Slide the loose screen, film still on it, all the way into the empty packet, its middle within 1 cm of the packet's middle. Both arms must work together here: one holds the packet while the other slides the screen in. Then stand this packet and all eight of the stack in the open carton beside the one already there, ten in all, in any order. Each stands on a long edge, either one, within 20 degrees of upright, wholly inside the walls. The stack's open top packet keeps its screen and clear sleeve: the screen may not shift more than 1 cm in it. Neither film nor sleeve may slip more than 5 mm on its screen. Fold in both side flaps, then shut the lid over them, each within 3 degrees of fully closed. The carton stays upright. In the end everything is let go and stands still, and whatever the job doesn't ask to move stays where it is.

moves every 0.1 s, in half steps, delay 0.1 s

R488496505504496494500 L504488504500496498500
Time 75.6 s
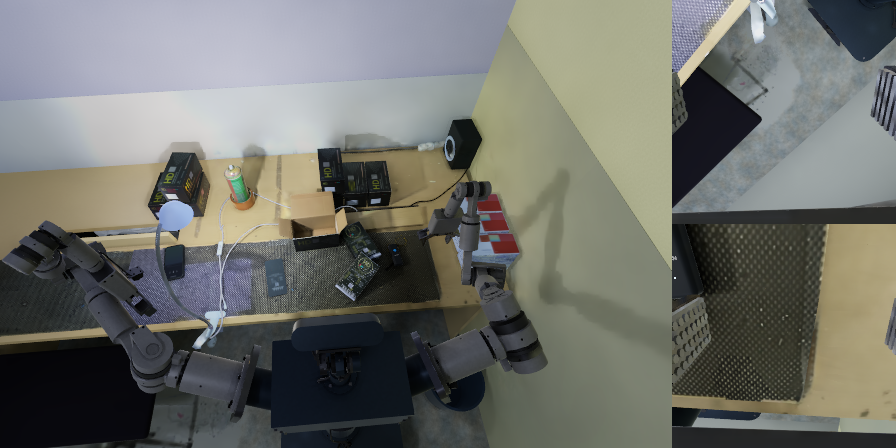C557 R588790413499600502599501510082e604761367 L370721328506600495577492436083e325696342

R477490512511492489500 L509474511502494494500
R454482522520486477493 L516442523507484489500e488450479
R436476529527482468493 L521416534509474485500e488432475
R425474530529478464491 L525396540509466483500
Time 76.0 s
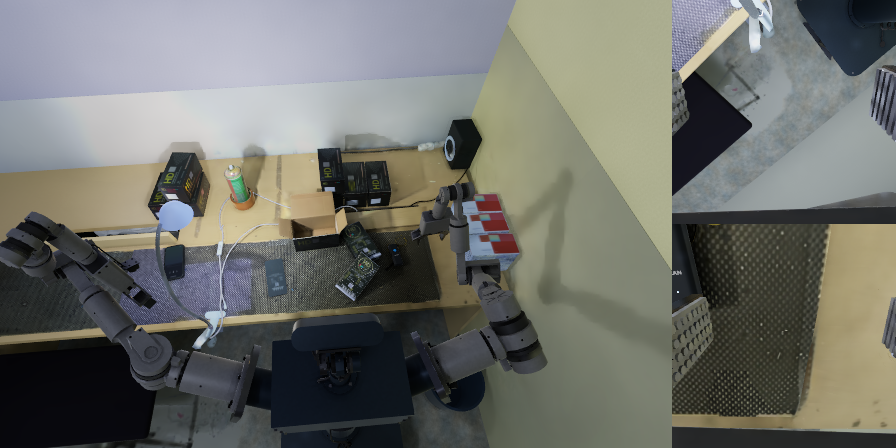C557 R581788416512598512598486516077e600760368 L372712332512599498583489445082e325689340

R425472532529478464500 L531384545510464481500
R425472532529478466494e456472523 L530380547512464479500
R423472532529478466495e454468522 L530378547514466479500e530418504
R427470532529480462493 L533378545512466479500e536416503
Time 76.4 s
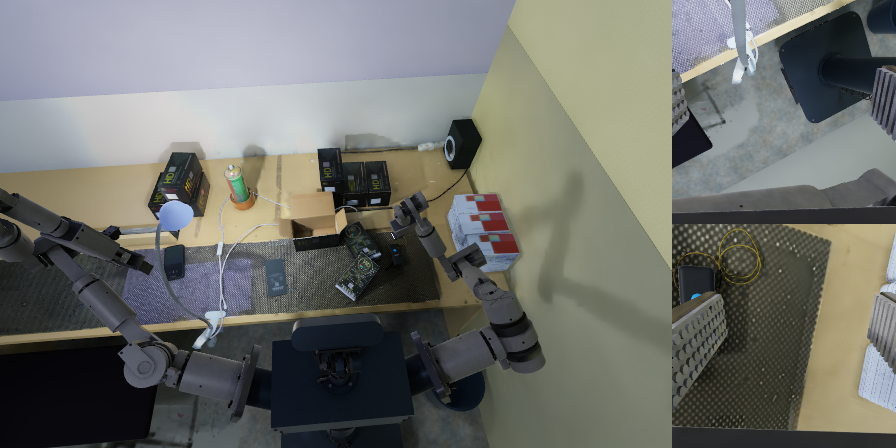C557 R566783423534586537587456523068e590756371 L378688342525596510593479470082e328673340

R425470530527480464500 L533378543512464481500
R423472530527478466493 L533378545512466481500
R425474530527480464495 L533378543512466479500
R459484515514490479500e464484501 L521430520509482489500e521450484
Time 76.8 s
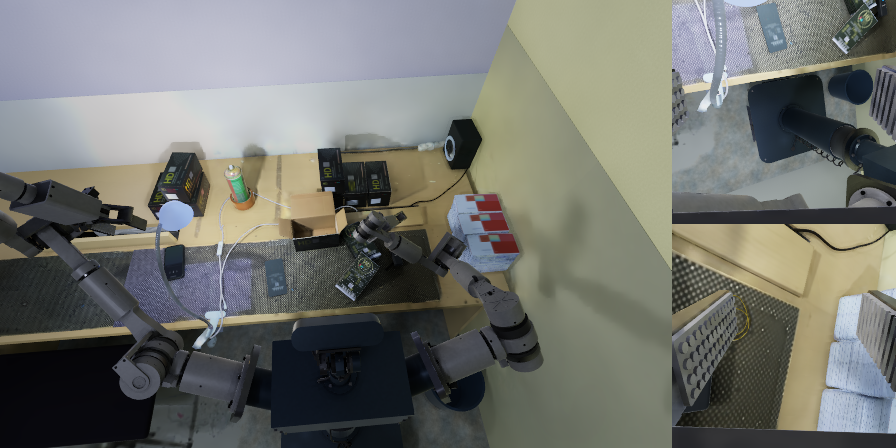C557 R552778430546567558570432523061e579752373 L383665352533591523594467493082e336658342

R488494501e492494503 L510480501e494484477
Re502498502 L502496498e487496481
R489494507504496494500 L515446517505484490500
R489494507504496494500e494496502 L515446519505484490500e519462487
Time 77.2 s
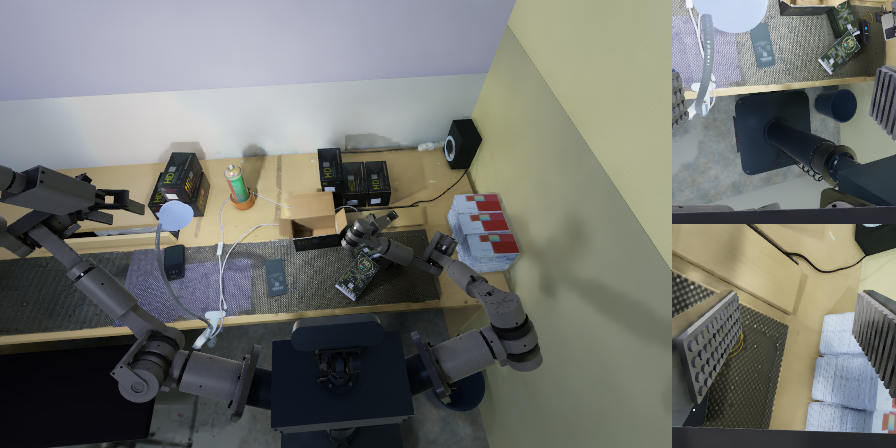C557 R546776432549558565562424521057e574750373 L385655356536588531592461504082e338651338

R496498502e498498502 L510482501e501484484
R487494507506496494500 L513444517505484492500
R487494507504496494500e490494501 L515444517505484492500e521462486
R496498502 L523428520509482491500
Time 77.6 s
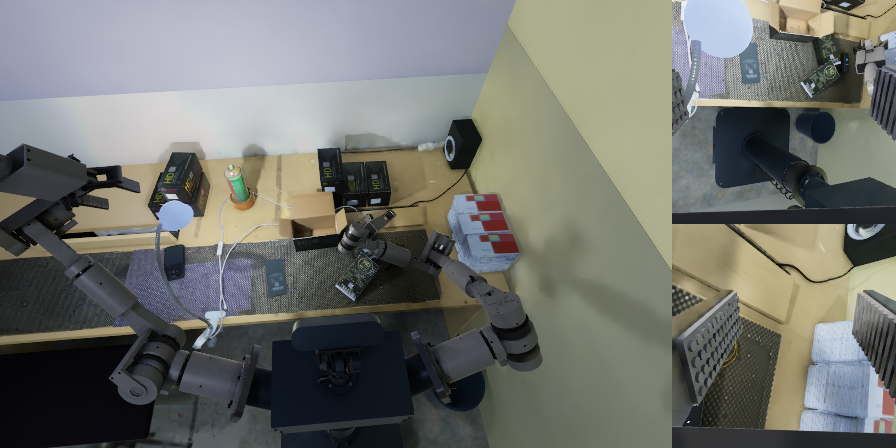C557 R544775433550554568559421520057e572750373 L387645360537585537589456513082e343643335

L525392538511468483500
L531390535510470481500
L528404528509474485500
L521434518507482491500
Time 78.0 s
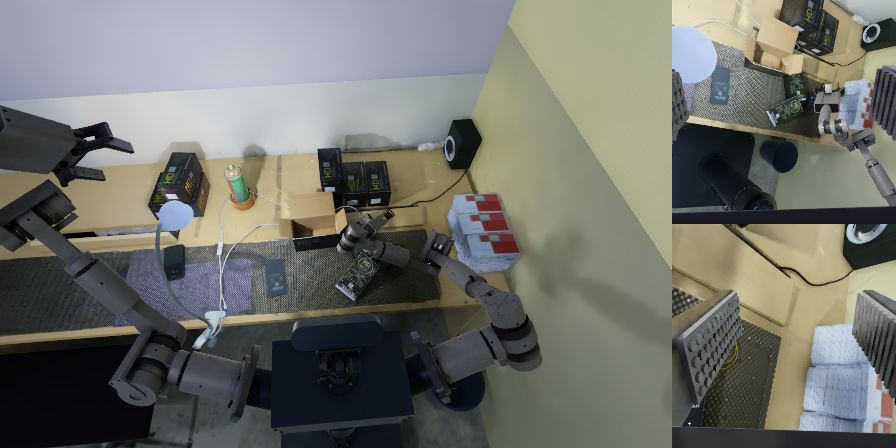C557 R543775433550554568558421520057e572749373 L391625368537578550578445529082e352632331

L515460507504490494500
L510478503
L506492496
L506496496
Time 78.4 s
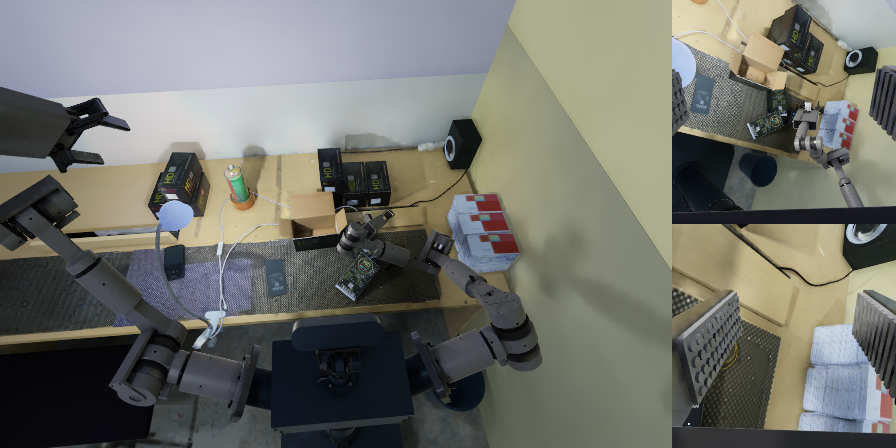C557 R543775433550554568558421520057e572749373 L393618371535576555573441535082e357627329

L506496496
L504496496
L504496496
L504498498
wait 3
L504500502e504498500
L513502511496504500500e513496507
L526504522492506499500e525494514
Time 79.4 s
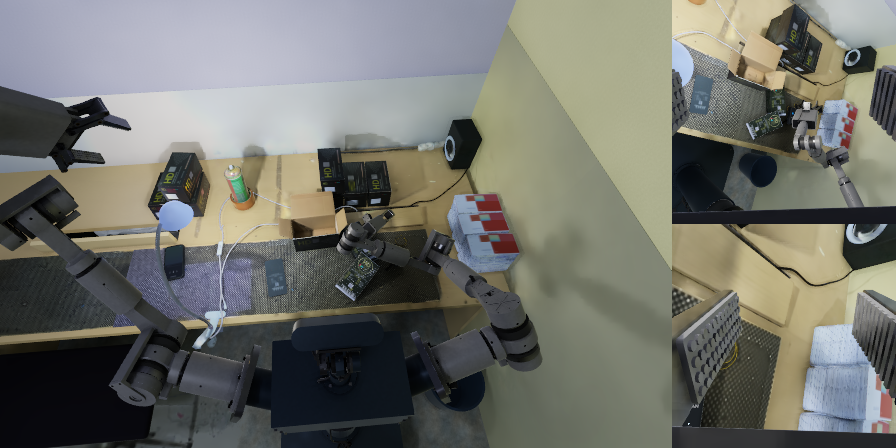C557 R543775433550554568558421520057e572749373 L394618371536576554574441533082e358626329

L537508535490508499500e534494521
L549514546488510501500e546496528
L560524555484510499500e555498534
L569536566480512498500e563502543
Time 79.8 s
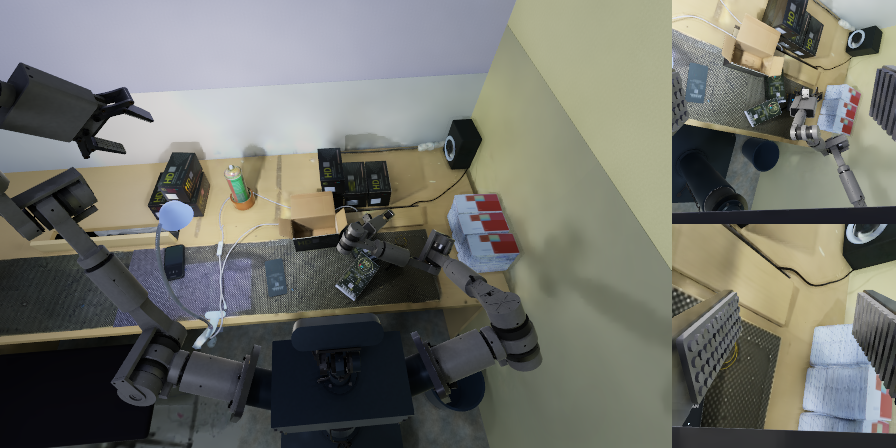C557 R543775433550554568558421520057e572749373 L403620379540580546576443533082e367625334

L574550574476512498500e575506546
L578566580474510498500e580514552
L580586583472510498500e584524555
L582606583470510498500e586534557
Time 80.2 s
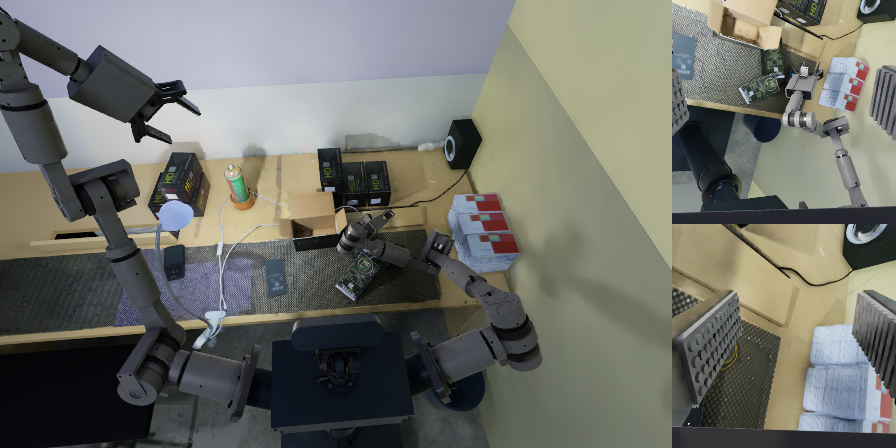C557 R543775433550554568558421520057e572749373 L419632395545585528577448535082e382628344

L580628579470508500500e590544557
L579648568468508499500e586554557
L561670563466502503500e596562554
L552686548465500505500e597570548
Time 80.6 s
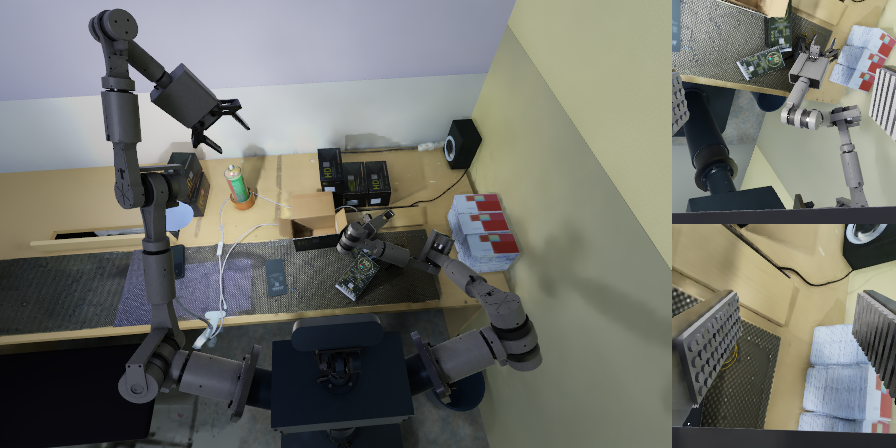C557 R543775433550554568558421520057e572749373 L435660412547588506579456542082e401637356

L558694523464504501500e593576539
L542702505465500505500e586582535
L531706482465502505500e582586527
L519696465467500509500e573586520
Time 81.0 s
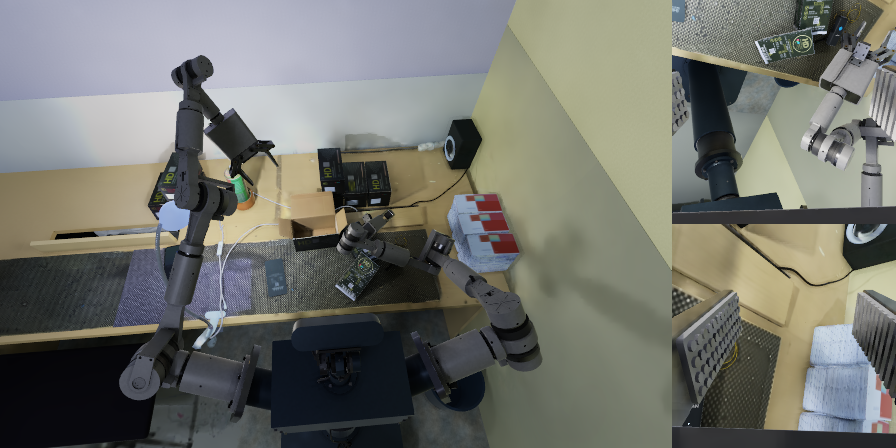C557 R543775433550554568558421520057e572749373 L446702416545588482581469550082e421654364

L512684449467500509500e565586513
L503670436469500510500e558582507
L496652429473500510500e554576502
L494628427477500508500e546566498
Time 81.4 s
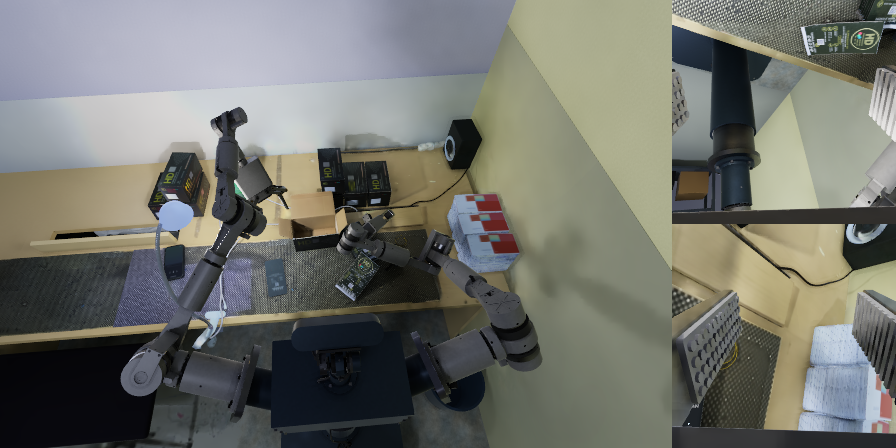C557 R543775433550554568558421520057e572749373 L447740405539584462582487555082e434671367

L489606431479500506500e537558495
L491580441483502507500e526546496
L492558453488502505500e520534496
L496532472492500501500e510520497
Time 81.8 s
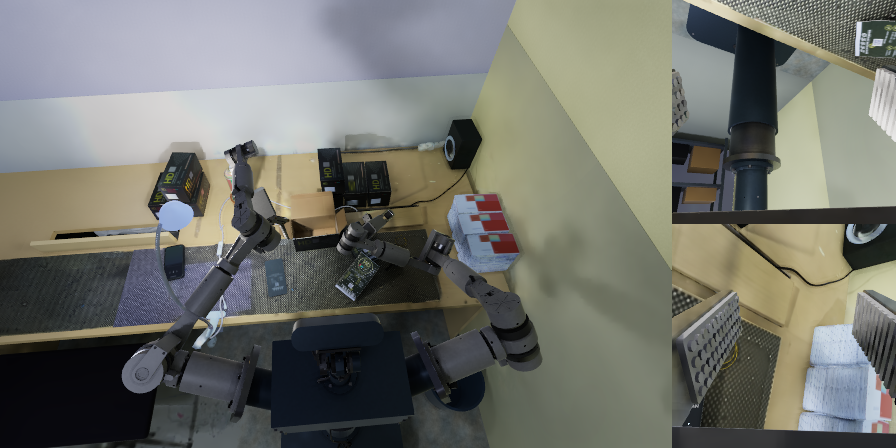C557 R543775433550554568558421520057e572749373 L445761392534580451583498555082e442682366

L499510490e504506498
hold
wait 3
R501502492504492496500 L496516498506502502500
R503504486508484495500 L494532496512506505500
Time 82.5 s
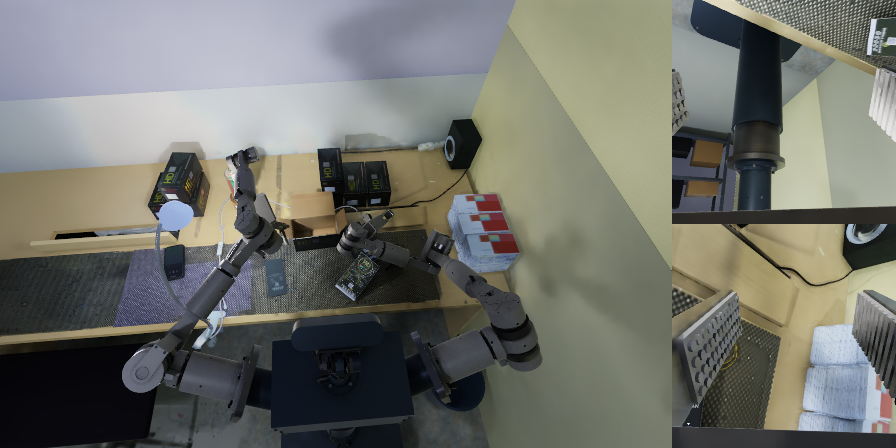C557 R543775433549553569558421520057e574750373 L445765389534580450583500555082e444683365

R508510471515466491494 L491564487521512510500
R511514457523452486494 L487594481529516514500
R516522449526446482492 L492602475531520514500
R516522445526440482500 L496598472531522512500
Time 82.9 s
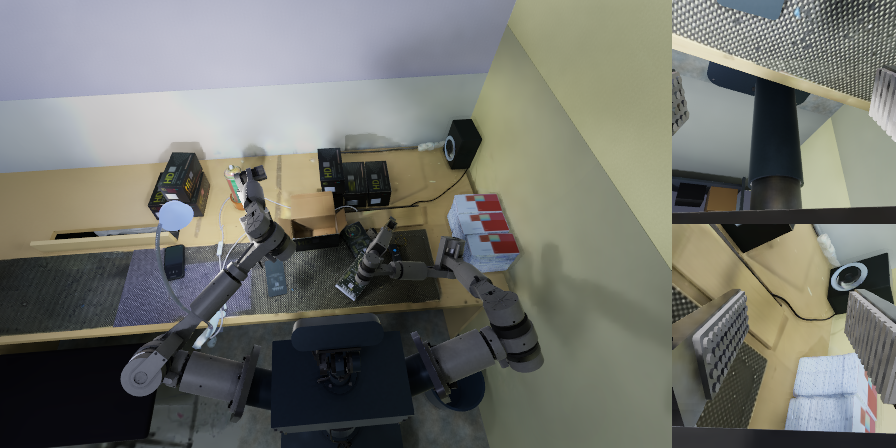C557 R544776426530539587545413523050e588754372 L441782388521591463588499547082e452677359

R517522443528440480494e620478507 L494602473531520512500
R519524441528440480495e590442531 L492606471533522513500e501460486
R517520443528440480493 L492600471531520512500e498480496
R516516447528440480500 L494596469527518512500
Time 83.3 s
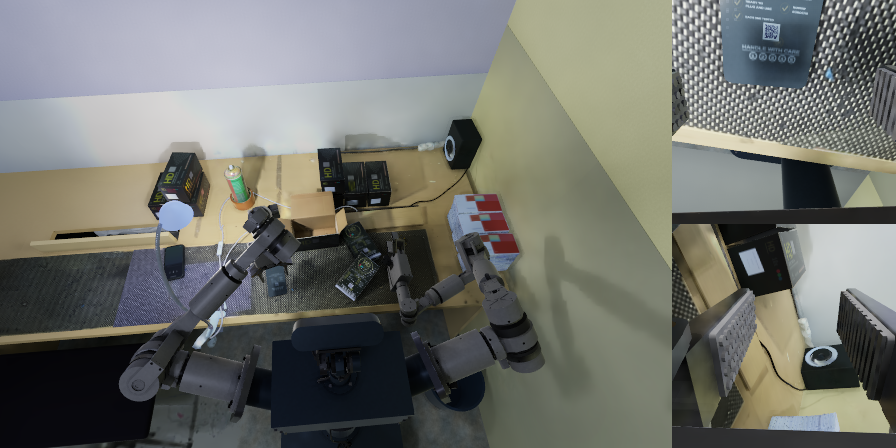C557 R547780414490516598523404518042e611749373 L438805384506599487595498532082e454666354

R515526441526440478494 L496570478519514510500
R516526445528442478500 L499542482512508505500
R506536448526446478495e531462511 L499520492506504502500
R500544454526452476500e509474513 L500504494
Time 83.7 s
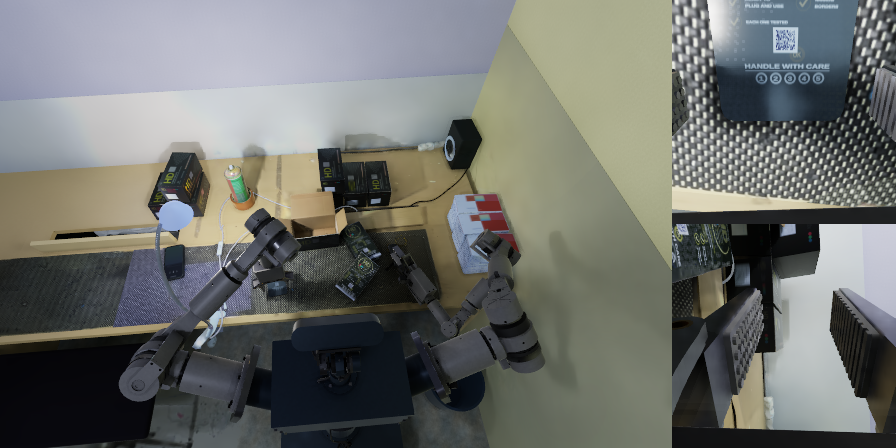C557 R548785401449501586503400503035e626740375 L437818381499600501597500523082e454668355

R481552458524454474500 Le485494509
R473560464522460472500 Le483494511
R466566467522464472500
R460568471522466474500
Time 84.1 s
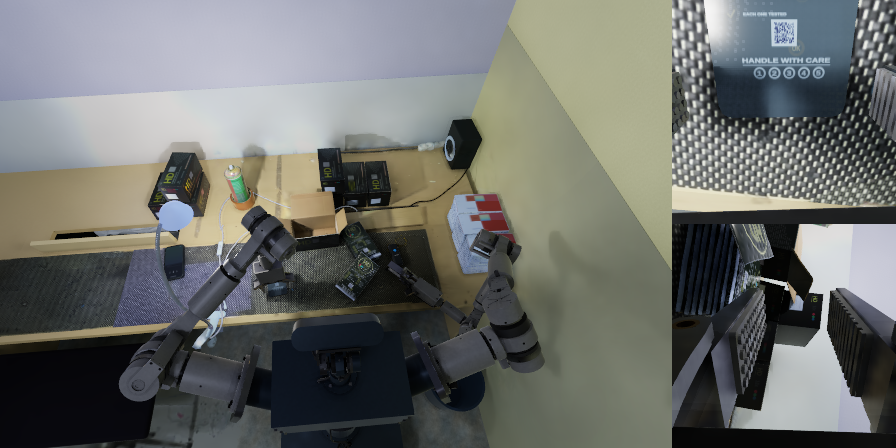C557 R544797392423501564485403483033e625737377 L437818380499600501597500522082e453667356

R470550480516476481500
R481530486511486489500
R491514493506494494500 Le487496509
R498504498 Le487496507
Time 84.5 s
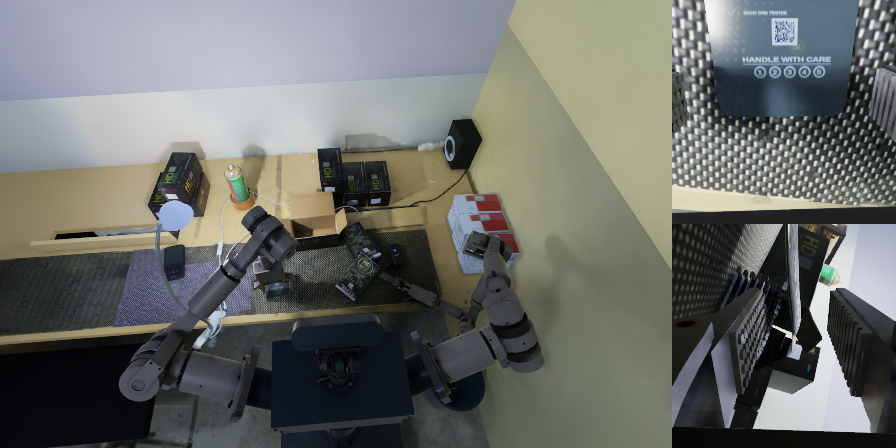C557 R538807388414505551476408469033e621738378 L437818380499600501597501522082e452667356

hold
hold
hold
hold
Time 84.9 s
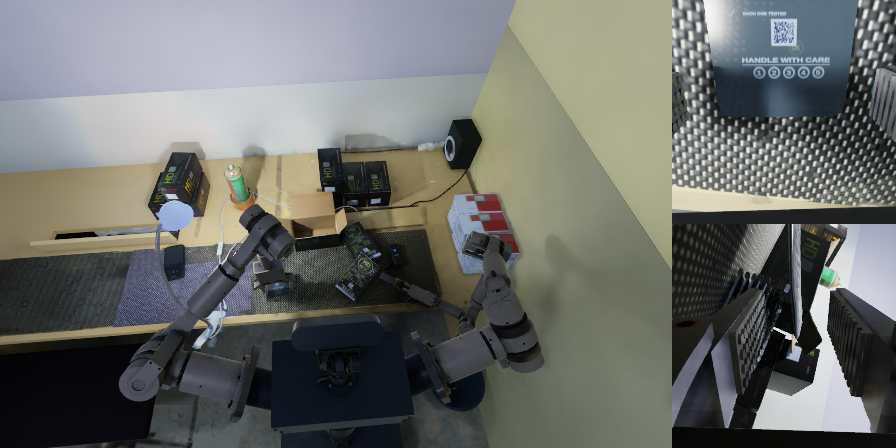C557 R538807388414505551476408469033e621739378 L437818380499600501597500522082e451667357

hold
hold
R487498507 L500508496500496498500
R475498514498498500500 L501514492498492498500
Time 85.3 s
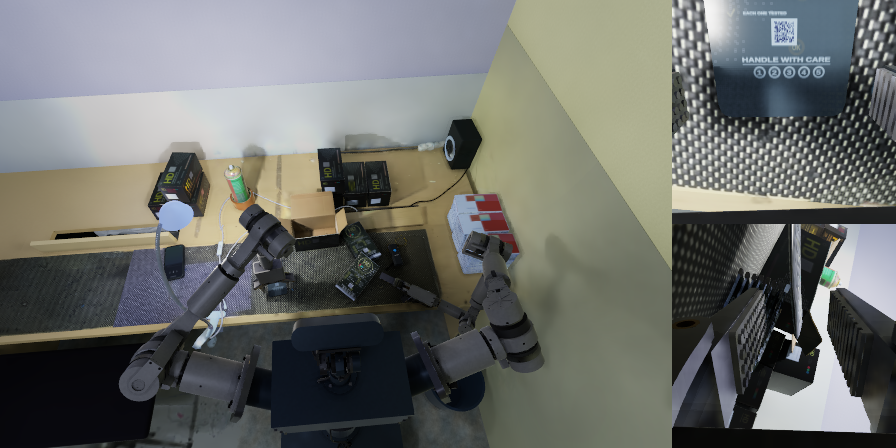C557 R538807388414505551476408469033e620738378 L437819380500600501597500523082e451667357

R471498516 L499514492
R473498518 L498514498
R473498516 L500514498
R471496516 L500514500
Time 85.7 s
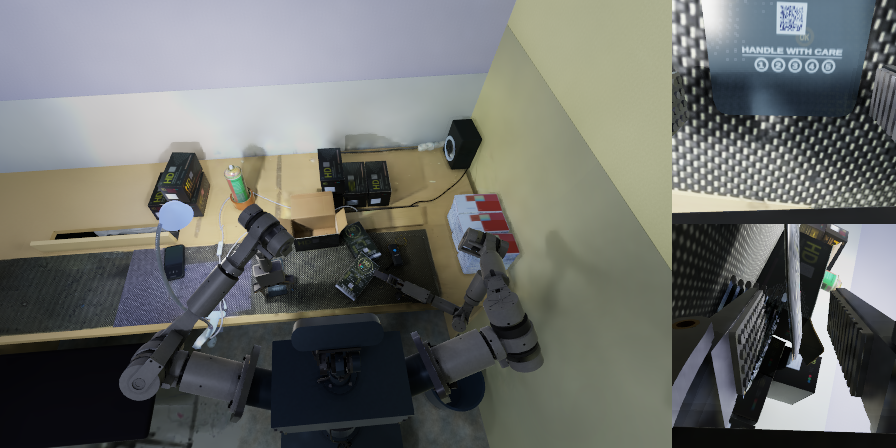C557 R532807391414506550476408470033e617737380 L437822378500600500597500526082e450669359

R483498511498500502495 L500508500500500500495
R496498504500500502495 L500502500500500500495
R500500500500500500492 L500500500500500500495
R500500498500500500492 L500500500500500500492
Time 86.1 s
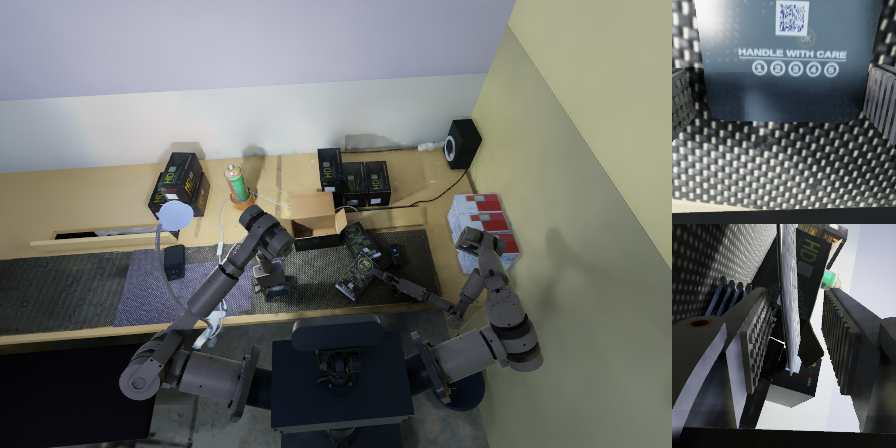C557 R529806394414505550477407470026e615737381 L437823379500600500597500526077e450670359

R500500500500500500492 L500500500500500500492
R500500500500500500492 L500500500500500500492
R500498500500500500493
R500500500500500500493
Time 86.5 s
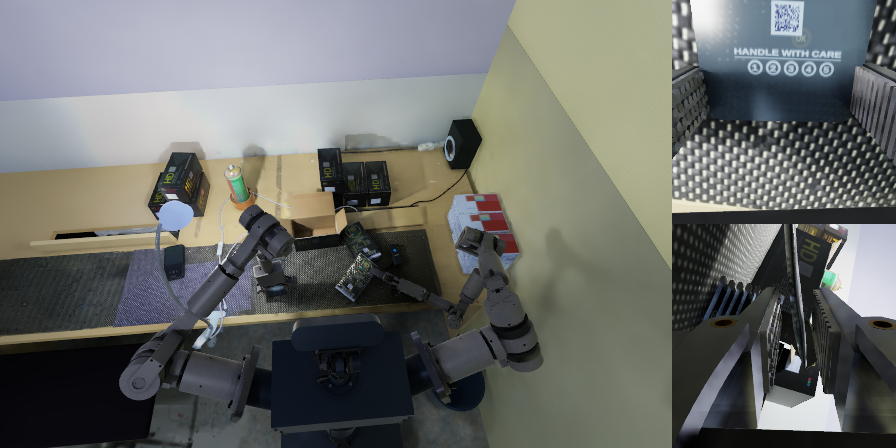C557 R529806393414505550477407470013e615737381 L437823379500600500597500526068e450670359

R500500500500500500495
R500500500500500500495
R500500500500500500495
R500500500500500500495
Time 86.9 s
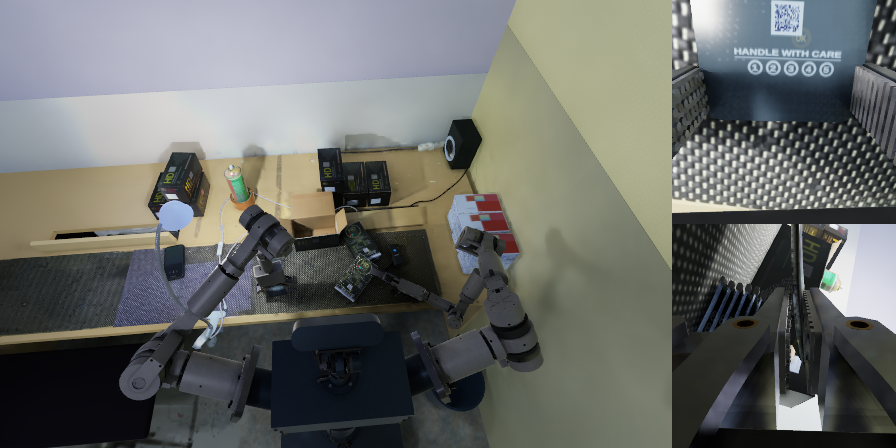C557 R529806393414505550477407470006e615737381 L437823379500600500597500526068e450670359

R500500500500500500495
R500500500500500500506
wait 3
L500498498500500500513
L500498500500500500513
L502502504500506500511
L502506506500510502500
L502508504
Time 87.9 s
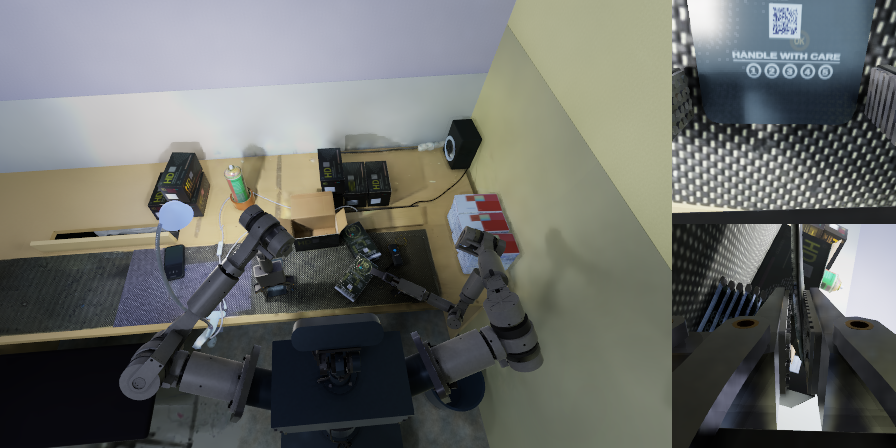C557 R529806393414505550477407470006e615737381 L437823379500600500597500524079e450671360

L500510500e491506509
L500506498500500500495e487500509
L502502498500500498495
L500500500500500498495
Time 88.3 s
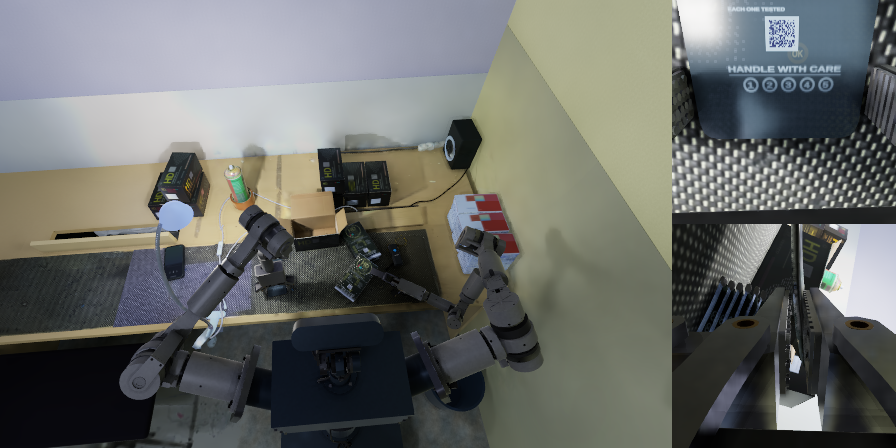C557 R529806393414505550477407470006e615737381 L437825380500600500598500522078e449672360

L500500500500500500492
L500500498500500500495e508502495
L502500496500502500492e508502495
L500498500500502502494
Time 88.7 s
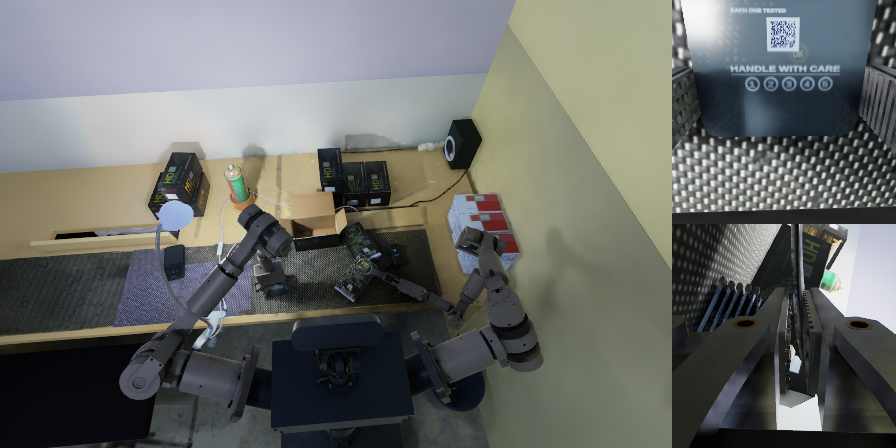C557 R529806393414505550477407470006e615737381 L437824380500600500597500523073e449671360

L500500498500500500495
L500500498500500500495
L500500498500500500506
hold
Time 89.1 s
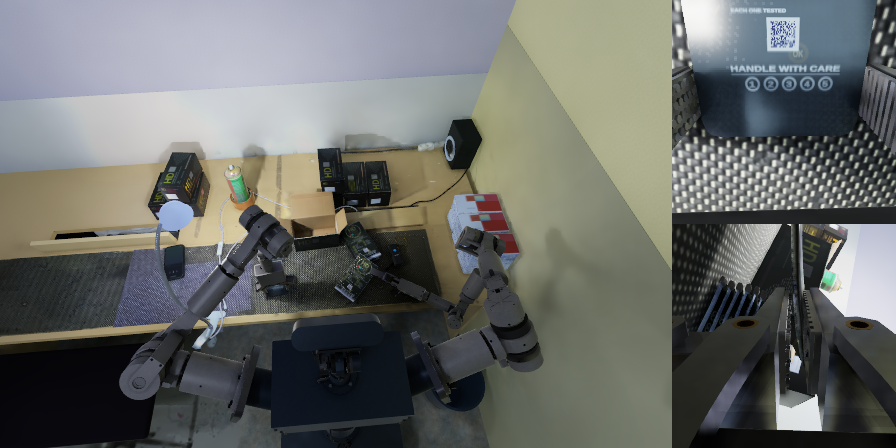C557 R529806393414505550477407470006e616736381 L437824380500600501598500522073e450670360

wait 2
R500486500 L503486492498502500500
R500470500 L503472488498506500500
R498454500 L505450482500510500500
R496444498500498500500 L510432479500514500500
R485450491498492500500 L511434491500528500500
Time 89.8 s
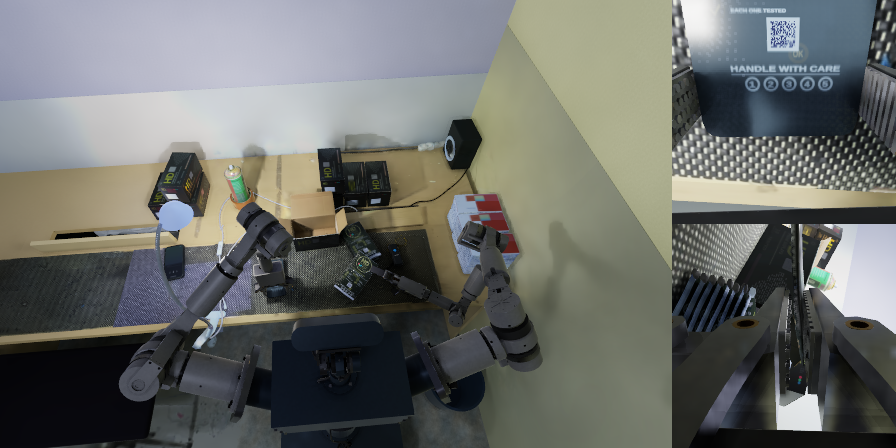C557 R528799393413506550477407470006e616731383 L438817376500600499599500517073e450664357

R475460486498486502500 L510440503502540500500
R466468479496482502500 L509448513500554498500
R460476475496480502500 L510452525500564498500e470458496
R458476473496478502500 L510456527500564500500
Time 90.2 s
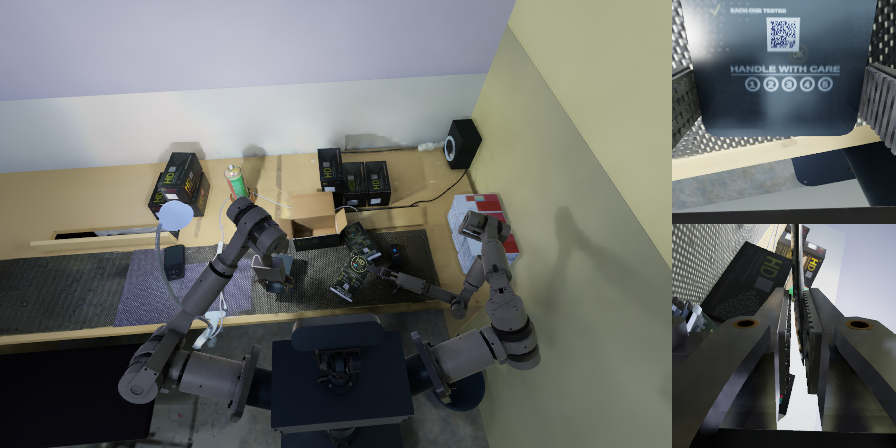C557 R523791389408506540481406471006e614722387 L439805377500600499598500481073e448653353

R458478473496476500500 L512458527500568498500
R458478475496478502500 L512458531502568498500
R456476472496478502500 L513456533500566498500
R456476470496478502500 L521452542500568500500
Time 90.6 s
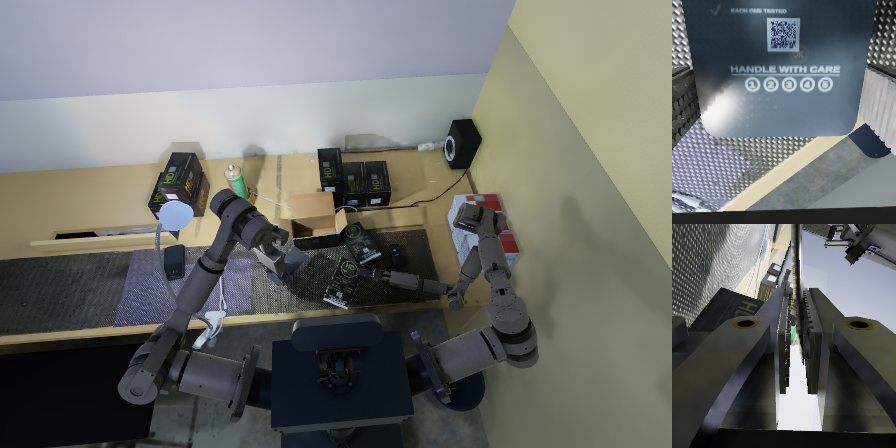C557 R514787383403507523487405472006e609715390 L441796383500600499575500434073e441646353

R456478472496478502500 L528450548502568498500
R458478473496478502500 L538446557500566498500
R458476473496478502500 L543444566500566498500
R456478472496476502500 L547444570500568498500
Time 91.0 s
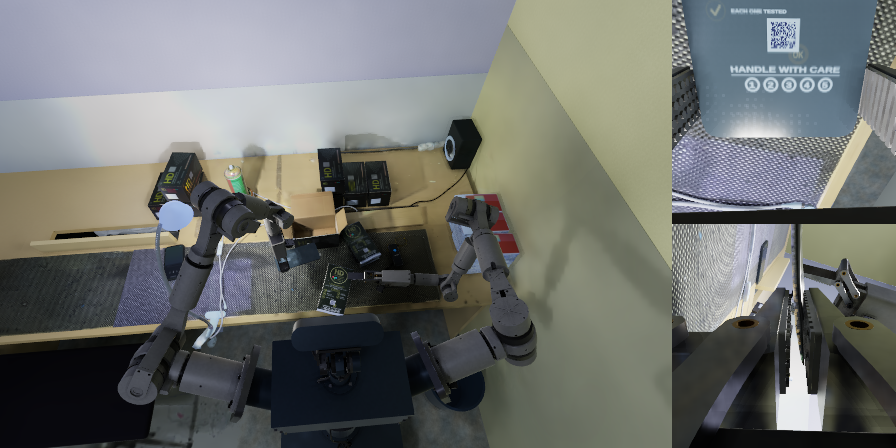C557 R504782376400506506492404474006e601709392 L448784394499600499530499405073e432642354

R456478472496476502500 L549442570500568498500
R464482477498482502500 L549444568500566498500
R472486480498486502500 L549444568500566498500
R485492489498492500500 L549450564502566498500
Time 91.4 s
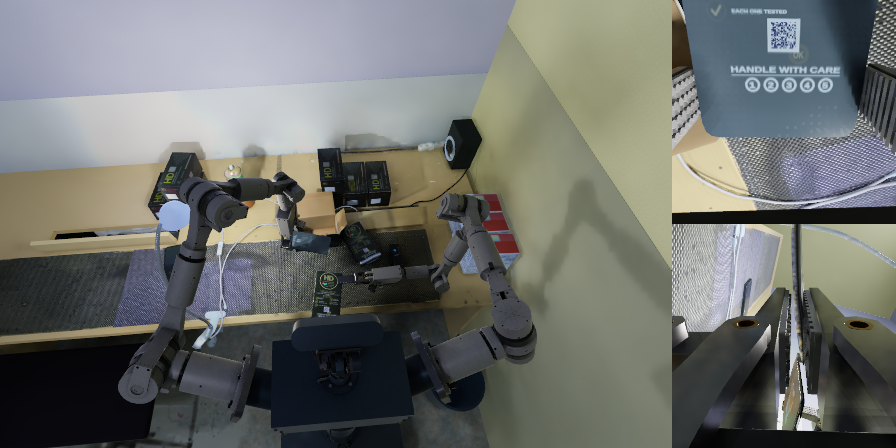C557 R496778370401505490498403476006e594705393 L457772409499600499476499403073e425646360

R496498498 L552456558502568500500
L555468546506568502500
L557480537508564503500
L558490523512566505500
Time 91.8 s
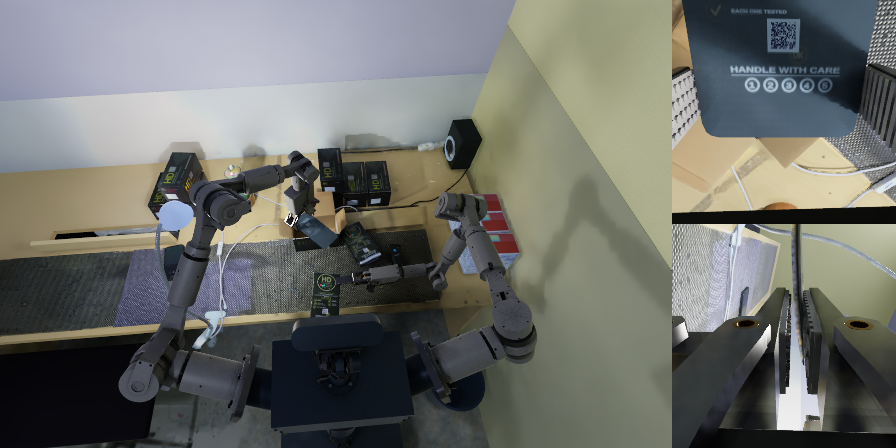C557 R495777370401505488498403476006e592704393 L468763421498600503430501428073e427653364

L561500513516566505500
L560506507515566507500
L562508505515566507500
L554508498515556507500
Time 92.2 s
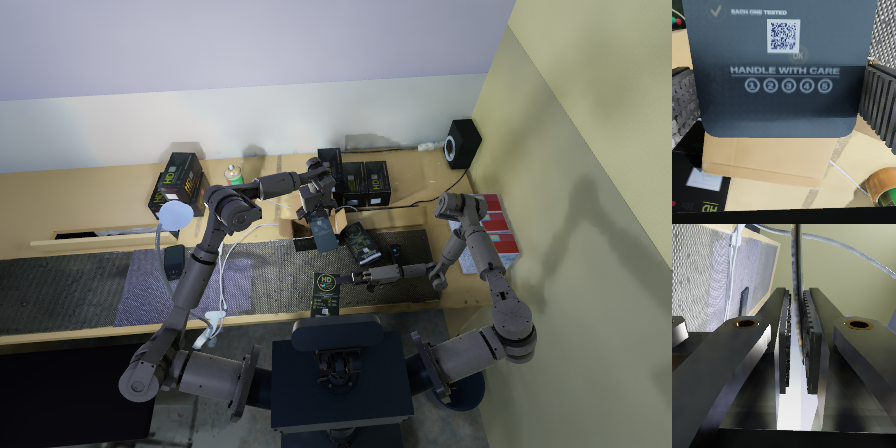C557 R495777370401505488498403476006e592704393 L480763425498599515404503472073e433656363

L547508494514548505500
L529510484508534503500
L514510475504518502500
L505510468502508502500
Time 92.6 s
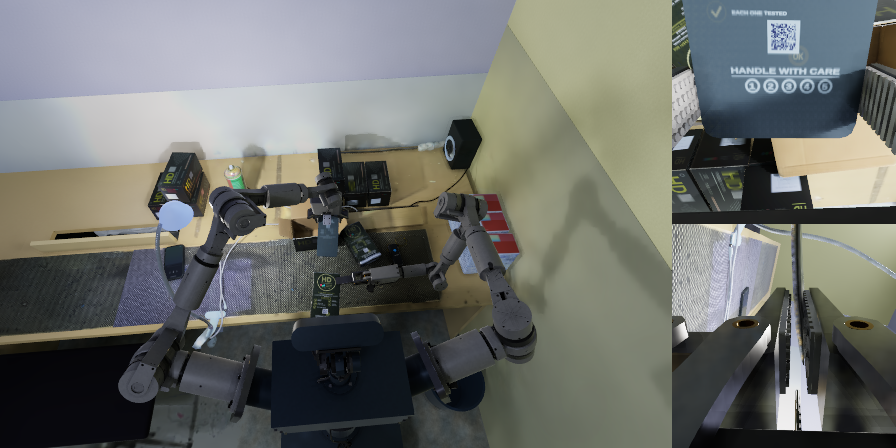C557 R495777370401505488498403476006e592704393 L488766423502597523400501502073e436655361

L501510468
L499504482
L498500494
hold
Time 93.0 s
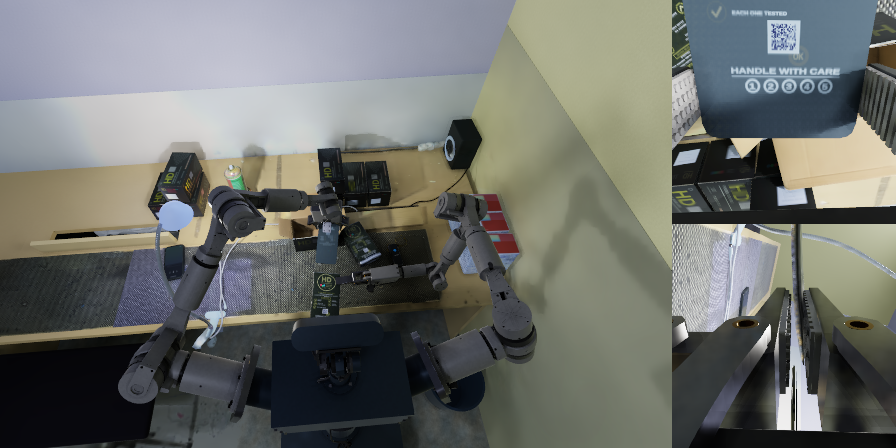C557 R495777370401505488498403476006e592704393 L489768417501597524400500506073e437651359

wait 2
L503502492500498498500
L505506484
L501504484
L501502486
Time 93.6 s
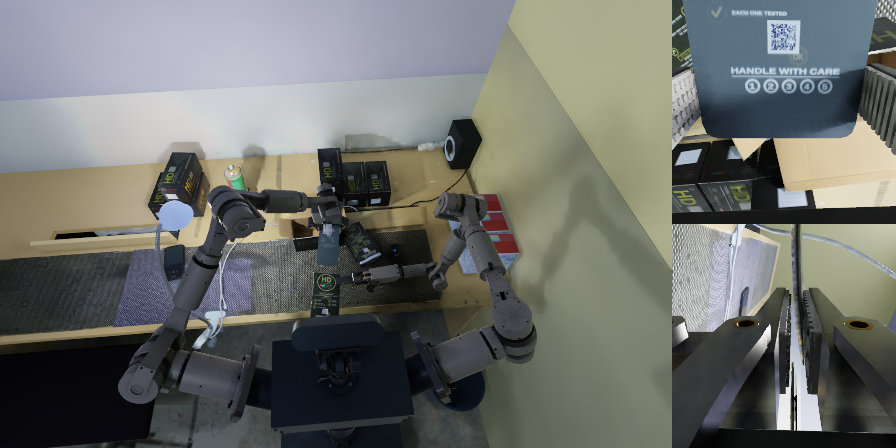C557 R495777370401505488498403476006e592704393 L489768416502597524400501504073e438650358

L499502486
L499502486
L501502492
hold
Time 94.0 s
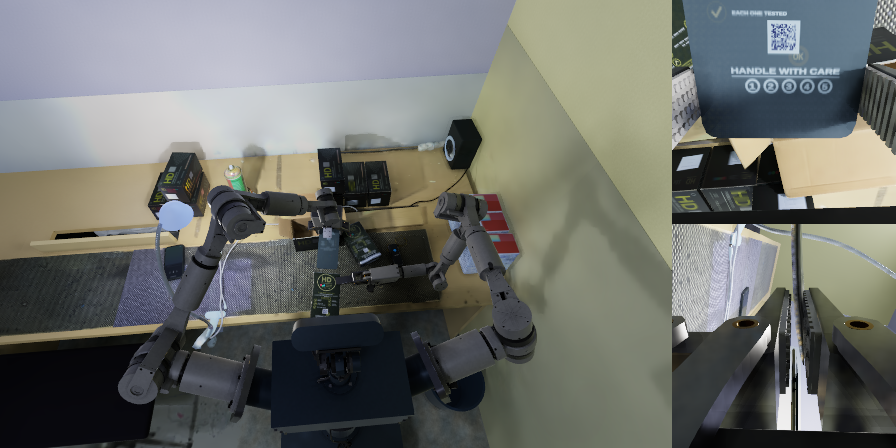C557 R495777370401505488498403476006e592704393 L489769413502597524400501504073e438649356

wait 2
L500498496
L498496494
L498496496
L500494498
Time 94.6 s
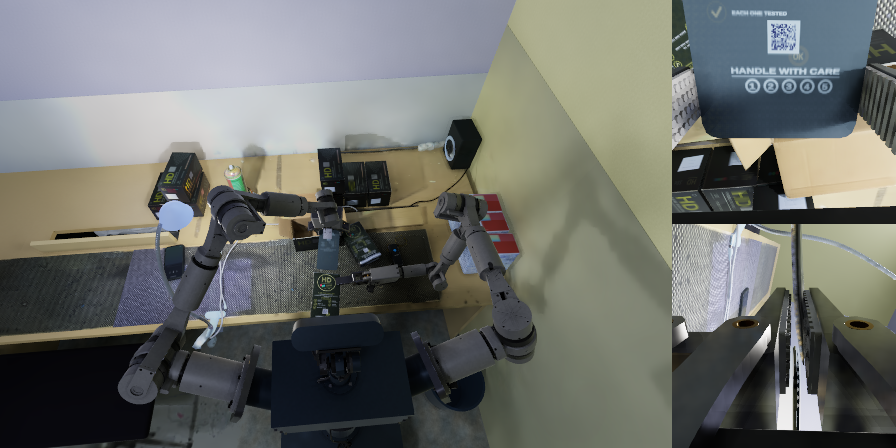C557 R495777369401505488498403476006e592704393 L489769412502597524400501504073e438648356

L500498496
L500502494
L499502492
L501502492
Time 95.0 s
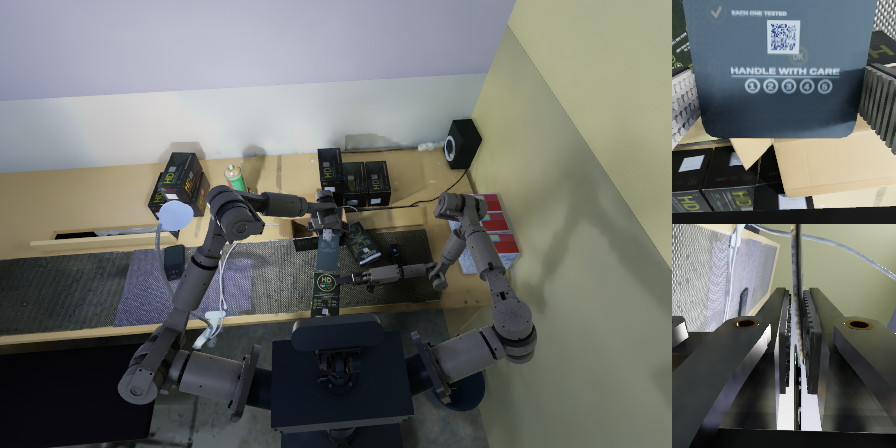C557 R495777369401505488498403476006e592704393 L489768411502597525400501505073e438647355

L500502496
hold
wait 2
L501502492
L499506482498498500500
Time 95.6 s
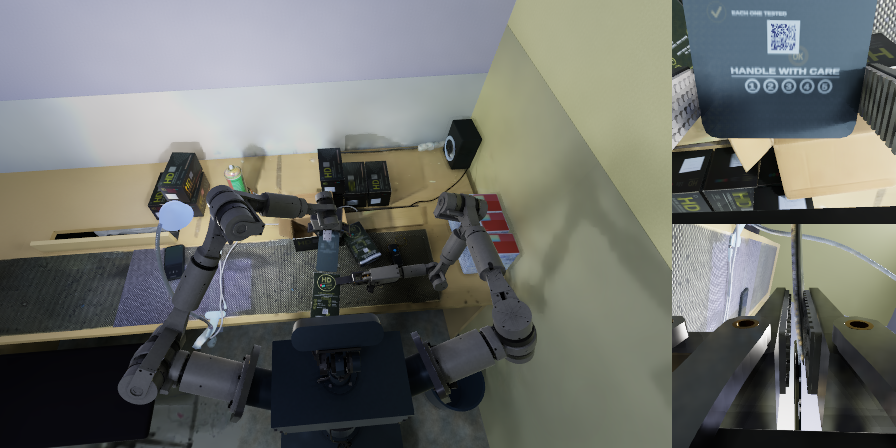C557 R495777369401505488498403476006e592704393 L489769410502597525400501505073e438647355

L498508478
L498508476
L496508470
L497508466
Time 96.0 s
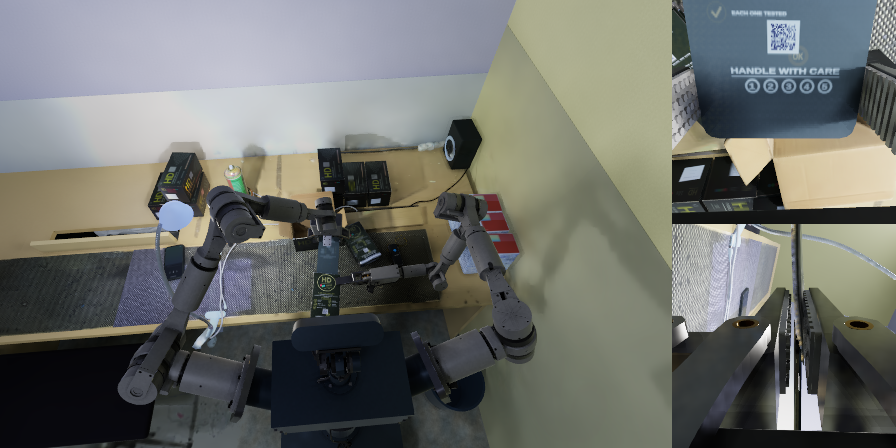C557 R495777369401505488498403476006e592704393 L489770405502597524400501504073e440645353

L497508464
L497508464
L499508464
L499508464
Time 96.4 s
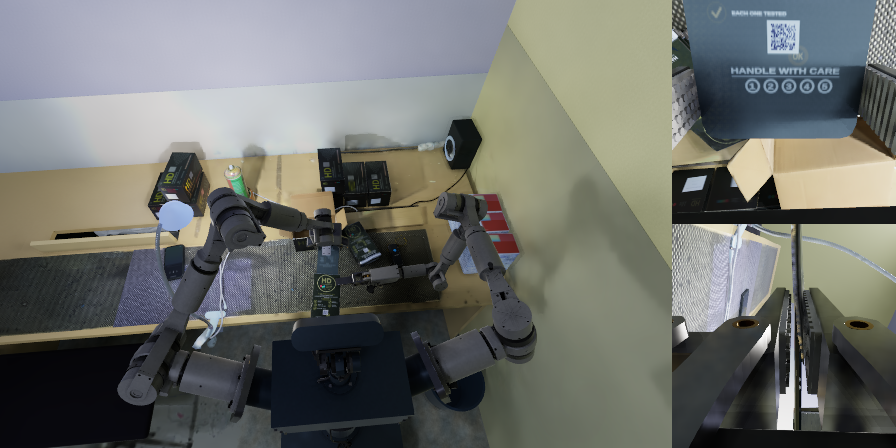C557 R495778369401505487498403476006e592704393 L488772397502597524400501504073e442641349

L497508464
L497508464
L497510464e507492487
L497508466e507492487
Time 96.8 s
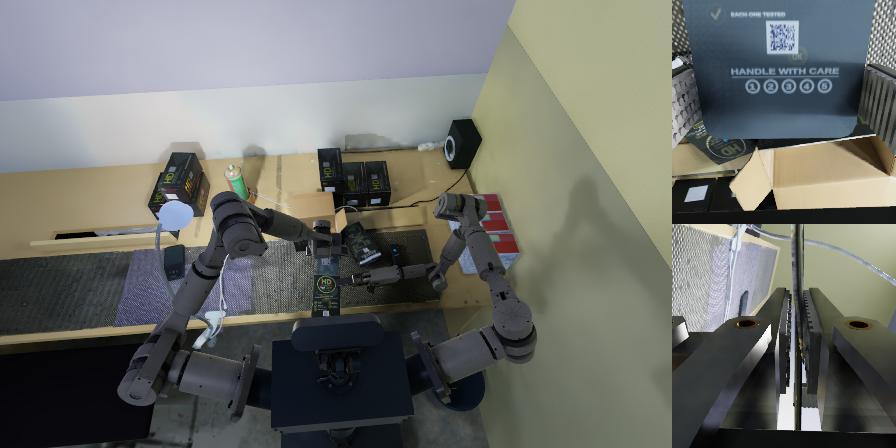C557 R495778368401505486498403475006e592704393 L488774390502597525400501503073e445639344

L499508466
R499498508 L500508470
L499504486
hold
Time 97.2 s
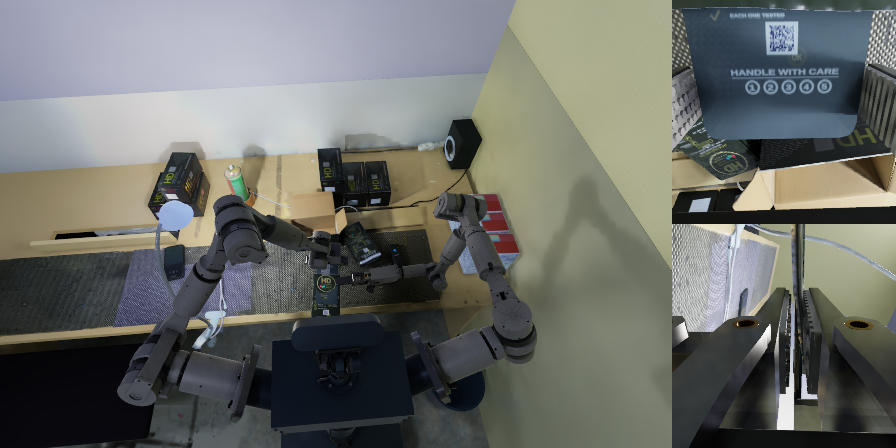C557 R495777369401505488498403477006e592704393 L488776383502597524400501504073e447638341

hold
hold
L500500500500500500514
L500500502500500500508
L501496512500500500507
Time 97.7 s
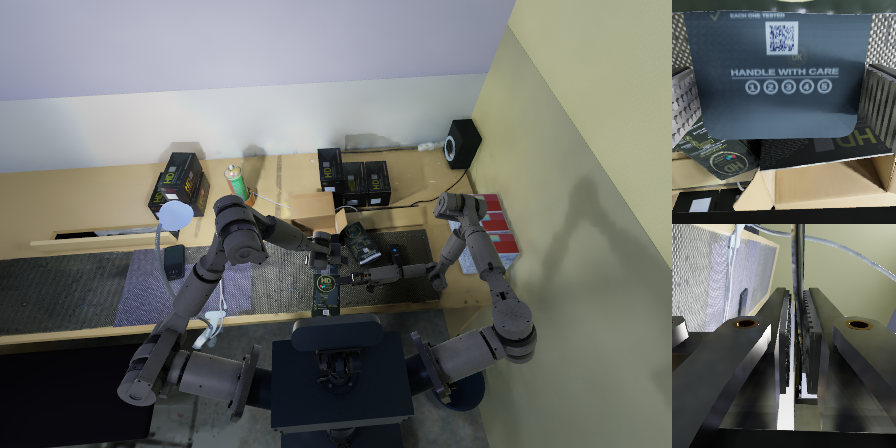C557 R495777369401505488498403476006e592704393 L488776383502597524400501504075e447638341

L500492520
L503488534
L502486546
L501488532500500498495
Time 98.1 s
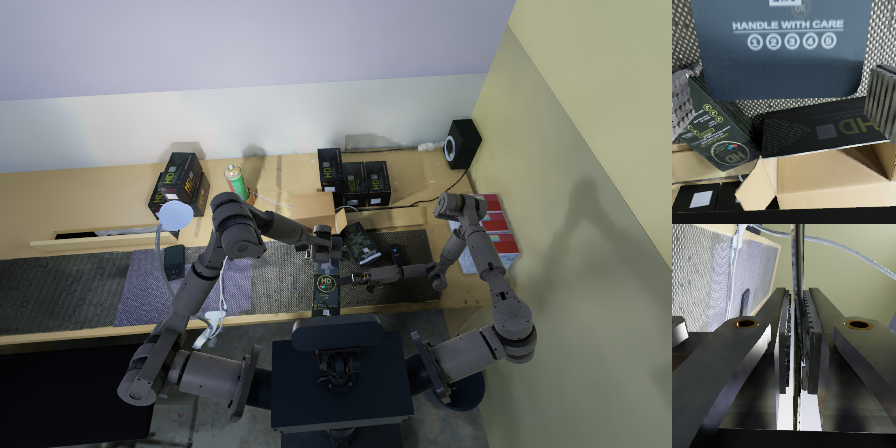C557 R495778369401505488498403477006e592704393 L489773389502597524400501505078e445638344

L503492518500500498495
L500496506500500500495
L498500496498500500492
L499504486500500500492
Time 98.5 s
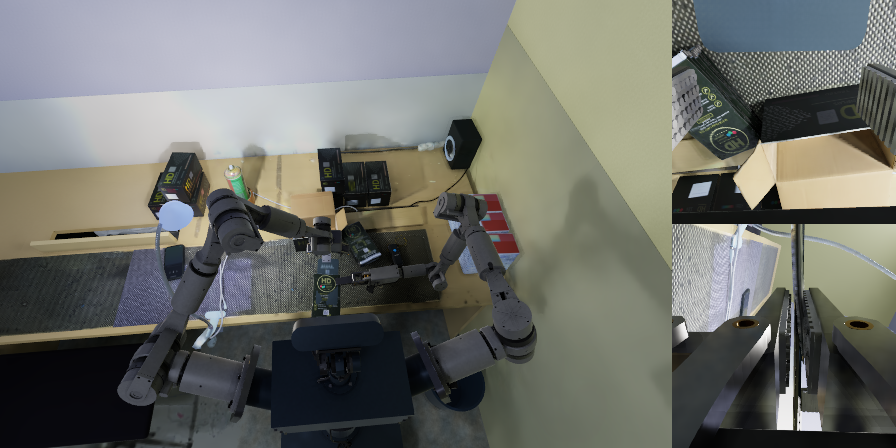C557 R495778369401505488498403477006e592704393 L489772392503597524400502504072e442639346

L500506476500500500492
L496508472500500502492
L498508472500500502492
L498506474500500500492
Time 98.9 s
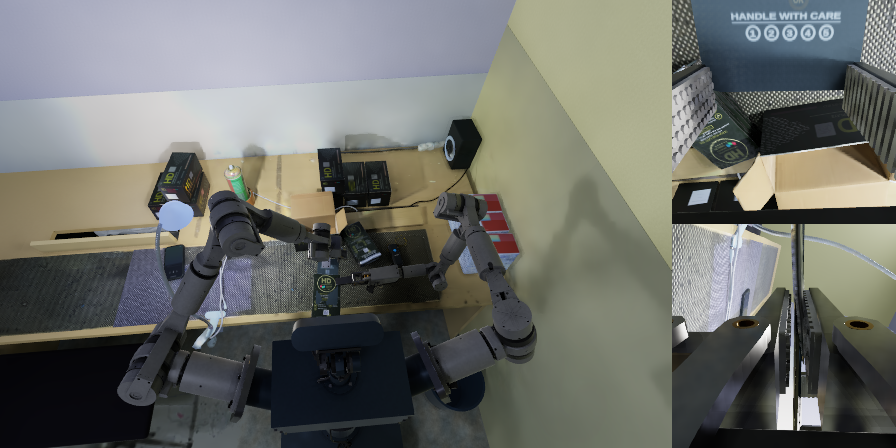C557 R495778369401505488498403477006e592704393 L488773387502597524400501504059e444638344

L498506476500500500492
L497504484500502502492
L499502490500500500492
L490492503
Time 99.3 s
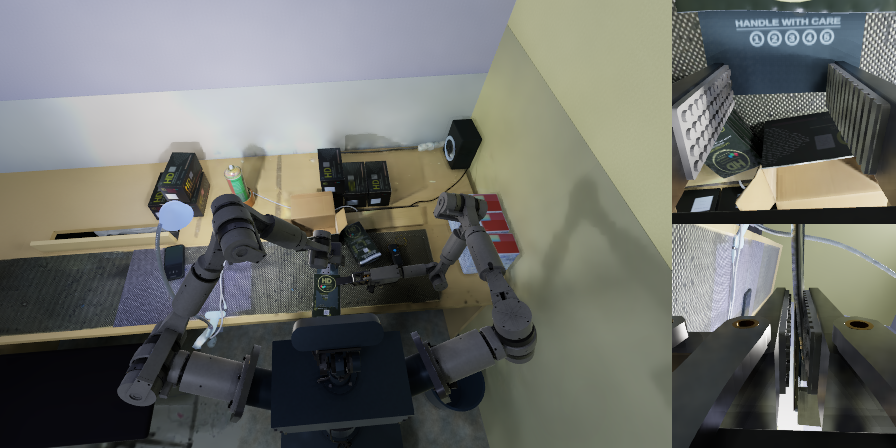C557 R495778369401506488497403477006e592704393 L488774383502597523400501504045e445636341

L483482515
L468468528
L451458538496498500500
R499496508508502497500 L424484522480484502500e411504561
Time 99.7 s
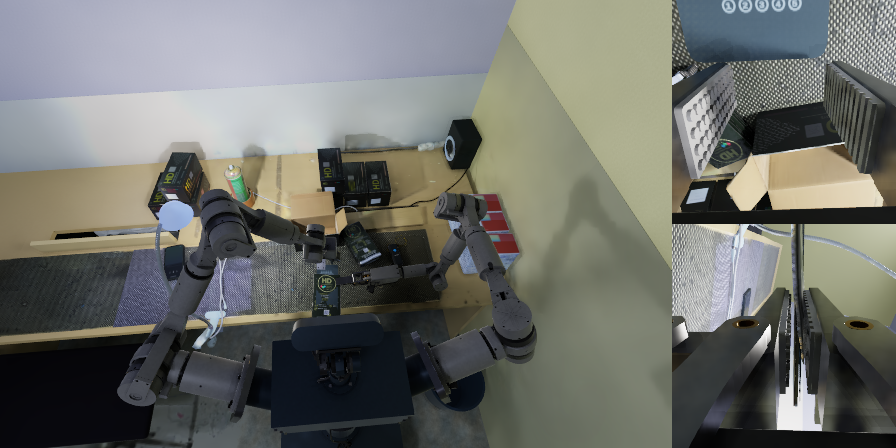C557 R495778369401506488497403476006e592703393 L483769386502597523400501504044e439635344

R499492514516504495500 L403512504466474503500
R495482532533510489500 L398530496464470503500
R492476546545514484500 L396536494464468503500
R492468552546516482500 L398544490478468504500
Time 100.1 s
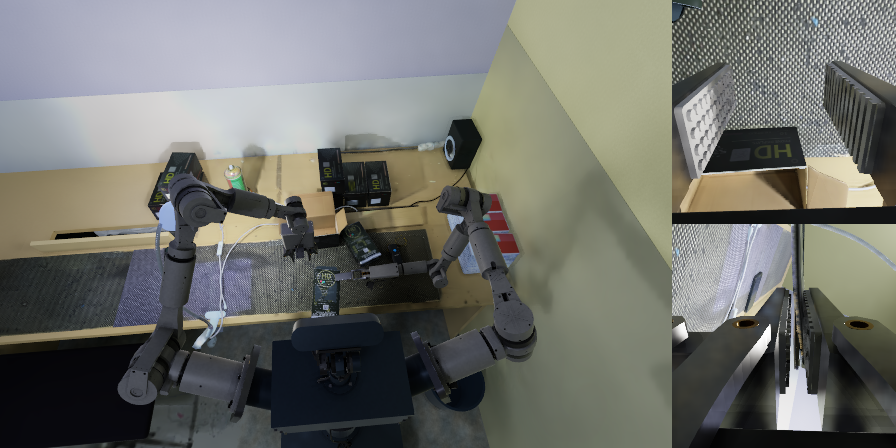C557 R495776375401514495489410458006e593695393 L462772387496600499401496486044e421639357

R492468554544516479500 L405554488493466508500e479508510
R494468556516522479500 L413558483505470510500e519492489
R497470560490530479500 L421560484513472511500
R497470560476534478500 L441542485509482509500
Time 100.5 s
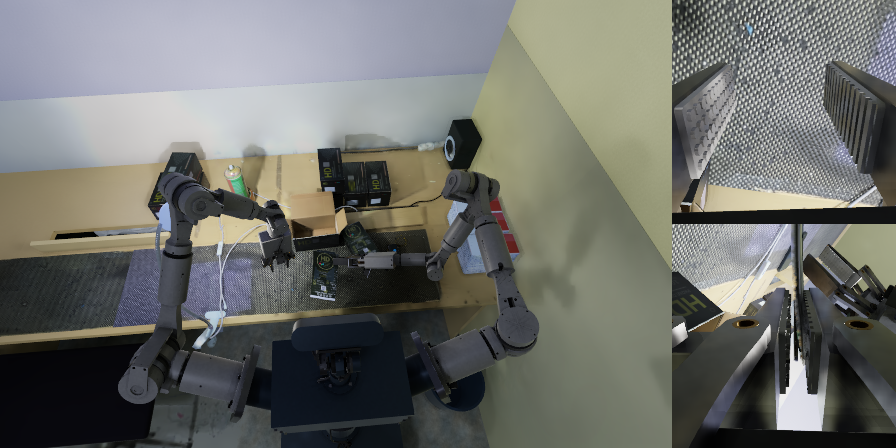C557 R494771388406530515466424445006e590676391 L443784384493600495408491462044e416642360

R497470562466538477500 L463526489506490506500
R497468562466538479500 L484510499504496502500
R497468562466536479500 L496502500
R497470562466538479500
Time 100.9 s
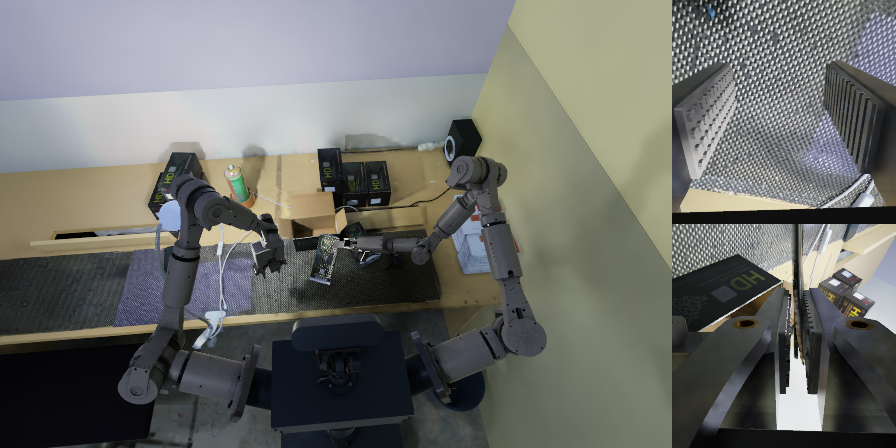C557 R495767401421553530440422480006e583653382 L436789382489599498411489455044e422641358

R495468562468540479500
R493474558465538481500
R491476558465538483500e433450433 Le510498495
R496482552465540483500 Le512498495
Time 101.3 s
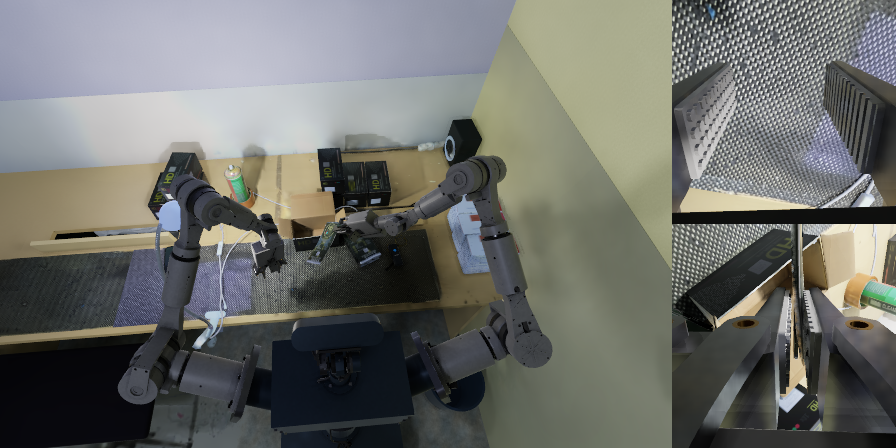C557 R495763414441574533429433523006e570636366 L436789382489599498411490455044e422641358

R494486548467542483500
R495492544467542485500
R495498542467542487500
R493498540467544487500
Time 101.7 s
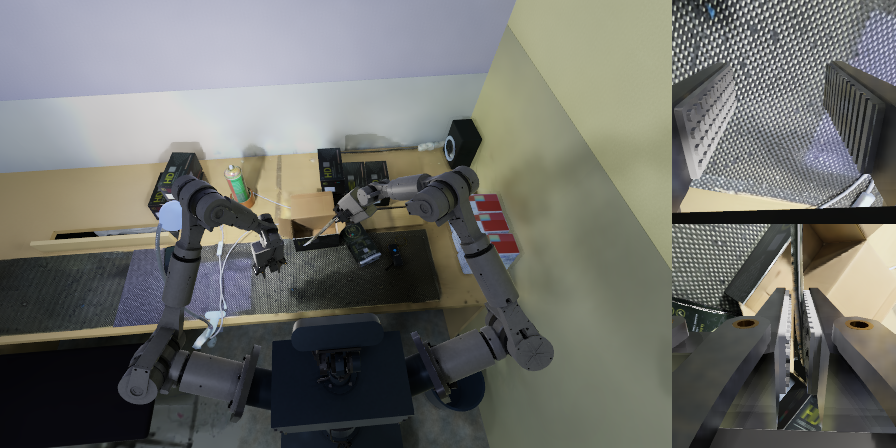C557 R495760424461588527437454562006e553635357 L436789382489599498411490455044e423641358

R495502538467542487500
R489510533471544492500
R486518529474548496500
R480528523484552501500
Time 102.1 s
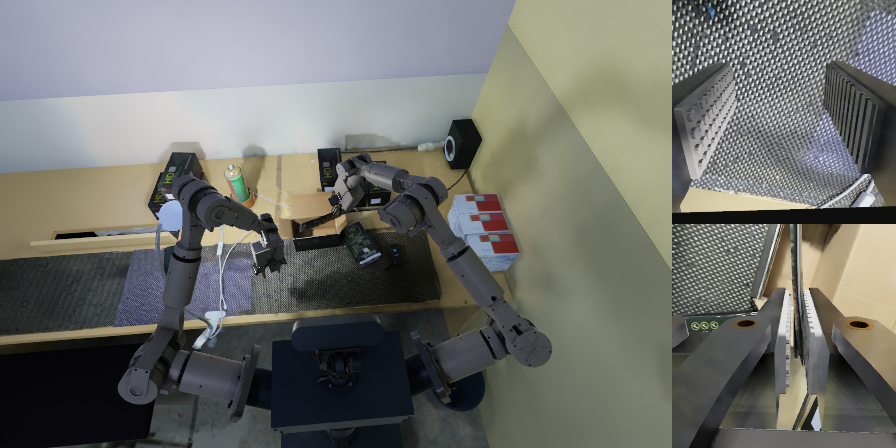C557 R494761431476596515462477590006e542647359 L436789382489599498411490455044e423641357

R473536516490554503500
R473538508494552504500
R471540506496552506500
R480530502498538504500e488520501 Le512498495
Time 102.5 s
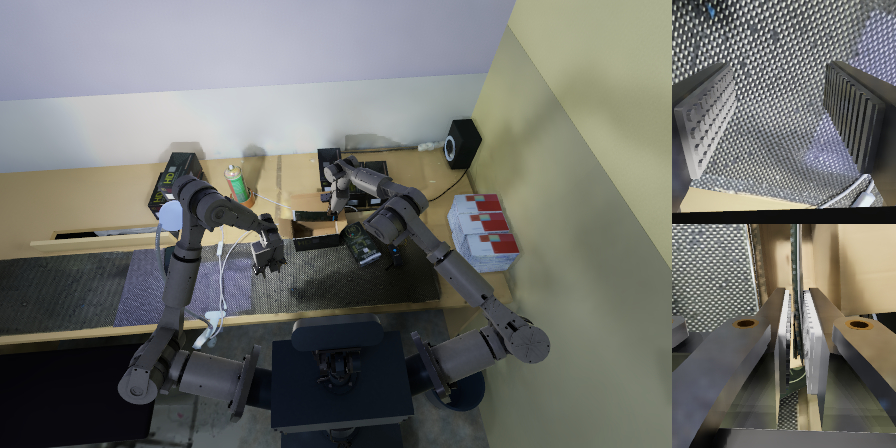C557 R489768434479596517504484599006e536656361 L436789382489599498411490455044e424641357

R488520501500522502500e500510504 Le513498493
R492508497498510502500
hold
hold
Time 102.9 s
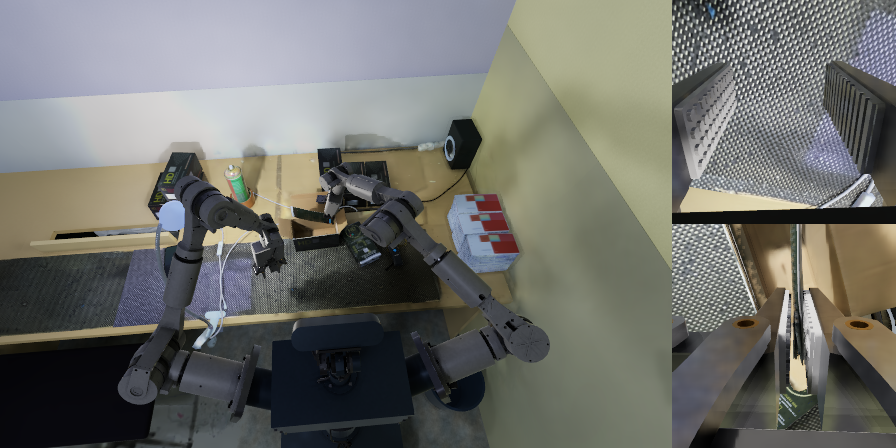C557 R486772434480596519519485597006e534659361 L436789382489599498411490455044e425641357

hold
hold
R498520500496500496500
R496538502492500493500
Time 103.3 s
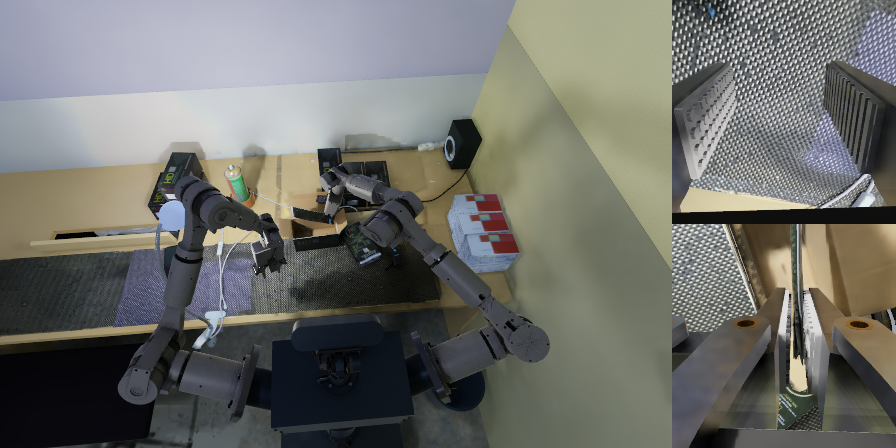C557 R486772434481596519519485597006e534660361 L436789382489599498411490455044e425641357

R496552502494500496500
R500562502
R500562500
R502562500e510538523
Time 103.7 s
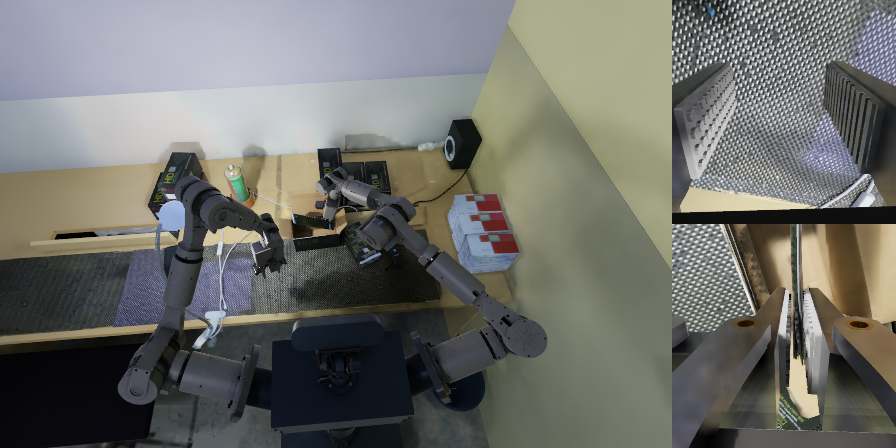C557 R485783435483597516518487597006e532670365 L436789382489599498411490455044e425641357

R502562500e514542525
R498560498496500502500
R500544498498490498500
R502530496502482496500
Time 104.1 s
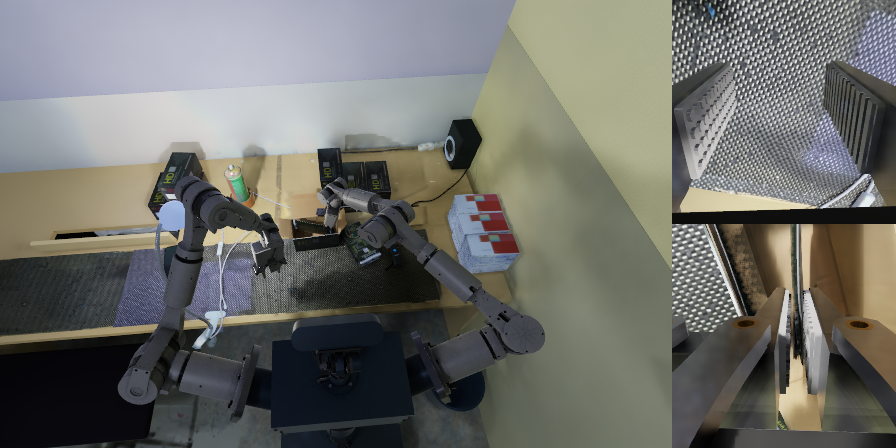C557 R486796435484598515517488598006e534678369 L436789382489599498411490455044e425641357

R502518494502476498500
R502510496502470496500
R502508498504472496500
R502508496504474498500e517498513
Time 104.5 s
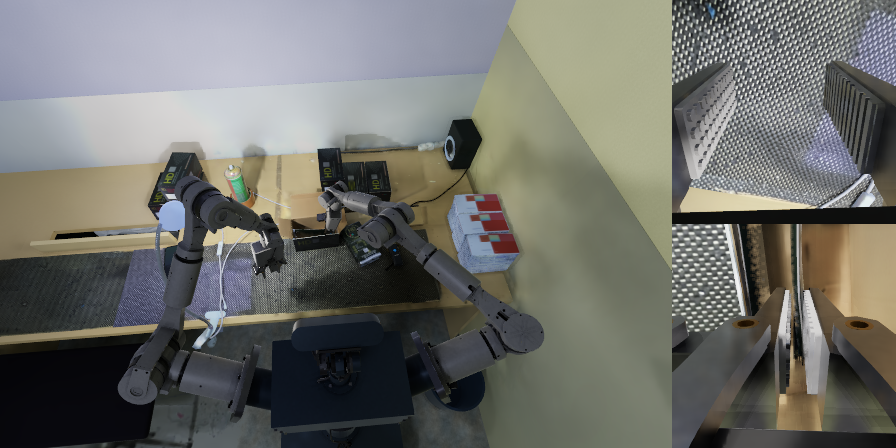C557 R486799435483598514496485599006e534681370 L436789382489599498411490455044e425641357

R505510492502486498500e517496513
R501510492
R500506496
hold
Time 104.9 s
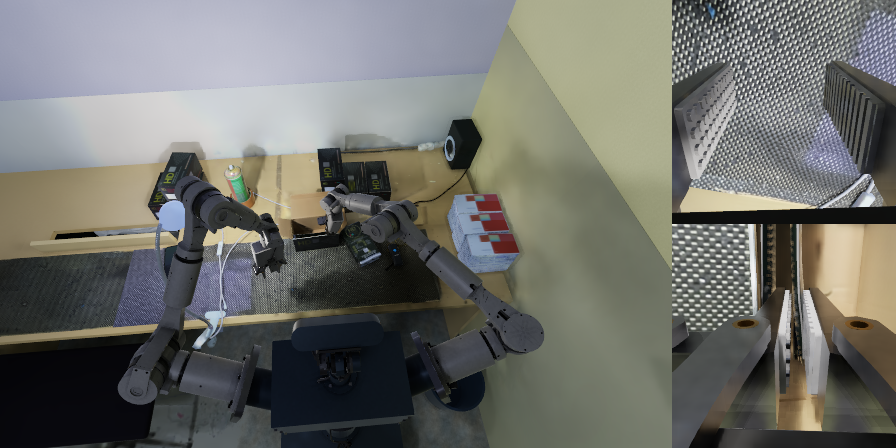C557 R486801433483598514487484598006e536681371 L436789382489599498411490455044e425641357

hold
hold
R500500502500500500514
R500500504500500500506
hold
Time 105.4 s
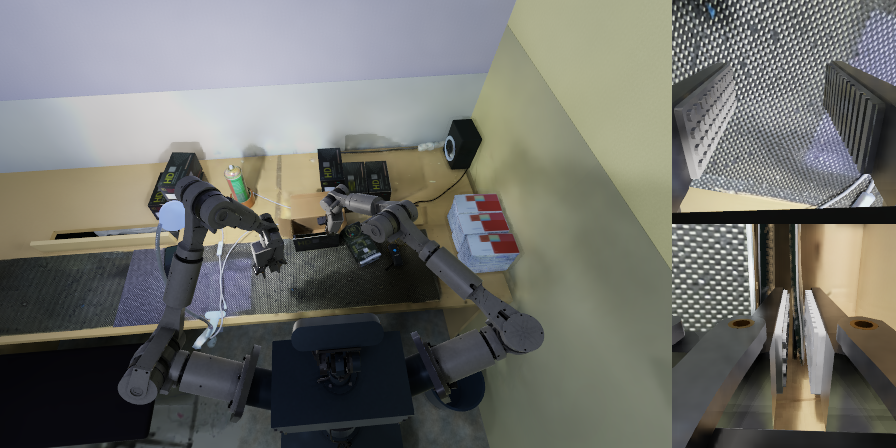C557 R486801434483598514487484598011e536681371 L436789382489599498411490455044e425641357

hold
R502484498
R504470496
R508450495 L514502497
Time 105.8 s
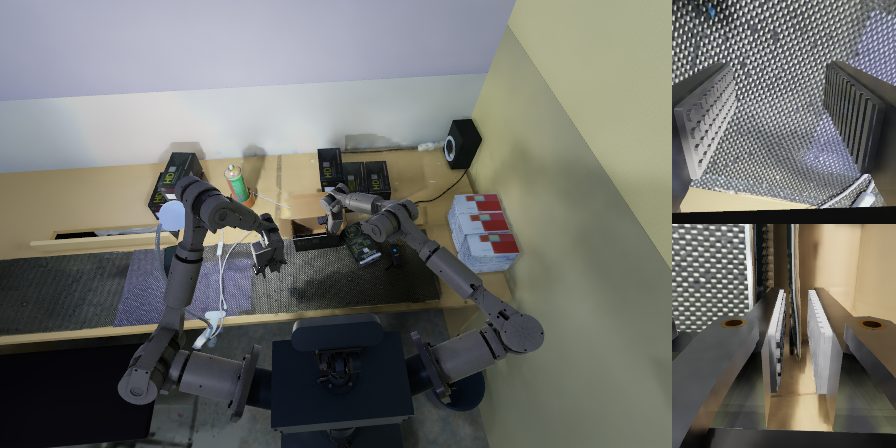C557 R487800433483598514487484598011e537678371 L436789382489599498411490455044e425641356

R513434493e526434498 L529504494500502496500
R514434497504492500500e532436501 L561508487503504492495
R514438499504484500500 L586510481503506490495e549508484
R527458510508464495500 L602512478503508490492
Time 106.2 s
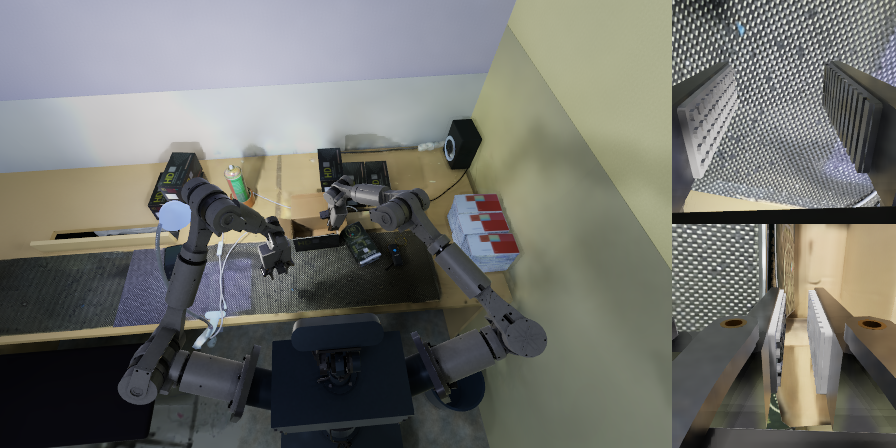C557 R490787432483597514483483597011e542667371 L446790381493600500410494457041e430642355

R534474525515446493500 L608514478503508488492
R538482527517440493505 L610514477503508488492
R540486525517436493505 L610514475503508488492
R540486527517434493507e564486529 L612516475503510488492
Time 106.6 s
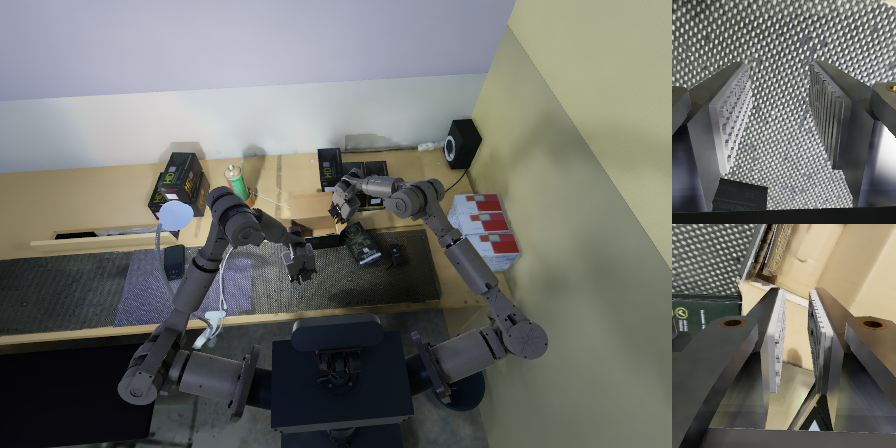C557 R497782436482597517443475578013e550661374 L469793376502600502408503462029e441645351

R540486527517436493505e568490529 L610516475501508488492
R540484529516436495506 L612516477503508488492e539530493
R540486527515436493505 L610514477503508488492
R540492527517438493506 L604514474501508488492
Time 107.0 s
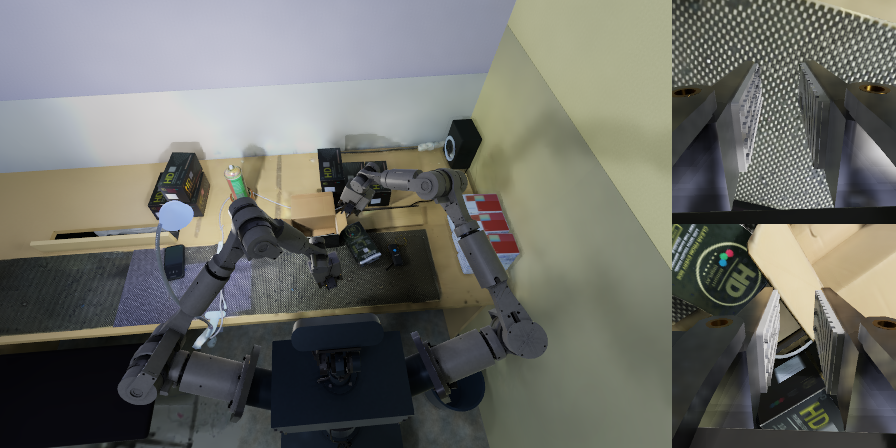C557 R505778442477595519411472535019e563659379 L494795372512599505406513468016e451650348

R538498525516438495505 L594514477503508490495
R533536519515438493509 L565510485502506494495
R523570514515442493507 L539506491500502496495
R519592508513446493510 L516504495
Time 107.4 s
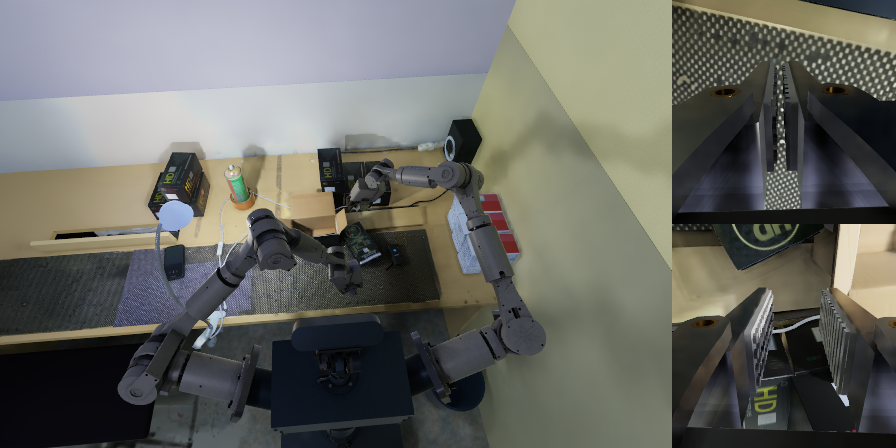C557 R512783447473594519404476484026e574664385 L512798368519598505406519472001e458656346

R516600505512450495507 L504502498
R512574501508466497507 Le489504513
R508546499502482496500 Le487504515
R504520502502492498500
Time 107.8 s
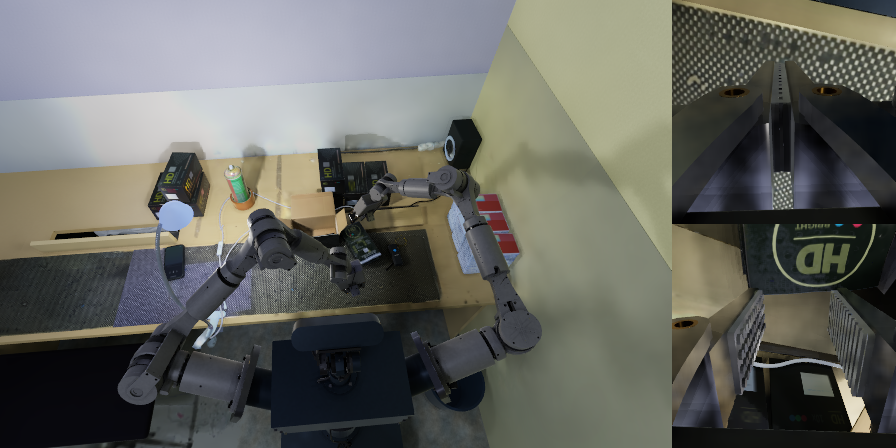C557 R515800448471594517414482452034e578677389 L513798368519598506406520472000e458657347

R500506500
hold
hold
hold
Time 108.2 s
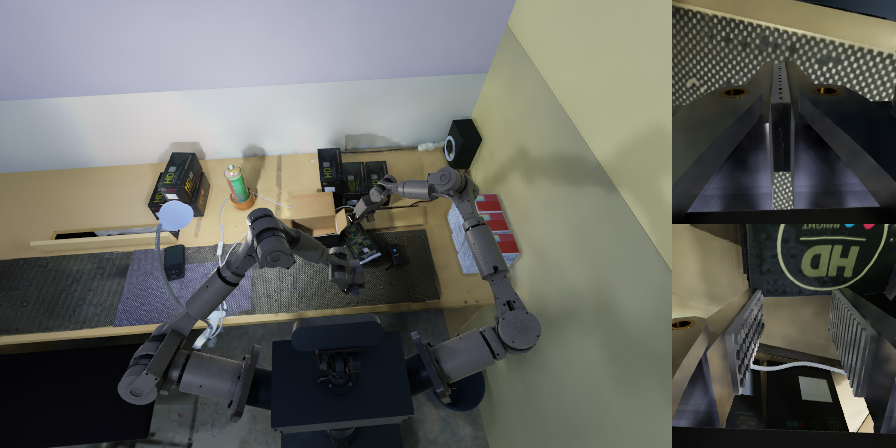C557 R515801448471594517415482450035e578678390 L513798367519598505406520472000e458657347

hold
hold
hold
R499500516502498506500 L511508509502502496500
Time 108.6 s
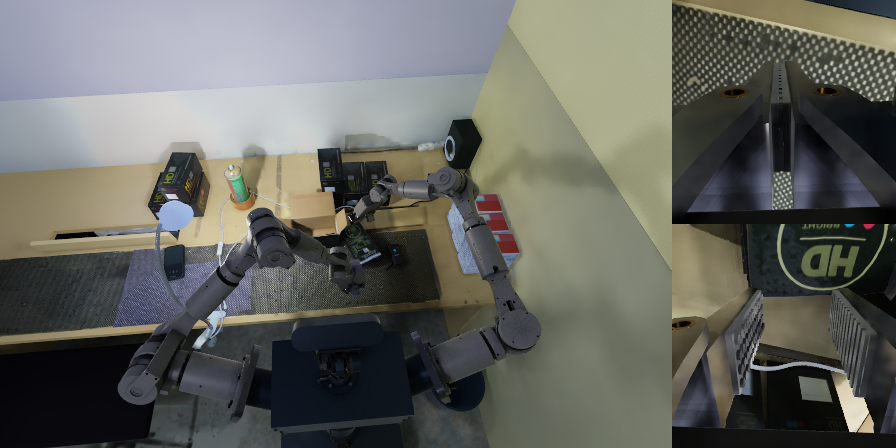C557 R515801448471594517415482450035e578679390 L513798368519598505406520472000e458657348

R497500532505498510500 L525516518503502490500
R496502552509498517500 L544530532503502482500
R495502566512494521500 L561542545506504476500
R491508559511496519500 L562548547508504475500
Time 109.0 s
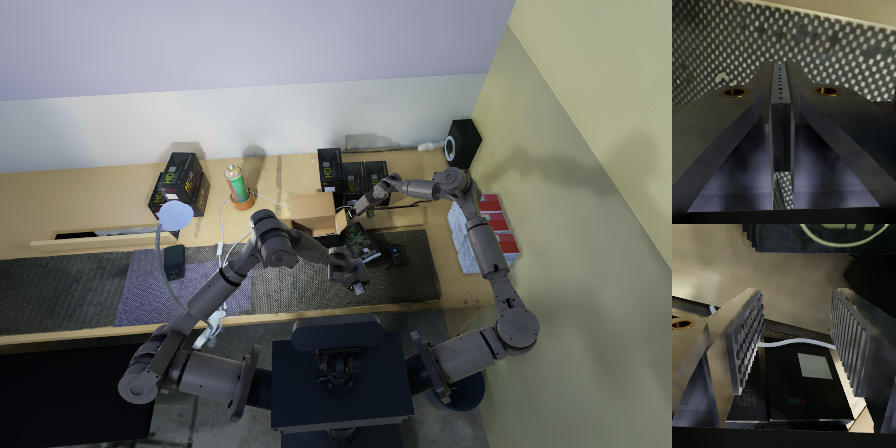C557 R513801456461590521419477446035e582684391 L521802373530595508408531475000e458663351

R490518547509498517500 L563552545506504474500
R486536521503500510500 L549550538503504482500
R484552497 L537546535503500486500
R481556488 L526538524501500492500e471574534
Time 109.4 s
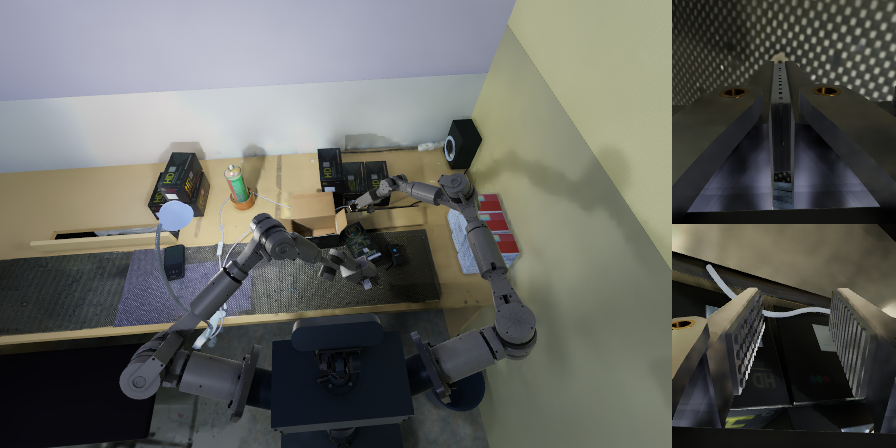C557 R511806465452584525422472444035e585696392 L534812383546588511414547479000e453680360

R479556484 L513532517e474562526
R483546487 L506516504
R487536489
R497520490500500498500
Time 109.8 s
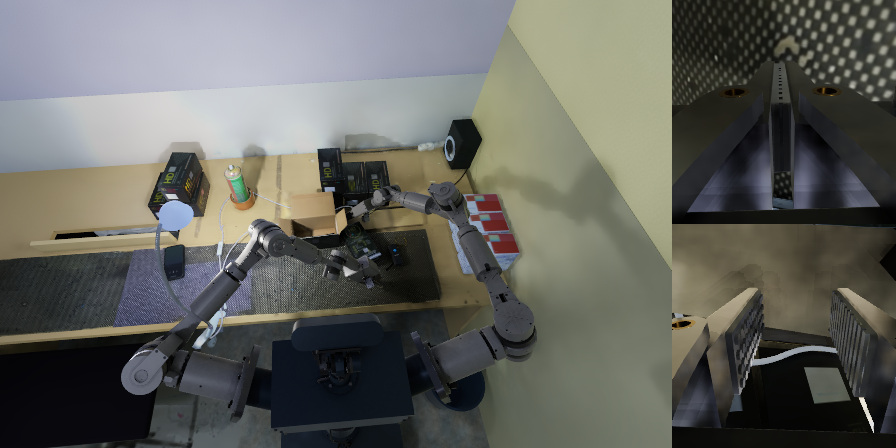C557 R507817462452584524422472444035e580704392 L536817386547588511415548479000e449691365

R503506486498500494500 Le485514511
R512502479493502487500 Le483516513
R514502469489504485500
R517504461489504481500
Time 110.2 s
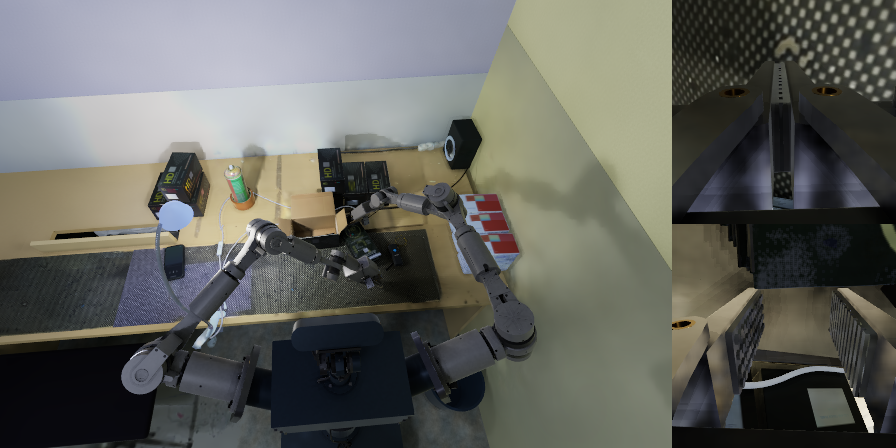C557 R508819458458588522419475447035e577702391 L536817386547587511415548480000e448692366

R519506457488504477500
R523504458488508477500
R527504458486514477500
R527504460488512479500
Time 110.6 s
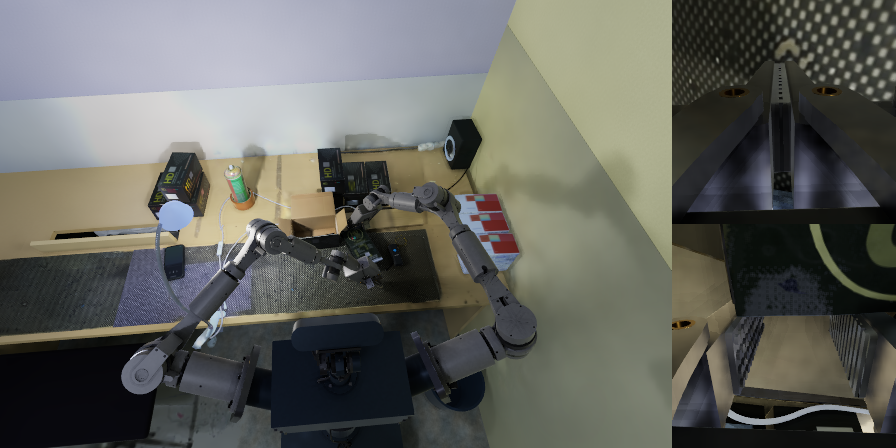C557 R514819450474595515413484454035e571696390 L536817386547588511415548480000e448692366

R521502466489512483500 Le492510505
R516502475491508487500 Le492510505
R507502487496504494500
R502502494
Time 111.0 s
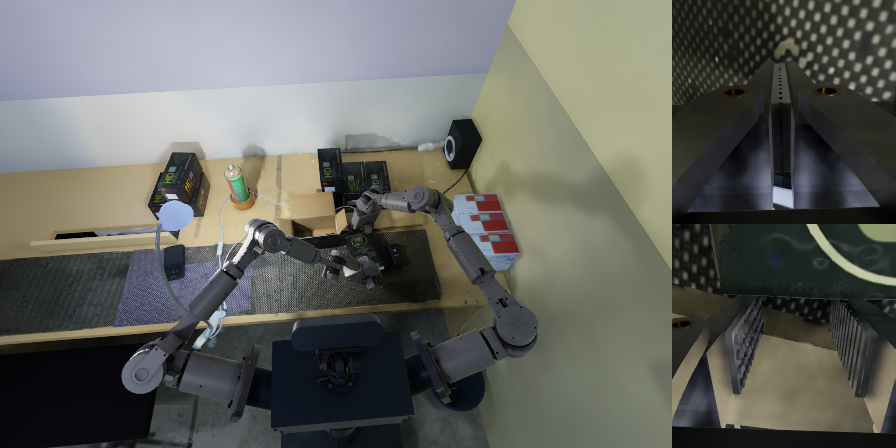C557 R518820443487599510408491462035e565694388 L536817386547588511415548480000e447693367

hold
hold
hold
R502500494498502496500
R505500488496504494500
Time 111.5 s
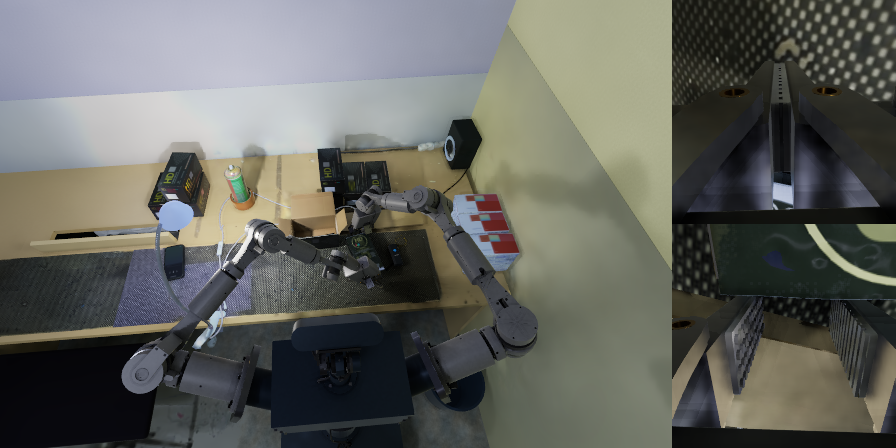C557 R518820443487599510408492463035e565694388 L536817386547588511415548479000e446693367

R507502483493506491500
R512504477491508489500
R512504477493506489500 L497502508
R512502477493506489500 L497502512500498502500
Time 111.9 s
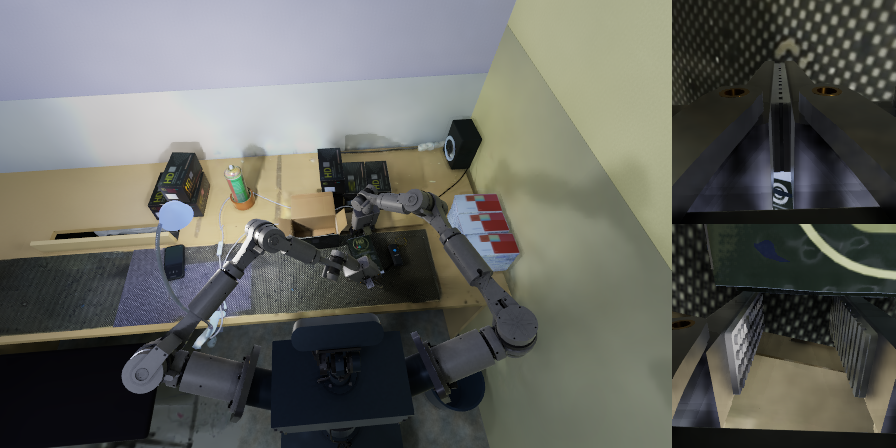C557 R521820439495600505405497468035e561695387 L536817386547587511415548480000e446693367

R508504481492504493500 L497502514
R505504486494502496500 L499500512
R503502492 L497500508
R498502494 L498500504
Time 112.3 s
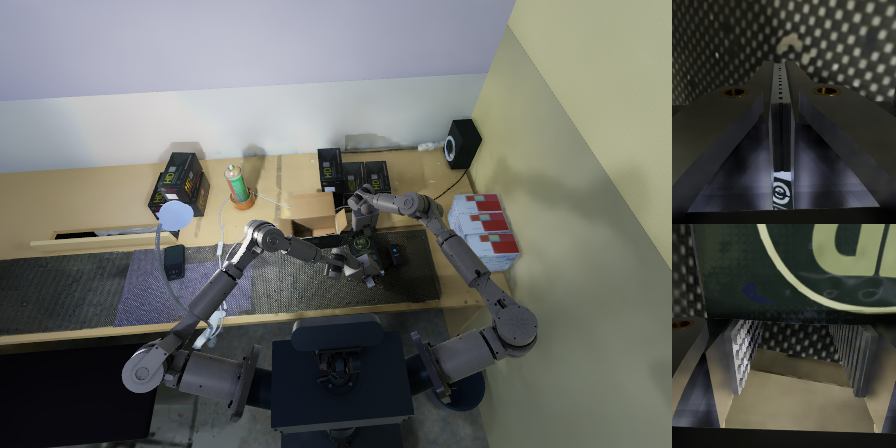C557 R523820437500600502404501473035e559697386 L537817387547588510415548478000e446695367

R498502494 L498500504
R500502496 L498500504
R500502494 L498500504
R500504494 L498500504
R500502496 L498500504
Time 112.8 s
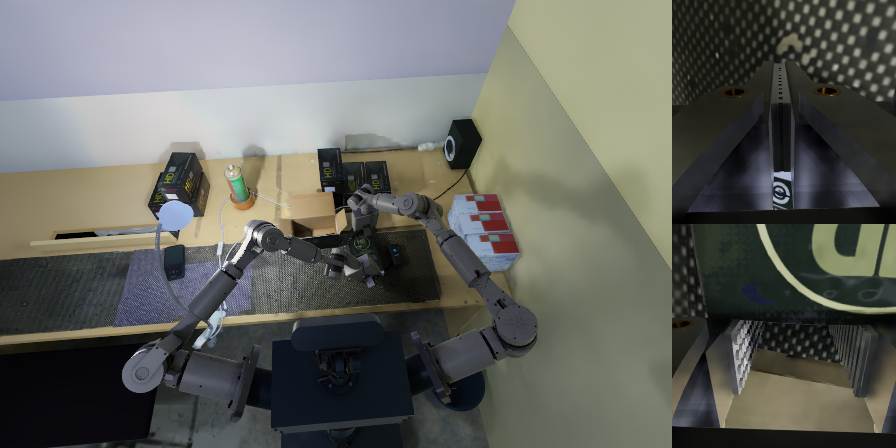C557 R523820437500600502404501473035e558697386 L537818387547588510415548478000e445695367

R500502496 L498500504
R500502496 L501500492
R500502496 L503500482
R500504494 L496490474498506502500
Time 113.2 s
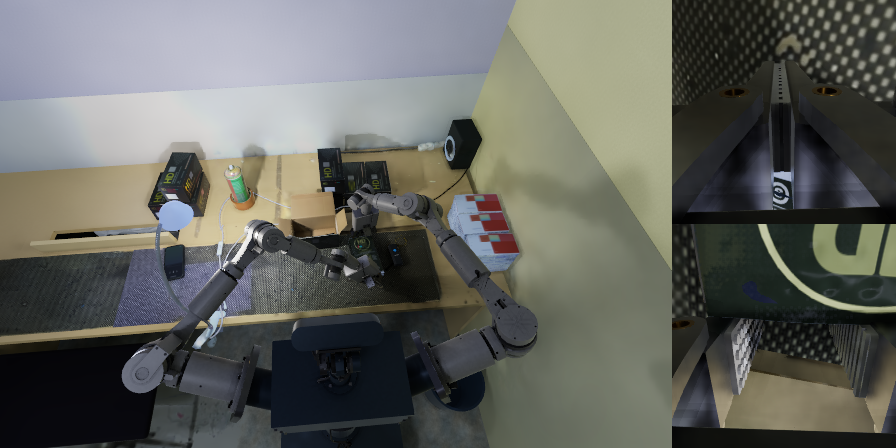C557 R523820437500600502404501472035e558697386 L536818386547588511415548478000e445694367

R500502496 L489480465494510504500
R503506492 L467458455483518509500
R503510488 L448440446475526512500
R508508479500502502500 L444434451475522510500e448468522
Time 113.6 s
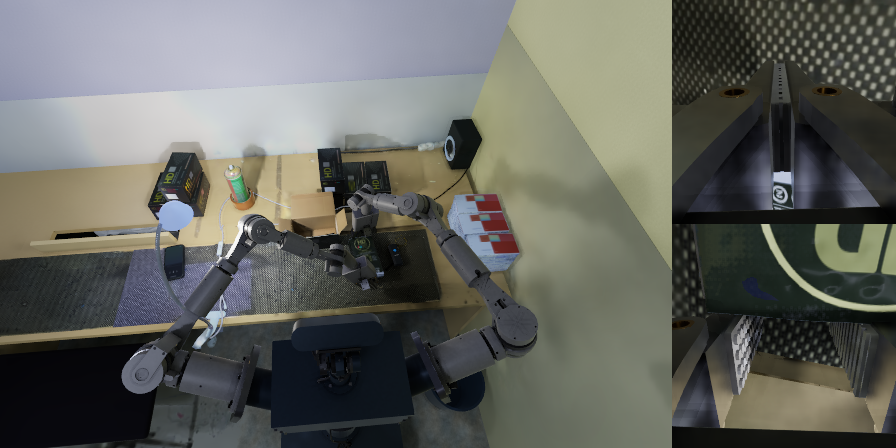C557 R523820437500600502404501472035e559696386 L530812378541591499410540486000e440689370

R512504469500506502500 L445436456475520510500e476448504
R517502459498510498500 L431450485485500513500
R500500500500500500500 L500500500500500500505
R500500500500500500500 L500500500500500500505
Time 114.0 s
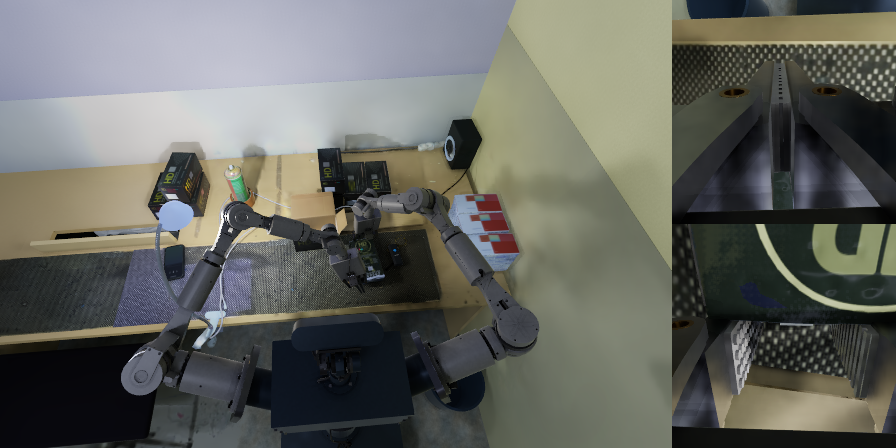C557 R524820434499600503403500475035e562691387 L519801371534592482406533488000e432682372

R501504482498508500500 L481492492496494504505
R504490494 L492494501500498502505
R502492496 L500498500500500500505
R500496496 L502500500500500500505
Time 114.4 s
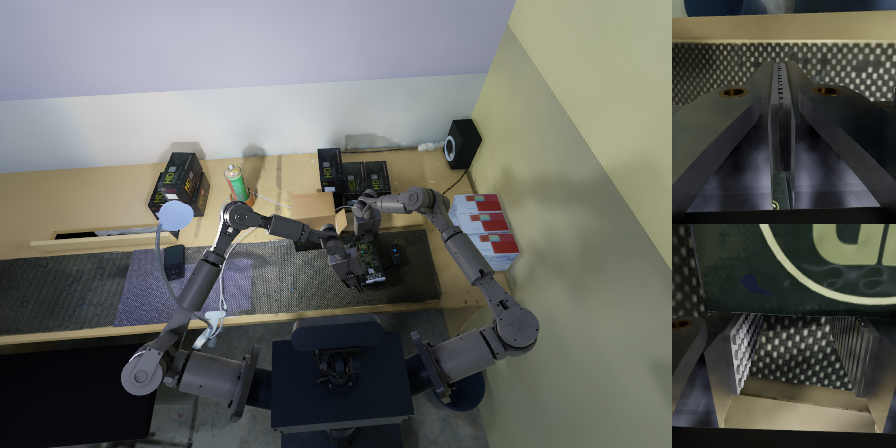C557 R525820431500600502403500477036e562690387 L518801371534592482406531487000e432681372

L500500500500500500505
L500500500500500500505
L500500500500500500505
L500500500500500500505
R500500502 L500500500500500500505
R500500506 L500500500500500500505
R500500506 L500500500500500500505
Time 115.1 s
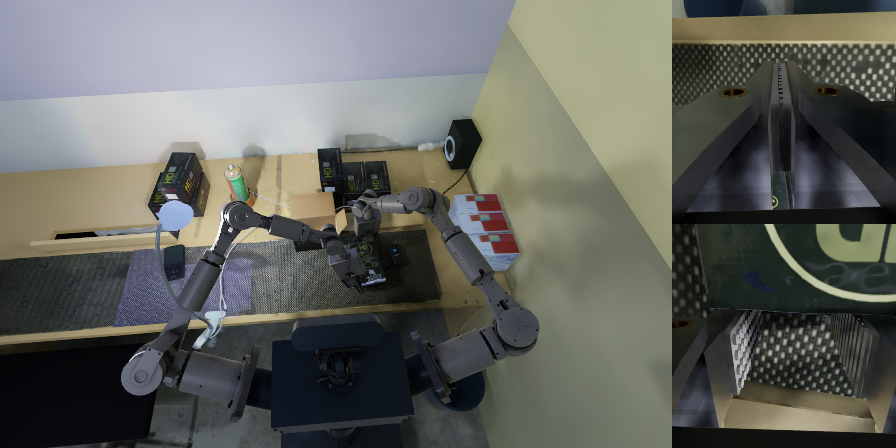C557 R525820431501600501403501476036e562690387 L518801371533592482406531487000e432681372

R500502504 L500500500500500500505
R498502504500502502500 L500500500500500500505
R498500506 L500500500500500500505
R500500506 L500500500500500500505
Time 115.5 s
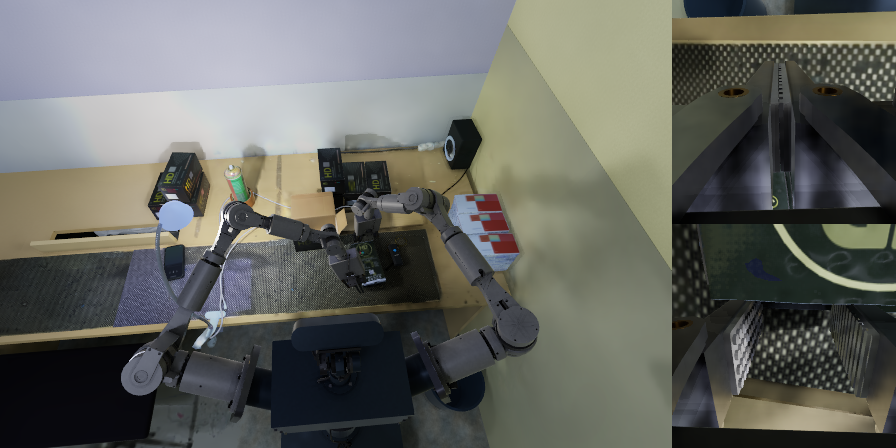C557 R525820432500600501403500476036e562691387 L518801371533592482406531487000e432681372

R500502506 L500500500500500500505
R500502504498502500500 L500500500500500500505
L500500500500500500505
R498502502 L500500500500500500505
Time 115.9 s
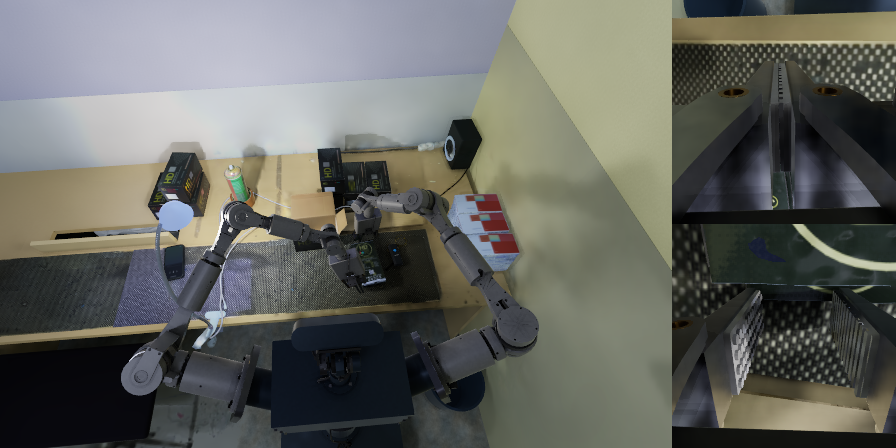C557 R525820433500600501403500477036e561692387 L518801371533592482406531487000e432681372

R498502502 L500500500500500500505
R500502502 L500500500500500500505
R500500500 L500500500500500500505
R500500500 L500500500500500500505
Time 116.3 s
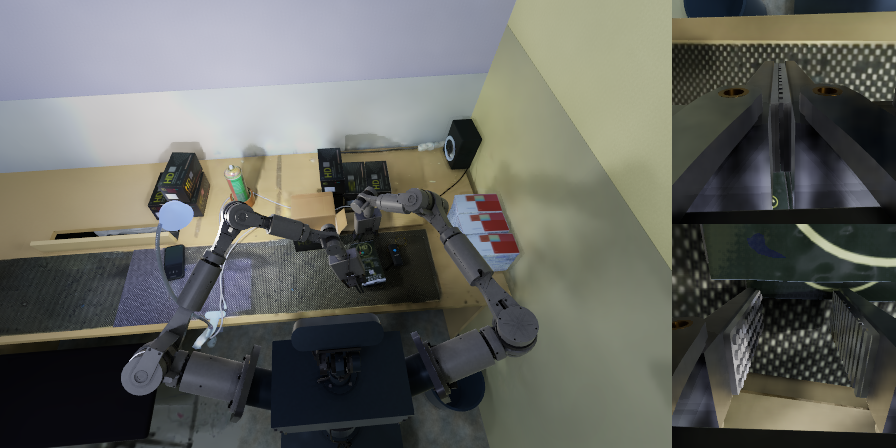C557 R525820433500600500403500477036e561693387 L518801371533592482406531487000e433680372

R502498502 L500500500500500500505
L500500500500500500505
R497498508 L510506503506498498500
R495496512 L520512506514494497500
R495498514 L531524509526490496500e593436437
R495500514500502498500 L543532513539488493500e660422376
R495504510 L544534522540490499500
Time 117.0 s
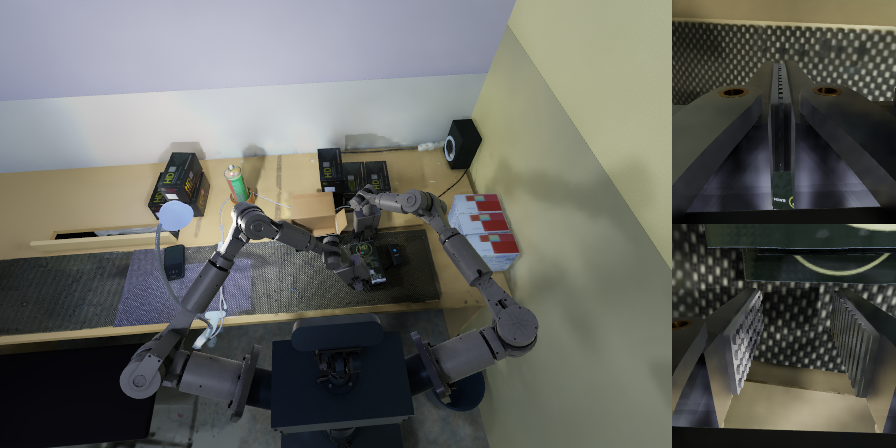C557 R524819435500600500402500478036e560694387 L526804372539592498409539484000e444674365

R496506504 L519522512526498502500
R498506502 L539526509533492493500e477576540
R498508502 L540538507533490493500e478598544
R498512502 L549538510529490488500e481614539
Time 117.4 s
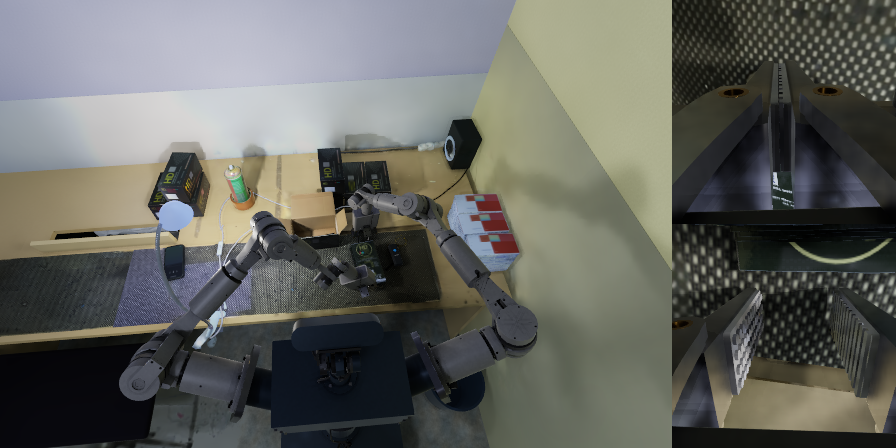C557 R523821436501600501402501478036e558697386 L529810376537591519409540488000e454676358

R500508500 L526542504511494491500e482590527
L502546502
L493532511
L495520514
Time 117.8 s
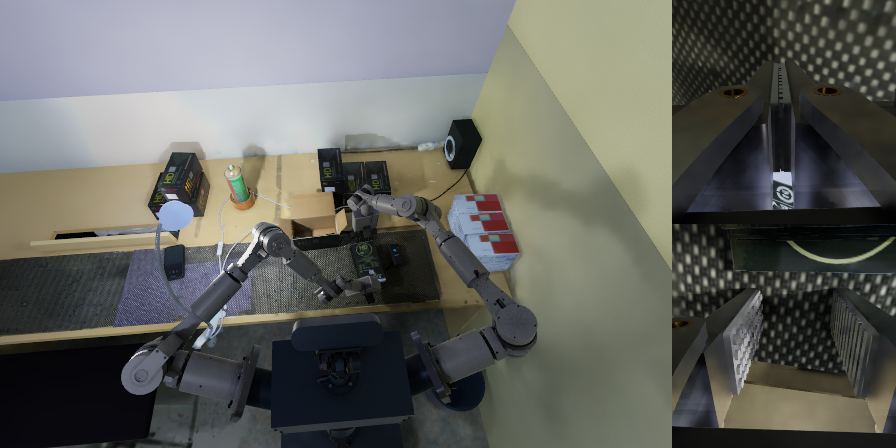C557 R523822436501600500402501478036e558699386 L534818378541587528412546489000e451693364

L497510508
hold
hold
hold
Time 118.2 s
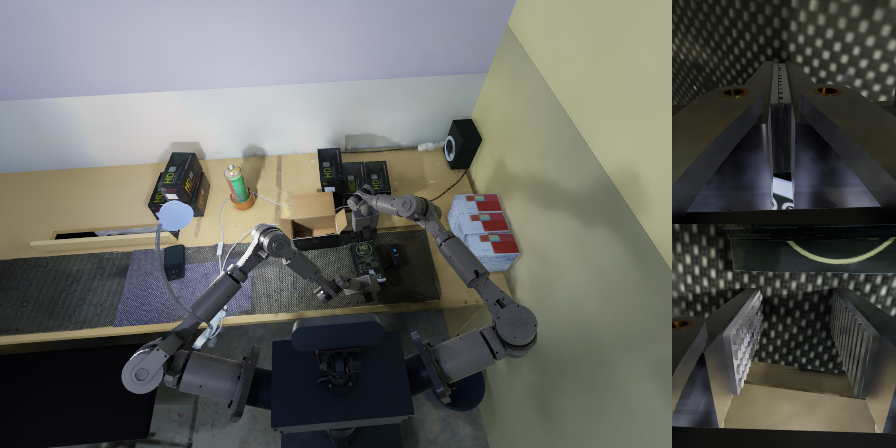C557 R523822436501600500402501478036e558698386 L534820379541587529412545488000e450695364

R500500496
R499500492
R503500488 L500500502
R505502484 L500500506500502502500
R506500480 L500498504
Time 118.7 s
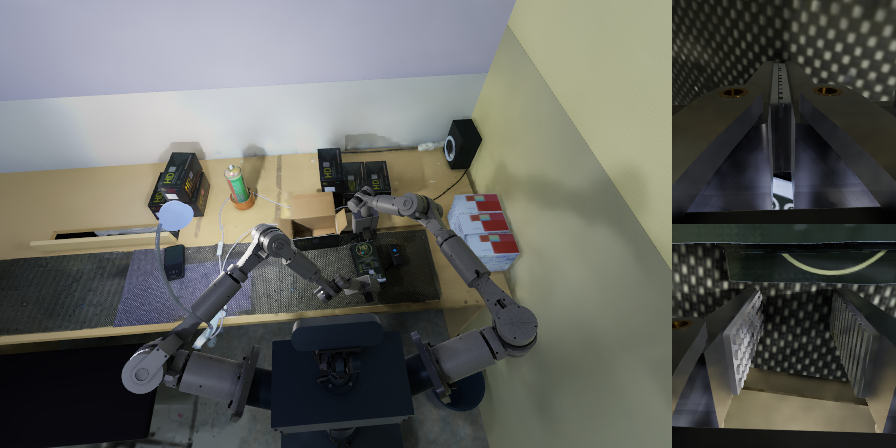C557 R523822435500600501402500479036e559696386 L534820379541587528411545489000e450695364

R506500476
R508500479
R508500481
R505500486
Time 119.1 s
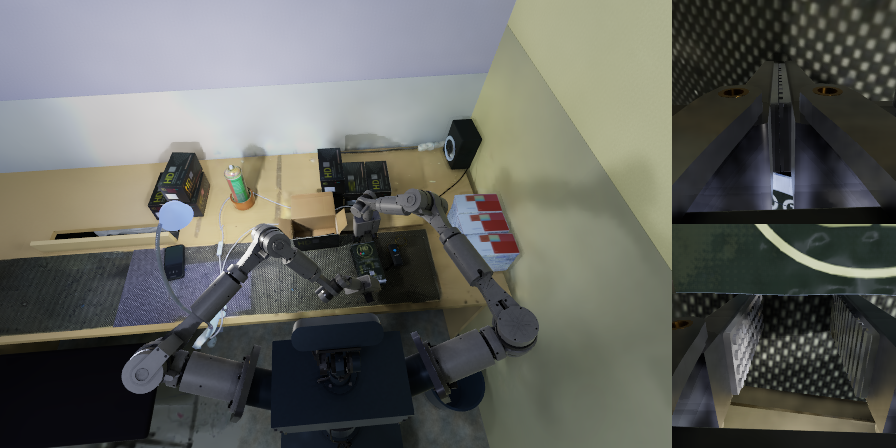C557 R524822431500600501402500479036e561692387 L534820379541587527411545489000e450695364

R503498490
R500500494
hold
hold
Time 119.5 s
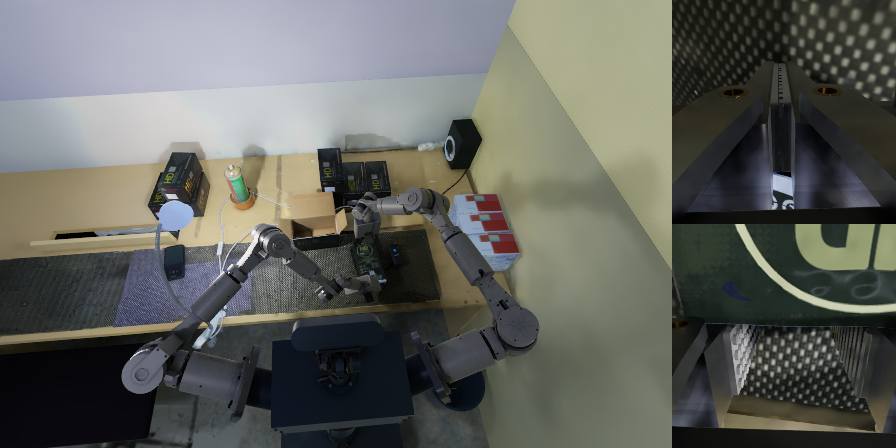C557 R525822429500600501402500479036e561690387 L534820379541587527411545489000e450695364

hold
L504496498490500497500
L506492494480500494500
L506488496475500492500
L508488497471500492500
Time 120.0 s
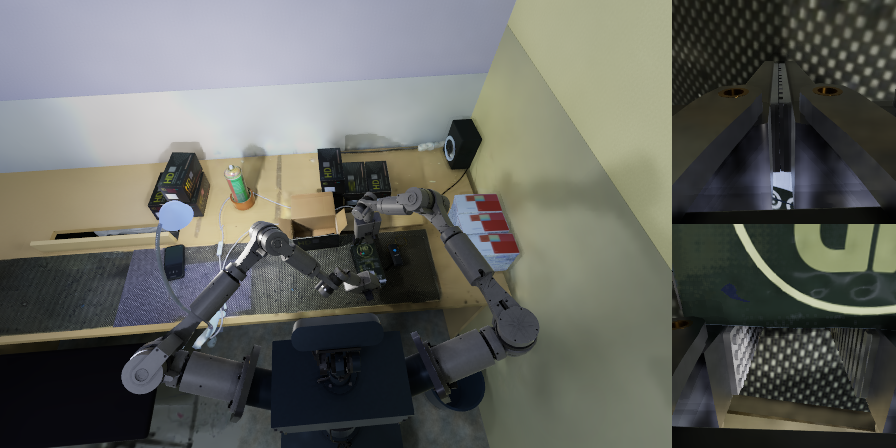C557 R525822429500600501402500479036e561690387 L535819378543588518412546485000e449693365

L503492508484498495500
L496496520e489504507
L497500516e483512513
L497500516
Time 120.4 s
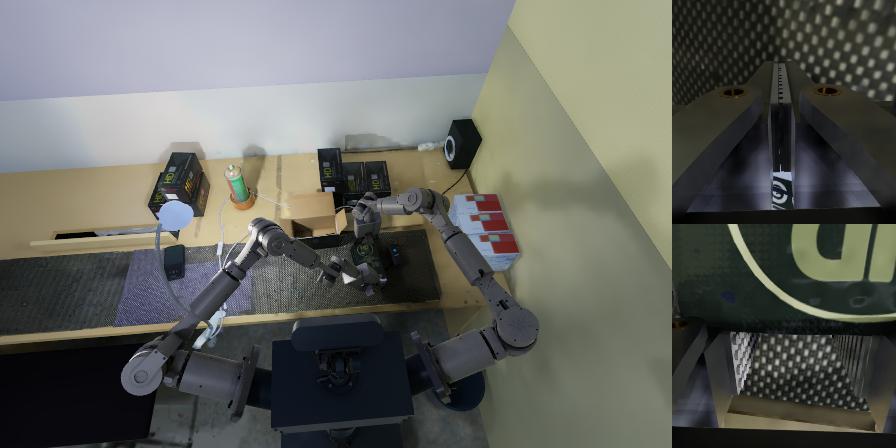C557 R525822429501600501402501479036e561690387 L535818379546588509414547479000e450689364

L497500512
L498500506
hold
hold
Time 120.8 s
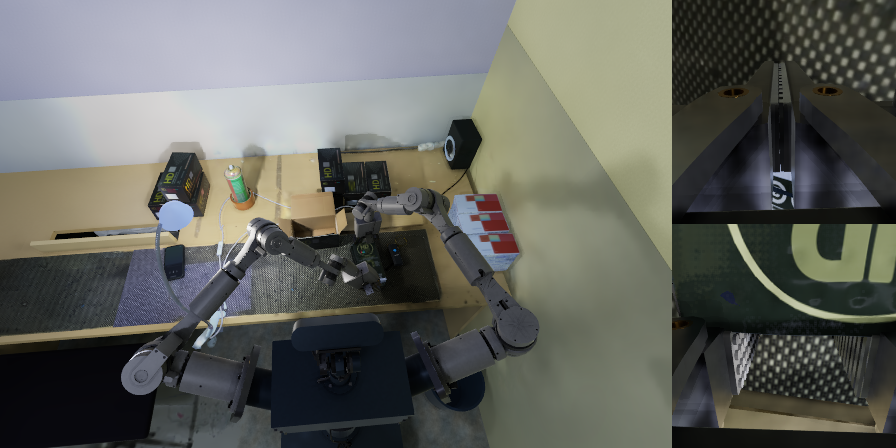C557 R525822430501600502402501479036e561690387 L535818379547588508415547478000e449690365

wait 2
L503500490
L506500480
L494490471498506506500
L485480465493510508500
R502498494 L469456455483516513500e452484528
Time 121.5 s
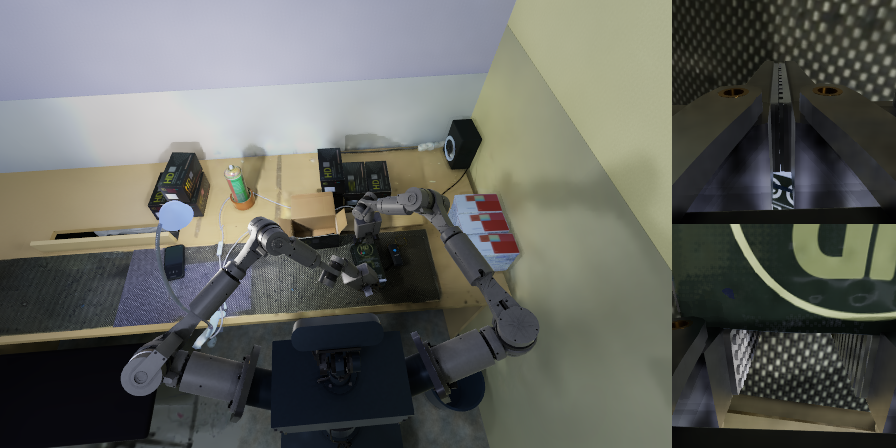C557 R525822429501600501402501479036e562690387 L534816377544590507412545481000e449687365

R505498490500502502500 L452436446474524520500e428494542
R508498479500506502500 L446426442468520520500
R514500469500510500500 L450428452473516518500
R519498457500512498500 L433450485487496515500e491430491
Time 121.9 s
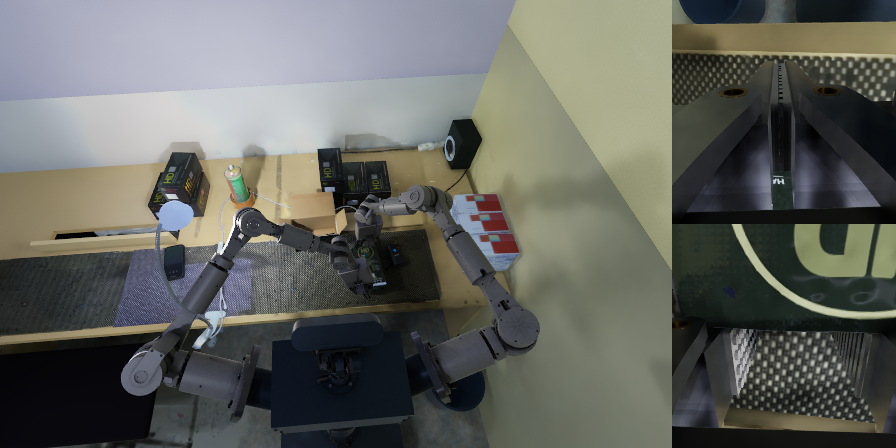C557 R526822425499600501402499481036e563687387 L522804365529594485404527489000e439682369

R522498448500514498500 L423466516497474514500
R523498442498514500500 L407474531501466514500
R519498439498512500500 L405482535505460512500e490410471
R513498437500506500500 L403480536507458515500e503408460
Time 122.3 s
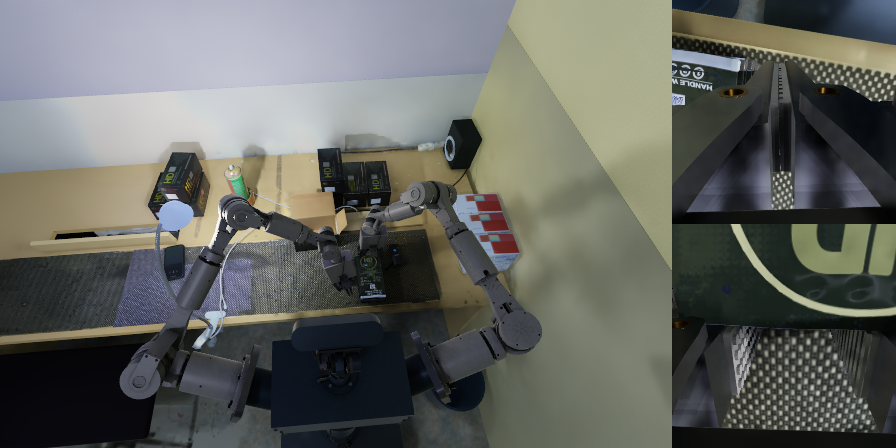C557 R529822414499600501400499492036e562679386 L505797368523596486406517469000e435667368

R509498437 L400482542507458517500
R507496440 L405482539505458512500
R506498444 L407480537505458512500
R503498456 L401482536505458514500
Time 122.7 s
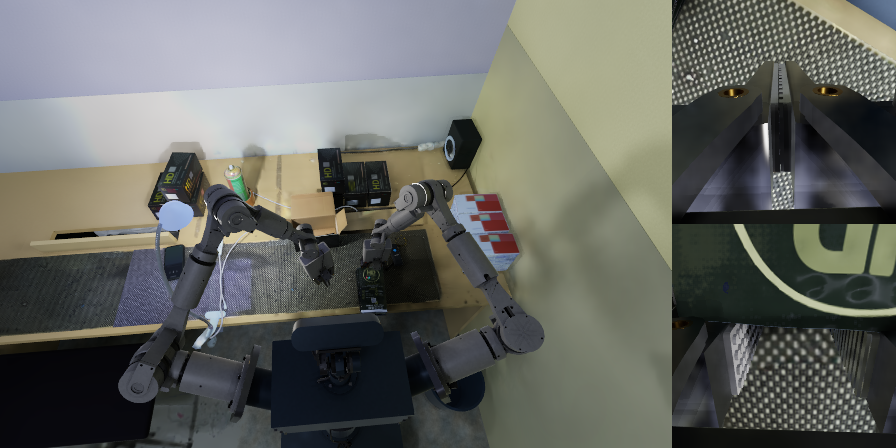C557 R532822400499600500400499494036e557672382 L484794375515599495420509441000e434652361

R503500462 L405482537505458512500
R502500474 L405482537505458514500
R501498484 L405482535505458514500
R500498494 L405482535507458513500
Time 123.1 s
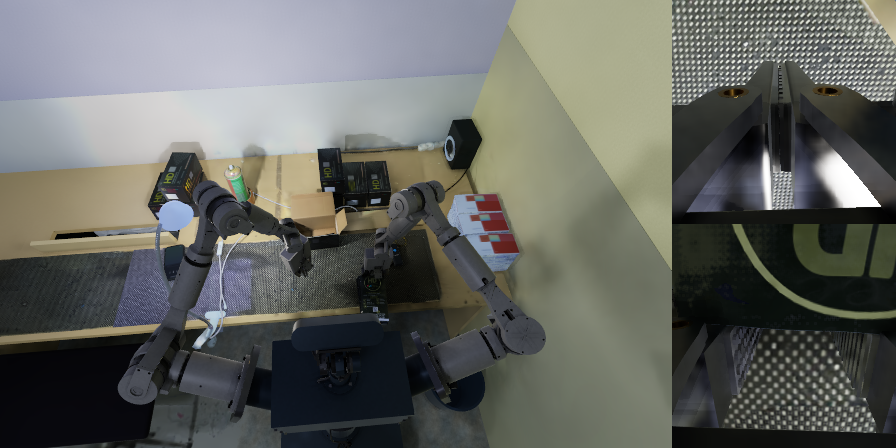C557 R532822393499600500400499494036e551669378 L463790383505600502443504418000e433644356

L405482535505458512500
L407482535505460512500
L409484535505460512500
L434488525503470510500
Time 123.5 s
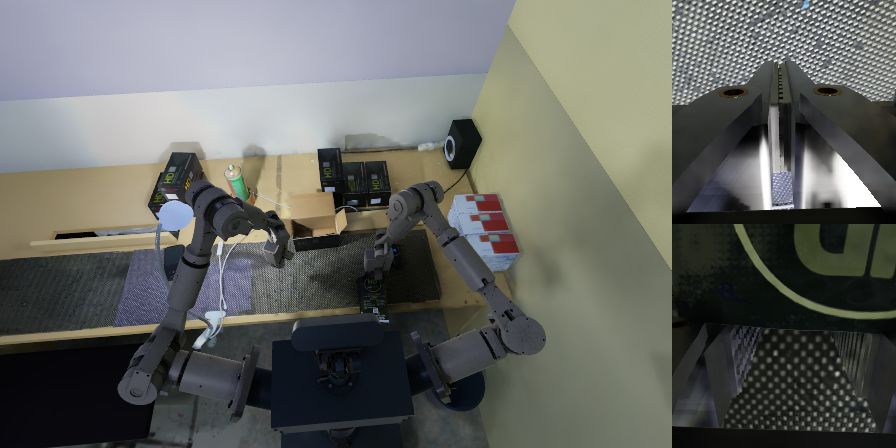C557 R532822392500600500400500494036e550669378 L442786390494600506471503404000e432640353

L459492515502482506500
Re509502507 L481496507502492502500
Re509502507 L496500502
hold
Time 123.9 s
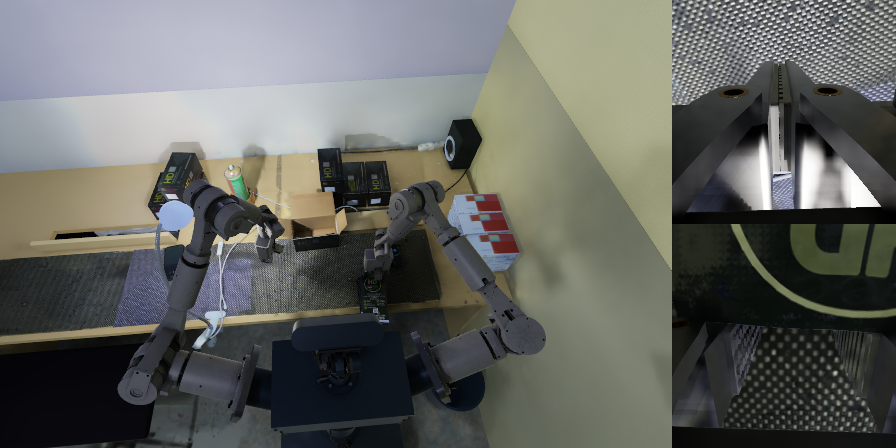C557 R532822392500600500400500493036e551669378 L434785393489599506483504401000e431639352

hold
hold
R501490512
R500480526
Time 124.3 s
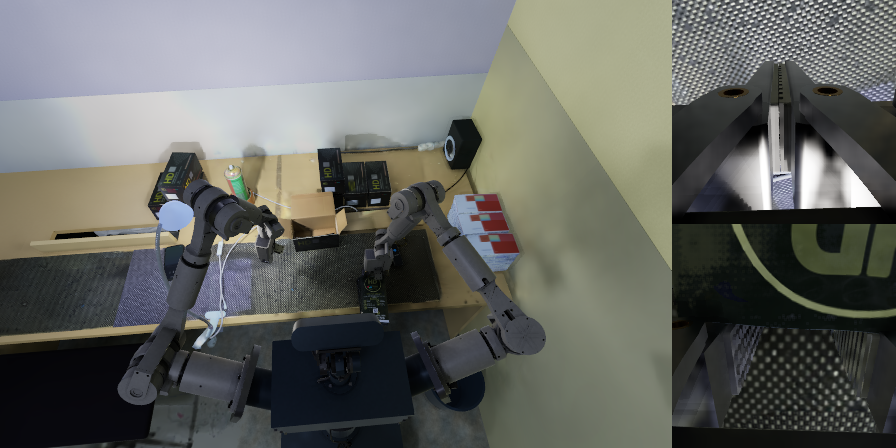C557 R532821392500600500400500493036e552668378 L434785393489599506483504401000e431639352

R498448520
R497418510
R497420516503506512500
R496432524504514524500
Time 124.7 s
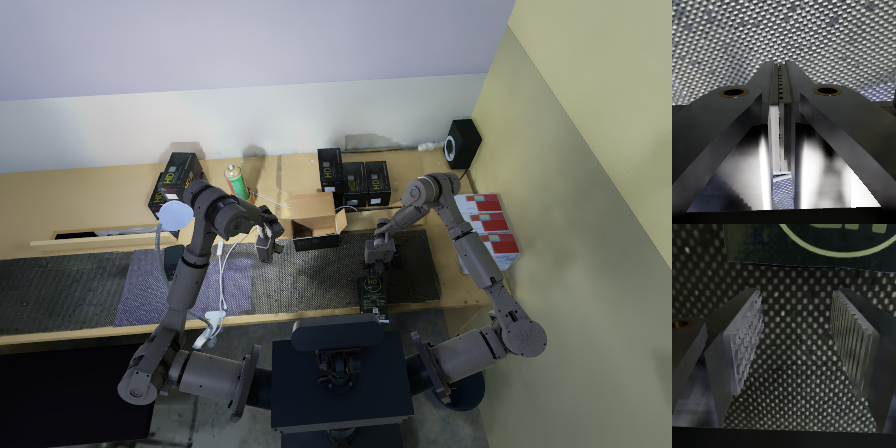C557 R532809395498600500400498494036e560660379 L434785393489599506483504401000e431639352

R503450534505522543510
R505468543508530557510
R515476541507534559515e590506523
R517480537507532561510
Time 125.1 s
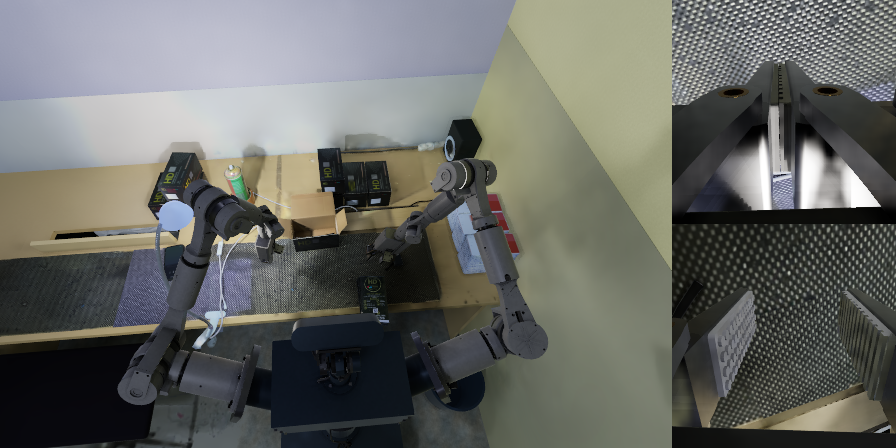C557 R531799403463593508408462510045e579653381 L434785393489599506483504401000e431639352

R521482510511524559513
R534486479514516555509
R543488435520504550514
R556492404527498544510
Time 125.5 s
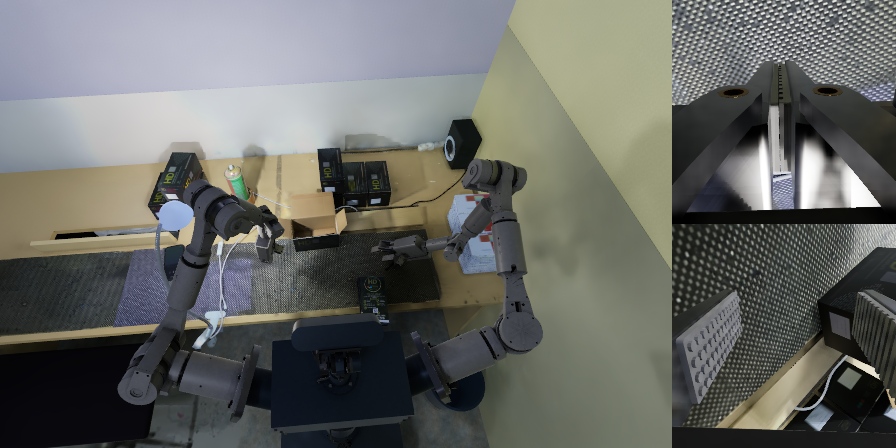C557 R535794403428565525436425513059e603668388 L434785393489599506483504401000e431639352

R559494390525496542515
R559500384525494542510
R555512390519496540512
R549528392509498535507
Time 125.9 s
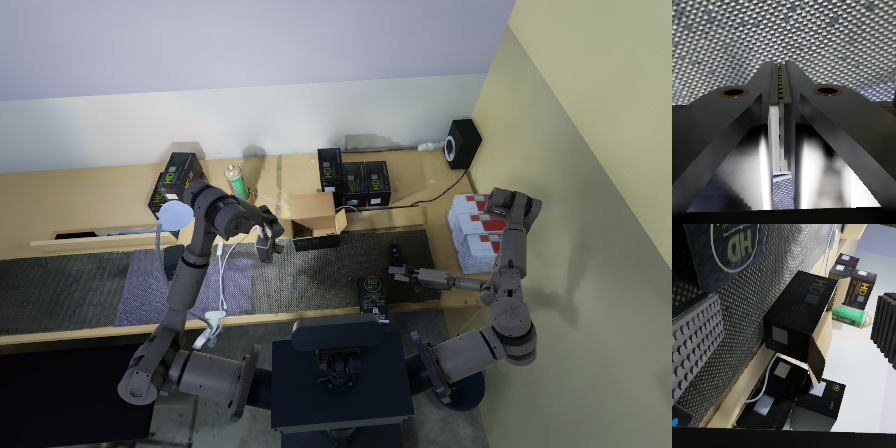C557 R545790380410531531465407491074e626700386 L434785393489599506483504401000e431639352

R538548395498500530506
R530566396488500527500
R524572400484500525500
R522574403484502523500
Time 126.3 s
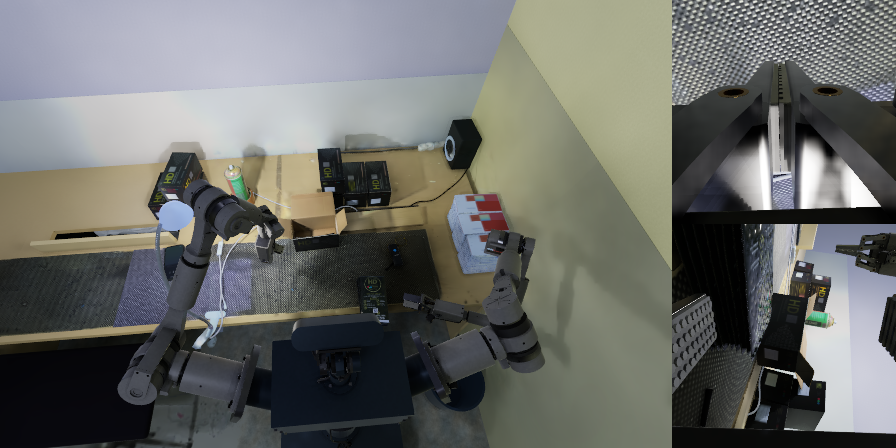C557 R553800359406509531488401493078e634733375 L434785393489599506483504401000e431639352

R501566432487502517500
R481554462491500511500
R473534488498498506500
R472524502
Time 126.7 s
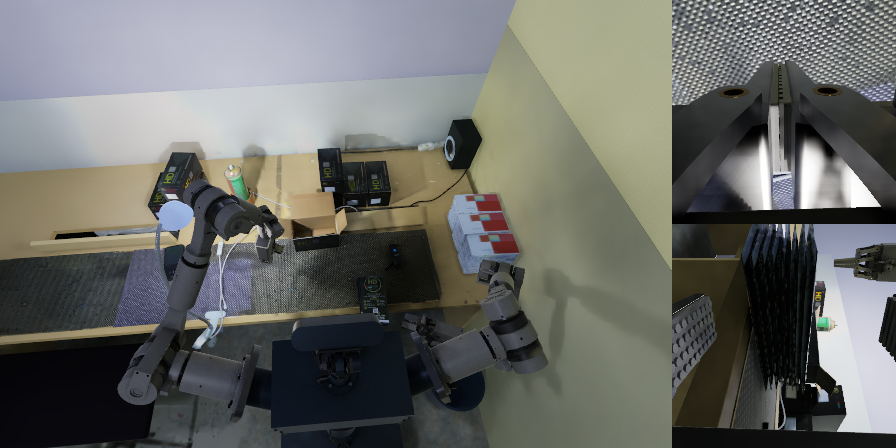C557 R552813347405501532499400500079e632752363 L434785393489599506483504401000e431639352

R484510505
R494500500
hold
hold
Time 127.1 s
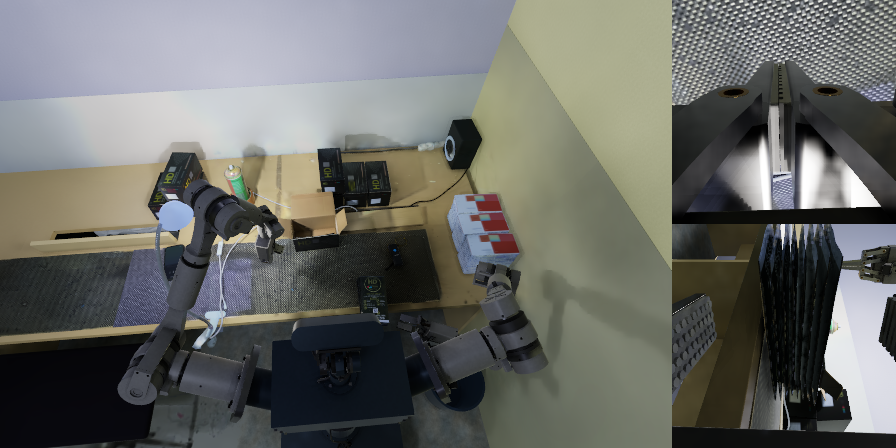C557 R549815348405501532499400500079e630754362 L434785393489599506483504401000e431639352

R490498501
R480498504498500502500
R471498508
R467496509498500504500
R469496510
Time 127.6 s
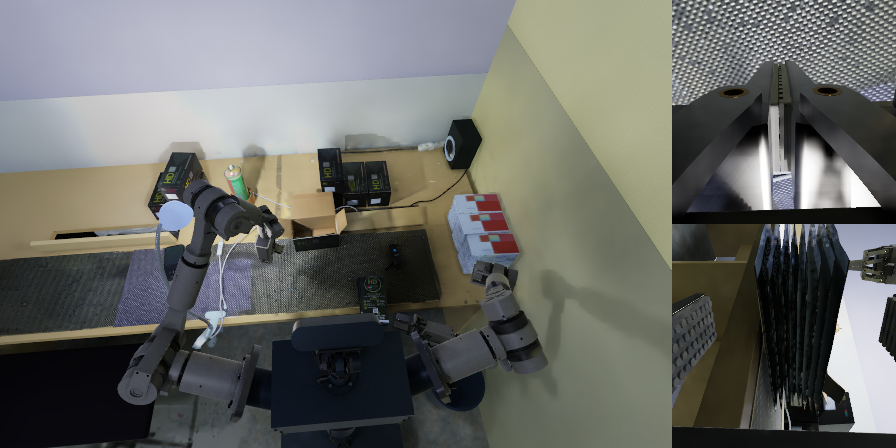C557 R545815349405500532500400501079e628755363 L434785393489599506483504401000e431639352

R471498508
R473498510
R473498508
R484498505500500500460
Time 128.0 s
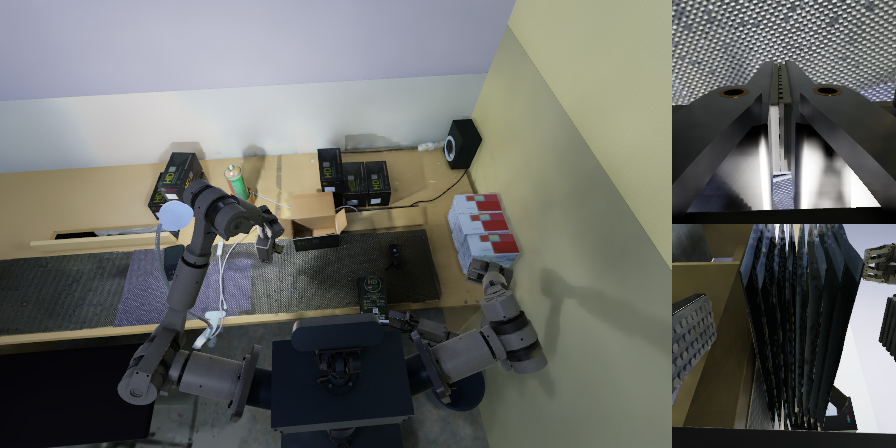C557 R539815352405500532501400502079e625755364 L434785393489599506483504401000e431639352

R496496500500500500460
R500498498500500500460
R498500500500498502460
R500498500498498502460
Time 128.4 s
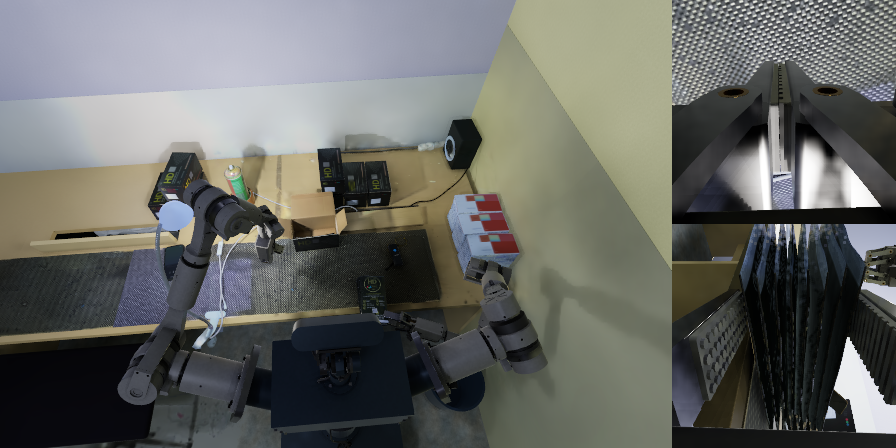C557 R537815352405500532500400500051e624755365 L434785393489599506483504401000e431639352

R500500500498500500460
hold
hold
hold
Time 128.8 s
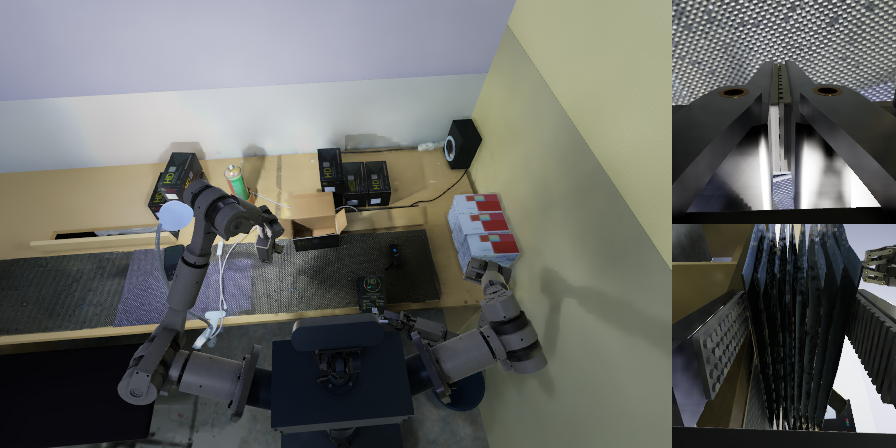C557 R537815352405500532500400501050e624754365 L434785393489599506483504401000e431639352

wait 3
R500484500
R500470500
R500458502
R498446506504498498490
R484434529509482485490
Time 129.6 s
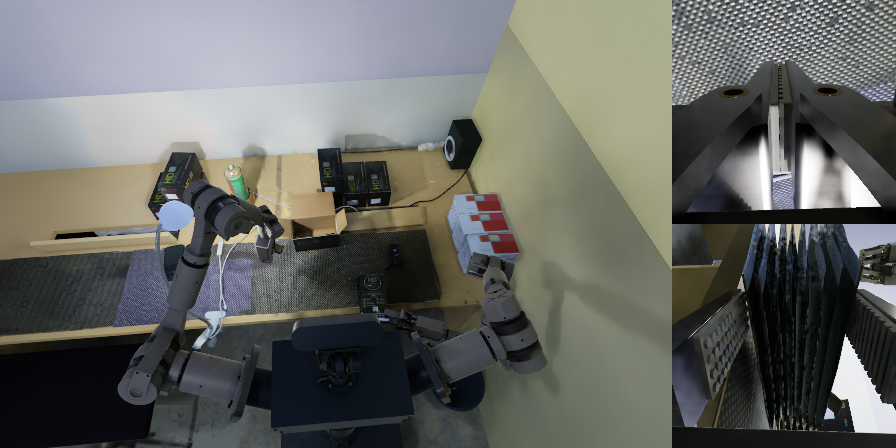C557 R537809352405501531500400503050e624747370 L434785393489599506483504401000e431639352

R470424550514468473490
R463412567520462470490
R458408575521458468490
R456406575523458468490
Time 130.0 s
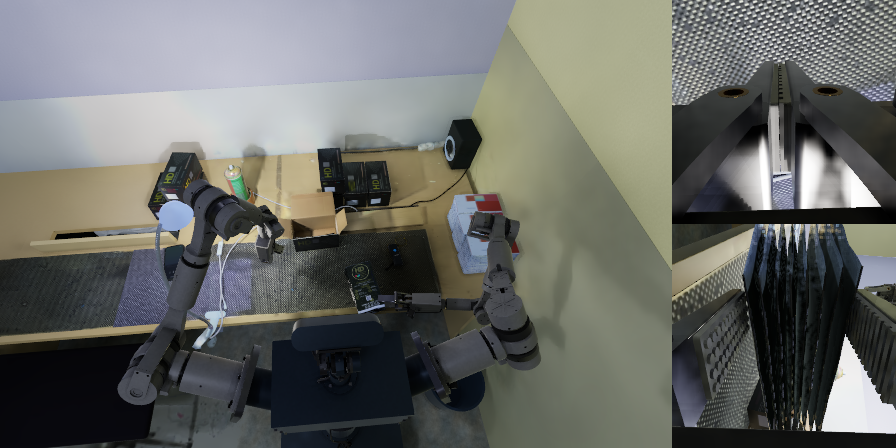C557 R531794361402520507479402495050e618714387 L434785393489599506483504401000e431639352

R456406575524456470490
R452410578528456472490
R452424576532456472490
R450434578536454475490
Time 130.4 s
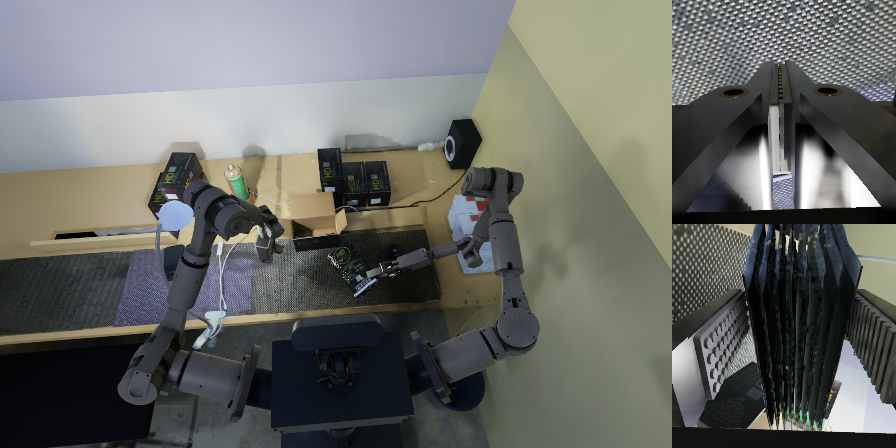C557 R523777377412544482462412472050e600669389 L434785393489599506483504401000e431639352

R448438578542452479490
R448444580542454479490
R450448580540454479490
R448450580542452479490
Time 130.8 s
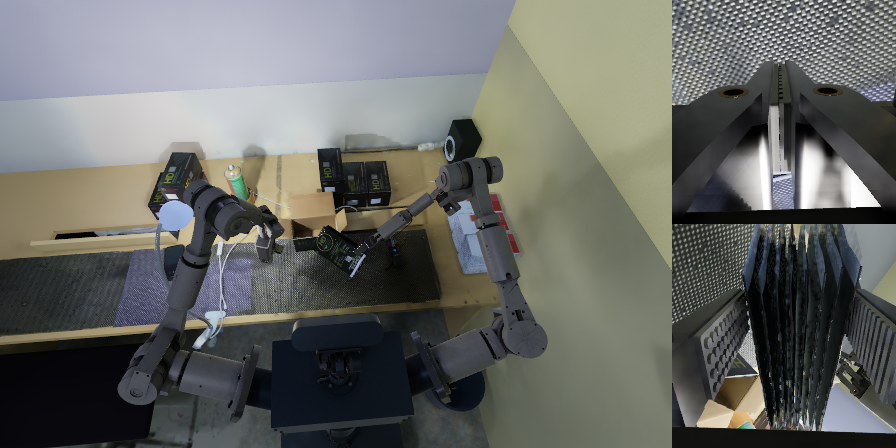C557 R513765394431565470463432437050e577651380 L434785393489599506483504401000e431639352

R450452578542454479490
R450466578540458481490
R452482576538460481490
R456504573535466483490
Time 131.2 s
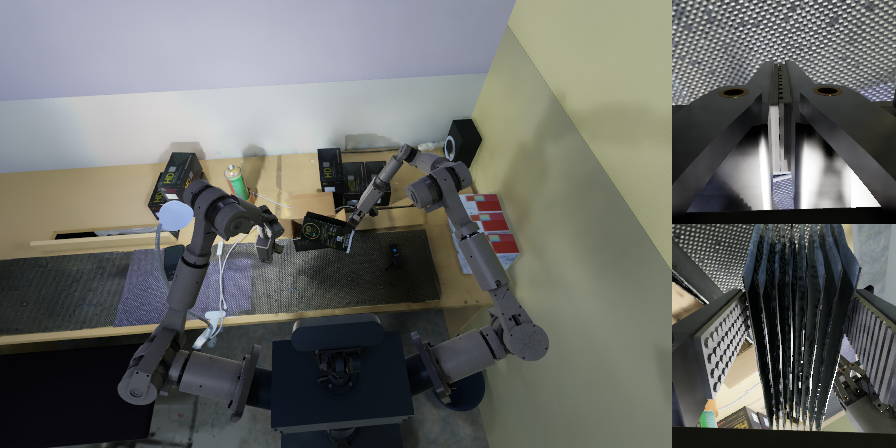C557 R503756411453584472479459411050e559651374 L434785393489599506483504401000e431639352

R458524571535470485490
R460534569535474487490
R461542567535476489490
R461544565533474489490
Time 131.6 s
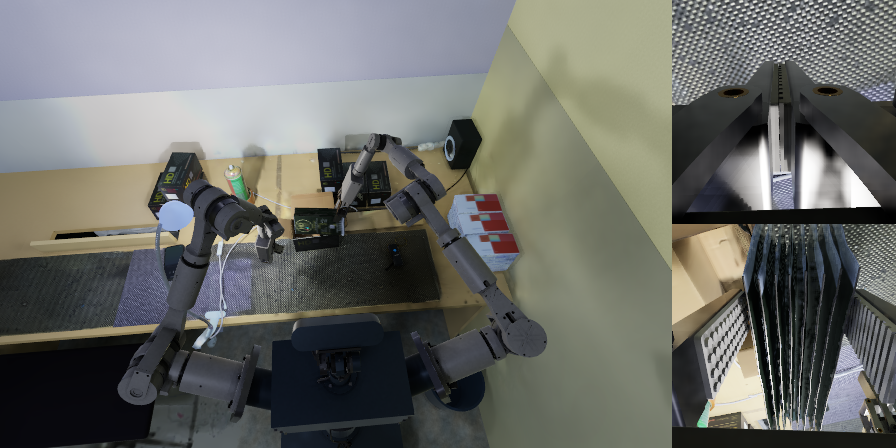C557 R494761428467594488495485401050e549662375 L434785393489599506483504401000e431639352

R463544565531476488490
R472532548523482492490
R484524529515488493490
R493510513508494497490
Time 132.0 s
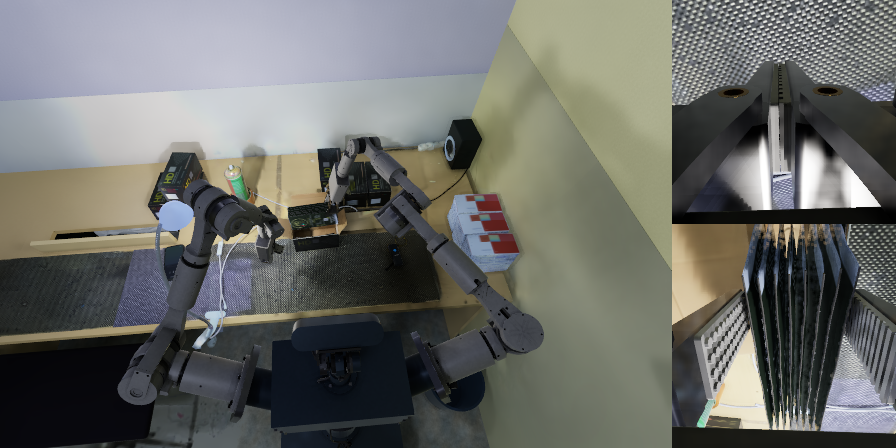C557 R487768439475597502510505401050e544674376 L434785393489599506483504401000e431639352

hold
hold
hold
hold
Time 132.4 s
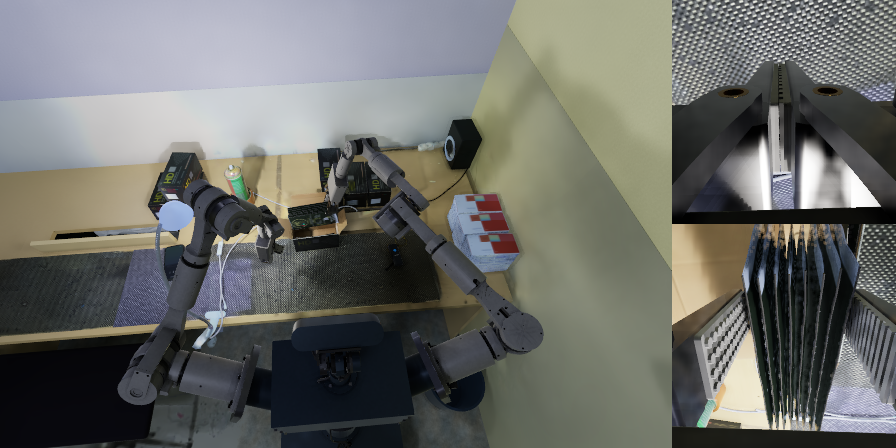C557 R487769440476597504511507401050e543675376 L434785393489599506483504401000e431639352

hold
hold
R498512504
R496526506502498502490
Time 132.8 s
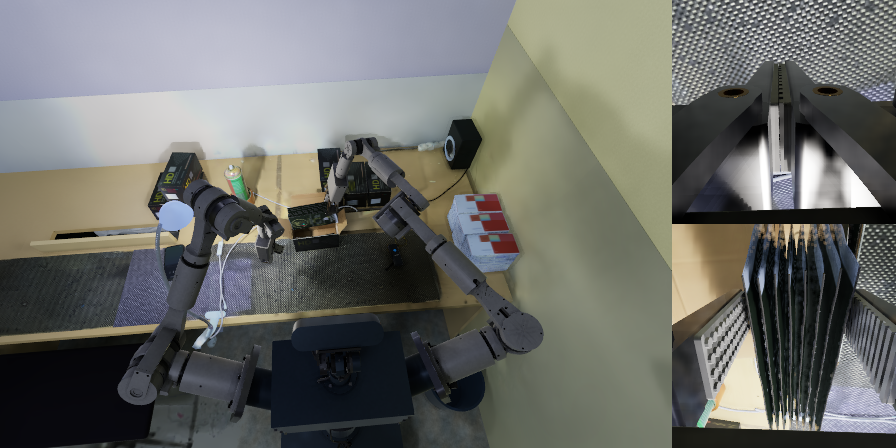C557 R486769441476597504512507401050e543676376 L434785393489599506483504401000e431639352

R498530502
R500528498
R496520500
R494512498
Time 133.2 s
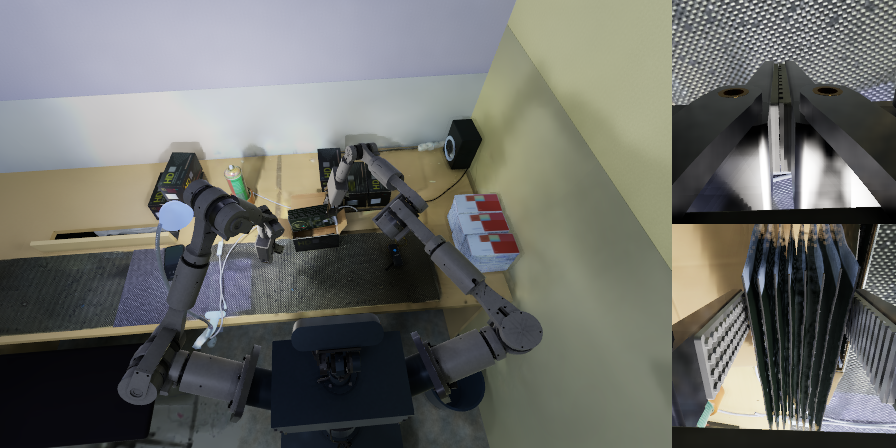C557 R486775441475597505512508401050e543678377 L434785393489599506483504401000e431639352

R496510500500500502490
R500512500500500506490
R506514498497500508490
R510512499497500510490
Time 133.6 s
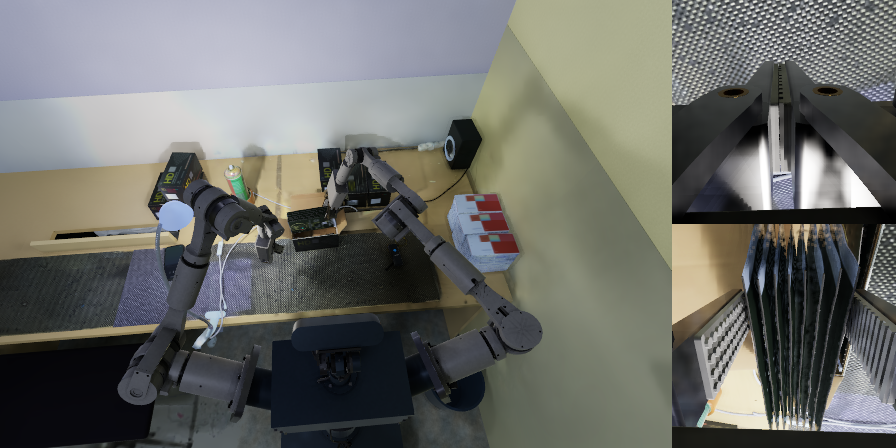C557 R485778441472596504512508401050e543679377 L434785393489599506483504401000e431639352

R510512503499500510490
R508512503499500510490
R506508500e519498510
R504502498e513500507
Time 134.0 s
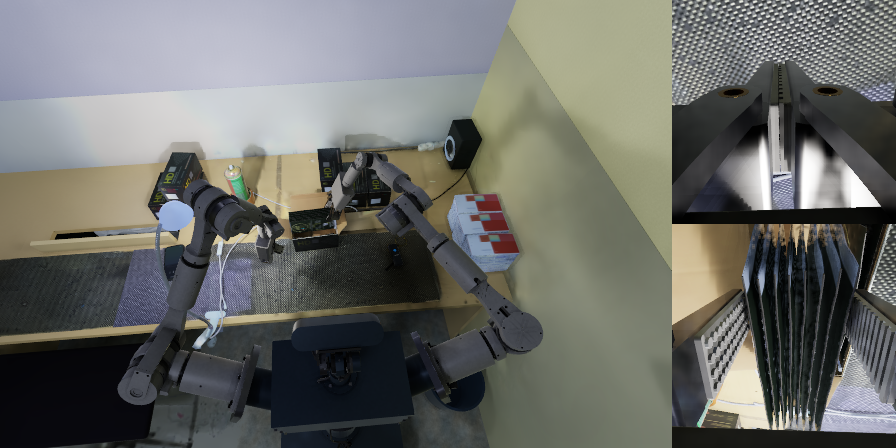C557 R487781441466594503513508401050e546676378 L434785393489599506483504401000e431639352

R496498500
hold
hold
hold
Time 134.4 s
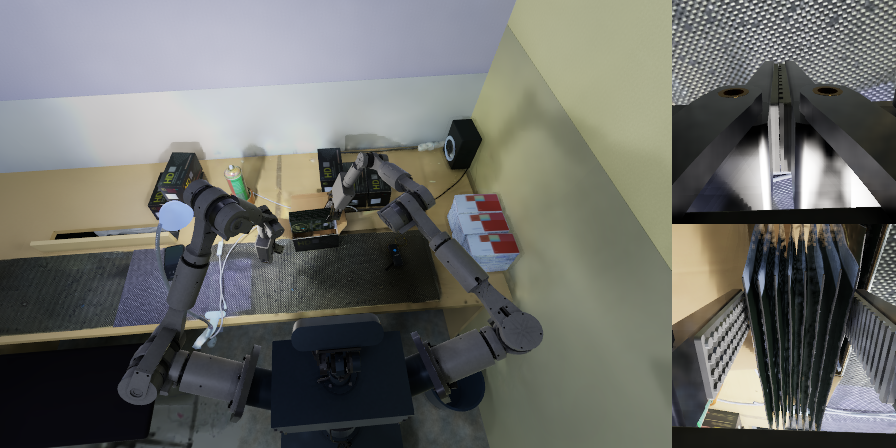C557 R487781441465594503512508401050e547676379 L434785393489599506483504401000e431639352

hold
R500508500
R502514500
R502518498
R500518498
R500518498
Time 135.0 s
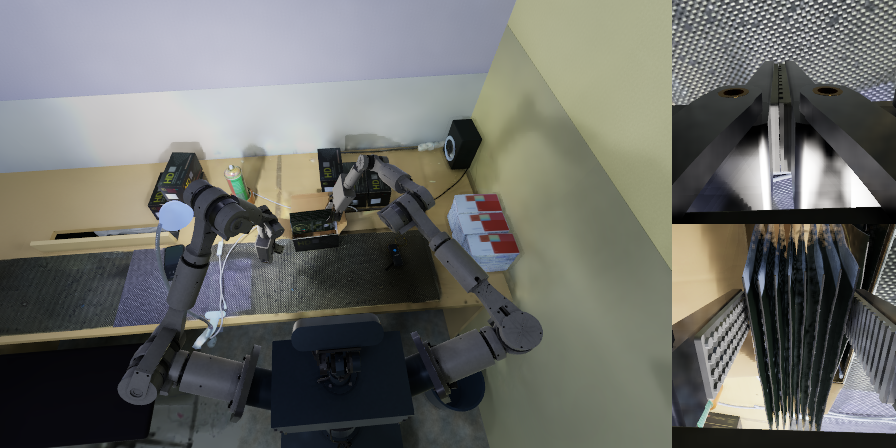C557 R487783441465594503512508401050e547678379 L434785393489599506483504401000e431639352

R500518500
R500516500
R500518500498502500490
R500518500
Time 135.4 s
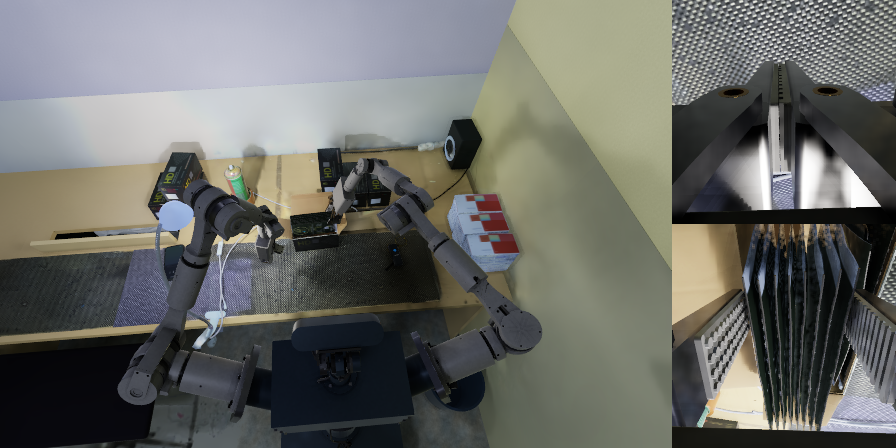C557 R487787441465594503512508401050e547680380 L434785393489599506483504401000e431639352

R500518498
R500518498
R500518500
R500518500
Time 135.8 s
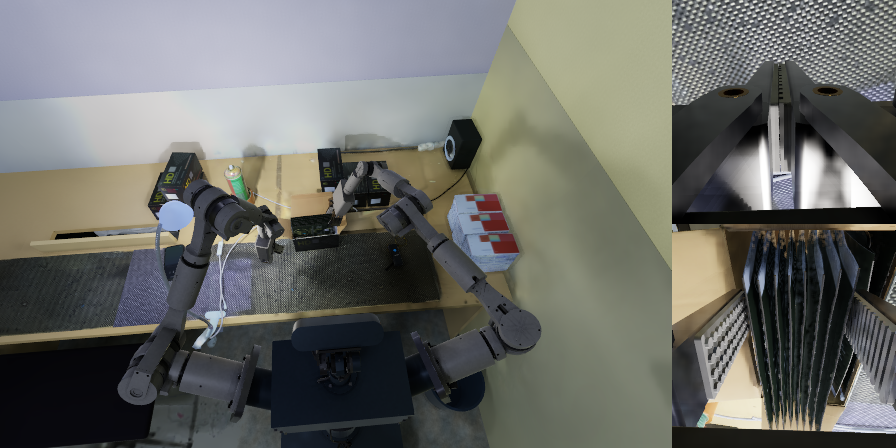C557 R487790441465594503511507401050e547683380 L434785393489599506483504401000e431639352

R500518500
R500516498
R500516498
R500518500
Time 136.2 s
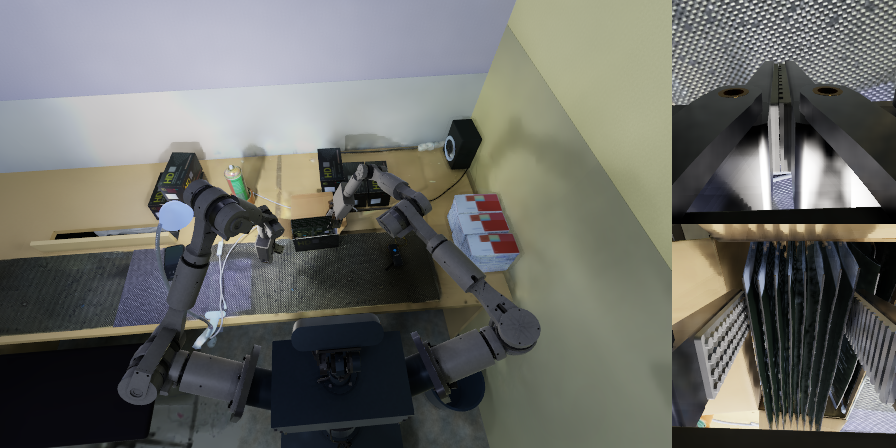C557 R488795441465594503511507401050e548686381 L434785393489599506483504401000e431639352

R500518500
R500518498
R500518498
R500516500
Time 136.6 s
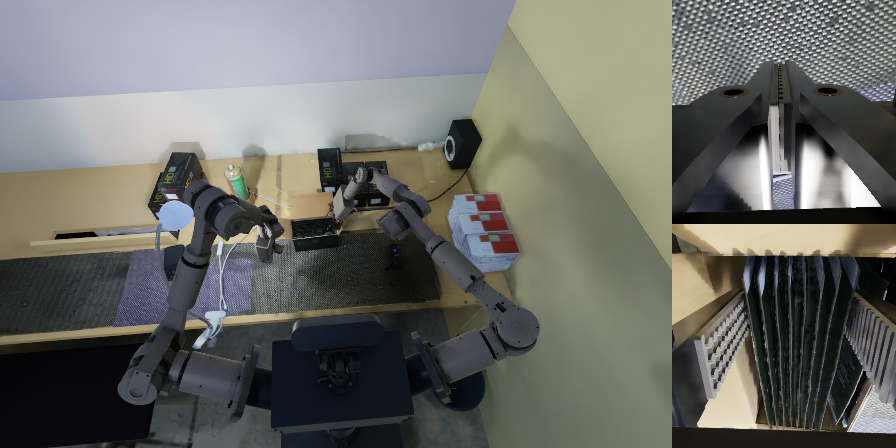C557 R487798441465594503511507401050e548689381 L434785393489599506483504401000e431639352

R500516500
R500516498
R500514498
R500510498
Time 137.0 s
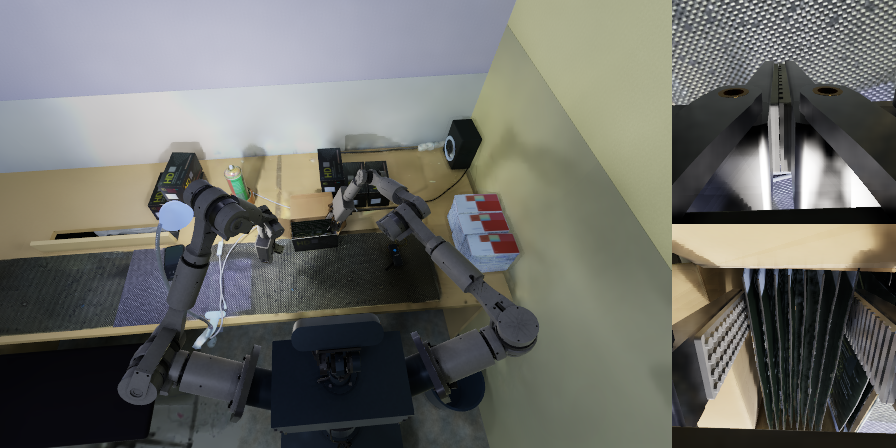C557 R487800442465593503511508401050e548691382 L434785393489599506483504401000e431639352

R500504498
hold
hold
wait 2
R500502500500502500514 L499500514500498498500
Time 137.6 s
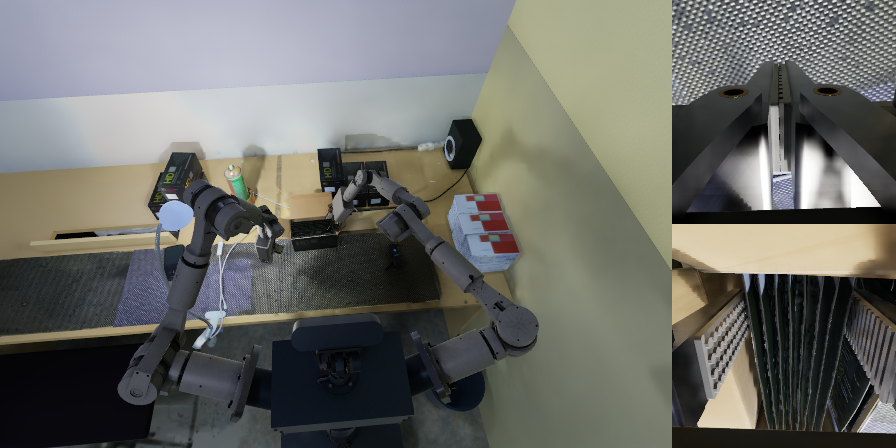C557 R487801442464593504511508401050e548692382 L434785393489599506483504401000e431639352

R500502498498502500508 L496502530502494498500
R500502498498500500507 L489504557506488494500
L486504577509484493500
R504486500 L485504587509482493500
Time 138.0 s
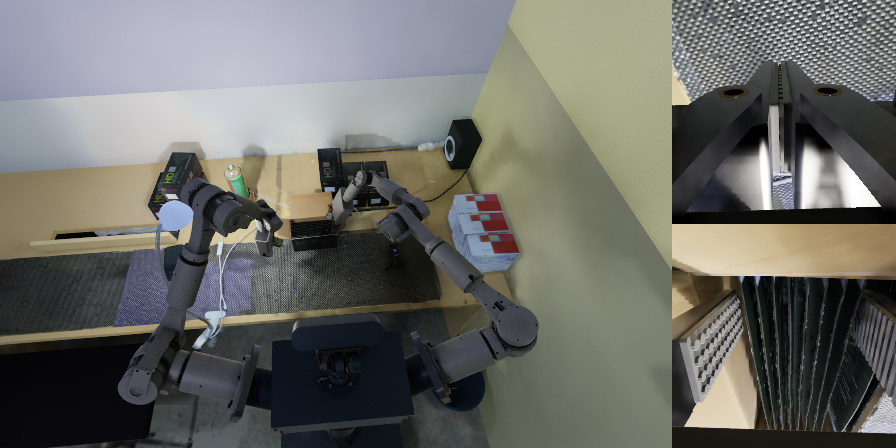C557 R486801441464593503510507401056e548692382 L434785402492599509490508401000e428642356

R508472499 L485506587509484493500
R512456499 L485506585509484493500
R514448501 L485506585509482493500
R532440503501500510472 L488514577509484493500
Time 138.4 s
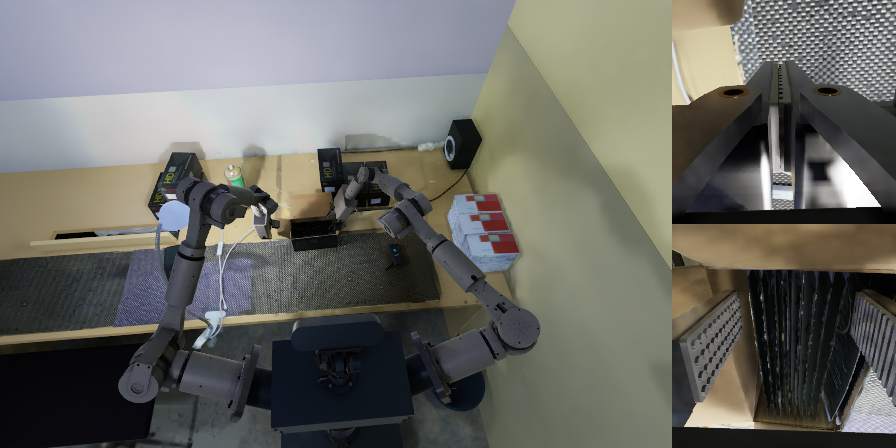C557 R489795441465594503511507401056e550684381 L431786421496599515503515401000e422648362

R548434504504498522472 L489524561507488492500
R560438505502500528461e604422524 L495546534502492496500
R566446507500500528481e622450528 L501566510
R573478510498500528489 L506566498
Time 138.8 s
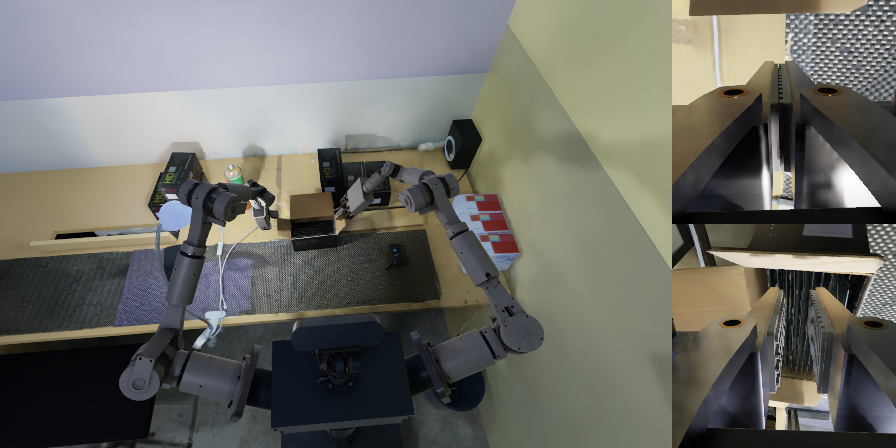C557 R499783441450587504512511401006e564669384 L429793433498598519512519403000e419657368

R585510515498500526500 L506562496
R555532510497502518500 L514518499
R525540508497502510500 L518476499
R488544499 L522460506
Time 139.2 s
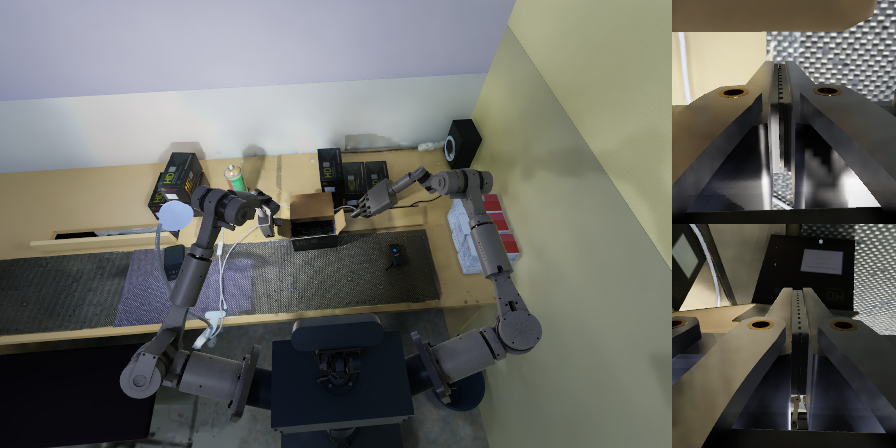C557 R511785442437578502511512401000e583672390 L431801432497598518512518402000e422664370

R468548497 L524460506
R460526495 L526462504
R462506497500500498500 L528464504
R462492499501502492500 L534470505
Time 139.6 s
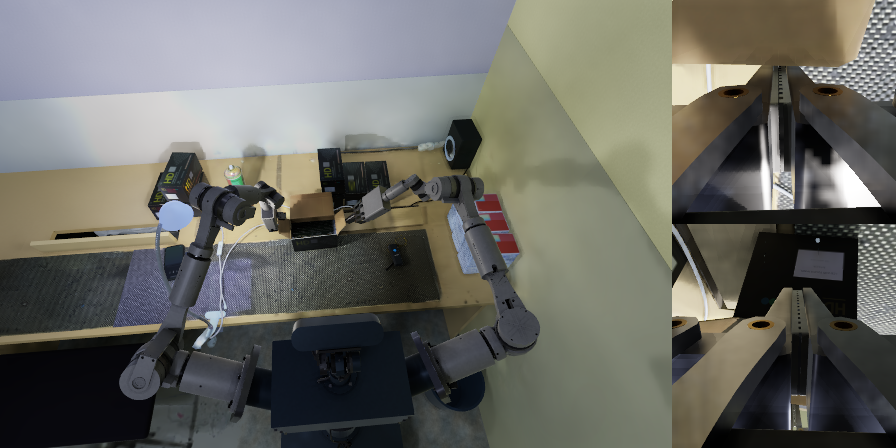C557 R506793441436577502511511401000e581679391 L435793433497598518512518402000e424659368

R462484497501502490500 L538476505
R460492497501500486500 L542486505
R456502497501500482500 L544494505
R458508497504500478500 L542506505
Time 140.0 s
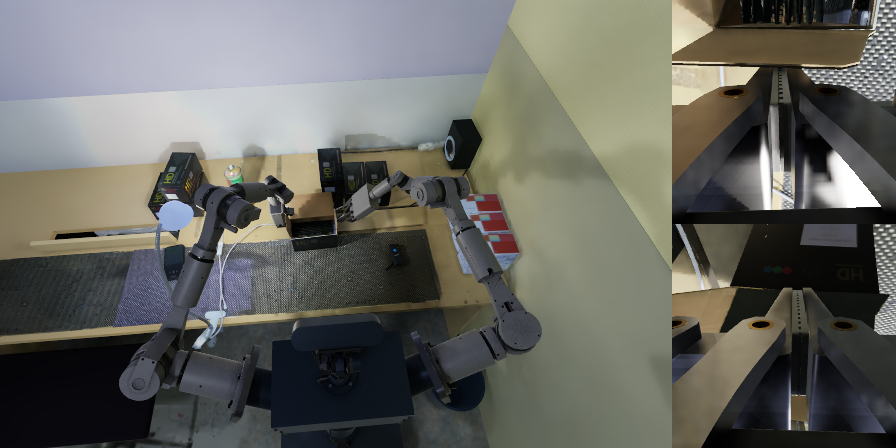C557 R496791441444583504509510401000e568676387 L444788434498598518512519402000e428659366

R460512495504502476500 L540514505
R466516495504500476500 L534522503
R472518498504500476500 L530524502
R478522496502502480500 L526524502
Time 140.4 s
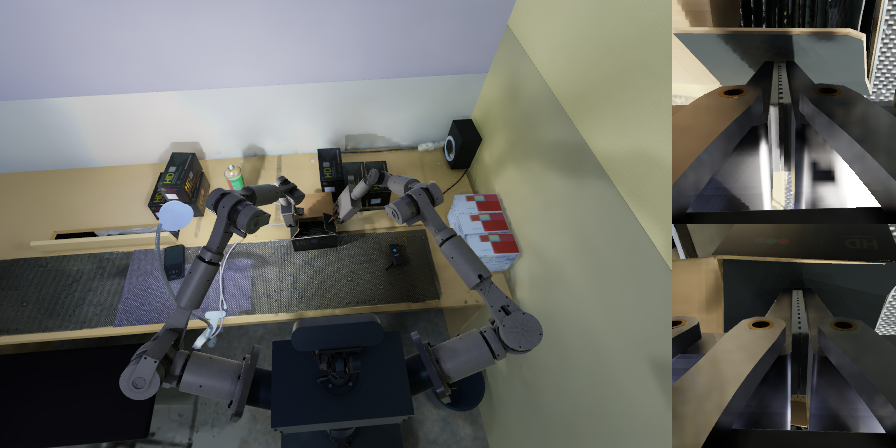C557 R489793440459591507509511401000e552677381 L453790436498598519512519403000e432663367

R484522497501500482500 L522524502
R492514497501500490500 L516522501
R496502502 L512522499
L506514498
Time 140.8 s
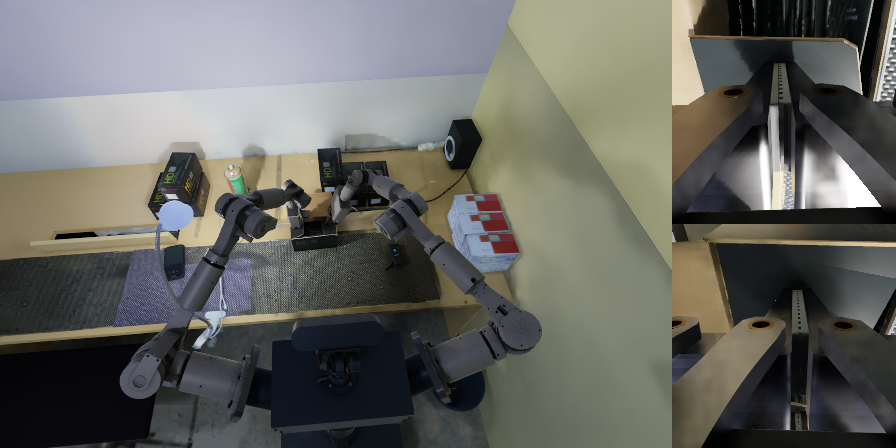C557 R486796440469595508510512401000e544682378 L457795436498598519512519402000e435668367

L500504500e490502505
Le490500505
hold
hold
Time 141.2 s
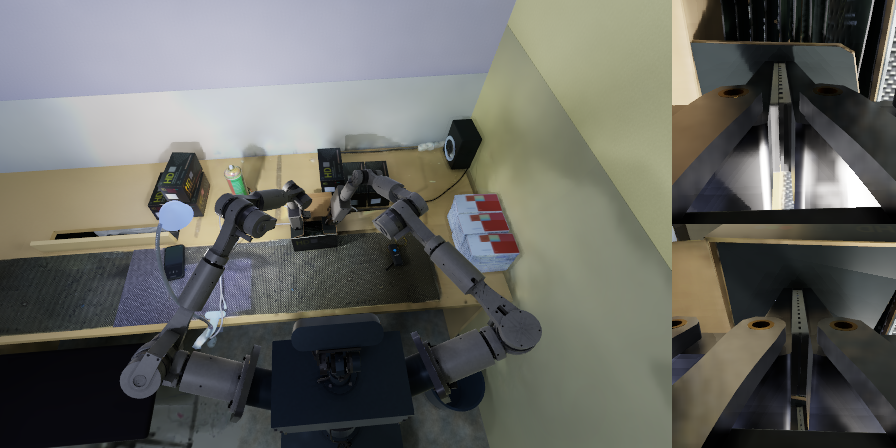C557 R486796441469595509510512401000e544682378 L457796436498598519512519403000e435669368

hold
R506496502498508506500 L500486500
R512490505497516510500 L500470500
R521480508493532517500 L497452492
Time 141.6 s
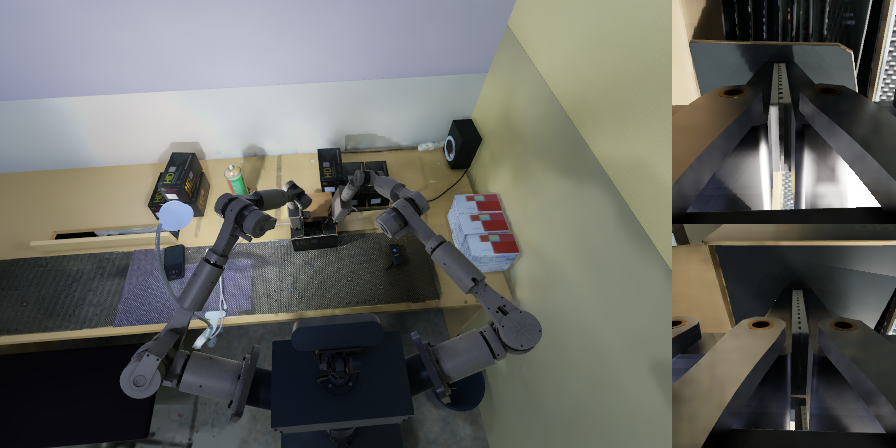C557 R487795440466594509505511401000e546680379 L457795436497598518512518402000e434668367

R531472512488546527500 L493438485
R540474521489540531500 L472442452
R544480530493532534500 L454450422
R547494540501518536500 L449454408
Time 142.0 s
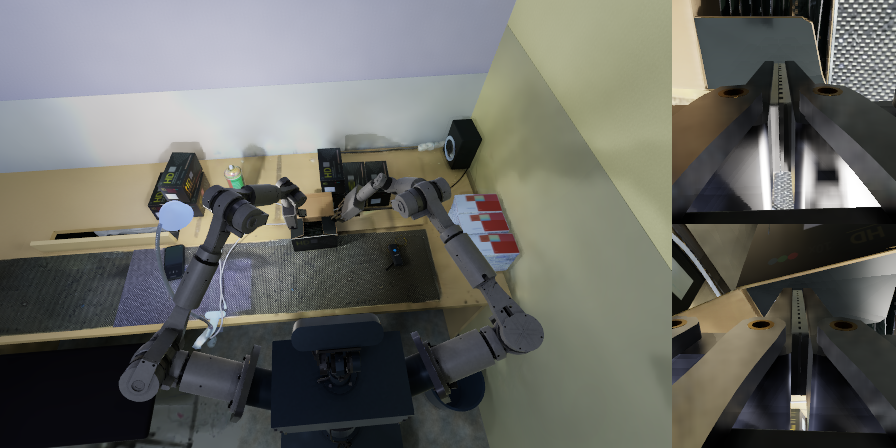C557 R494791444451586514476503403000e560673383 L453784427498598518512518402000e433654362

R549508546507504537500 L454460402
R532528551507504539500 L466472403
R516544553509504539500 L475482406
R501550544506504529500 L485490433
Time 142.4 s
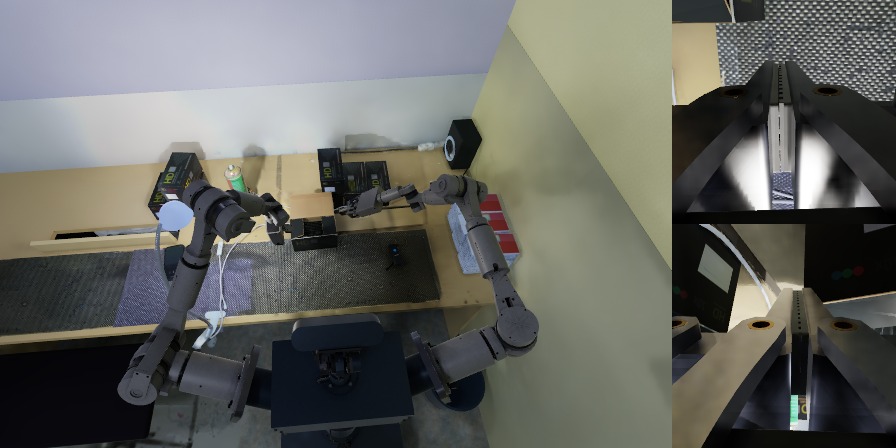C557 R499794453430568520473501404000e585686392 L445777406498598518512518402000e432637350

R487550533502504520500 L491494459
R470540524503502510500 L495496482
R459536511 L498498496
R468504503
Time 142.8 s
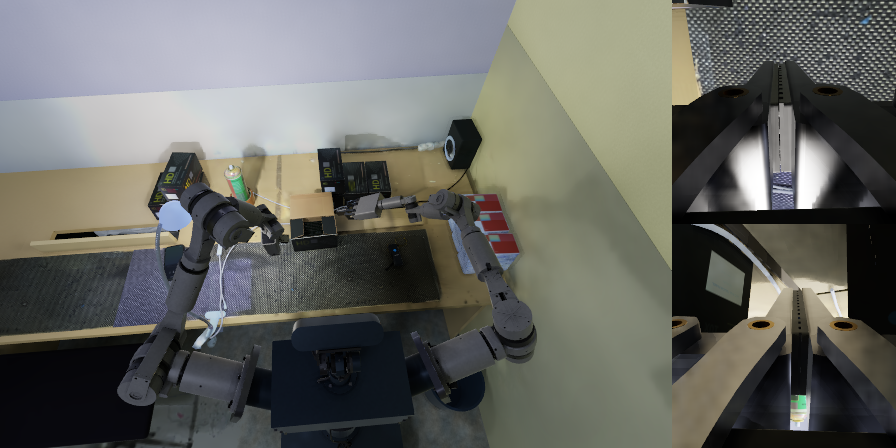C557 R495803459422558524471500404000e587705392 L443776398498598518512518402000e434633345

R482476501
R496464500
R500456500
R503454490500500498500
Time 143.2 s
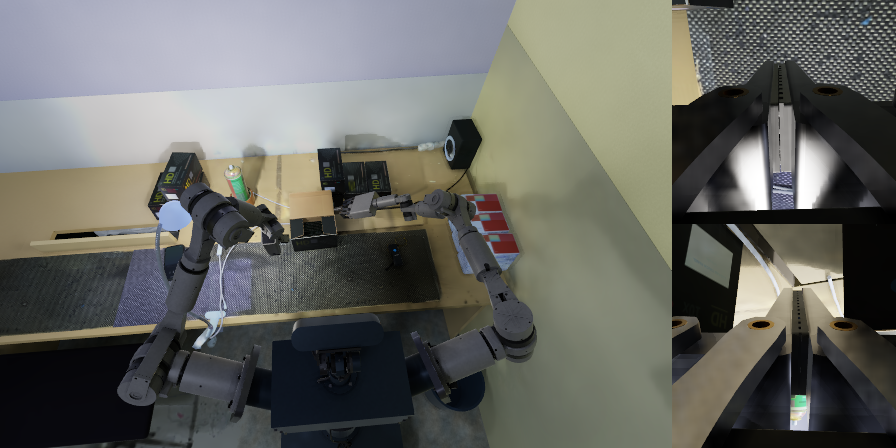C557 R491799459422558523471500404000e585702392 L443776398498598518512518402000e434633345

R504456478498500496500
R503460468496500494500
R501464462499500492500
R499476456499500492500
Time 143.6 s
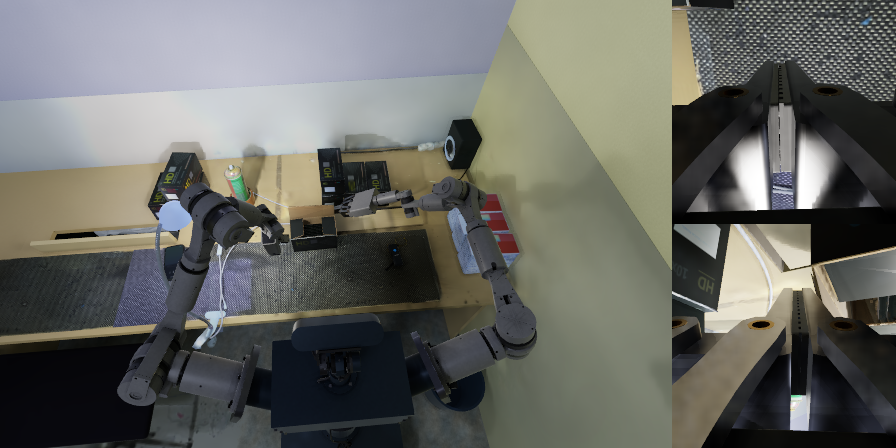C557 R492791453425562523471500404000e588690393 L443776398498598518512518402000e434633345

R500486452497500490500
R496498452495500488500
R495504457495500486500
R493512461495498482500
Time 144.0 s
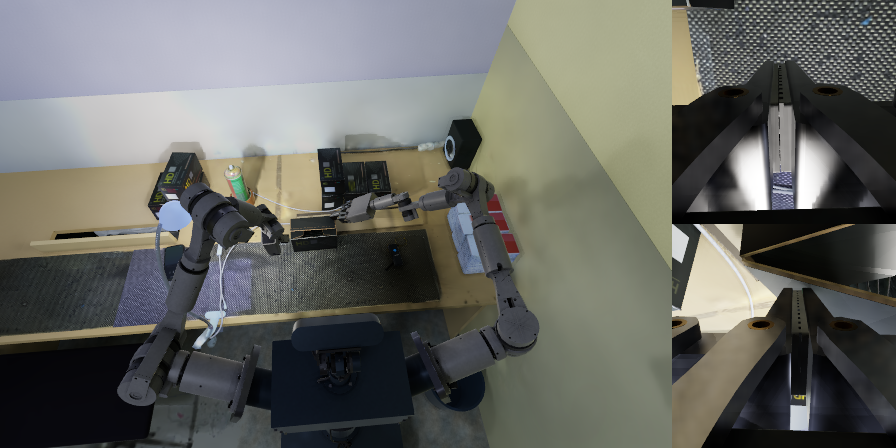C557 R491789442431569521471499404000e587680391 L443776398498598518512518402000e434633345

R489516463495498482500
R492518477499500488500
R495518490
R496520494
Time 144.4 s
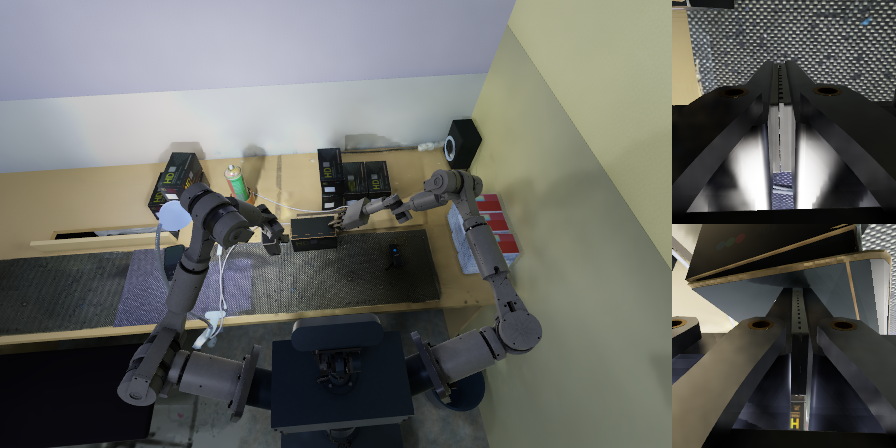C557 R489792435438576519471500404000e578674389 L443776398498598518512518402000e434633345

R498520496e492514501
R500510502e490504499
hold
hold
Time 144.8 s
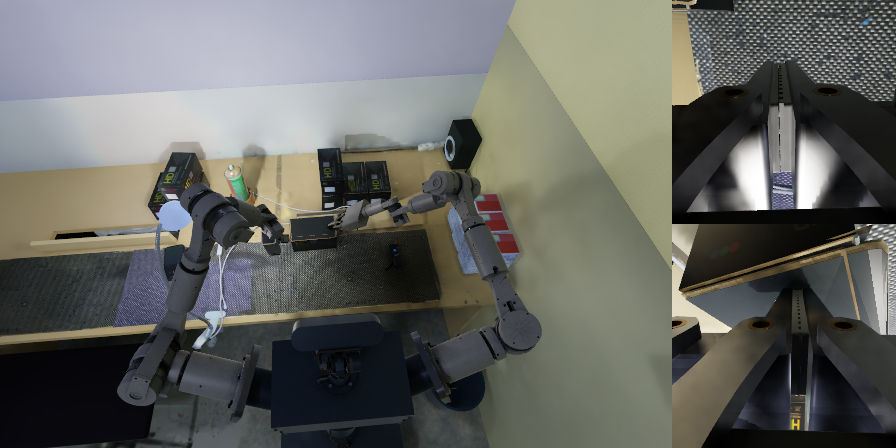C557 R488794435438576519471500404000e577676389 L443776398498598518512518402000e434633345

hold
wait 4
R510488499
R516476497
R528458496498500500514e513454489
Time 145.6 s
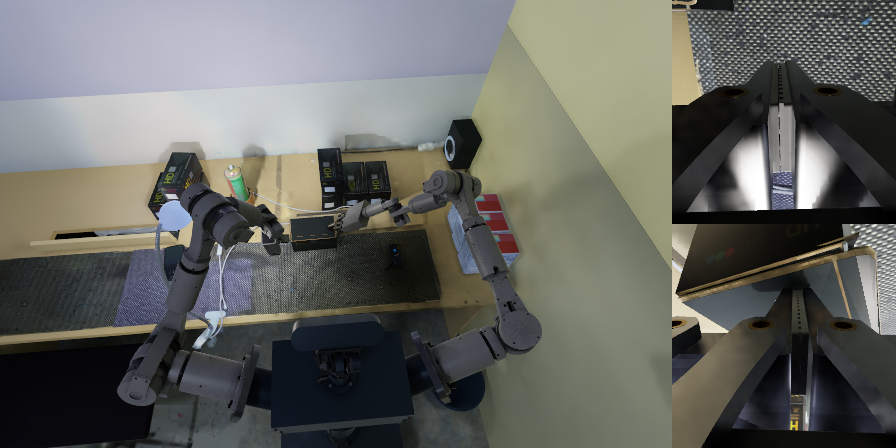C557 R490794434438576518471500404000e578674389 L443776398498598518512518402000e434633345

R538444499500500500506e521440486
R567444493502500500514
R592450483500500500508
R600454484500502500520
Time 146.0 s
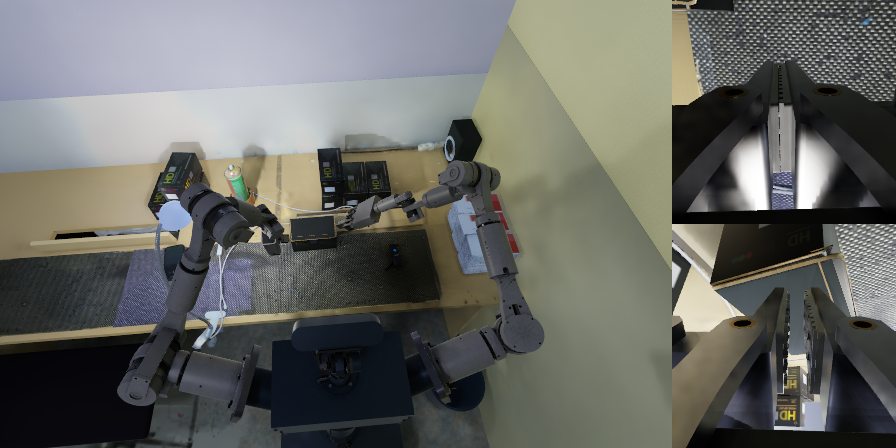C557 R501783431439577518472500404010e587663387 L443776398498598518512518402000e434633345

R598458484500502500516
R569470489500502502515
R542482497502502502507
R520492500
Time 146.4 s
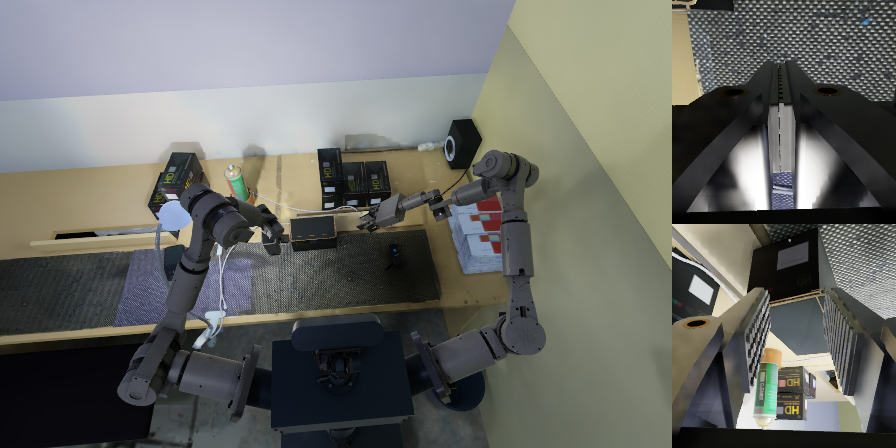C557 R518776427439577518471500404029e602655383 L443776398498598518512518402000e434633345

R506498504e496494498
R502500504e490496499
hold
hold
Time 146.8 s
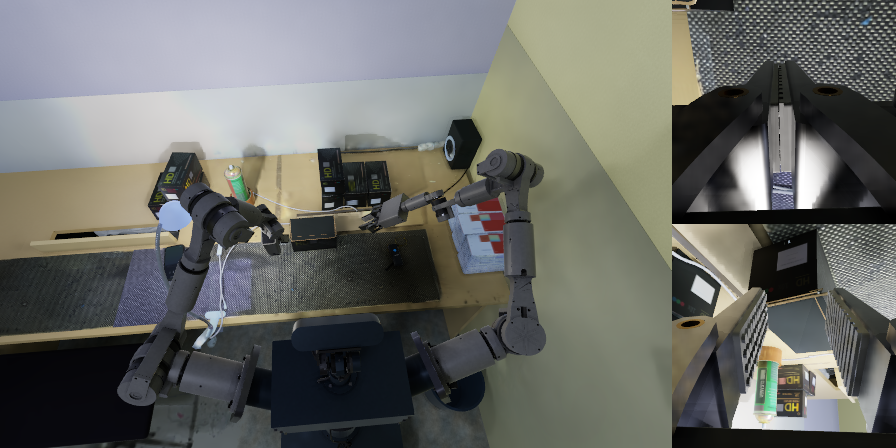C557 R520776427438577519471500404031e604654382 L443776398498598518512518402000e434633345

R502498504
hold
hold
hold
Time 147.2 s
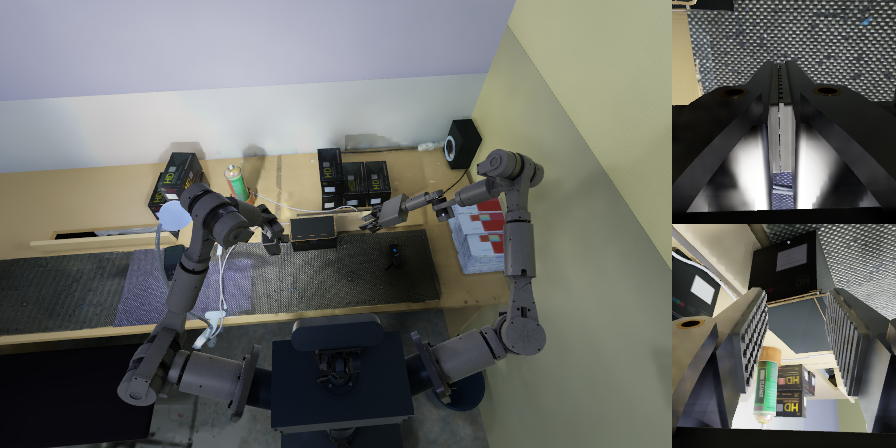C557 R520776427438577518471500404031e604654382 L443776398498598518512518402000e434633345

hold
hold
hold
hold
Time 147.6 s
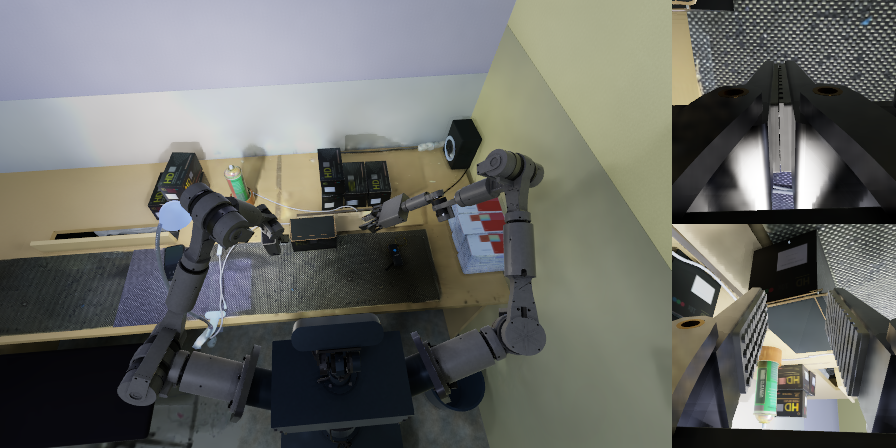C557 R520776427438577518471500404031e604654382 L443776398498598518512518402000e434633345

hold
hold
hold
hold
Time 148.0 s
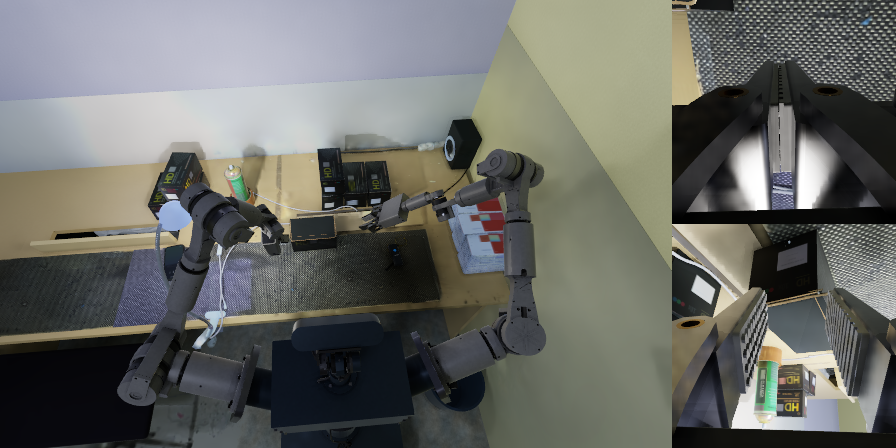C557 R520776427438577518471500404031e604654382 L443776398498598518512518402000e434633345

hold
hold
hold
hold
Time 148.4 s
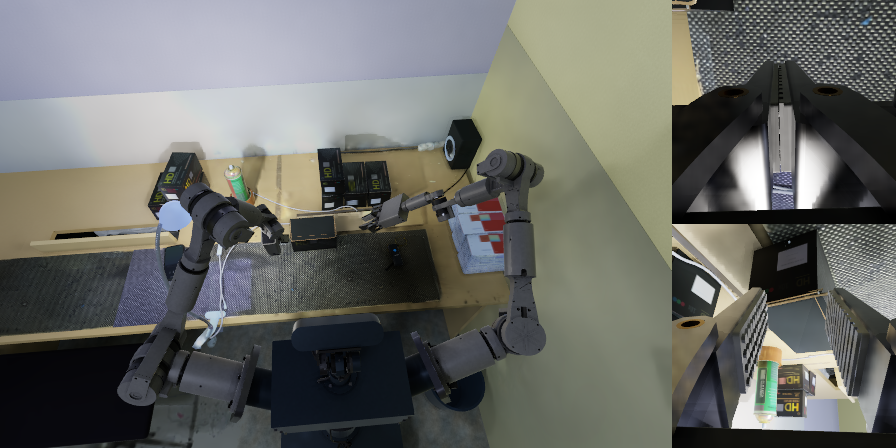C557 R520776427438577518471500404031e604654382 L443776398498598518512518402000e434633345

done
